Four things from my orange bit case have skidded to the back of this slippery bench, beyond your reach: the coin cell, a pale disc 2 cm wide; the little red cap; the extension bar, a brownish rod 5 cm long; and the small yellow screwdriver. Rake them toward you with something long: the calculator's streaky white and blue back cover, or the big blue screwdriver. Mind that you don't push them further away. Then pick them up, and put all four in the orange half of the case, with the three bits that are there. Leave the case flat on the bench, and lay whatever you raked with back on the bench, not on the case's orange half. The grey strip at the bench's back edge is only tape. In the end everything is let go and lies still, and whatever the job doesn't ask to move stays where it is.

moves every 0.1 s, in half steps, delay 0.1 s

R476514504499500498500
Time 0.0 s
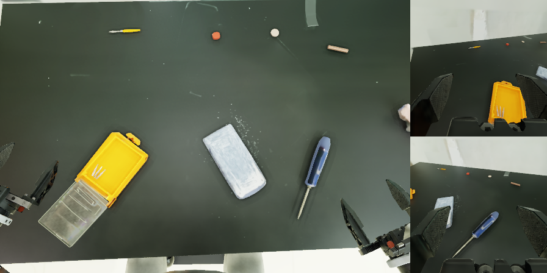C577 R569635257464527589593505537083e555639187 L432638272538527589593492463082e441646202

R451526506495500496500
R429528509493498493500
R425524509492496491500
R423526511493496493500
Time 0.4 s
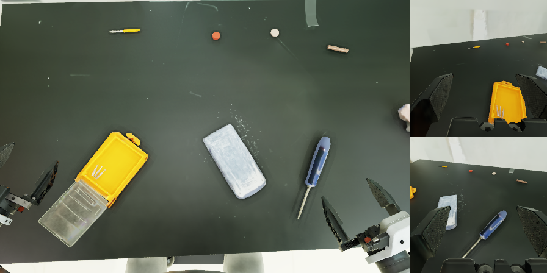C577 R560639258464530588593504536083e550641185 L432638272538527589593492463082e441646202

R423528511493498493500
R425532509493498493500
R426534508493496493500e504456449
R420536510498492494500
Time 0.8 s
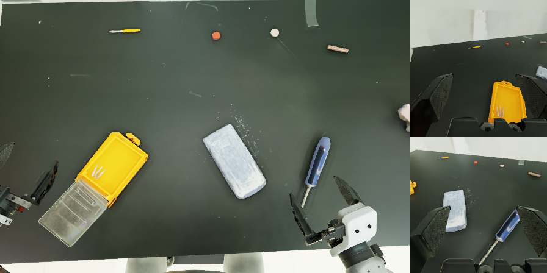C577 R549648259468540586594503534083e544640182 L432638272538527589593492463082e441646202

R416530515503490498500
R426536516505494497500
R435546510499496496500
R457534504
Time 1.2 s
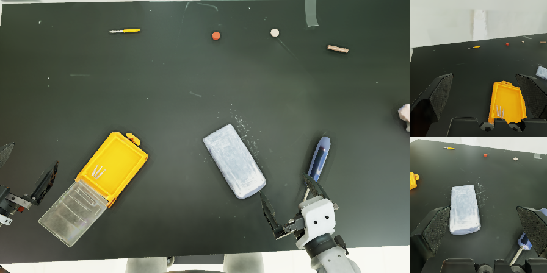C577 R537655261465540585593502537083e543636178 L432638272538527589593492463082e441646202

R465536502
R469536501
R469540501499498498500
R477522501
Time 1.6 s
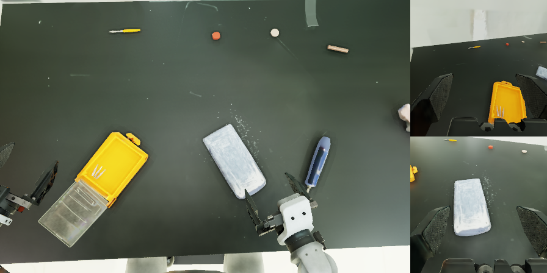C577 R532663261466542584593501537083e540637178 L432638272538527589593492463082e441646202

R481518501
R482516502
R483518504
R485512503
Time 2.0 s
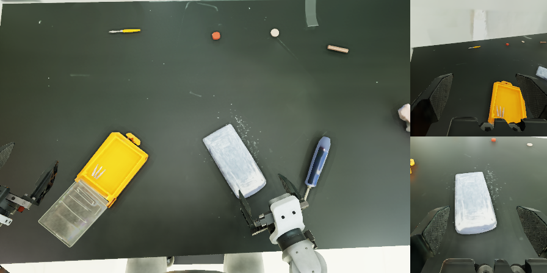C577 R531667262466543584593501538083e539637178 L432638272538527589593492463082e441646202

R487508502
R487506502
R485508503
R486506504
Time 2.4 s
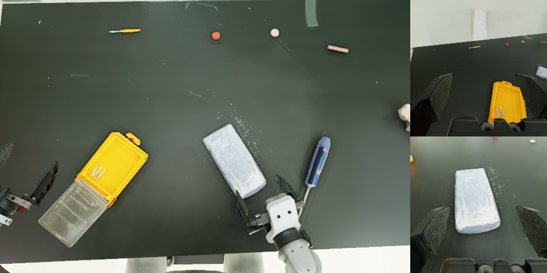C577 R530669262466543584593500538083e539638179 L432638272538527589593492463082e441646202

R488506503
R489502502
R489498502
R489494502
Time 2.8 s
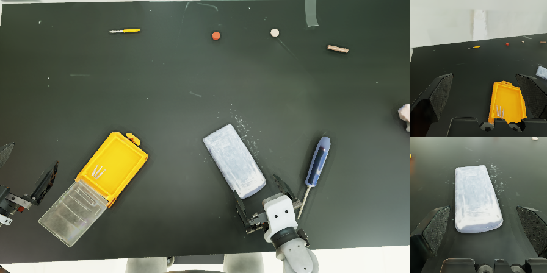C577 R530670262466543584593500538083e539638179 L432638272538527589593492463082e441646202

R489492502
R491492501
R491492501
R494494502
R496494501
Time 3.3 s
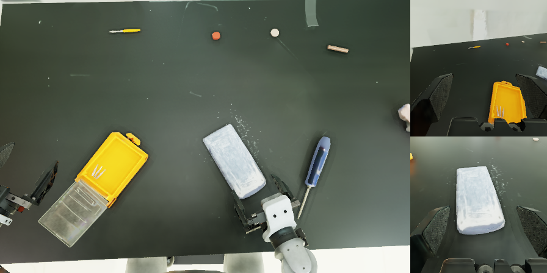C577 R529670262465542584592501538083e539638179 L432638272538527589593492463082e441646202

R498496501
hold
hold
hold
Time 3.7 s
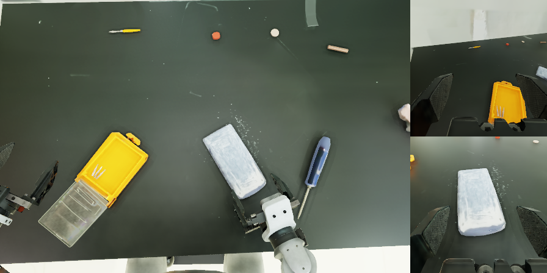C577 R528669262465542584592500538083e538638179 L432638272538527589593492463082e441646202

R499518498
R499530498
R498536497497498499500
R499524498
R499520498
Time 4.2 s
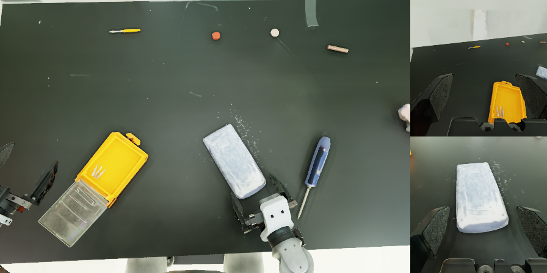C577 R528674262465542583592501539083e538639180 L432638272538527589593492463082e441646202

R500520500
R500520500
R500518500
R500516500
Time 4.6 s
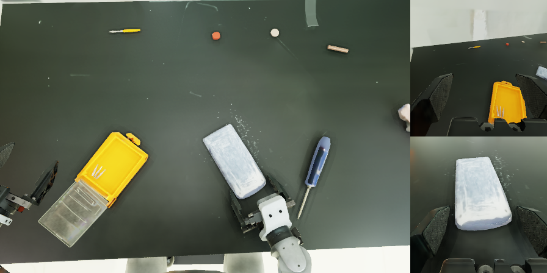C577 R528677262464542583592501539083e539640181 L432638272538527589593492463082e441646202

R500516500
R500516500
R500514500
R500510500
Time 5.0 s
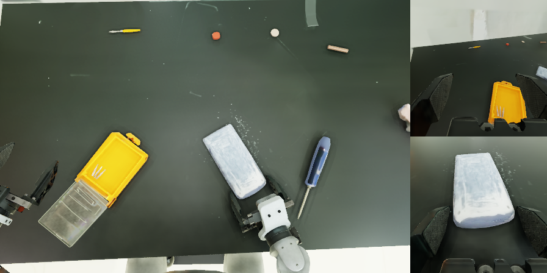C577 R528678262464542584592500539083e539640181 L432638272538527589593492463082e441646202

R502510499
R502510496
R502510496
R502508496497502499460
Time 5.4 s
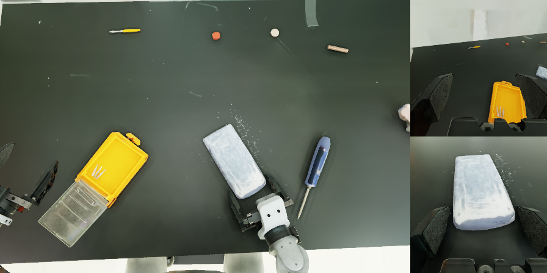C577 R528678262464541584592500539083e538640181 L432638272538527589593492463082e441646202

R502508496497502499460
R505508497497502499460
R503508498497500499460
R503508498497500499460
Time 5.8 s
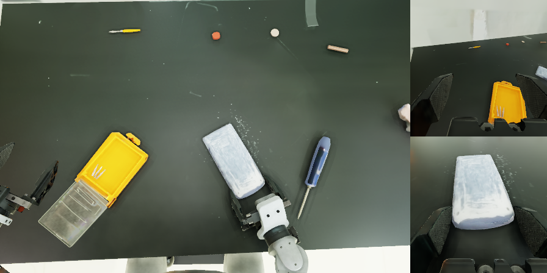C577 R527678262464540584592500539075e538640181 L432638272538527589593492463082e441646202

R502506496
R504506495
R504506495
R504506495
R504506495
R504506495
R502506496
R502506496
R503504498
R503504498
R503504498
R503504498
R503504498
R503504498
R503504498
R503504498
R503486498503502501490
R502466499508502504490
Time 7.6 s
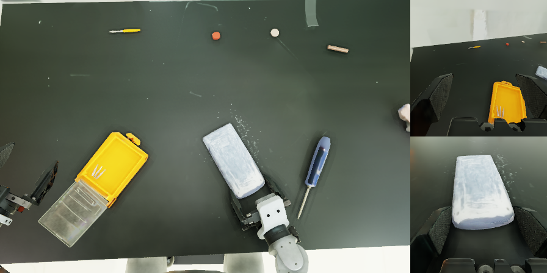C577 R528678261464541584592501539075e539640181 L432638272538527589593492463082e441646202

R512450514509504503490
R520438537512506504490
R530432559513508501490
R533434567513510501490
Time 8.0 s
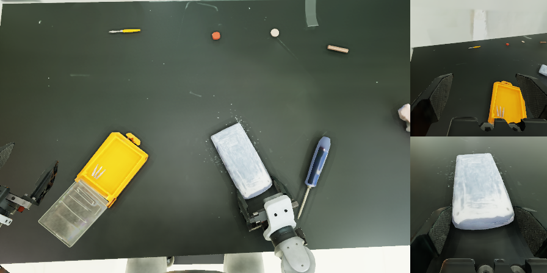C577 R533674265468542585594501534075e540641182 L432638272538527589593492463082e441646202

R538442568509512499490
R540448567506514498490
R543450568503514498490
R542452566501514497490
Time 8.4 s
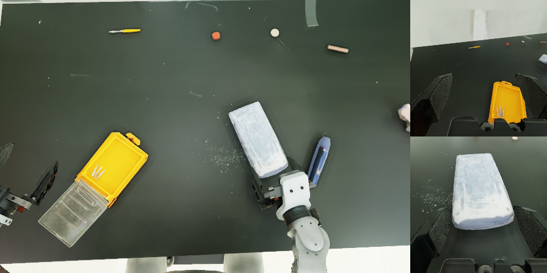C577 R542669276478546586597500525075e544646193 L432638272538527589593492463082e441646202

R542456566501514497490
R542458566501514497490
R543460565498514497490
R545464564496514498490
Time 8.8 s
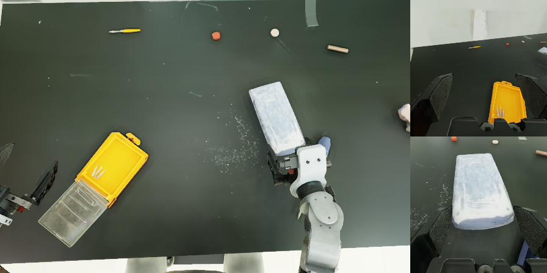C577 R549665286486551585599499517075e548648205 L432638272538527589593492463082e441646202

R545464564494516499490
R545466564494516499490
R543466565493518497490
R546466565493518497490
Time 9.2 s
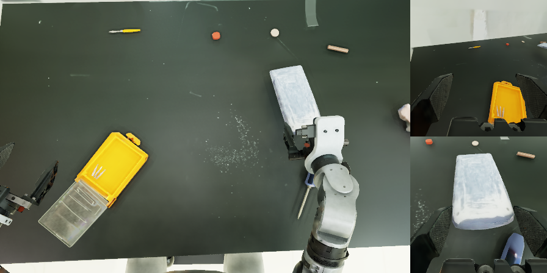C577 R559662296497560580600499505075e552646222 L432638272538527589593492463082e441646202

R547466567493518497490
R550466568492520496490
R549466566491522497490
R546464565490522499490
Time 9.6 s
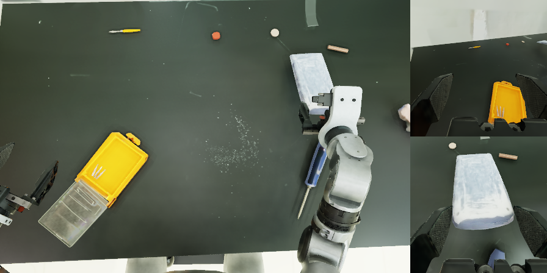C577 R568660306508568572600497491075e554641235 L432638272538527589593492463082e441646202

R531470549496514498490
R527472544497512499490
R527466547499512498490
R526460553499512498490
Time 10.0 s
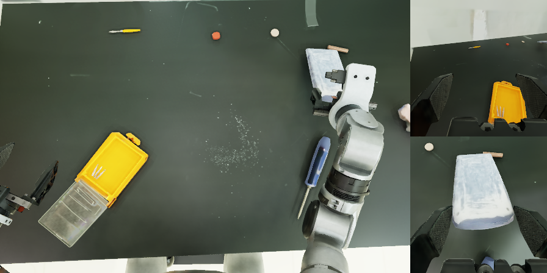C577 R573660310514575565598497483075e555634243 L432638272538527589593492463082e441646202

R520466544502510499490
R517468539503508498490
R515468540508506497490
R513466542509504496490
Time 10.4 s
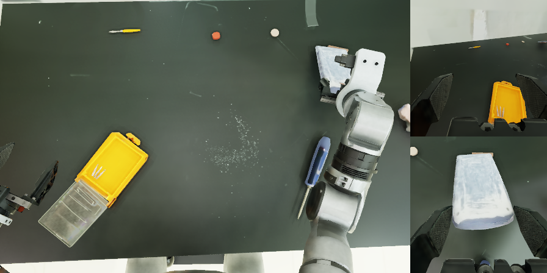C577 R577661313518580557597496475075e554627250 L432638272538527589593492463082e441646202

R509464539509504496490
R508462540511504498490
R506460542512502497490
R508462540512502497490
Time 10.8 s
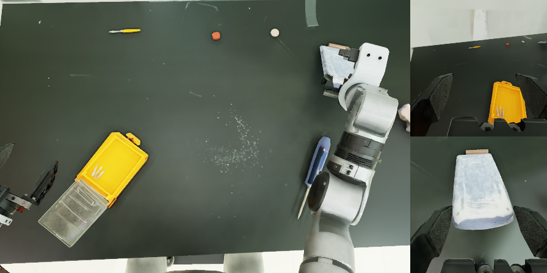C577 R578661315519582554596496471075e554623253 L432638272538527589593492463082e441646202

R507462539511502495490
R503464534511500495490
R501464531514498496490
R500462529514496496490
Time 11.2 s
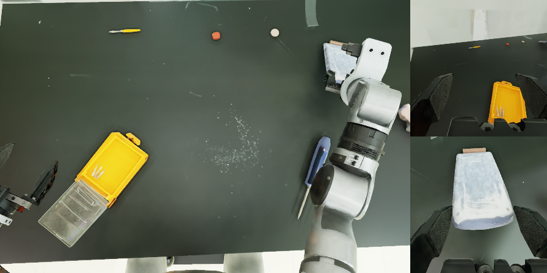C577 R579661315520583552595496470075e554620254 L432638272538527589593492463082e441646202

R498460530514496496490
R498460530514496496490
R497460531516496494490
R499466527514496496490
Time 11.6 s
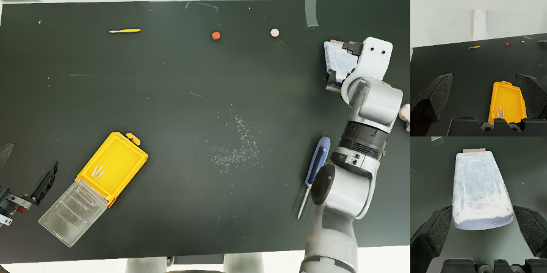C577 R579659317521581555595496470075e554619255 L432638272538527589593492463082e441646202

R499474520511498495490
R498486511506498498490
R499492506
hold
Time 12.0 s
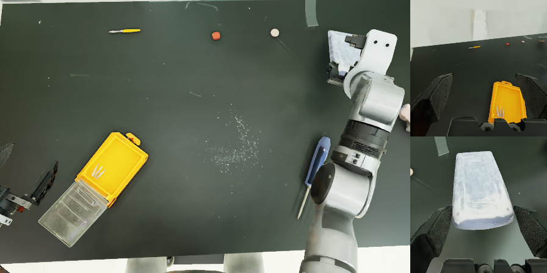C577 R579657319522579558595495470075e554619255 L432638272538527589593492463082e441646202

hold
R499514498499500503490
R498530497498502504490
R497538495
R498540494
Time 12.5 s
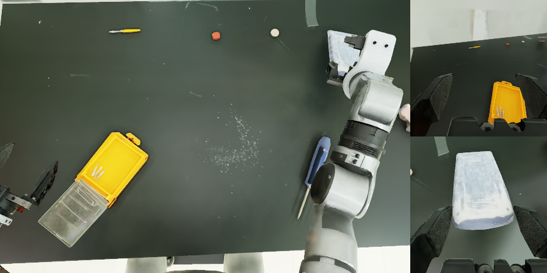C577 R579660319522579557595496470075e554620254 L432638272538527589593492463082e441646202

R500528493497498502490
R499522488495496503490
R503512479489494505490
R507504471483492504490
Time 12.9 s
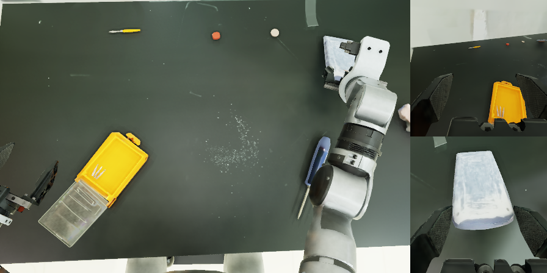C577 R580662318519581556596497473075e555619254 L432638272538527589593492463082e441646202

R507500464479490504490
R504498463478488503490
R507498460478488503490
R507498457479488502490
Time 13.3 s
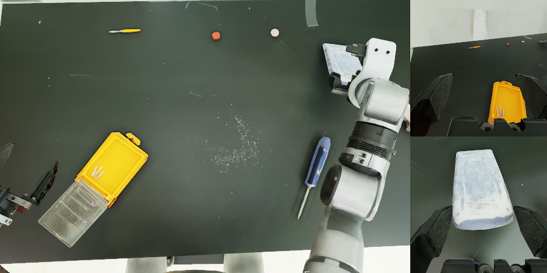C577 R581660313513586549598496481075e558617253 L432638272538527589593492463082e441646202

R509498453479486502490
R509496453479486502490
R513498451479484502490
R513498448481484501490
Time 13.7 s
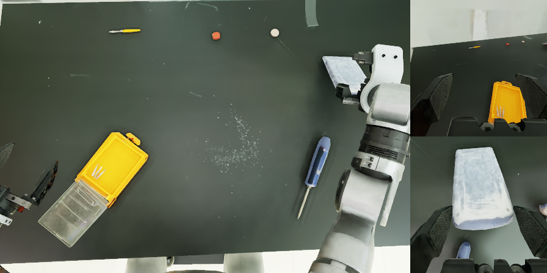C577 R583658306509590542599495490075e561615251 L432638272538527589593492463082e441646202

R512500446481482501490
R511498447484482501490
R511500447487482502490
R512502446489482502490
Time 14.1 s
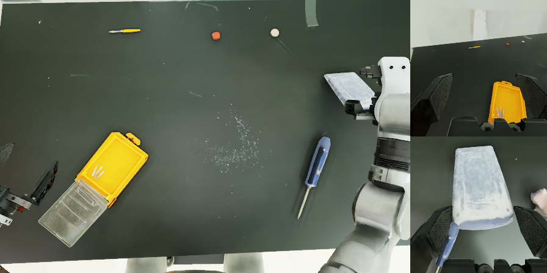C577 R586657297506594534600493502075e567615246 L432638272538527589593492463082e441646202

R512502446492482503490
R515500447495484503490
R515500454499486503490
R514498459502488503490
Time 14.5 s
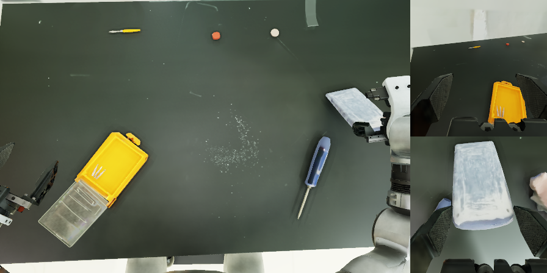C577 R589658287503595530599493514075e574615237 L432638272538527589593492463082e441646202

R514496467505490504490
R516494470505492504490
R508480494516496506490
R503466515524500508490
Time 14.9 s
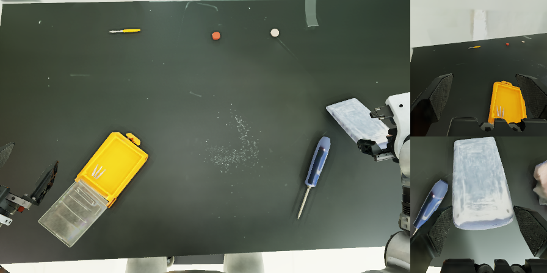C577 R590658282499595531598494521075e577616230 L432638272538527589593492463082e441646202

R499464532537504512490
R497472536542506513490
R484478544541510514490
R472474555538512513490
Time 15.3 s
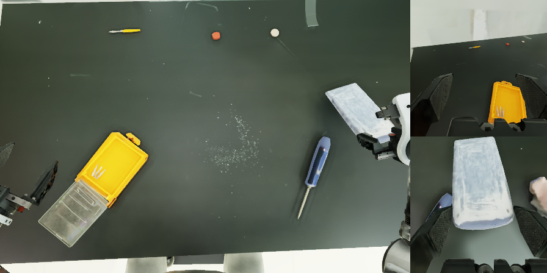C577 R587655288493586550598497520075e576620229 L432638272538527589593492463082e441646202

R463480556527516508490
R461488553518518505490
R463494549509520503490
R464500543506522501490
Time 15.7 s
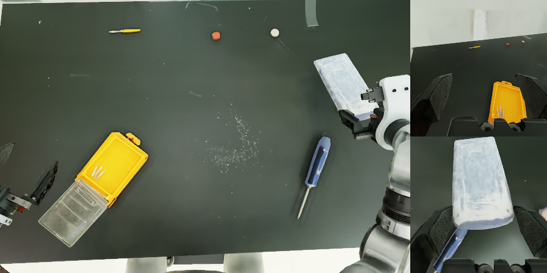C577 R576652301492578562599500513075e569626236 L432638272538527589593492463082e441646202

R460506541500522500490
R458508542499520498490
R461510543497520499490
R462516540494522499490
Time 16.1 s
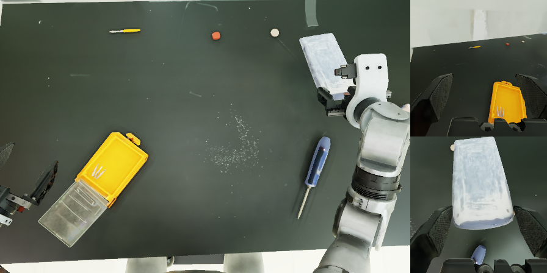C577 R567651309497576564600499506075e560628245 L432638272538527589593492463082e441646202

R459516539493522500490
R459516539493522500490
R462520540493522500490
R460520541493520497490
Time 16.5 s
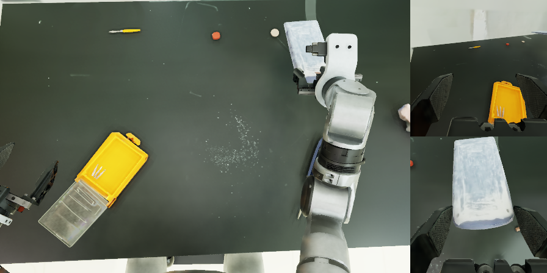C577 R556652318503578563600499496075e549626253 L432638272538527589593492463082e441646202

R478518524494514499490
R482520519494512499490
R481518522494512499490
R469516526496510501490
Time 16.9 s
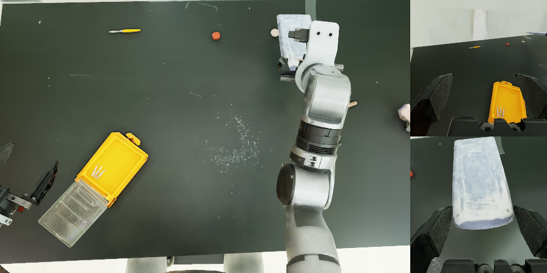C577 R550654324509579561599498487075e540622257 L432638272538527589593492463082e441646202

R479516516496508501490
R483518511497506499490
R483516511
R483514511
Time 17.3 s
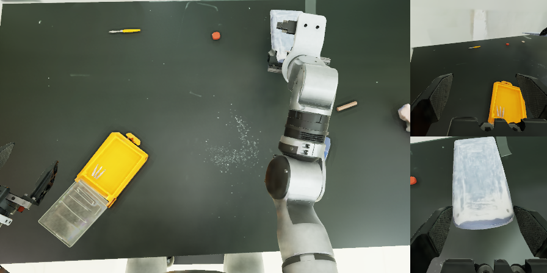C577 R548656327512580560599498484075e537619259 L432638272538527589593492463082e441646202

R485512510498502501490
R486512507
R484510506
R484510506498502501490
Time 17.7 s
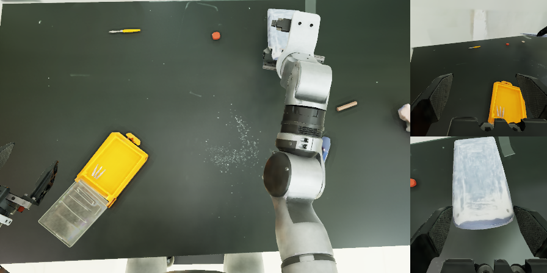C577 R547658328513580559598497482075e536617260 L432638272538527589593492463082e441646202

R484508508
R484508506
R489506502
R496502501
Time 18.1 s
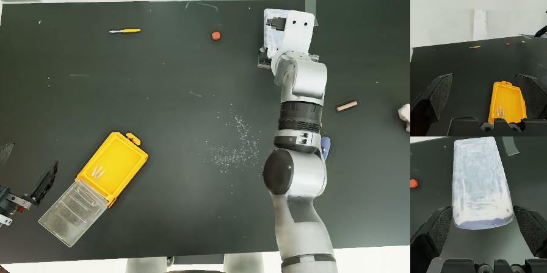C577 R545659329513580558598497482075e536615260 L432638272538527589593492463082e441646202

R496500501
hold
R496500501
hold
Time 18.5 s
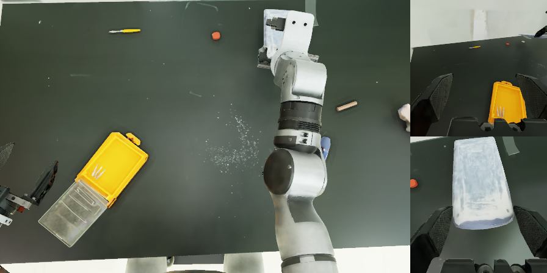C577 R545659329513580558598497482075e536616260 L432638272538527589593492463082e441646202

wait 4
R498518494502500503490
R498538487506500506490
R502540489506500506490
R501530497
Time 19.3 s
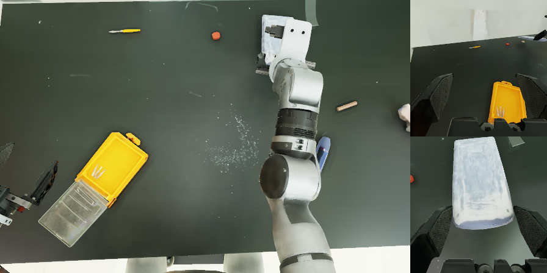C577 R545665327511580560598501481075e535621258 L432638272538527589593492463082e441646202

R499524503
R500530500
R503526491494496499490
R508518483491494501490
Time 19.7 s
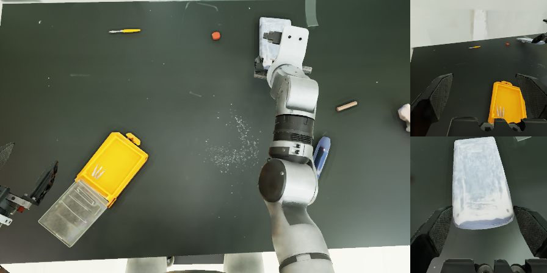C577 R544668327510579561598502482075e536622258 L432638272538527589593492463082e441646202

R516506473486490500490
R518496469482486498490
R520490462479484497490
R521490459478484496490
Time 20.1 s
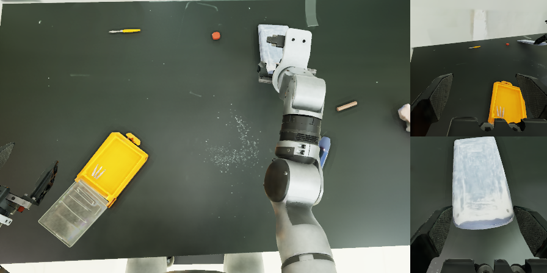C577 R546667323504584555599502490075e538622258 L432638272538527589593492463082e441646202

R521488459479484497490
R523488458479482497490
R525490454478480496490
R527490453478478496490
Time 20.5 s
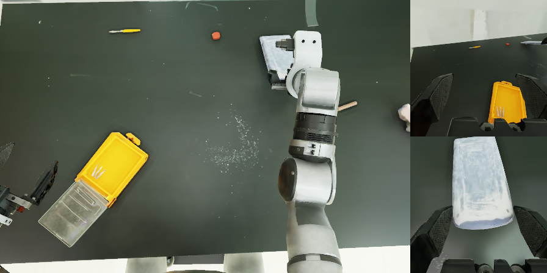C577 R550664317499589545600500501075e543620258 L432638272538527589593492463082e441646202

R527494451478476496490
R528496448478476496490
R527498443479474494490
R530496441481472496490
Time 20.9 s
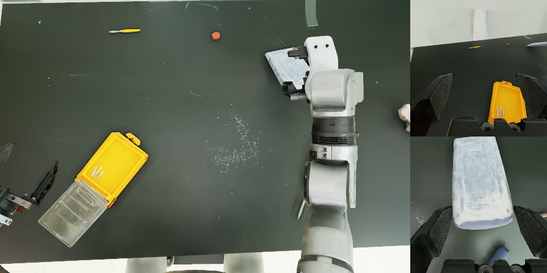C577 R557661308497594534598497517075e553618255 L432638272538527589593492463082e441646202

R530500444484472498490
R528504445487472499490
R524506453493474500490
R524504460493478500490
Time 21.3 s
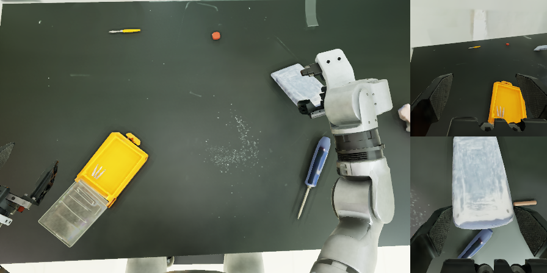C577 R563660300494596527594497533075e562617249 L432638272538527589593492463082e441646202

R519502468497484502490
R520502472498488501490
R506490494510494508490
R496476515519498514490
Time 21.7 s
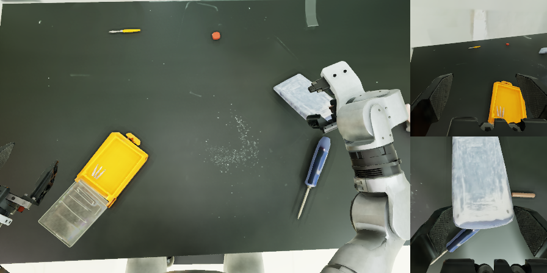C577 R566660296492596526591497541075e567618245 L432638272538527589593492463082e441646202

R489472531532502519490
R489478534539504522490
R508478519540510524490
R529470504539516522490
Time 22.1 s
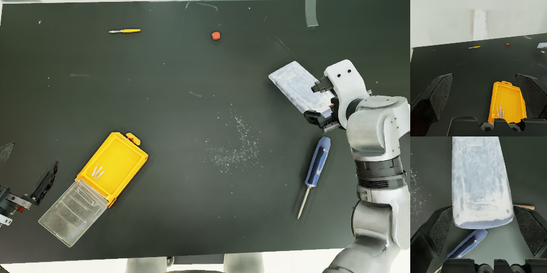C577 R563658300480588542591501541075e568622241 L432638272538527589593492463082e441646202

R555468482530520516490
R567468470523522509490
R573470461515522504490
R575472457513524501490
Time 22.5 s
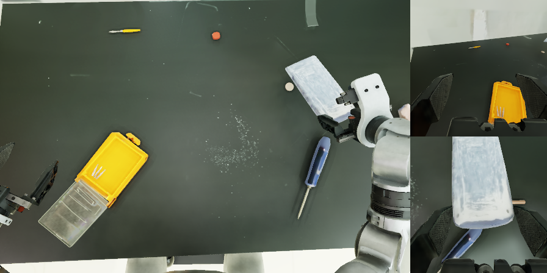C577 R574655294482581556596502529075e572627231 L432638272538527589593492463082e441646202

R573472454514524503490e515510451
R570470453514524503490
R528470481504514499490
R479474504493500497490
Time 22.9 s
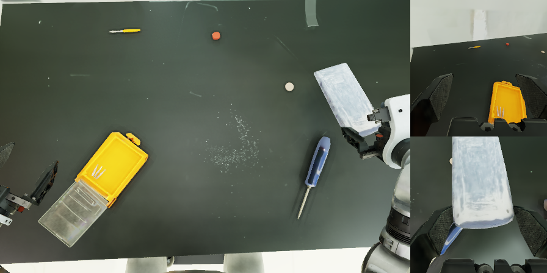C577 R580651289484578561598503521075e573627227 L432638272538527589593492463082e441646202

R448486516488496496490
R438504508483498497490
R440516507487498499490
R467516501493500500490
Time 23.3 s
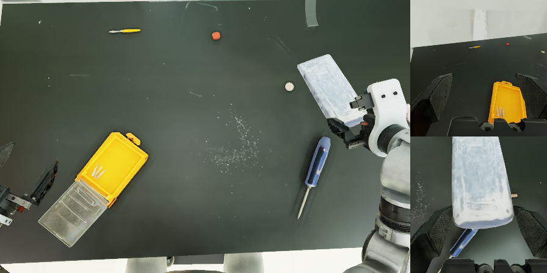C577 R567649293481581555596503528075e572625232 L432638272538527589593492463082e441646202

R495512496
R511504495499506498490
R513502494499506498490
R513502494500506500490
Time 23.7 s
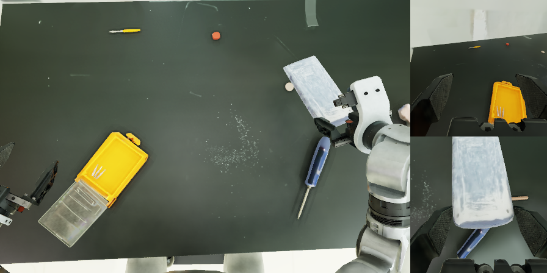C577 R565650293481582554596503528075e571626234 L432638272538527589593492463082e441646202

R512502497
R511500498
R506500498
R505502497
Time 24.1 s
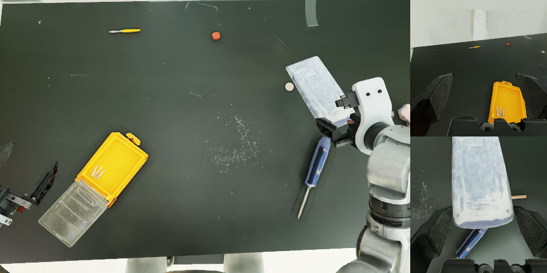C577 R567650293482582555596503527075e571626234 L432638272538527589593492463082e441646202

hold
hold
hold
hold
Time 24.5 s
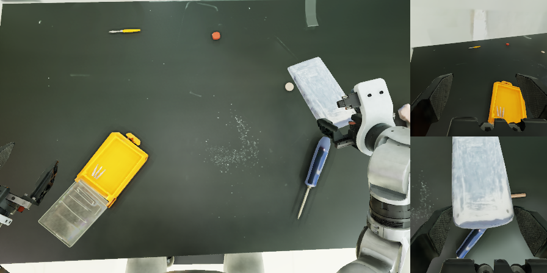C577 R567650293483582555597503526075e571626233 L432638272538527589593492463082e441646202

R498502501e499500503
R495506503499498498490e498500504
R490510507499494496490e496502505
R482518512499490496490e494506506
R473524518501488494490e491508508
R467526522501486494490e488510511
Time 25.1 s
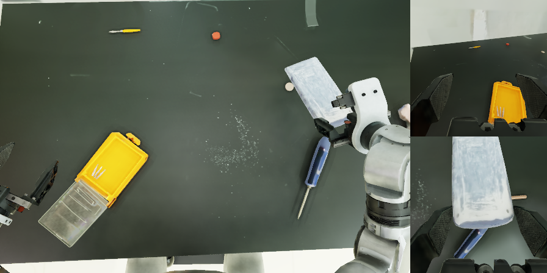C577 R565654295483582554595500530075e570627234 L432638272538527589593492463082e441646202

R460528527503484493490e486510512
R455532530506484494490e484512513
R446532534508482494490e482514512
R433530537511482495490e478514514
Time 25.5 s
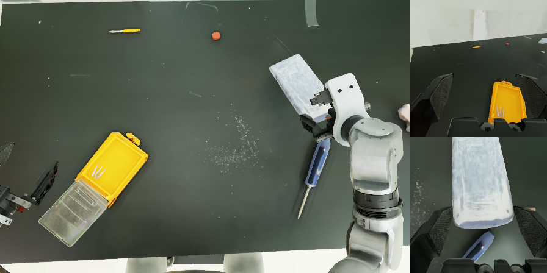C577 R559659299482581555593495537075e567629236 L432638272538527589593492463082e441646202

R426526540514482496490e477514516
R418524540516484499490e474514515
R411522540518486502490e474516515
R405516537521488506490e472514516
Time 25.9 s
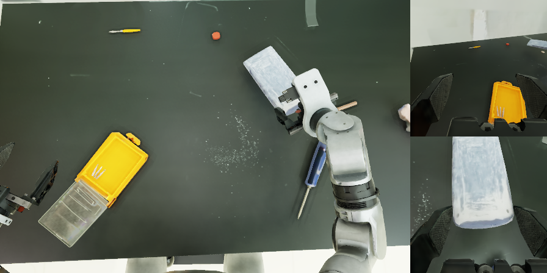C577 R546663306479577561589489544075e563632238 L432638272538527589593492463082e441646202

R398512534520492508490e470514516
R396506531519496511490e468512517
R395502527519500514490e466512518
R399500522517502515490e465512516
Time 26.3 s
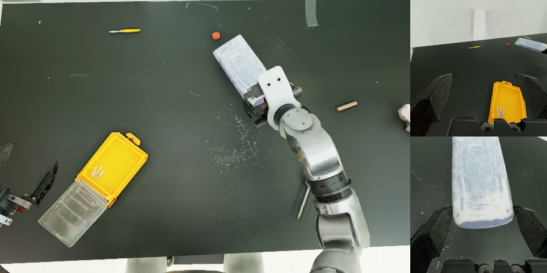C577 R527666312475567570589489543075e557635241 L432638272538527589593492463082e441646202

R402498515516506516490e464510514
R408498511511512517490e464508514
R416498503507516517490e464506514
R421500497504518517490e463506513
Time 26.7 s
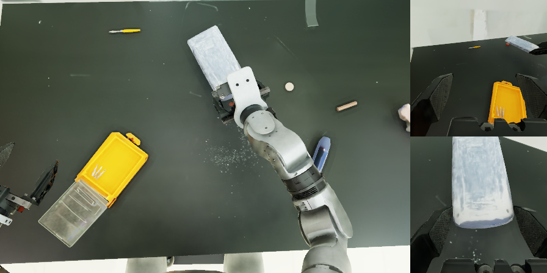C577 R515666314475560576593493536075e551637243 L432638272538527589593492463082e441646202

R430502492500518514490e465506512
R438504486497520514490e466504511
R446508481493522512490e468502509
R453510476491522508490e468502507
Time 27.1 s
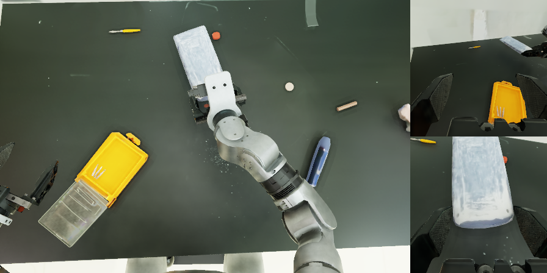C577 R505667312482559578597500522075e546638244 L432638272538527589593492463082e441646202

R458512473490520507490e468502507
R465514473489518505490e471500507
R469514472488518503490e474500505
R474512472488516501490e476498507
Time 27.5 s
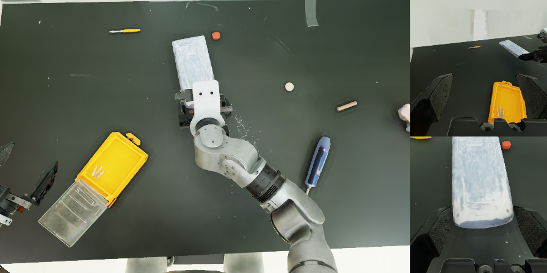C577 R501670308492564576600503508075e541639245 L432638272538527589593492463082e441646202

R478510474490512499490e479498504
R480508477490508499490e483498504
R481506482493506500490e485498503
R482502488e488498503
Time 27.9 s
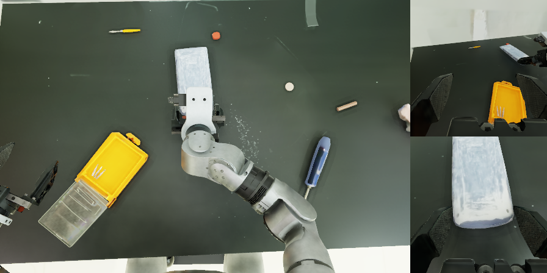C577 R499672304498569573600502500075e539639245 L432638272538527589593492463082e441646202

R486498493e492498503
R488496496
R486496497
R486494497
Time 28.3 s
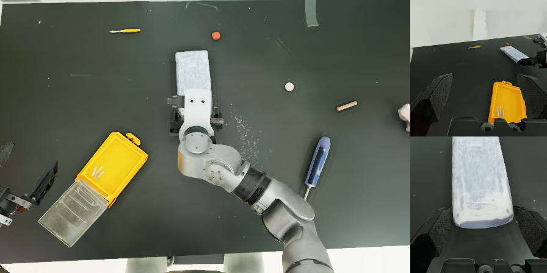C577 R499673303499569572600502499075e538639245 L432638272538527589593492463082e441646202

R486494497
R489496498
R492496498
R494498499
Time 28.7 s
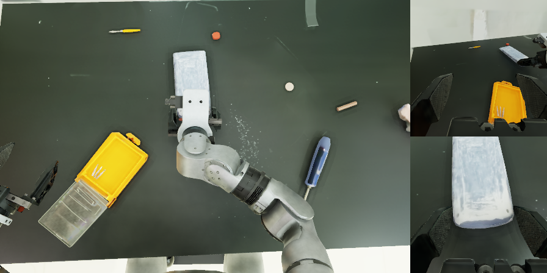C577 R498673303498569572600502500075e538639245 L432638272538527589593492463082e441646202

hold
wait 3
R500508500
R500514500
R501520502
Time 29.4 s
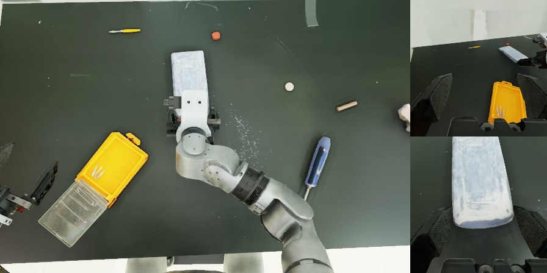C577 R497673303497569573600504501075e538639245 L432638272538527589593492463082e441646202

R506522501
R507520500
R506518498
R506520498
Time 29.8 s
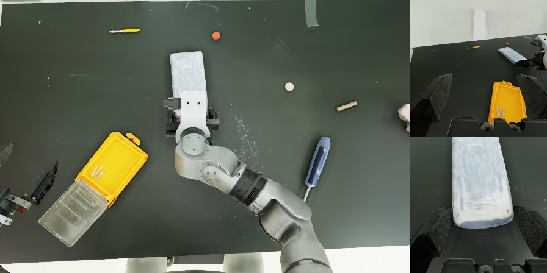C577 R497675303497569573600503501075e537639245 L432638272538527589593492463082e441646202

R506522498
R508518497
R506514498
R506510498
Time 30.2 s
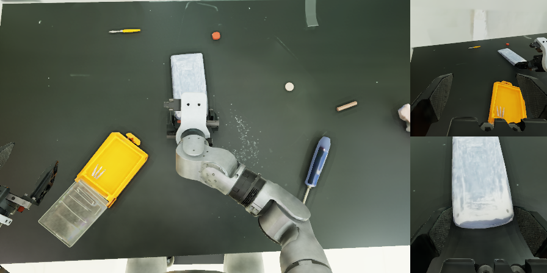C577 R497677303497569573600503501075e537639245 L432638272538527589593492463082e441646202

R506508498
R506506498
R506506498
R504506499
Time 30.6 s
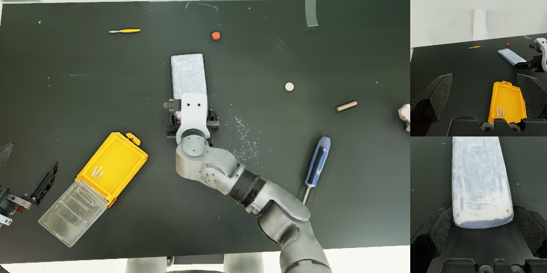C577 R497677303497569572600503501075e537640244 L432638272538527589593492463082e441646202

R504504499
R504504499
hold
hold
R502502499499500498514
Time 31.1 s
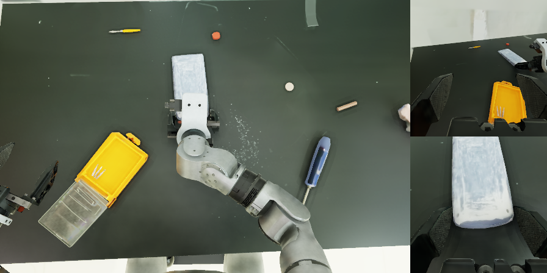C577 R497677303498569573600503500075e537640244 L432638272538527589593492463082e441646202

R501502497499500498508
R501502497497500499507
hold
hold
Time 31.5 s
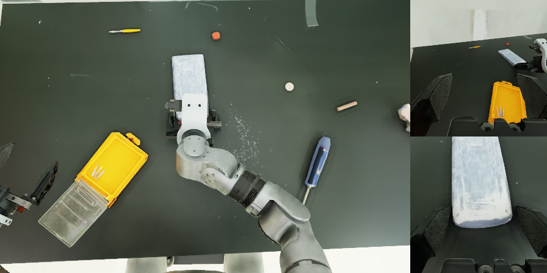C577 R498678302498570572600502500081e537639245 L432638272538527589593492463082e441646202

hold
R500476500
R499454503
R509436506
R524434511499498503500
R545448513497494502491
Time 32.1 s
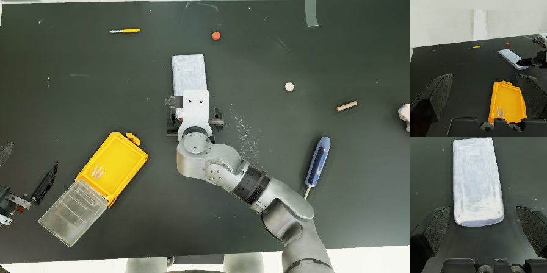C577 R501671303499571571600501500082e540638246 L432638272538527589593492463082e441646202

R554462517495492503491
R563476518495492503487
R559480520493492504491
R562484521493492504488
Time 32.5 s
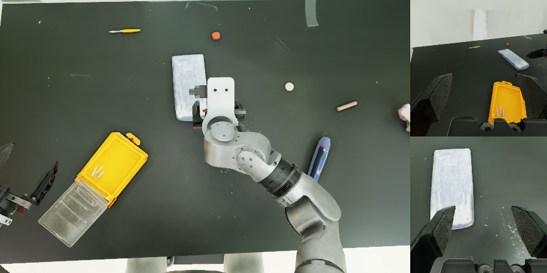C577 R514667306497574567600500505064e551633247 L432638272538527589593492463082e441646202

R565488522493492504492
R569494521494494502489
R570494523494494502492
R572496524494494502489
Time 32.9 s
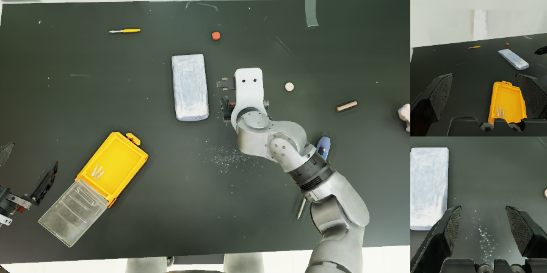C577 R527667308494578562600500510050e558628247 L432638272538527589593492463082e441646202

R574498525494494502492
R574500525494496502489
R577504525494496499492
R553502518
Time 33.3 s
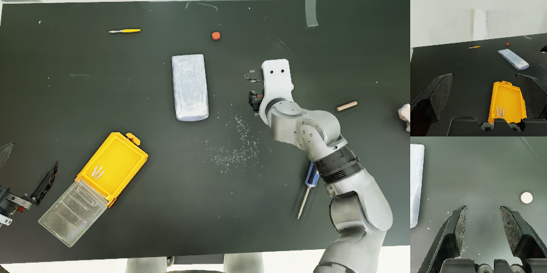C577 R537668311491581558599502513038e562623247 L432638272538527589593492463082e441646202

R552502516499498498500
R547502517497498499500
R554500519
R539498515
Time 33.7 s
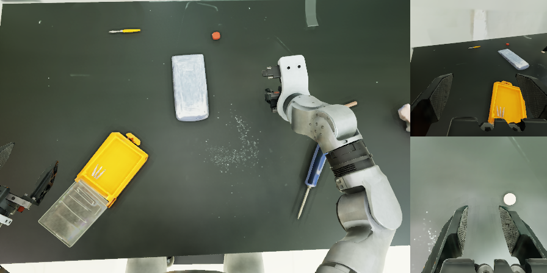C577 R545671313490583555599502516037e563620248 L432638272538527589593492463082e441646202

R535500513501500497500
R531498513
R532500515
R526498514
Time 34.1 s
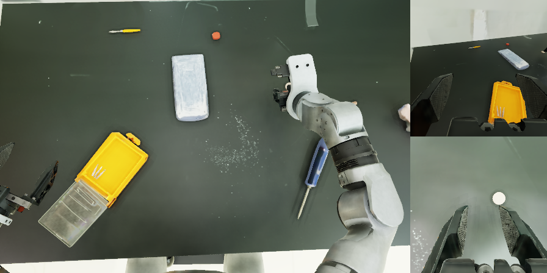C577 R548672313489584554599502517037e562619249 L432638272538527589593492463082e441646202

R524496515502502499500
R519494514
R521496513
R517498511
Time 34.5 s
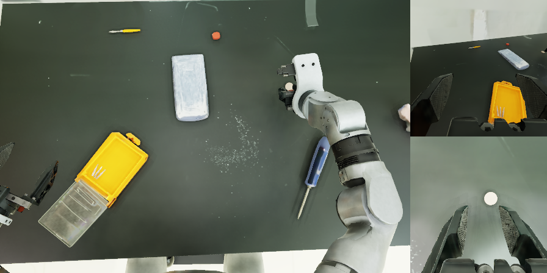C577 R552674314490584553599501517037e562619249 L432638272538527589593492463082e441646202

R515496512504500499500
R511492512
R508490512
R505488511
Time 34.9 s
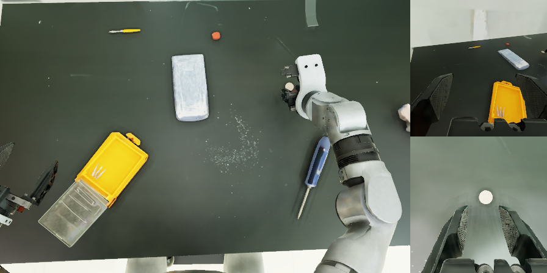C577 R553675314490584553599501517037e562619249 L432638272538527589593492463082e441646202

R505488511
R504488509
R504492507
R503494505
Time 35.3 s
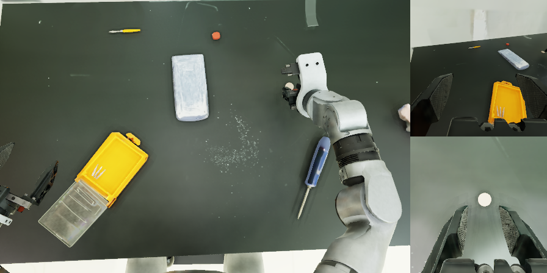C577 R553674315490583554599501517037e562618250 L432638272538527589593492463082e441646202

R502494503
R504496502
hold
hold
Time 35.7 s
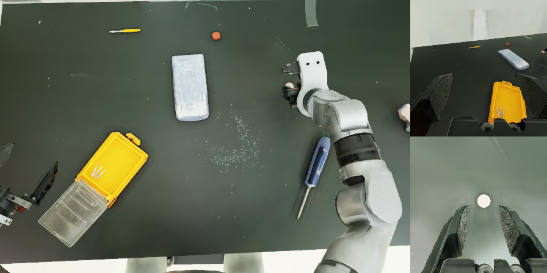C577 R553673315490583555599501517037e561619250 L432638272538527589593492463082e441646202

hold
R501516504
R499530510
R503536508
R504534502
R504522499
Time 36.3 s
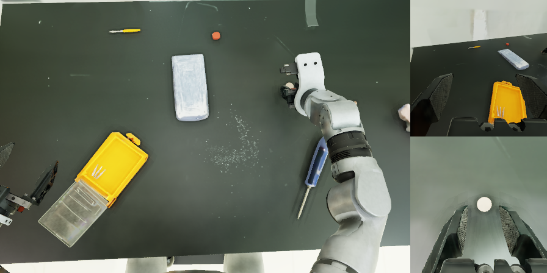C577 R554677317490583555599501516037e559620251 L432638272538527589593492463082e441646202

R502514496
R499510496
R498510494
R498510494
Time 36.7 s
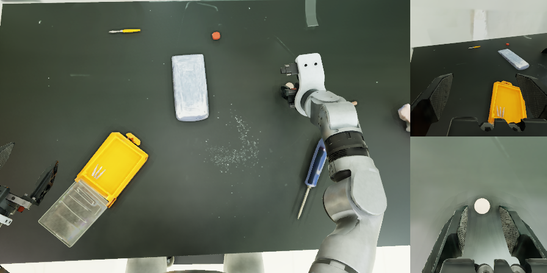C577 R554678317490582556599501516037e558620252 L432638272538527589593492463082e441646202

R497510492
R497510492496498498463
R497510492496498498463
R504508492496500498478
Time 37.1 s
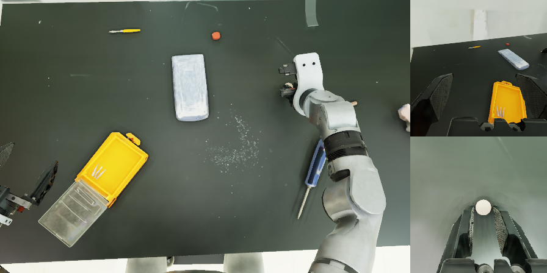C577 R553678318489582556598502518018e557620252 L432638272538527589593492463082e441646202

R506508494496502498483
R506508494496502498483
R504506495497500499483
R501494494
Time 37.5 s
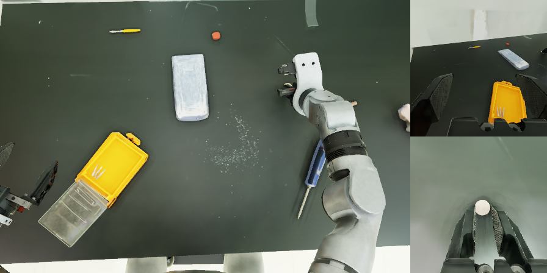C577 R553678318489582556598501518018e558620252 L432638272538527589593492463082e441646202

R501480494
R503470493
R495458503
R488462511506500506490
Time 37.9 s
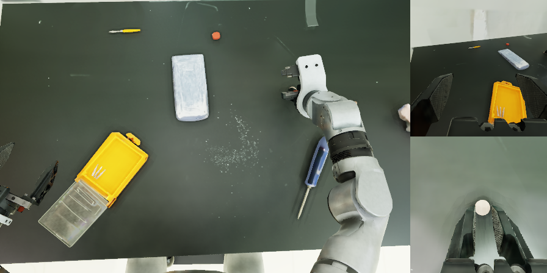C577 R555676315492585552599499517018e560619251 L432638272538527589593492463082e441646202

R487472513506500506490
R488478515507500507490
R493482514506500506490
R493480514506500506490
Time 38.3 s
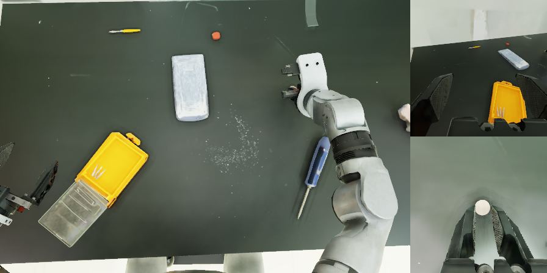C577 R555675315492585552599499517018e560618251 L432638272538527589593492463082e441646202

R493480514508500504490
R493484512505500504490
R494488509
R501496504
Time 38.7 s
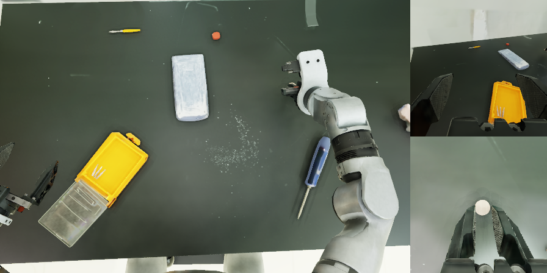C577 R554673316491584554599500517018e560618251 L432638272538527589593492463082e441646202

R500500500
hold
hold
hold
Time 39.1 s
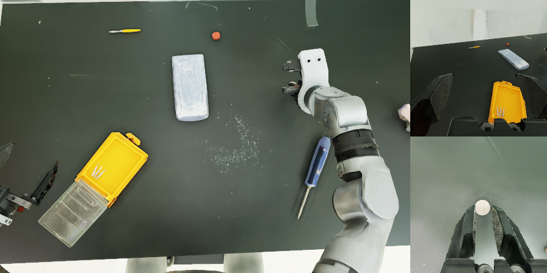C577 R554673316491584554599500517018e561618251 L432638272538527589593492463082e441646202

R473490489500494500490
R448480480500488500490
R426480468499482503490
R423484465498482501490
R422488463498482501490
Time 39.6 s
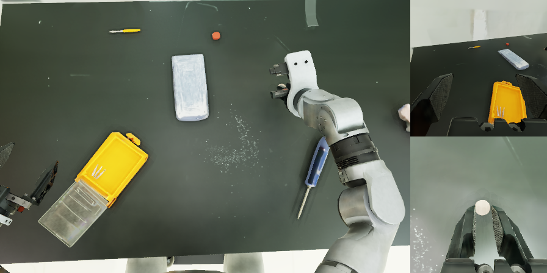C577 R542669312486583553596500526018e562619249 L432638272538527589593492463082e441646202

R423488465498484501490
R422492463499484503490
R420492462499482503490
R420494462498482501490
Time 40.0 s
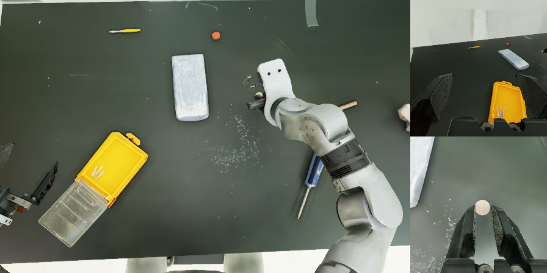C577 R529668306480583552593500536018e562621249 L432638272538527589593492463082e441646202

R421494461498482501490
R422496463498482501490
R424496462498482501490
R424498462498482501490
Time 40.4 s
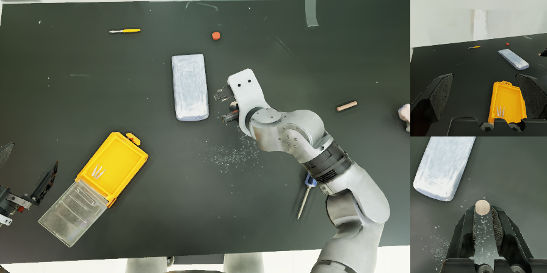C577 R517667301476584549590500544018e558623250 L432638272538527589593492463082e441646202

R424496462498482501490
R422498463498482501490
R423498460499482498490
R424500462499482498490
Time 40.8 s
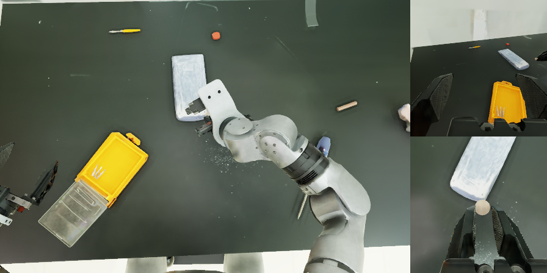C577 R501666294470584546584500554018e551626252 L432638272538527589593492463082e441646202

R426500461499482498490
R426502461497482499490e447524504
R426504461497482499490e444524499
R428504464500484500490
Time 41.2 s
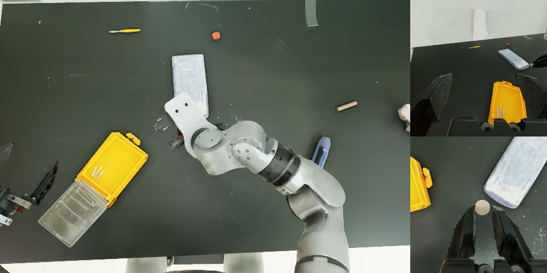C577 R488666287464584541577502564018e544628253 L432638272538527589593492463082e441646202

R437506470501486497490
R430506467501484497490
R428508464499484498490
R429512466499484498490
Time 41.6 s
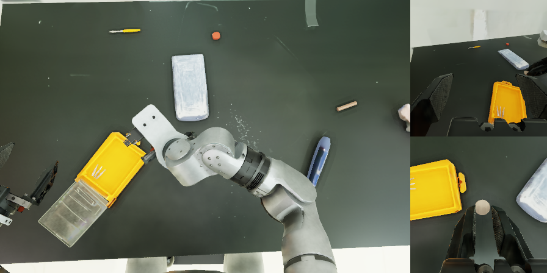C577 R476666282461584538571501570018e534629253 L432638272538527589593492463082e441646202

R429514466499484498490
R433520468501484497490
R444522470501486497490
R456520477501490497490
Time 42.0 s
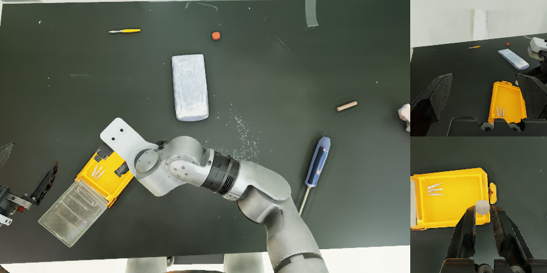C577 R463668276458584534564501577018e524628253 L432638272538527589593492463082e441646202

R469524482499492498490
R478530488
R486530493
R484524491
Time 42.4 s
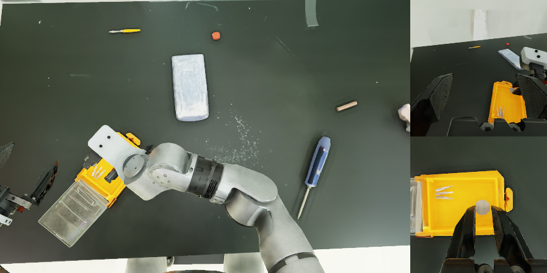C577 R460672275458584533562501578018e521628252 L432638272538527589593492463082e441646202

R487520492
R491518489
R494516492
R495516489
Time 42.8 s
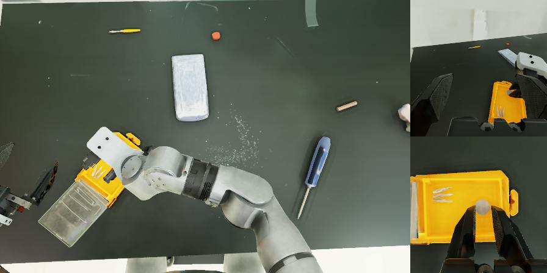C577 R459675276458584534562500578018e520628251 L432638272538527589593492463082e441646202

R495518489
R494518487
R495514489
R495508489
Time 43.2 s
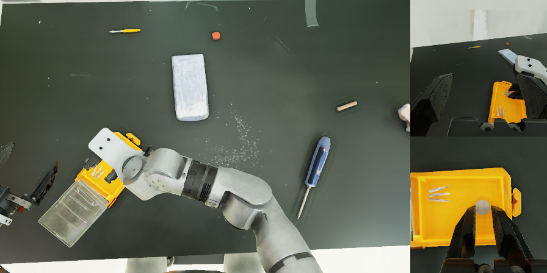C577 R459676276458584534562500578018e520629251 L432638272538527589593492463082e441646202

R495506489
R495506489
R495506489
R495504489
R496504491
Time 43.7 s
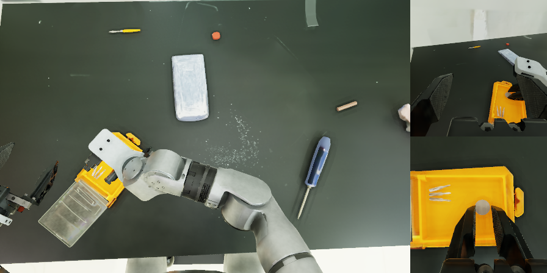C577 R459677275458584533562500578018e519629251 L432638272538527589593492463082e441646202

R497502495
hold
hold
hold
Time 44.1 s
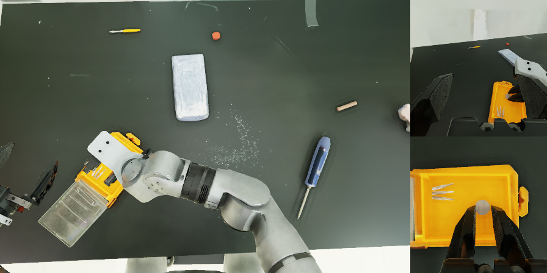C577 R458677274457584533561501579018e519629250 L432638272538527589593492463082e441646202

hold
R500500500500498500514
R500500500500498500509
R500498500500498500506
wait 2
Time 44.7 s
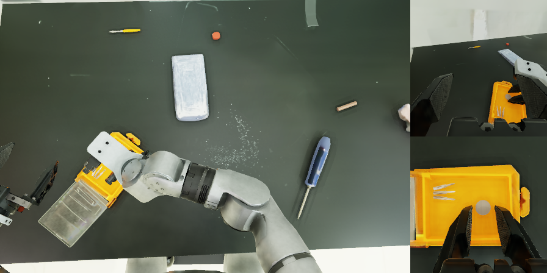C577 R458677274457584532561501579027e519629251 L432638272538527589593492463082e441646202

hold
R504476502
R504454502500502500500
R525446505499512503500
R549454508499522503500
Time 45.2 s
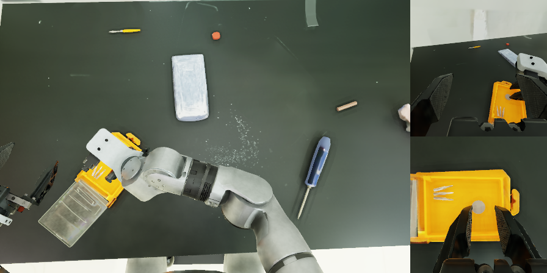C577 R462671276460584535564499576027e523630251 L432638272538527589593492463082e441646202

R565468512499528506500
R569474514499530506500
R569478514502532506500
R570480515502532506500
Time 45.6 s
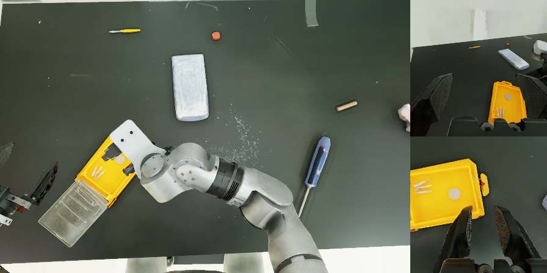C577 R474668279466584542577499564027e530634250 L432638272538527589593492463082e441646202

R570484515502534506500
R572486517502534506500e535526474
R573488519502534503500e534524472
R574488520502532503500
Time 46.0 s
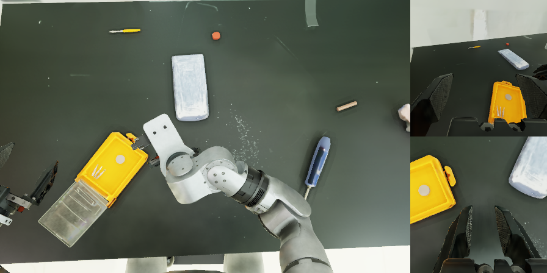C577 R489667282475583550589500545027e539638245 L432638272538527589593492463082e441646202

R577490521502534503500
R577494518502534503500
R575494519502534503500
R575496519502534503500
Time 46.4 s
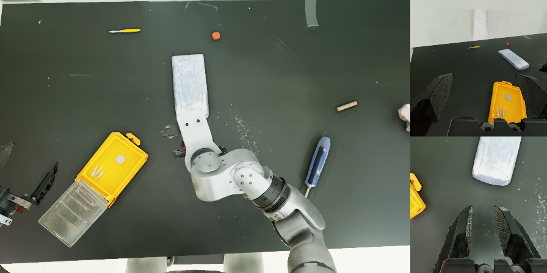C577 R501666285485582555596499528027e544640242 L432638272538527589593492463082e441646202

R577498518502534503500
R580498519502536503500
R581498520504536502500
R581498520504536502500
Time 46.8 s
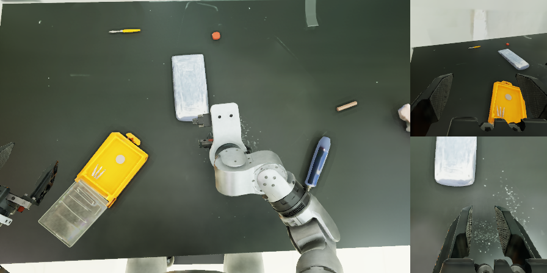C577 R517666289497582558600500504027e551641238 L432638272538527589593492463082e441646202

R581500520503536501504
R581500520503536501500
R583502519503536501500
R587504519503536501500
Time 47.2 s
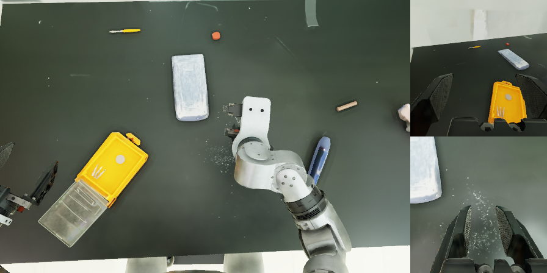C577 R529666292508581559599500486030e555640236 L432638272538527589593492463082e441646202

R587506519502536499500
R587506519502538499500
R589508518502538499500
R590508517502538499500
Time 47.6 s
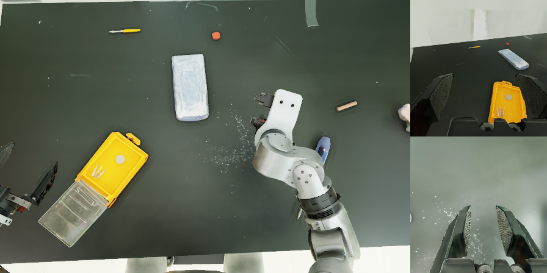C577 R542667296520580557594501466030e558639235 L432638272538527589593492463082e441646202

R590508517502538499500
R590508517501538497500
R592506518501538497500
R592504518502538496500
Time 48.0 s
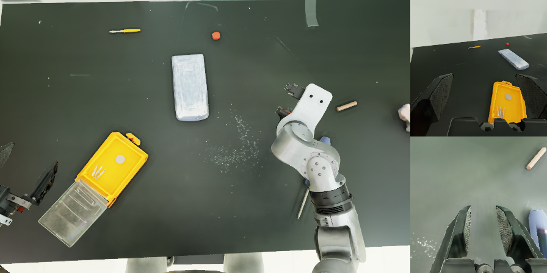C577 R557668299532579552585501447030e560638235 L432638272538527589593492463082e441646202

R592506515502538496500
R592508515502536496500
R564504510501524497500
R559506509501524497500
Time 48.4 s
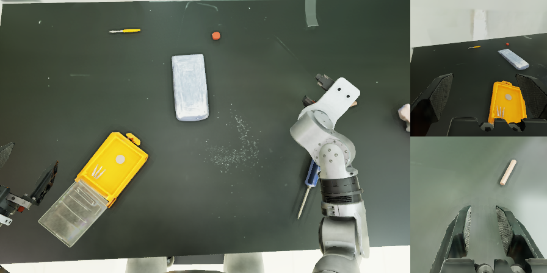C577 R570670302542579545572500431030e560635238 L432638272538527589593492463082e441646202

R556504508501522497500
R562504509502524496500
R545502503501516497500
R539504501501514497500
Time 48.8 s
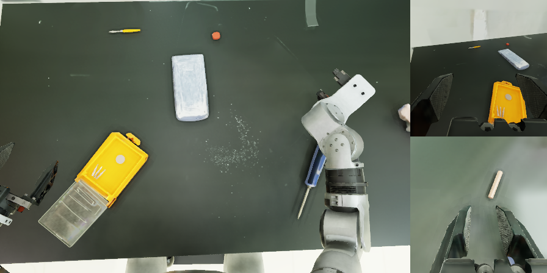C577 R577671304547579540565500424030e560634240 L432638272538527589593492463082e441646202

R536502503502512496500
R536502503502512496500
R531502503502510496500
R528500503499510496500
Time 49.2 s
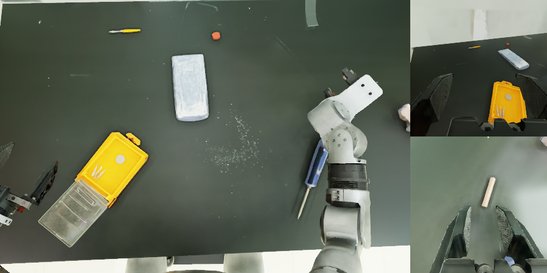C577 R581673305549578538560501420030e560632242 L432638272538527589593492463082e441646202

R526498502499508496500
R523500502499508496500
R522502500501506497500
R523500502501506497500
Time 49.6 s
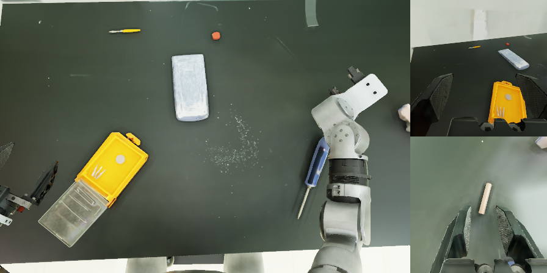C577 R584673305551578536557501418030e559631243 L432638272538527589593492463082e441646202

R517500501
R514496500
R512494499
R509494499
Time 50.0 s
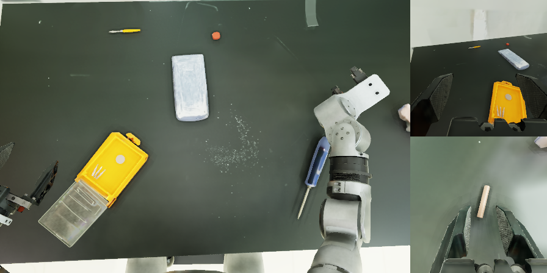C577 R584674305551579535556501417030e559631244 L432638272538527589593492463082e441646202

R510494501
R510492501
R507496500
R504498499
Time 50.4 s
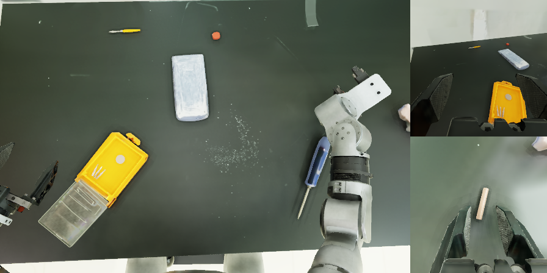C577 R585673305552578535556500417030e559631244 L432638272538527589593492463082e441646202

hold
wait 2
R505514504
R508530509
R507536507
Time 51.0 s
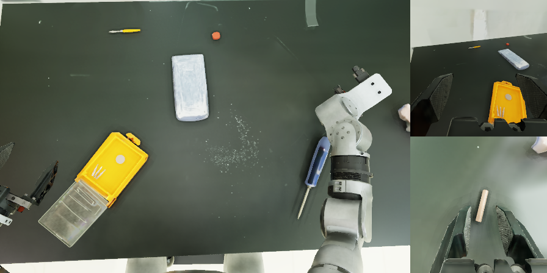C577 R587675306553577536555501417030e559630245 L432638272538527589593492463082e441646202

R500538500
R498524497
R497512499
R494508499
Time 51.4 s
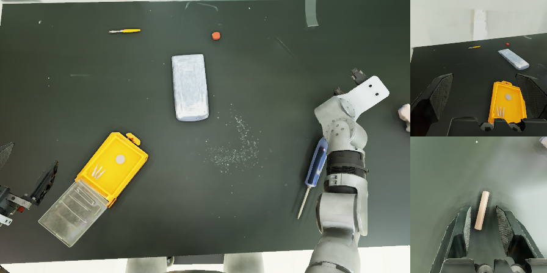C577 R588678306553577535555500416030e557630246 L432638272538527589593492463082e441646202

R493508497
R492508498497498499470
R492508498498498501470
R495508496497500499484
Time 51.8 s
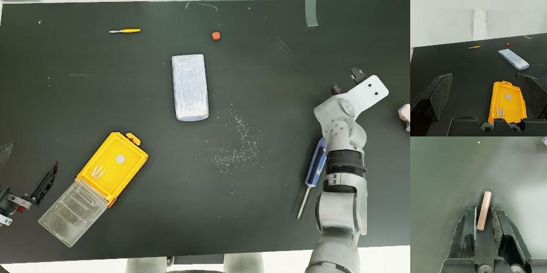C577 R587678307553577536556501417007e557630246 L432638272538527589593492463082e441646202

R497508495498500501494
R497508495498500501494
R497508495498500501494
R497494495
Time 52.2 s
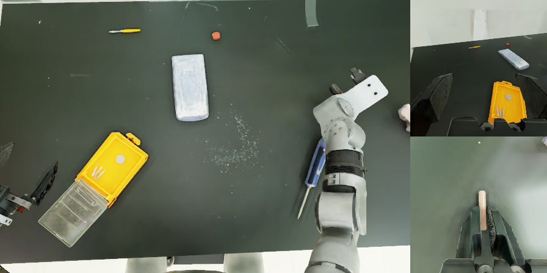C577 R587678307553576536555501417007e557630246 L432638272538527589593492463082e441646202

R497480495
R499468498
R503456505
R507460510507502500494
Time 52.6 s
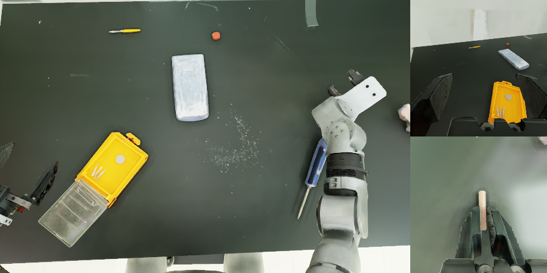C577 R586676305553578533556497417007e558630245 L432638272538527589593492463082e441646202

R505472511507502500494
R507482510
R508482509506502498494
R508482509506502498494
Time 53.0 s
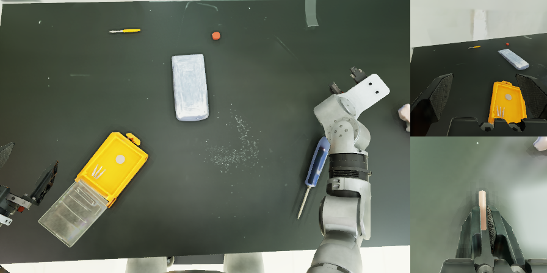C577 R586675305553578533556497417007e559630245 L432638272538527589593492463082e441646202

R508482509507502500494
R505484511506502501494
R501488509
R502494503
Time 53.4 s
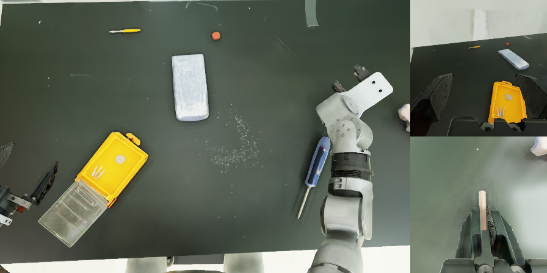C577 R586672306553577535556499417007e559630245 L432638272538527589593492463082e441646202

hold
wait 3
R474492493500490500494
R447484489500478500494
R424478491502470499494
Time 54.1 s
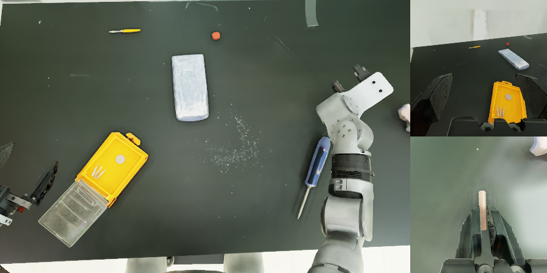C577 R584672304551578536559498419007e560631243 L432638272538527589593492463082e441646202

R416476493503468501494
R414480490503466501494
R410486488501466502494
R412490487501466502494
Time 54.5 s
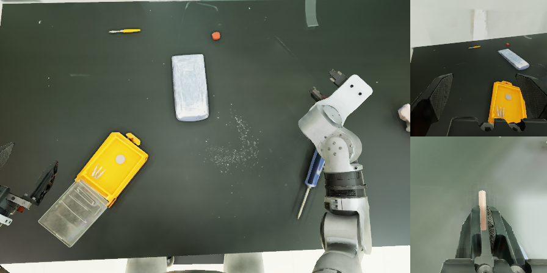C577 R569668302543577547574499433007e560636238 L432638272538527589593492463082e441646202

R411492485501466502494
R412494484501466502494
R411496482501466502494
R413496481500466500494
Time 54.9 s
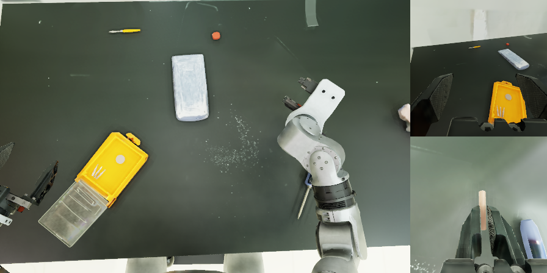C577 R556667300534577554584500446007e559638235 L432638272538527589593492463082e441646202

R413498481498466501494
R413498481498466501494
R412500480498468501494
R411500478498468501494
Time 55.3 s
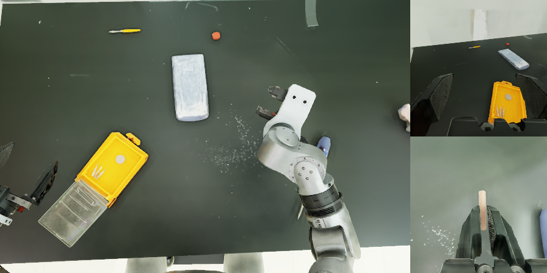C577 R542666298524577559593500463007e557640235 L432638272538527589593492463082e441646202

R413500478498466501494
R413498478501466502494
R412498480501466502494
R409498479501466502494
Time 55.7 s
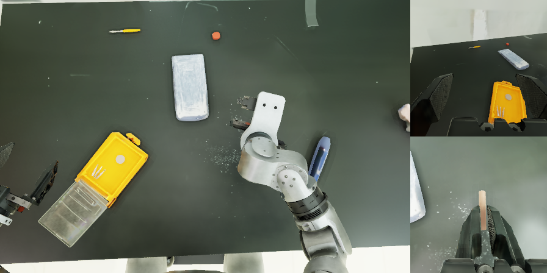C577 R528666294511577562598500482007e553641236 L432638272538527589593492463082e441646202

R412498480500466500494
R413498478500466500494
R413500478500466500494
R412500477498466501494
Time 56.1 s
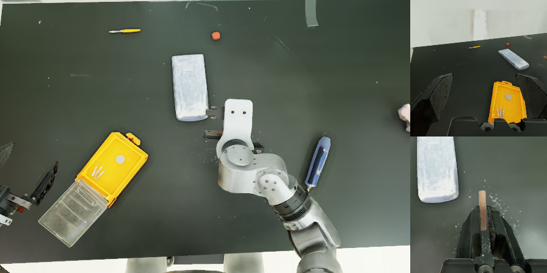C577 R514666291499577564600500501007e548642238 L432638272538527589593492463082e441646202

R414502476498468501494
R415504477498468501494
R414506476500466500494
R415506477499466498494
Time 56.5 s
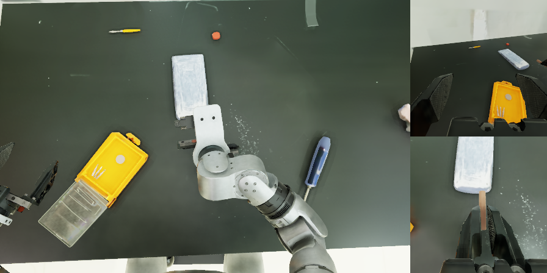C577 R500665288487577563598500520007e543642241 L432638272538527589593492463082e441646202

R416506475499468498494
R416506475497468499494
R416508475498468501494
R416508475498466501494
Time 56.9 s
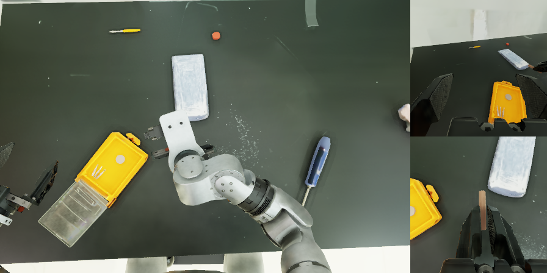C577 R484666285474577558592500540007e535640244 L432638272538527589593492463082e441646202

R416508475500466500494
R416510475499468498494
R416514475499468498494
R423518475497470499494
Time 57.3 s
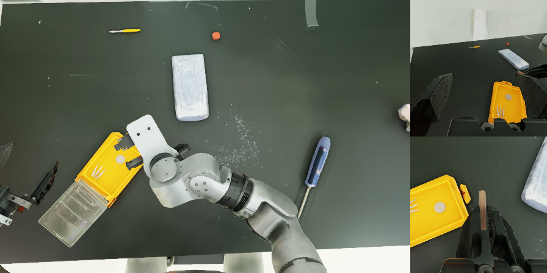C577 R472667282465577553584500555007e530637247 L432638272538527589593492463082e441646202

R432518478498474501494
R443516480498480501494
R459520486500486500494
R472524490500490500494
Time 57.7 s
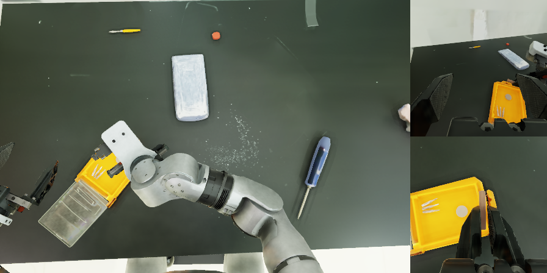C577 R463670280459578548576500565007e524635248 L432638272538527589593492463082e441646202

R477522491501492502494
R477516491499494503494
R480510492
R483508492
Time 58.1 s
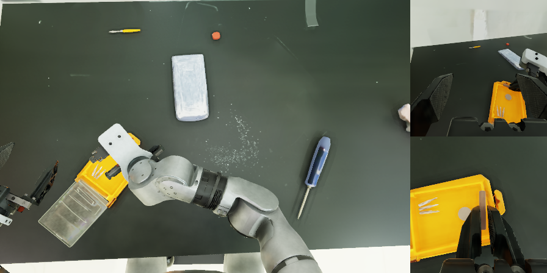C577 R461674280458578547575500566007e523634248 L432638272538527589593492463082e441646202

R486508493
R486508490
R486510490
R489510491
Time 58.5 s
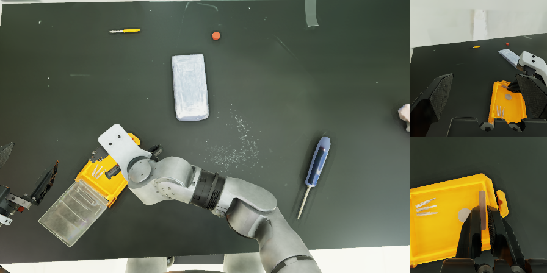C577 R461676280458577547575500567007e523634247 L432638272538527589593492463082e441646202

R491508489
R488502489
R488500489
R488498489
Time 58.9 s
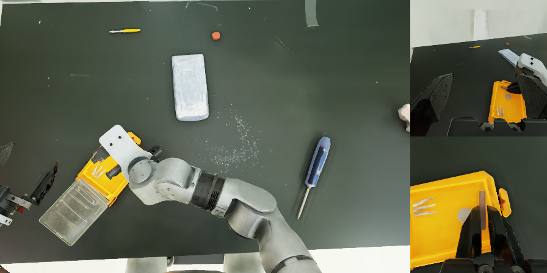C577 R461677280458578547574500567007e522635247 L432638272538527589593492463082e441646202

R488498489
R493500493
R495500496
R498498497
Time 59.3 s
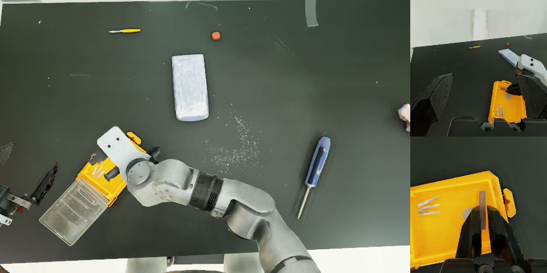C577 R460677279457577547574501567007e522635247 L432638272538527589593492463082e441646202

hold
hold
hold
hold
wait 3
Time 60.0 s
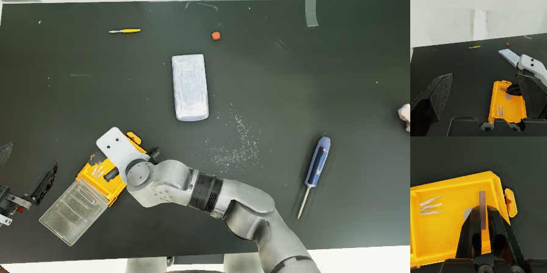C577 R459677279457577547574501568008e522635247 L432638272538527589593492463082e441646202

R498500497500500500514
R496500493500500500508
R495500496500500500505
R496500498
R499478498
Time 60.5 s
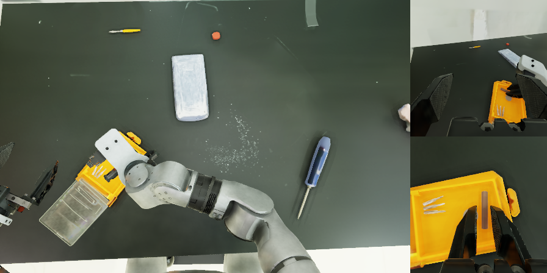C577 R459677278457577546574501568015e522635247 L432638272538527589593492463082e441646202

R500454500
R520440501
R542442506
R561452505
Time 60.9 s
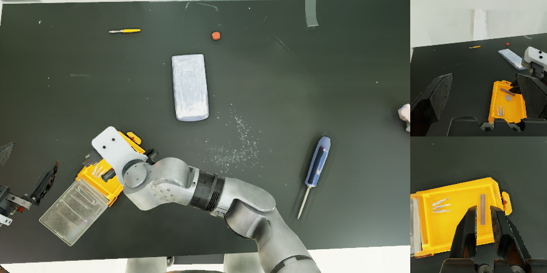C577 R464668279458577547574500567015e526635248 L432638272538527589593492463082e441646202

R565460500
R570466501499496503500 L526508507498496501500
R568468501 L552516516497490502500
R570470501 L573518516496488505500
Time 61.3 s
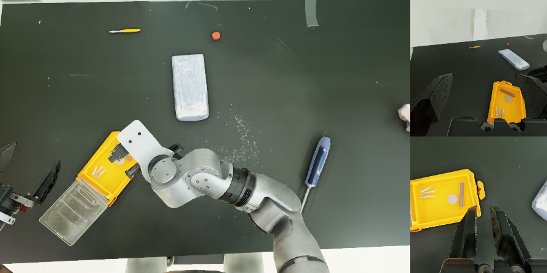C577 R475663279457577547573500568015e535635249 L435640273535527590594491466082e444647202

R572474503 L577514514496488505500
R572476503 L582510510496488505500
R574476503 L582510508494488506500e478474445
R574478503 L582508508494488506500e418434425
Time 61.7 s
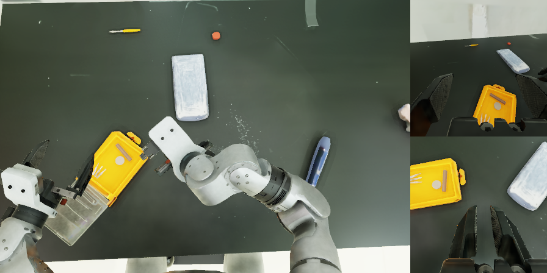C577 R489660280457577547573500568015e546634247 L446643276522532592598497478082e446647200

R573478502499496503500 L604504508497496495500
R573480504 L607496515503492486500
R574480506 L597502512499488488500
R577480507 L590510512497486492500e475504584
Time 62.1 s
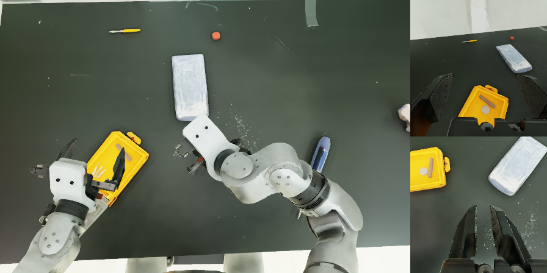C577 R502657280456577545572501570015e558631244 L461644278516535592598500483082e434639198

R579480510e569458471 L585518513496486493500
R582480510e569452466 L580526516492488496500
R578480513 L573536519489488502500
R573478512 L563542525490488507500
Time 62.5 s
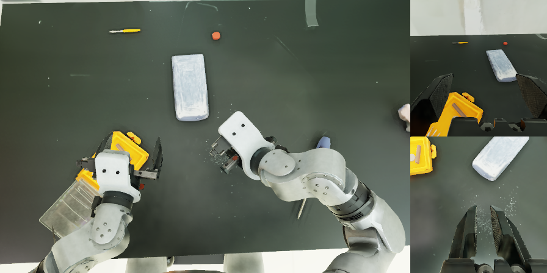C577 R518655280455578543571502570015e570624237 L477647283509536593600495492082e440645213

R582476518504500502500 L559542530491488508500
R586476517e544448451 L553544537493488507500
R585476520507502500500e539444450 L552542542494488506500
R581474520506502501500 L547544545496488505500
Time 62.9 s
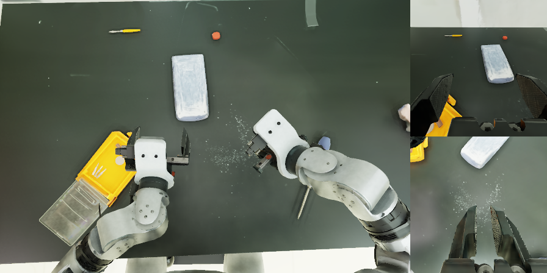C577 R530653280454578542570503571015e576618230 L486654289502541591600498498082e451650221

R581474520506502501500 L547542548498490504500
R587472522506502501500 L542544549498490504500
R589472522507504500500 L541544550499492503500
R590470524509504499500 L536550546499492503500
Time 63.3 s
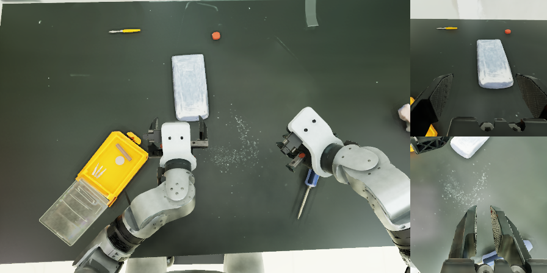C577 R545651281452578541570505572015e580609222 L493664298494544590600501506082e461650227

R589470522509502499500 L533552543501492502500
R592468523509502499500 L525530527
R593468520508502497500 L514506514
R589470518507504496500 L512488507504504499500
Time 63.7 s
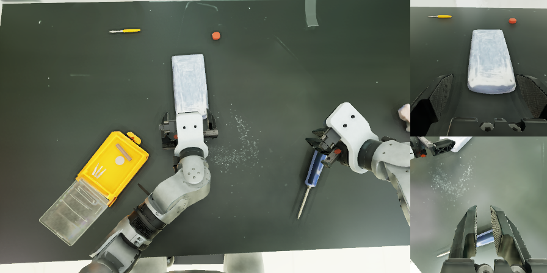C577 R556648282451576542569504572015e581606220 L495672301490546588599502510082e465650229

R579474514505504497500 L516484506506504498500
R570478511504504495500 L516484506506504498500
R550484510504502495500 L515484504506504498500
R543486507502502496500 L512488504
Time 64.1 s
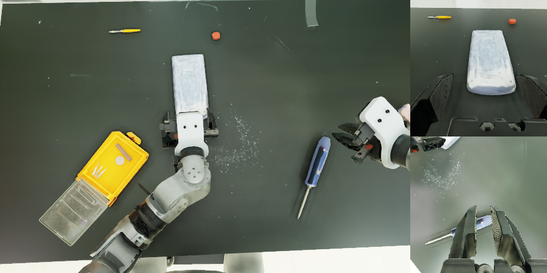C577 R566646284451576543569503572015e581605220 L496671302491544589600502509082e466650229

R540484507 L508490502
R541488504502504496500 L504492502
R537490502502506496500 L503496501
R531488503
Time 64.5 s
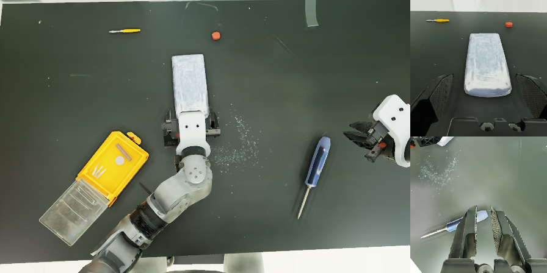C577 R570645284451576543569503573015e581605221 L497670302492543590600501508082e466650230

R529488504
R528488506
R528488503
R528488503
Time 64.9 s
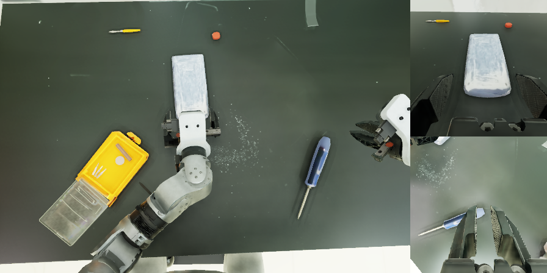C577 R573645285451576543569502573015e581605221 L497670302492543590600501508082e466650230

R524488503
R519490504
R516492502
R514490503
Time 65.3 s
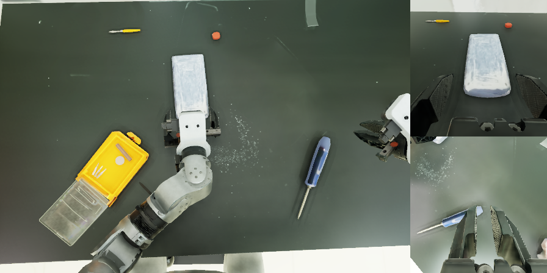C577 R573644285452576543569502573015e581605222 L497670302492543590600501508082e466650230

R514490503
R514490503
R511490502
R508492502
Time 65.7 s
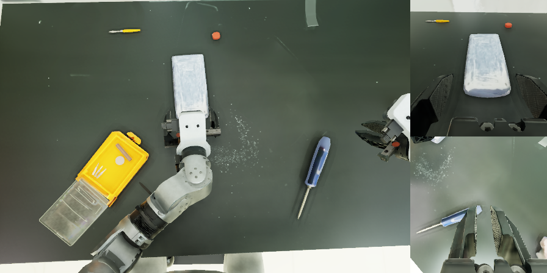C577 R575644285453576544570502572015e581605222 L497670302492543590600501508082e466650230

R506494501
R503498501
hold
hold
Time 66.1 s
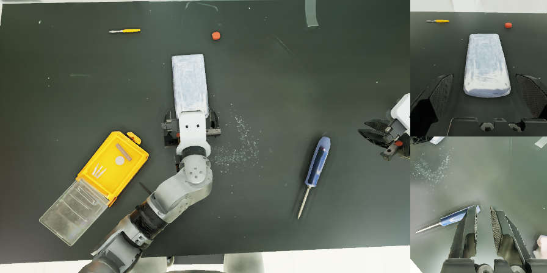C577 R575643285453576545570501571015e581605222 L497670302492543590600501508082e466650230

L504512502
L508522504
L506526506
L501524504
L499520503
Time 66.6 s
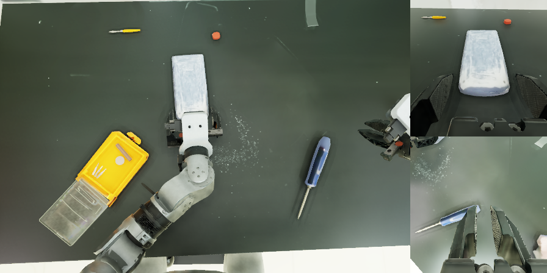C577 R575643285453576545570501571015e581605222 L498673303492543590600501508082e467650230

L498520501
L500514500
L497514499
L499516498
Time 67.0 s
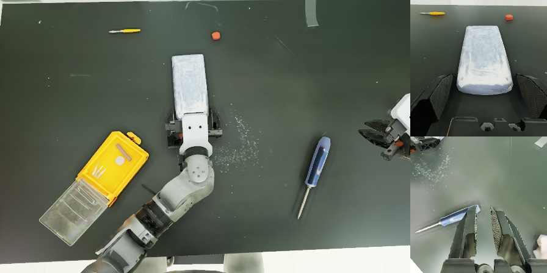C577 R575643285453576545570501571015e581605222 L498676303492543590600501508082e468650230

L499516498
L499512498
L499508498
L499504498
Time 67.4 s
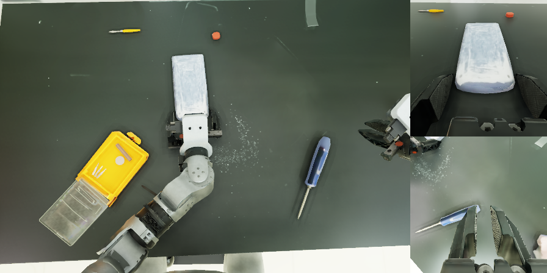C577 R575643285453576545570501571015e581605222 L498677303492543590600501508082e468650230

L499504498
L499502498498500501460
L499502498498500501460
L499502498498500501460
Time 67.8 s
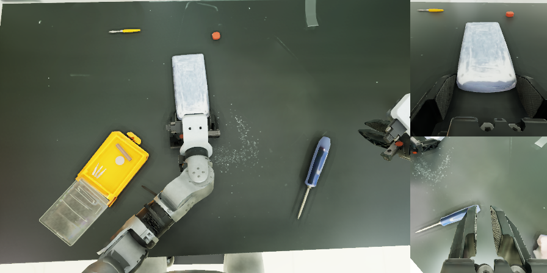C577 R575643285453576545570501571015e581605222 L498677303492543590600501508074e468650230

L499502498500500500460
L499502498500500500460
hold
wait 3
L499482498506500501490
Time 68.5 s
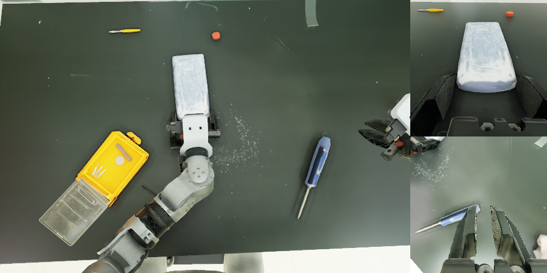C577 R575643285453576545570501571015e581605222 L498677303492543590600501508074e468650230

L500462500510500501490
L503442512510506501490
L507432524504512499490
L511438541492520498490
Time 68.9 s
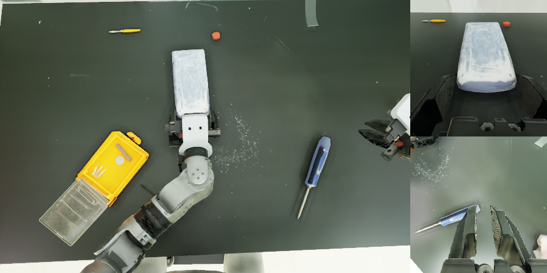C577 R575643285453576545570501571015e581605222 L499668306496539592600502503074e466648233

L514446553482526498490
L514462558471530500490
L511474553467530501490
L505492533474520501490
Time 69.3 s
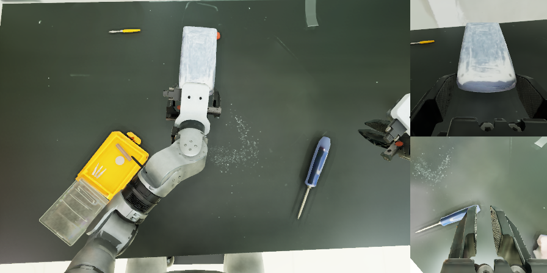C577 R575643285453576545570501571015e581605222 L501660315510549586599503487074e465642242

L503500529476516499490
L504496531478514500490
L504490535481514501490
L499496524484510498490
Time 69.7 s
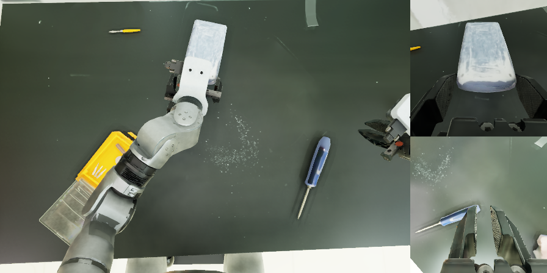C577 R575643285453576545570501571015e581605222 L502660320518561577597503476074e465634251

L499500520487508499490
L500498522490506499490
L500496522490506499490
L502498521491506501490
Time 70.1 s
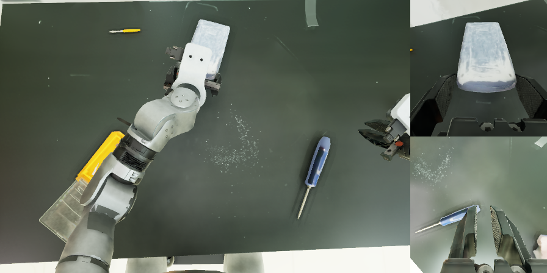C577 R575643285453576545570501571015e581605222 L502662322521566572596501471074e466629254

L502496521493508500490
L500496522494506502490
L499492517
L499490513
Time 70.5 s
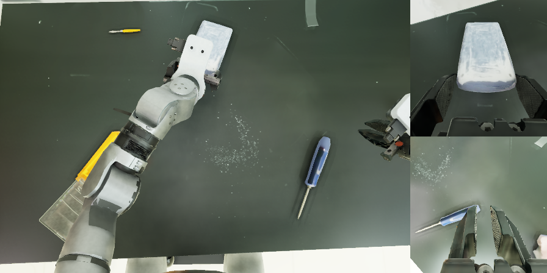C577 R575643285453576545570501571015e581605222 L503663325522570567594501467074e468625256

L501488509
L504482509
L502480511
L504480509
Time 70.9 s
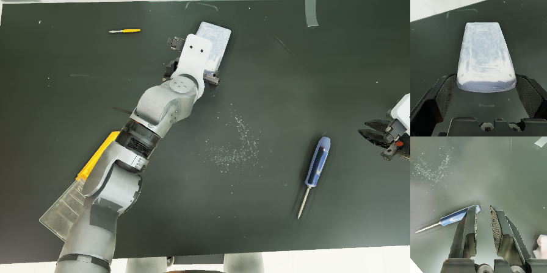C577 R575643285453576545570501571015e581605222 L503663325522570567594501467074e469624257

L502486506
L501492504
L499496503
L499496503
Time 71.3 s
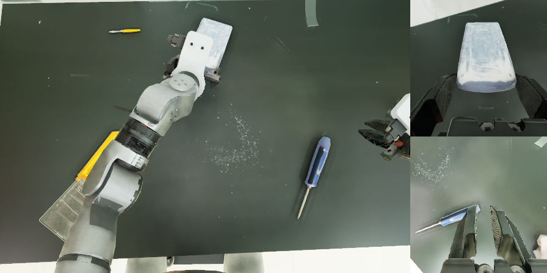C577 R575643285453576545570501571015e581605222 L503662326523570568595501467074e469623257

hold
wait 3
L500514500
L500526500
L500532500
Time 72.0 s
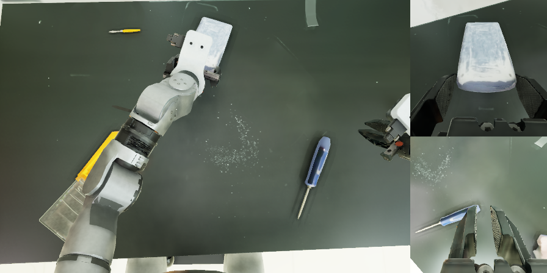C577 R575643285453576545570501571015e581605222 L503662326523569568595500468074e469623257

L501536497
L492518491489506505490
L487502484481508508490
L481490479476510511490
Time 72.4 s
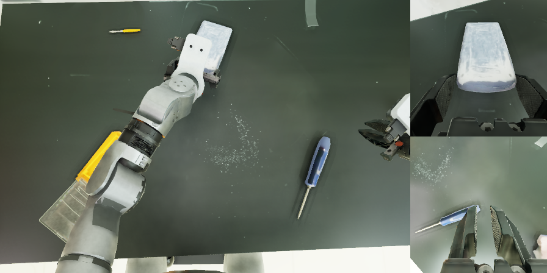C577 R575643285453576545570501571015e581605222 L501664325523573564594501465074e470621258

L481490474475512509490
L478490471473512511490
L477490470473512511490
L473492467473514511490
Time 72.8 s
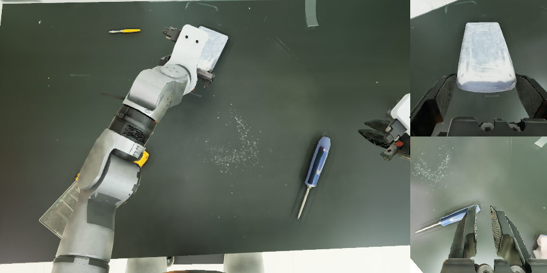C577 R575643285453576545570501571015e581605222 L498660322524582552591500458074e469614260

L468492466474514512490
L465492466476514514490
L459494465477514516490
L455494465477516516490
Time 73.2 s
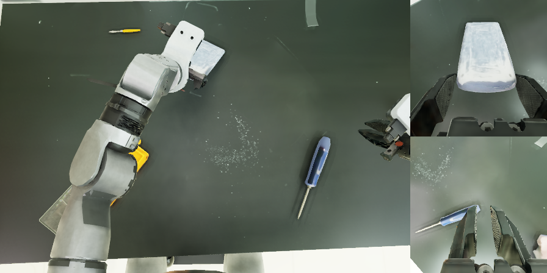C577 R575643285453576545570501571015e581605222 L494656317524589538586499449074e468608261

L454492463479518516490
L452492460479518516490
L449494460482520517490
L451496458486520514490
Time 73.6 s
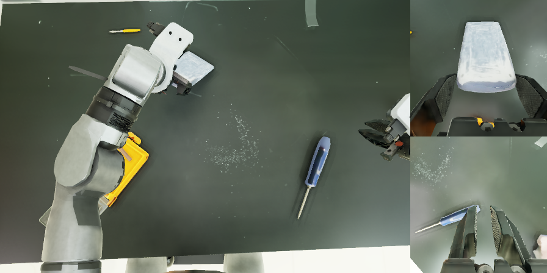C577 R575643285453576545570501571015e581605222 L486654311521594526580499440074e463605261

L451496458487522513490
L457500457489520509490
L459508457490518507490
L468508463492514503490
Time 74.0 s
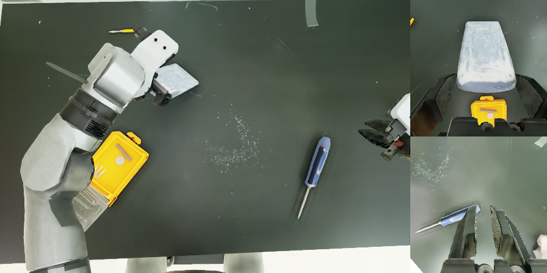C577 R575643285453576545570501571015e581605222 L478652306518596521573501432074e455604260

L473508470494512502490
L485500481499510498490
L493494490504506492490
L508490504514504481490
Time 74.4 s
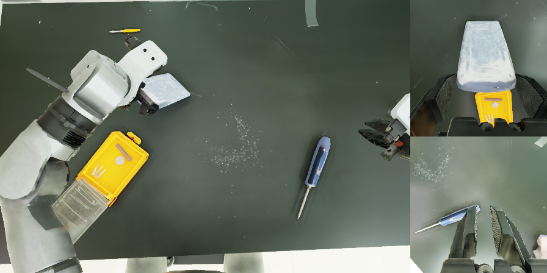C577 R575643285453576545570501571015e581605222 L474652302519596519568501427074e448604258

L520484516523500473490
L519480528529492468490e463522481
L514478536529486468490e468524481
L501482540524474472490
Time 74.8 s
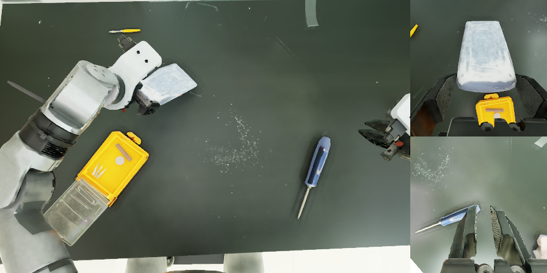C577 R575643285453576545570501571015e581605222 L476650305532589533570501429074e443608255

L488490544520464479490
L472490548513456487490
L465494545508454490490
L456502542503450493490
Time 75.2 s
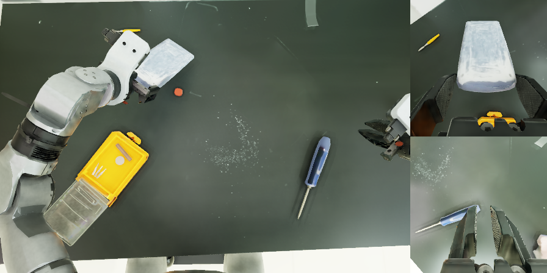C577 R575643285453576545570501571015e581605222 L473649313530582549584502446074e442612254

L453508538501450494490
L452512537499450496490
L450514533498450497490
L453518531496454498490
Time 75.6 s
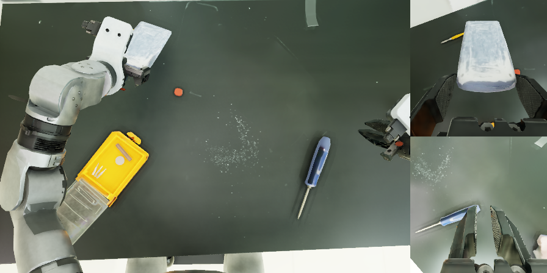C577 R575643285453576545570501571015e581605222 L466650320515581557596502472074e446614256

L458518528496460498490
L463512524499466498490
L474508515500480500490
L482510509500486500490
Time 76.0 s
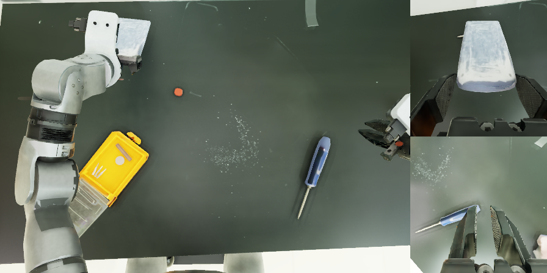C577 R575643285453576545570501571015e581605222 L461652324505581558600500491074e449614257

L485512510500488500490
L487514509500486500490
L485512510500486500490
L487512509500488500490
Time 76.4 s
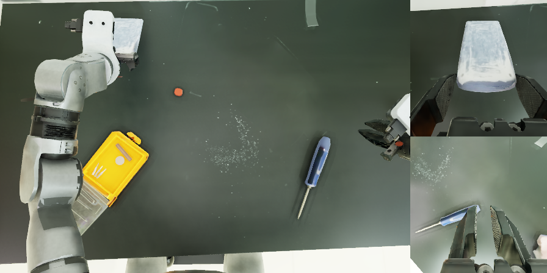C577 R575643285453576545570501571015e581605222 L459655326501581558600500499074e451614258

L484512508499488503490
L488510508499490503490
L493506504499494503490
L493506500
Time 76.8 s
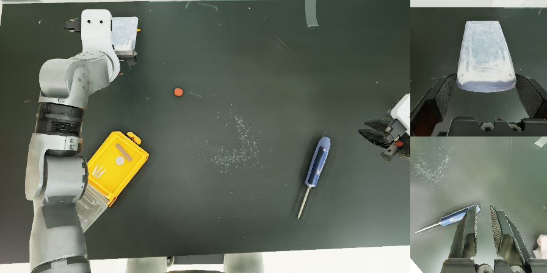C577 R575643285453576545570501571015e581605222 L458656327498581558600500504074e452614259

L494504499
L497502499
L497504499
L496504498
L497504499
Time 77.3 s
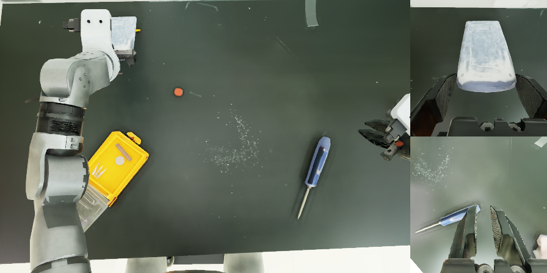C577 R575643285453576545570501571015e581605222 L457656327497581558600501504074e452614259

hold
hold
hold
hold
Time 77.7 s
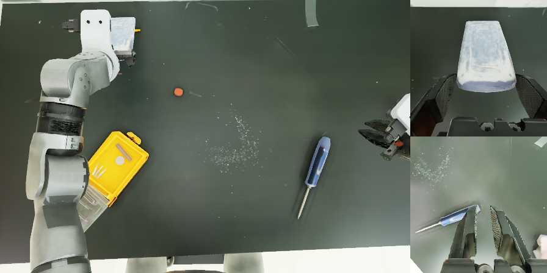C577 R575643285453576545570501571015e581605222 L457656327497581558600501504074e452614258

L500514500499500498490
L499526498501498497490
L499532498
L502528499
L501510497497504499490
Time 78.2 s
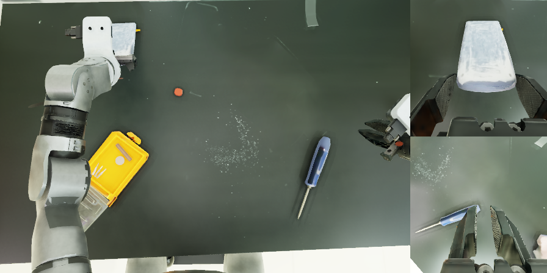C577 R575643285453576545570501571015e581605222 L457661326497581558600500505074e452615258

L492506488492508498490
L486500478484510501490
L483496471479512502490
L482494466478514503490
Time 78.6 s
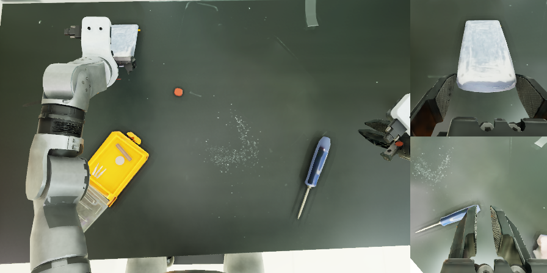C577 R575643285453576545570501571015e581605222 L456660325501584554600499499074e452613259

L478492464478514503490
L476492461478516503490
L475492459478516503490
L472492458479518504490
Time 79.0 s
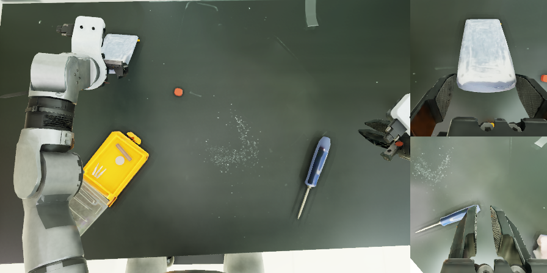C577 R575643285453576545570501571015e581605222 L453657318506591542599499488074e450608259

L473492456479518504490
L472492454480520506490
L471492452482522505490
L471494452484524506490
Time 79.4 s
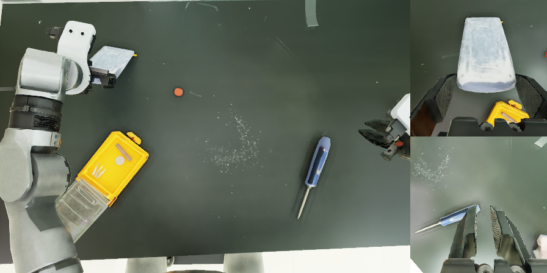C577 R575643285453576545570501571015e581605222 L449655312509594533597499477074e447606257

L471494452484524506490
L472500451486524504490
L468502449489522505490
L468502452494522502490
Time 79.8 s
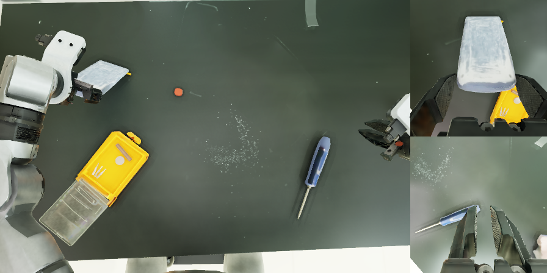C577 R575643285453576545570501571015e581605222 L442654303510597524592500462074e438604252

L472504454496522501490
L479506461497520499490
L482506466499516498490
L487500477504512495490
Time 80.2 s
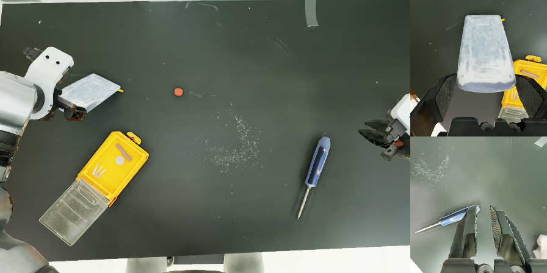C577 R575643285453576545570501571015e581605222 L437654296512597522587500451074e431603246

L491492487507508493490
L504480507519504485490
L514472522527502479490
L516476530537496476490
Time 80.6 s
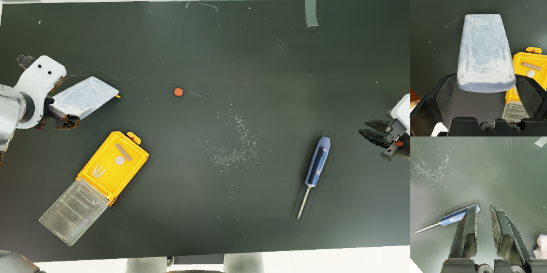C577 R575643285453576545570501571015e581605222 L436653296518594528586499448074e427603241

L512478535541494475490
L494486535542486477490
L481490537542480477490
L462498533542472479490
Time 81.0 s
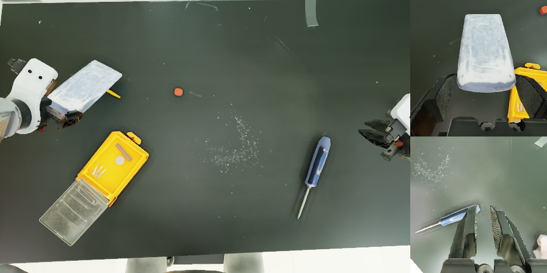C577 R575643285453576545570501571015e581605222 L436655299526584547589499454074e424607235

L449502532539466483490
L436506531537462487490
L428508529537460490490
L421516526533458492490
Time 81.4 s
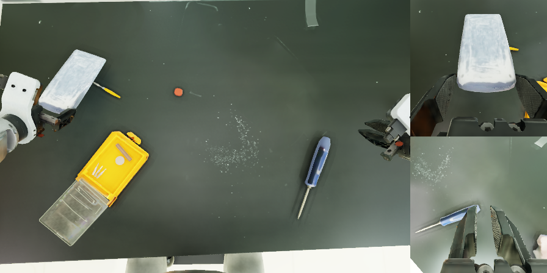C577 R575643285453576545570501571015e581605222 L427660302521572566596499471074e422612229

L423520522532458493490
L424526519528462496490
L430528513523466499490
L442520510517474501490
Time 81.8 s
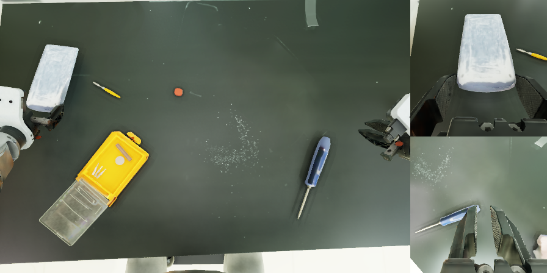C577 R575643285453576545570501571015e581605222 L418668305508560580600497492074e423619228

L452520503511482502490
L461522499508486504490
L469526497505490504490
L472522494502492503490
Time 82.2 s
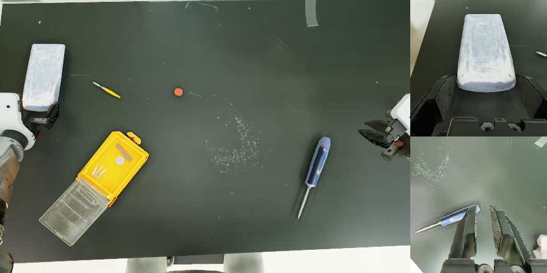C577 R575643285453576545570501571015e581605222 L415673306503556583600498497074e425624229

L474520493499492503490
L476508497502494503490
L482506498
L482508495
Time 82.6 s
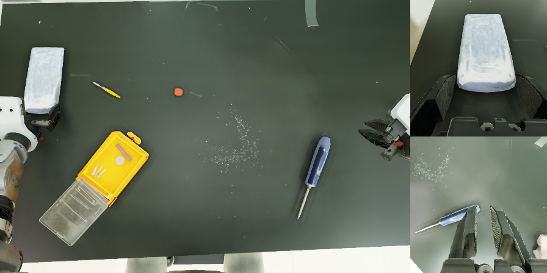C577 R575643285453576545570501571015e581605222 L413675306502556583600499498074e426626230

L483512497
L483514497
L482510495
L482506491
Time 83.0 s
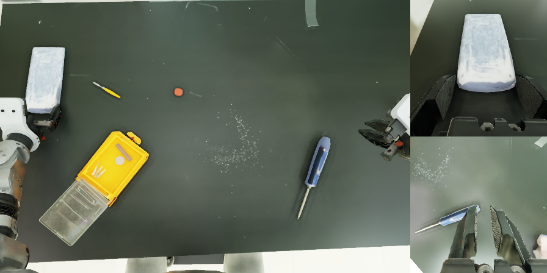C577 R575643285453576545570501571015e581605222 L414677307502555584600499498074e427628231

L484504491
L484504491496496501490
L483506489496494501490
L483506489496494501490
L484504491
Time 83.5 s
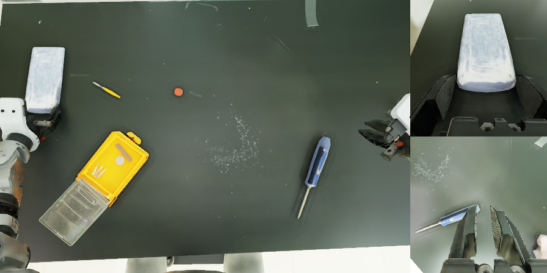C577 R575643285453576545570501571015e581605222 L413677306502555583600499499074e427628231

L488504493
L492504496
L495504496
L498502497
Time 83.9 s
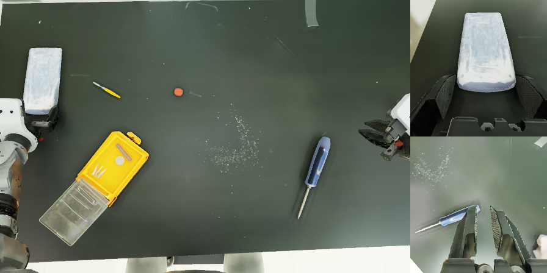C577 R575643285453576545570501571015e581605222 L412677306501556583600499500074e427628231

hold
hold
hold
hold
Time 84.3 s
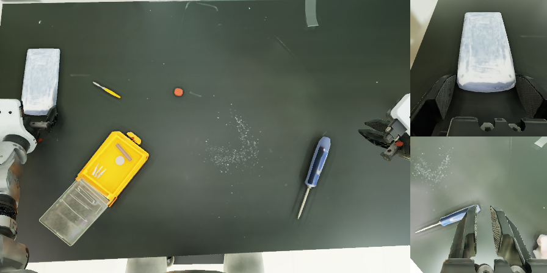C577 R575643285453576545570501571015e581605222 L411677305500556583600500500074e427628230

L502502499500500500514
L502502499500500500509
L502502499500502500507
hold
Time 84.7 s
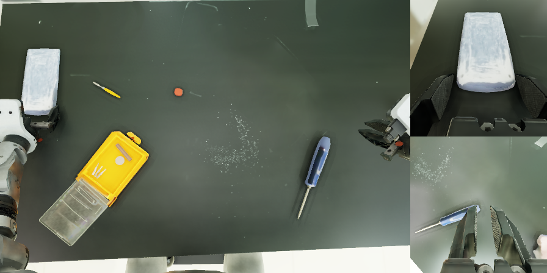C577 R575643285453576545570501571015e581605222 L412677305500556583600500500081e427628230

hold
hold
hold
L503480501
L503458501
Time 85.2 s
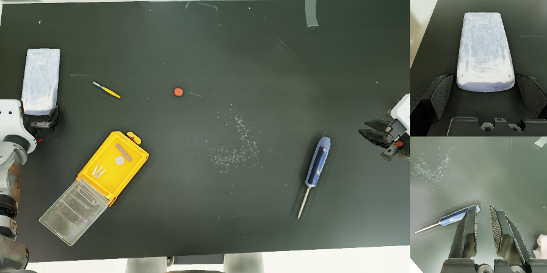C577 R575643285453576545570501571015e581605222 L411677305500557582600500500081e426626229

L516440506499494498500
L528426517503490498500
L552440520498480497488
L567454520495472496488
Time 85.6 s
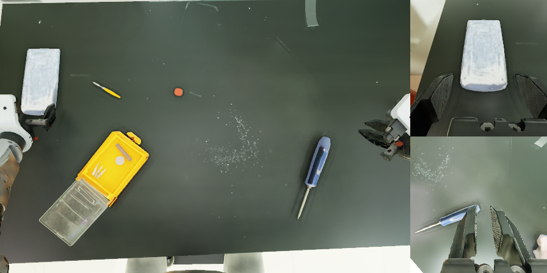C577 R575643285453576545570501571015e581605222 L414669305494560580600502507076e423622228

L577468521491468494482
L576470524492466496487
L577480521491466494483
L573484519491464497488
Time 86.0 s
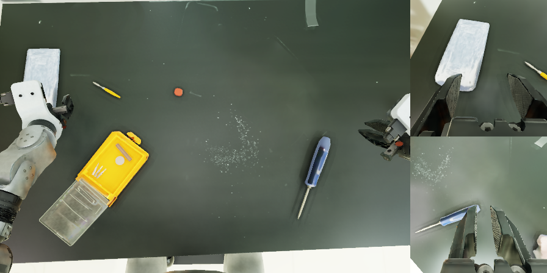C577 R575643285453576545570501571015e581605222 L427668307479567571596501527054e426624232

L568486519492464496483
L568488519491464494488
L538488513495474496494e546530532
L531492513498476497495e545526528
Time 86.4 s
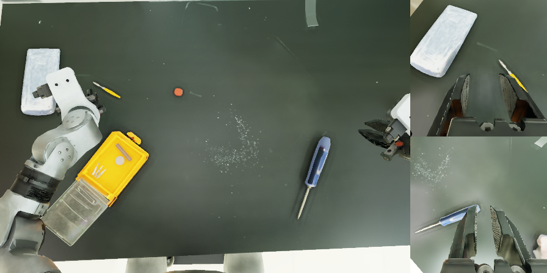C577 R575643285453576545570501571015e581605222 L440669309469574560590501544037e434629240

L527490516499476498495
L531490518499476498500
L518486517503484498500
L514490514504488499500
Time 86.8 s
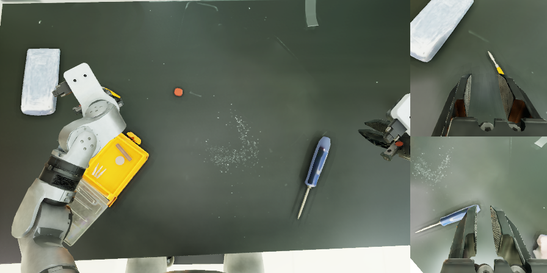C577 R575643285453576545570501571015e581605222 L445671309463577552584503555033e442633244

L517492515504490499500
L523492516505490497500
L517490515506490498500
L517488515506492498500
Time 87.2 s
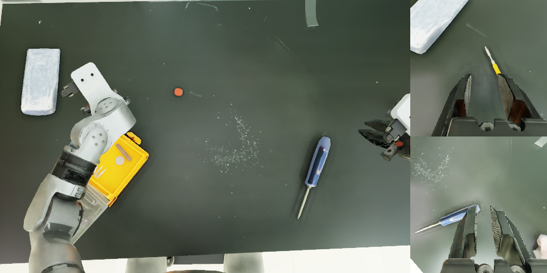C577 R575643285453576545570501571015e581605222 L448673310461578549580503559033e445634246

L516488516506492498500
L516488516506492498500
L516488516506494498500
L510484515507496500500
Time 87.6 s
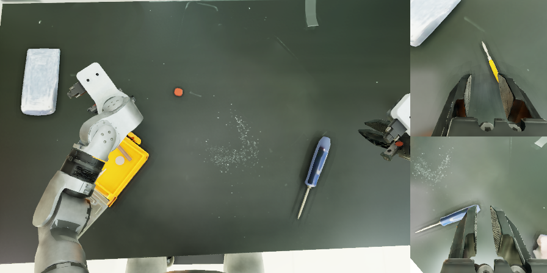C577 R575643285453576545570501571015e581605222 L450674310460579547578503562033e448634247

L507480514507498500500
L507478514507500500500
L510480515507500500500
L510480515507502500500
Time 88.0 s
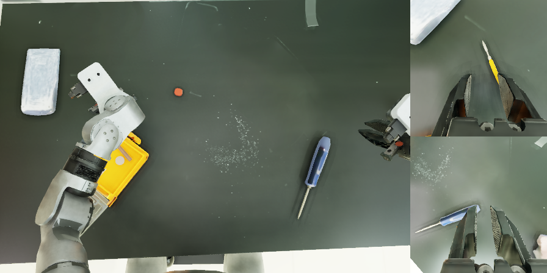C577 R575643285453576545570501571015e581605222 L450674310459579546577503563033e448634247

L510480515507502500500
L505484511506500498500
L504488507
L503492505
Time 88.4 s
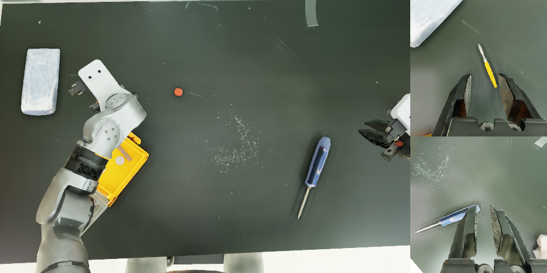C577 R575643285453576545570501571015e581605222 L451672311459578548578502563033e449633248

L502496503
hold
hold
hold
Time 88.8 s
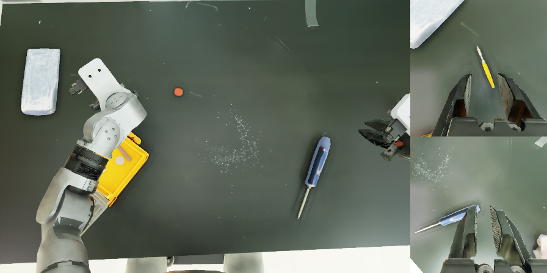C577 R575643285453576545570501571015e581605222 L451672312460577549578501563033e450633248

L498516508
L497530517
L494536513
L493536504
L496522501
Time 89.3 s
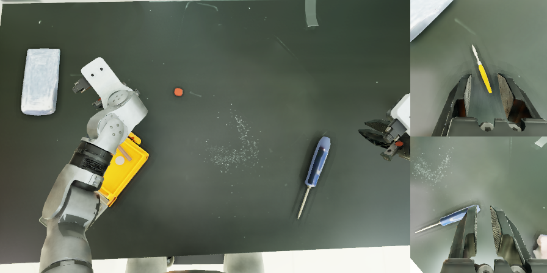C577 R575643285453576545570501571015e581605222 L451677314460578549577500563033e451633249

L497510499
L498506497
L499506496
L499506496499502503467
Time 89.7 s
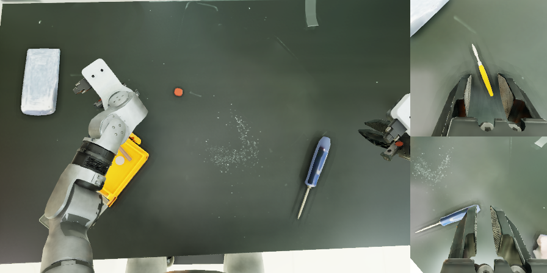C577 R575643285453576545570501571015e581605222 L450677314459577549577500564026e452633249

L499506496498502501467
L501506497498502501481
L499506496498500501494
L499506496498500501494
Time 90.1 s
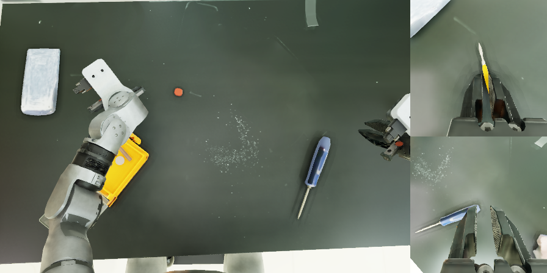C577 R575643285453576545570501571015e581605222 L450677315459577550577500563006e452633249

L499506496497500499494
L499492496
L499480496
L501466497
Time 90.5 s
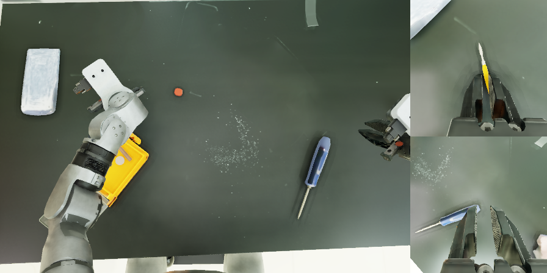C577 R575643285453576545570501571015e581605222 L450677313459577548578503563006e451633249

L502456506
L503466508
L503476508
L501482509
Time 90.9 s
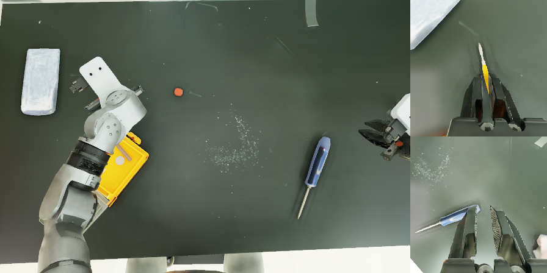C577 R575643285453576545570501571015e581605222 L450673313459578547578503563006e450632249

L499482510
L499484510
L499484510
L500488507
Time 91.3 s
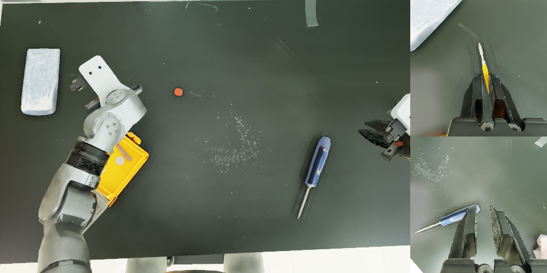C577 R575643285453576545570501571015e581605222 L450672314459578548578502563006e450632249

L499494503
L499496503
L501496502
hold
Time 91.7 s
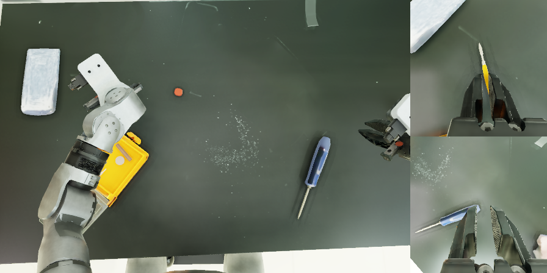C577 R575643285453576545570501571015e581605222 L450672314459577549578501563006e448632248

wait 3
L500488478500514500494
L502474456500526500494
L509472434500538500494
L521476431501544497494
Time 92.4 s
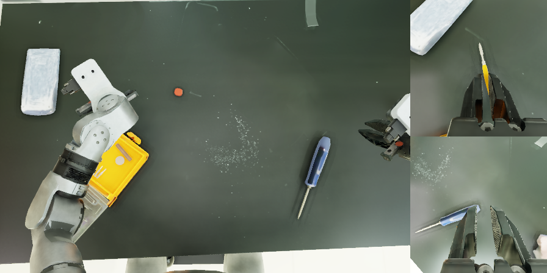C577 R575643285453576545570501571015e581605222 L449668306466577554586502552006e441633242

L519482427501544497494
L516484427501544497494e454510432
L516488427501544497494e459508428
L512488427501544497494
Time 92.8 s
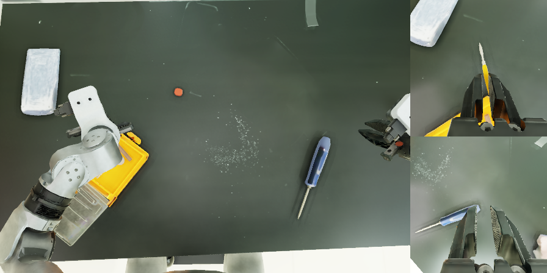C577 R575643285453576545570501571015e581605222 L451667294480578559595501531006e432633231

L505488429502544499494
L509494424501544497494
L512498425501542497494
L509500427503542498494
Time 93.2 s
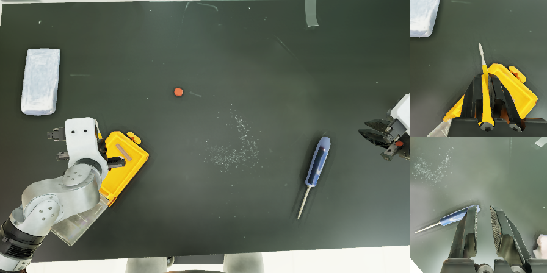C577 R575643285453576545570501571015e581605222 L452666278499579562600500502006e425629216

L504506435504538499494e486476421
L501510447506532501494e495482431
L499510462504524502494
L494518477502516503494
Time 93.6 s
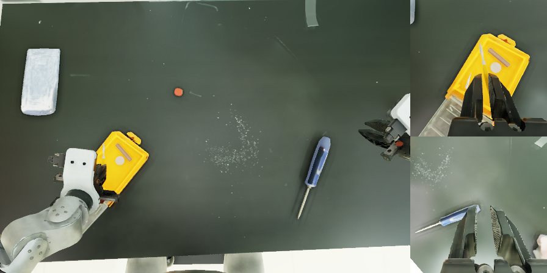C577 R575643285453576545570501571015e581605222 L453668269511578562599499484006e422626206

L493526490501508502494
L493530493
L492534488
L491530487494500502494
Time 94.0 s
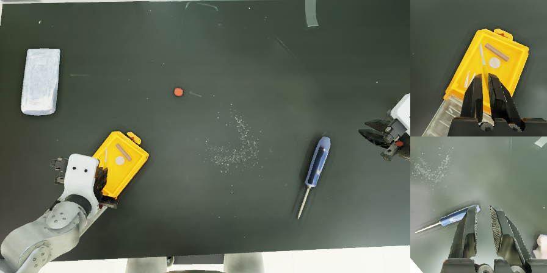C577 R575643285453576545570501571015e581605222 L453671269514576564598499480006e423626204

L491530487
L492528488
L492528488
L492526488
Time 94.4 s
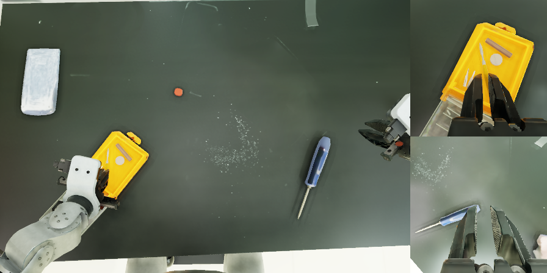C577 R575643285453576545570501571015e581605222 L453674269514577563598499479006e424627203

L493520490
L493514490
L493512490
L493510490
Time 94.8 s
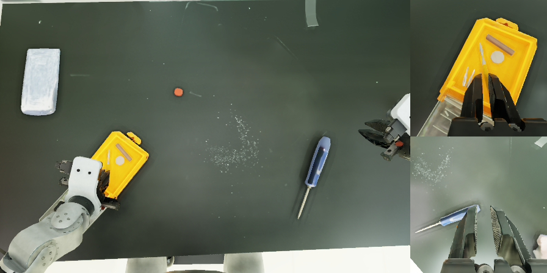C577 R575643285453576545570501571015e581605222 L453675269514577563598499479006e424628203

L493510490
L493510490
L494510492
L497506495
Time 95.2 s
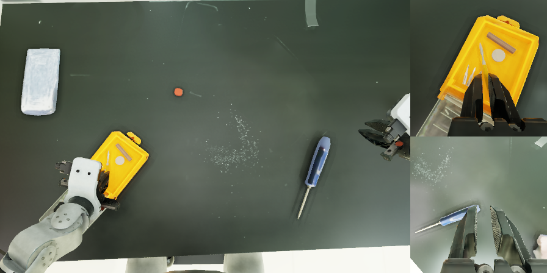C577 R575643285453576545570501571015e581605222 L452676268513577562598499480006e424628203

L498504497
L499502496
hold
hold
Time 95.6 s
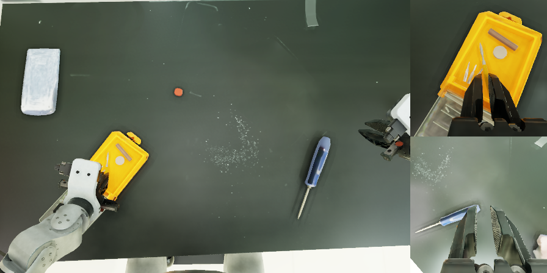C577 R575643285453576545570501571015e581605222 L452676267513578561598499480006e424628202

hold
hold
L501498502503500501514
L501498502502500499509
L501500502500500500506
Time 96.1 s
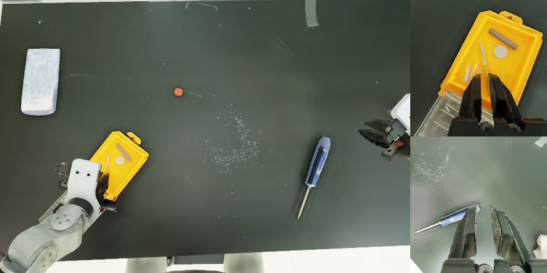C577 R575643285453576545570501571015e581605222 L452676267513577562598500480015e424628202

hold
hold
hold
L502480499
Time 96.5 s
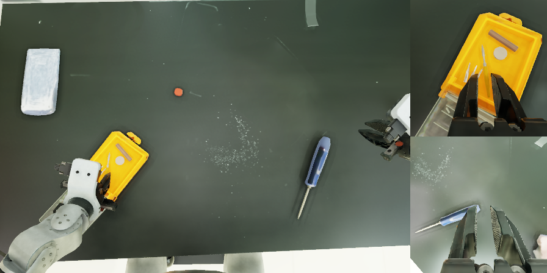C577 R575643285453576545570501571015e581605222 L452676268513577562598500480015e424627203

L502458499
L514444514500504500500
L527448530499508498500
L541464543496512498500
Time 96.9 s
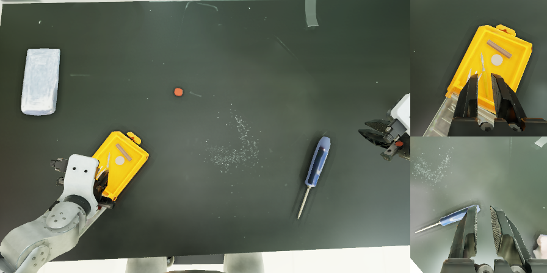C577 R575643285453576545570501571015e581605222 L455666273515576563597501477015e423626210

L542484542490512499500
L542502542487512502507
L542508542487512502507
L543514543488512503508
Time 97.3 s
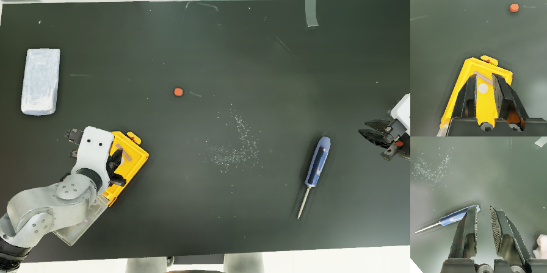C577 R575643285453576545570501571015e581605222 L464663282520578560595500468022e425627224

L542514544489514502505
L539514548491514504505
L537514552493512504500
L537514555493512504505
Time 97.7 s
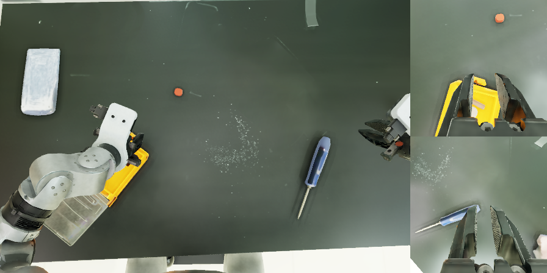C577 R575643285453576545570501571015e581605222 L473665291525580554591498459028e432629237

L538514557493512504500
L537512559494512506505
L537514559496512505500
L518510538499506506500
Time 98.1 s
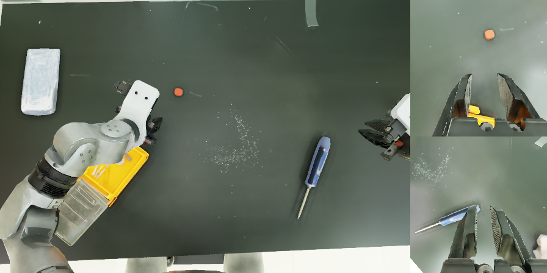C577 R575643285453576545570501571015e581605222 L480667300529582549588498452033e439628245

L516508538499506506500
L524502539501506502500
L527500544501508502500
L513502530
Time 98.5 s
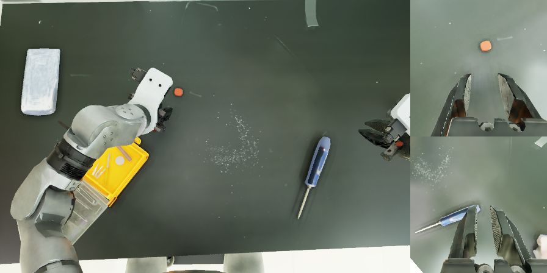C577 R575643285453576545570501571015e581605222 L484669305529584546586498448033e444626251

L509500528
L512500526503502501500
L516496528
L512496526504504499500
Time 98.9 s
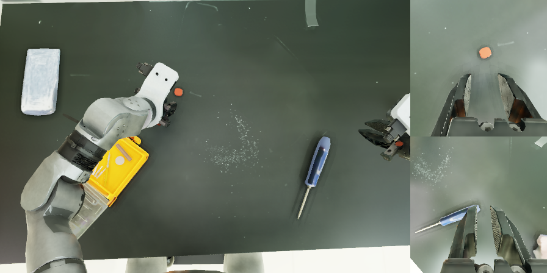C577 R575643285453576545570501571015e581605222 L486672308529585544585498447033e448624253

L511494524504504499500
L511494524506504501500
L513494523506504501500
L510492522
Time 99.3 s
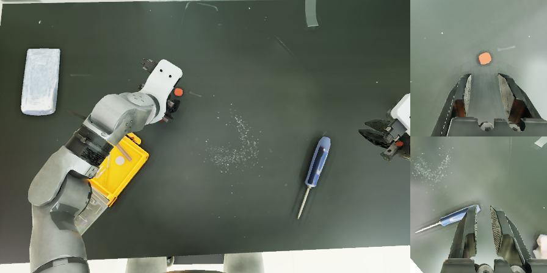C577 R575643285453576545570501571015e581605222 L487673309530585544584498446033e450624255

L507488517
L504486514
L506484513
L506484513
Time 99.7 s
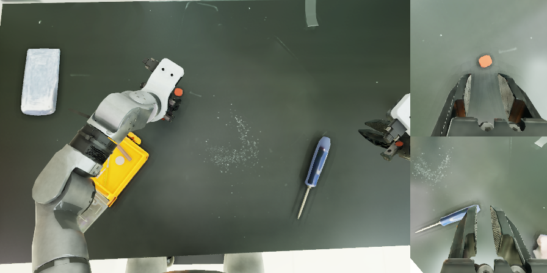C577 R575643285453576545570501571015e581605222 L488674310530585544584499445033e452623255

L505484511
L506488508
L503492505
L502494503
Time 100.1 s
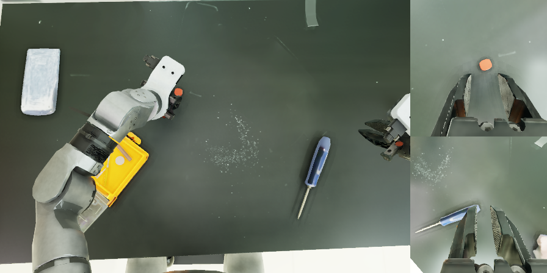C577 R575643285453576545570501571015e581605222 L488672311530584545583500445033e452623255

hold
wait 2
L508512509
L517526518
L510534515
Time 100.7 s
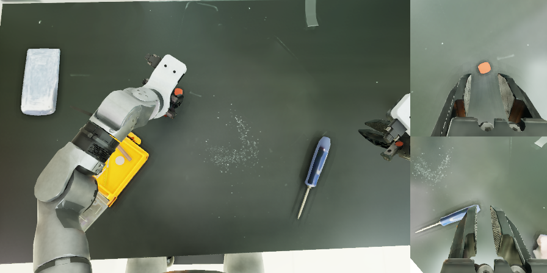C577 R575643285453576545570501571015e581605222 L491674313532583545583499444033e454623256

L493536507
L489522502
L495516496
L497512495
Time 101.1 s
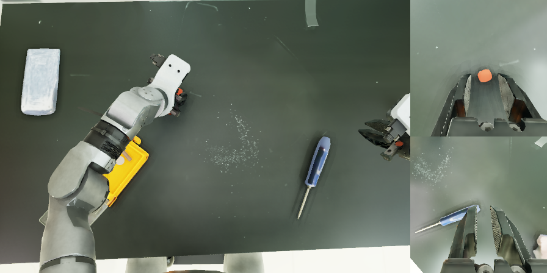C577 R575643285453576545570501571015e581605222 L491676314531583546583500445033e457624256

L497512495
L497510495497500502466
L497510495497500502466
L497508495498500501480
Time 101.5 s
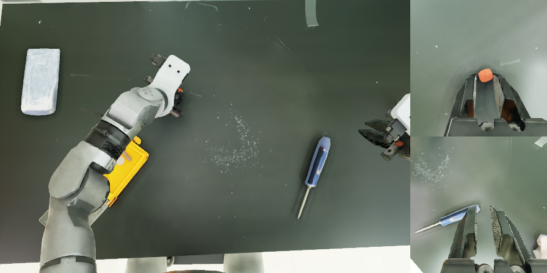C577 R575643285453576545570501571015e581605222 L490677314531583546583500445017e457624256

L497506495498500501483
L499506496498500501483
L498506497497500502483
L498492497
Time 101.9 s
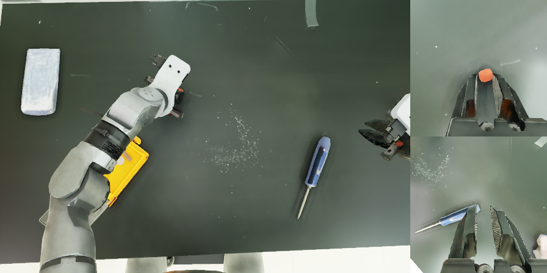C577 R575643285453576545570501571015e581605222 L491677314530583546583500445017e457624256

L497480495
L499468496
L502456503
L510460508504500495490
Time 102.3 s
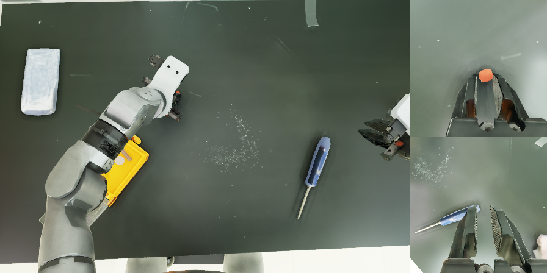C577 R575643285453576545570501571015e581605222 L489675313528586544583501445017e456623257

L508472509504500495490
L508480509504500495490
L506482508504500495490
L505482511505500497490
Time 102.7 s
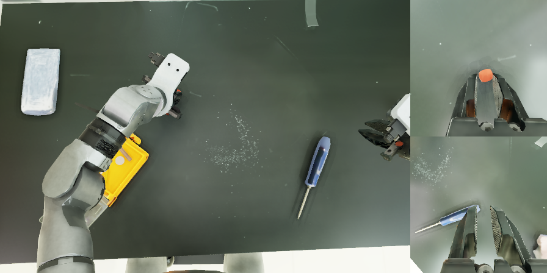C577 R575643285453576545570501571015e581605222 L489674312528585543583500445017e455622257

L507482510505500497490
L506488508
L505492504
L502494503
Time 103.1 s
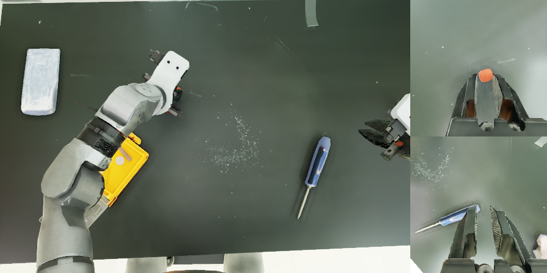C577 R575643285453576545570501571015e581605222 L490672313530584545583500445017e455621257

hold
hold
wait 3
L487488480500506500490
L472476461500512500490
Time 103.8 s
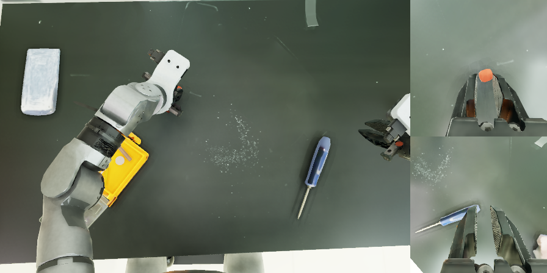C577 R575643285453576545570501571015e581605222 L489670314530584546583501444017e452621256

L464478440497520499490
L472486430496524498490
L471490428496524498490
L471492428496524498490
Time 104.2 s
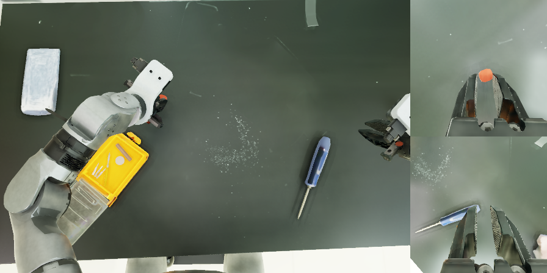C577 R575643285453576545570501571015e581605222 L480666302535584541576501434017e439620250

L468496430497524499490
L468498430497522499490
L467498433498522497490
L466498434498522497490
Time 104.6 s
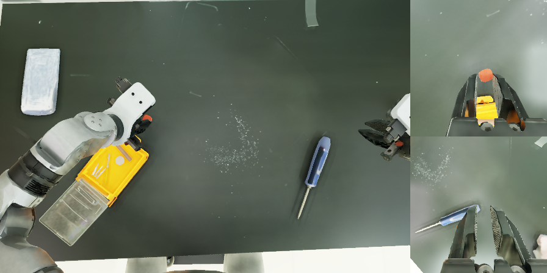C577 R575643285453576545570501571015e581605222 L472666290540585535567499425017e429617241

L465500437501522497490
L463502438502524499490
L463504438502524499490
L462506439502522499490
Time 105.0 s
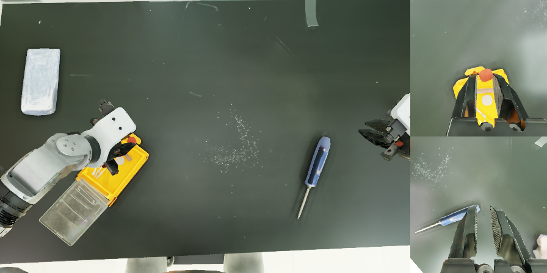C577 R575643285453576545570501571015e581605222 L465666279544585529556499417017e422612231

L464516442499520498490
L469518453502518499490
L476518463502514499490
L483526475500510500490
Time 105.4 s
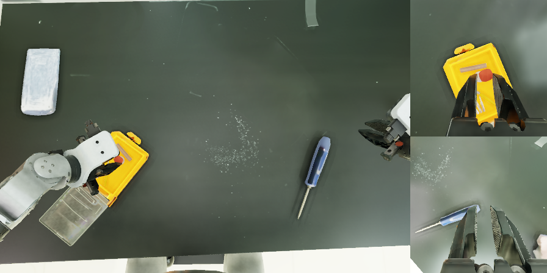C577 R575643285453576545570501571015e581605222 L460668271548584525548499412017e420608225

L490532485
L489536491
L486534490
L487528492
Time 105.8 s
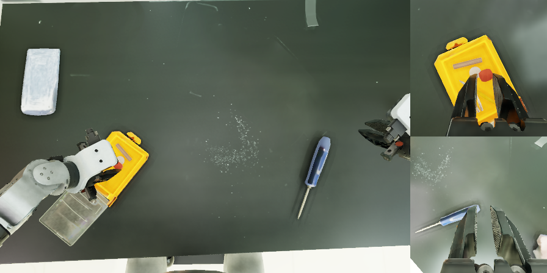C577 R575643285453576545570501571015e581605222 L460672270550583525545499411017e420609224

L487526492
L487526492
L490528492
L490526492
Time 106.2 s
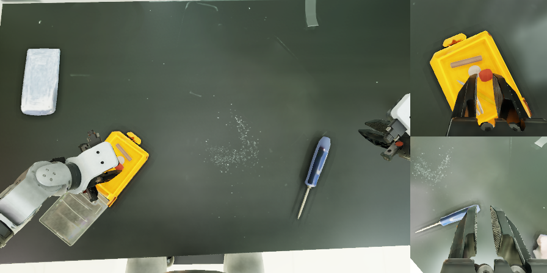C577 R575643285453576545570501571015e581605222 L460674270550583525545499411017e420611224

L489520491
L487516492495498503490
L489514491e500510493
L489512491
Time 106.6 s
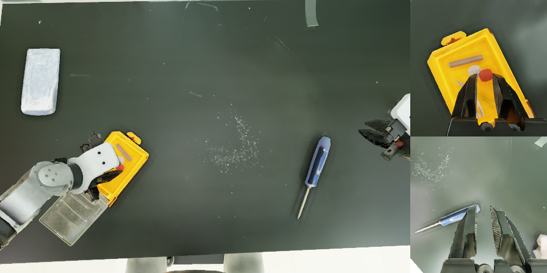C577 R575643285453576545570501571015e581605222 L460676270550583524545499411017e420612224

L488510493
L491506497
L491508494
L492506496
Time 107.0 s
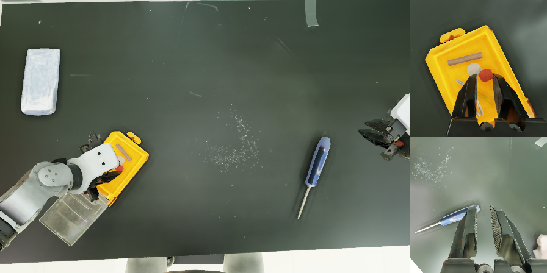C577 R575643285453576545570501571015e581605222 L459676269549584524546499411017e420613223

L496504498
L496504498
L498504497
L499504498
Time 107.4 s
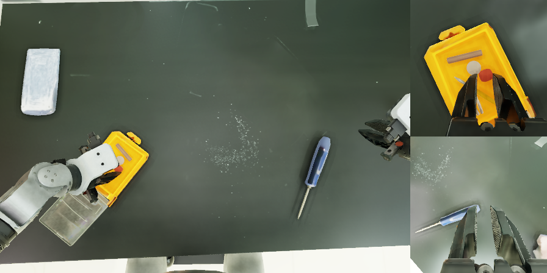C577 R575643285453576545570501571015e581605222 L458677269548585523546498411017e420613223

hold
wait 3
L500498500500500500514
L500498500500500500508
L500498500500500500505
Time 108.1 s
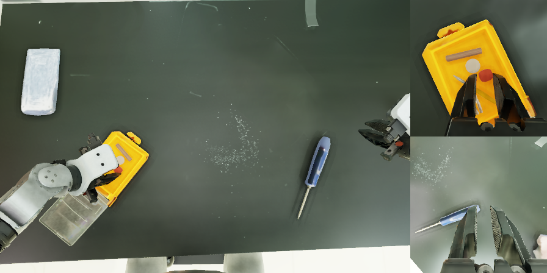C577 R575643285453576545570501571015e581605222 L459677269548584523546498411026e420613223

hold
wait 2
L500476500
L500456500
L497436499
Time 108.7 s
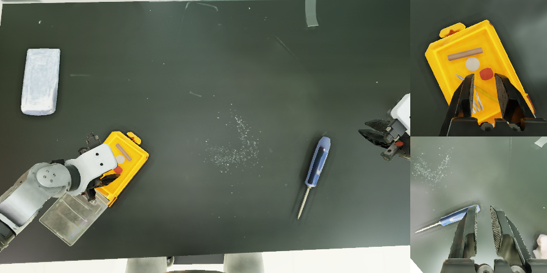C577 R575643285453576545570501571015e581605222 L458672269547585524546499411025e419609222

L495430496
L484428494
L478430493
L474432493
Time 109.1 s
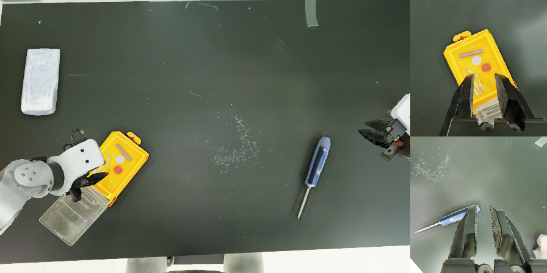C577 R575643285453576545570501571015e581605222 L453660268546586524546499411025e420598219

L473434492
L478432496
L482428498
L491452501
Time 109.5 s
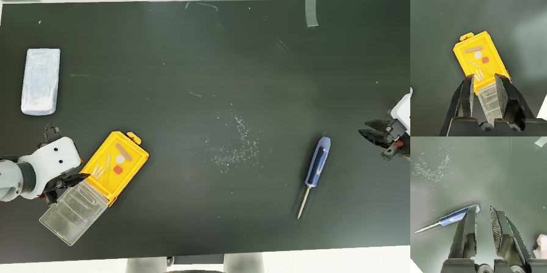C577 R575643285453576545570501571015e581605222 L449648266547585523545499411025e422589216

L498476504
L501494504
L496498505
L496498505
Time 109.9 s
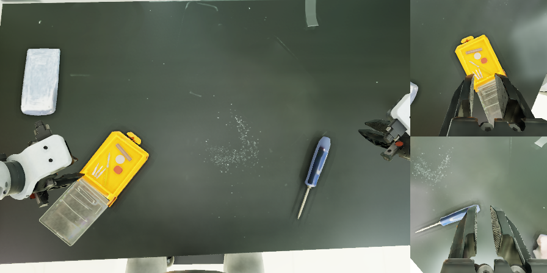C577 R575643285453576545570501571015e581605222 L449647266548585523545498411025e423586215

L496498505
hold
hold
hold
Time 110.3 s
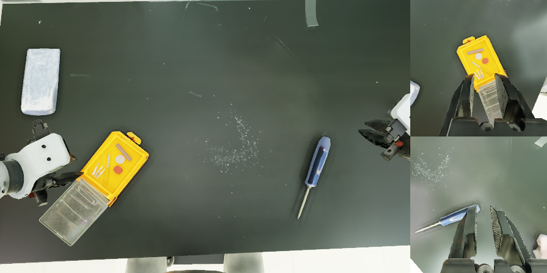C577 R575643285453576545570501571015e581605222 L449646267548584524546499411025e423586215

hold
hold
hold
hold
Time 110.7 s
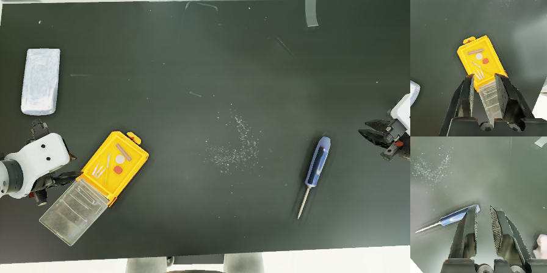C577 R575643285453576545570501571015e581605222 L449646267548584524546498411025e423586215

hold
hold
hold
hold
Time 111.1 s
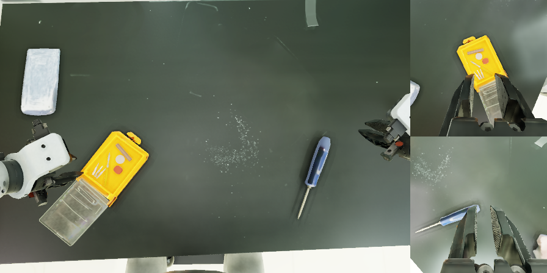C577 R575643285453576545570501571015e581605222 L449646267548584523546498411025e423586215

hold
hold
hold
hold
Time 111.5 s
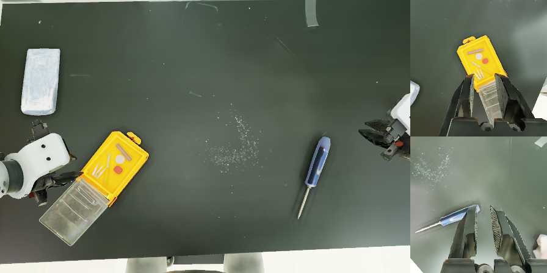C577 R575643285453576545570501571015e581605222 L449646267548584523546498411025e423586215

done
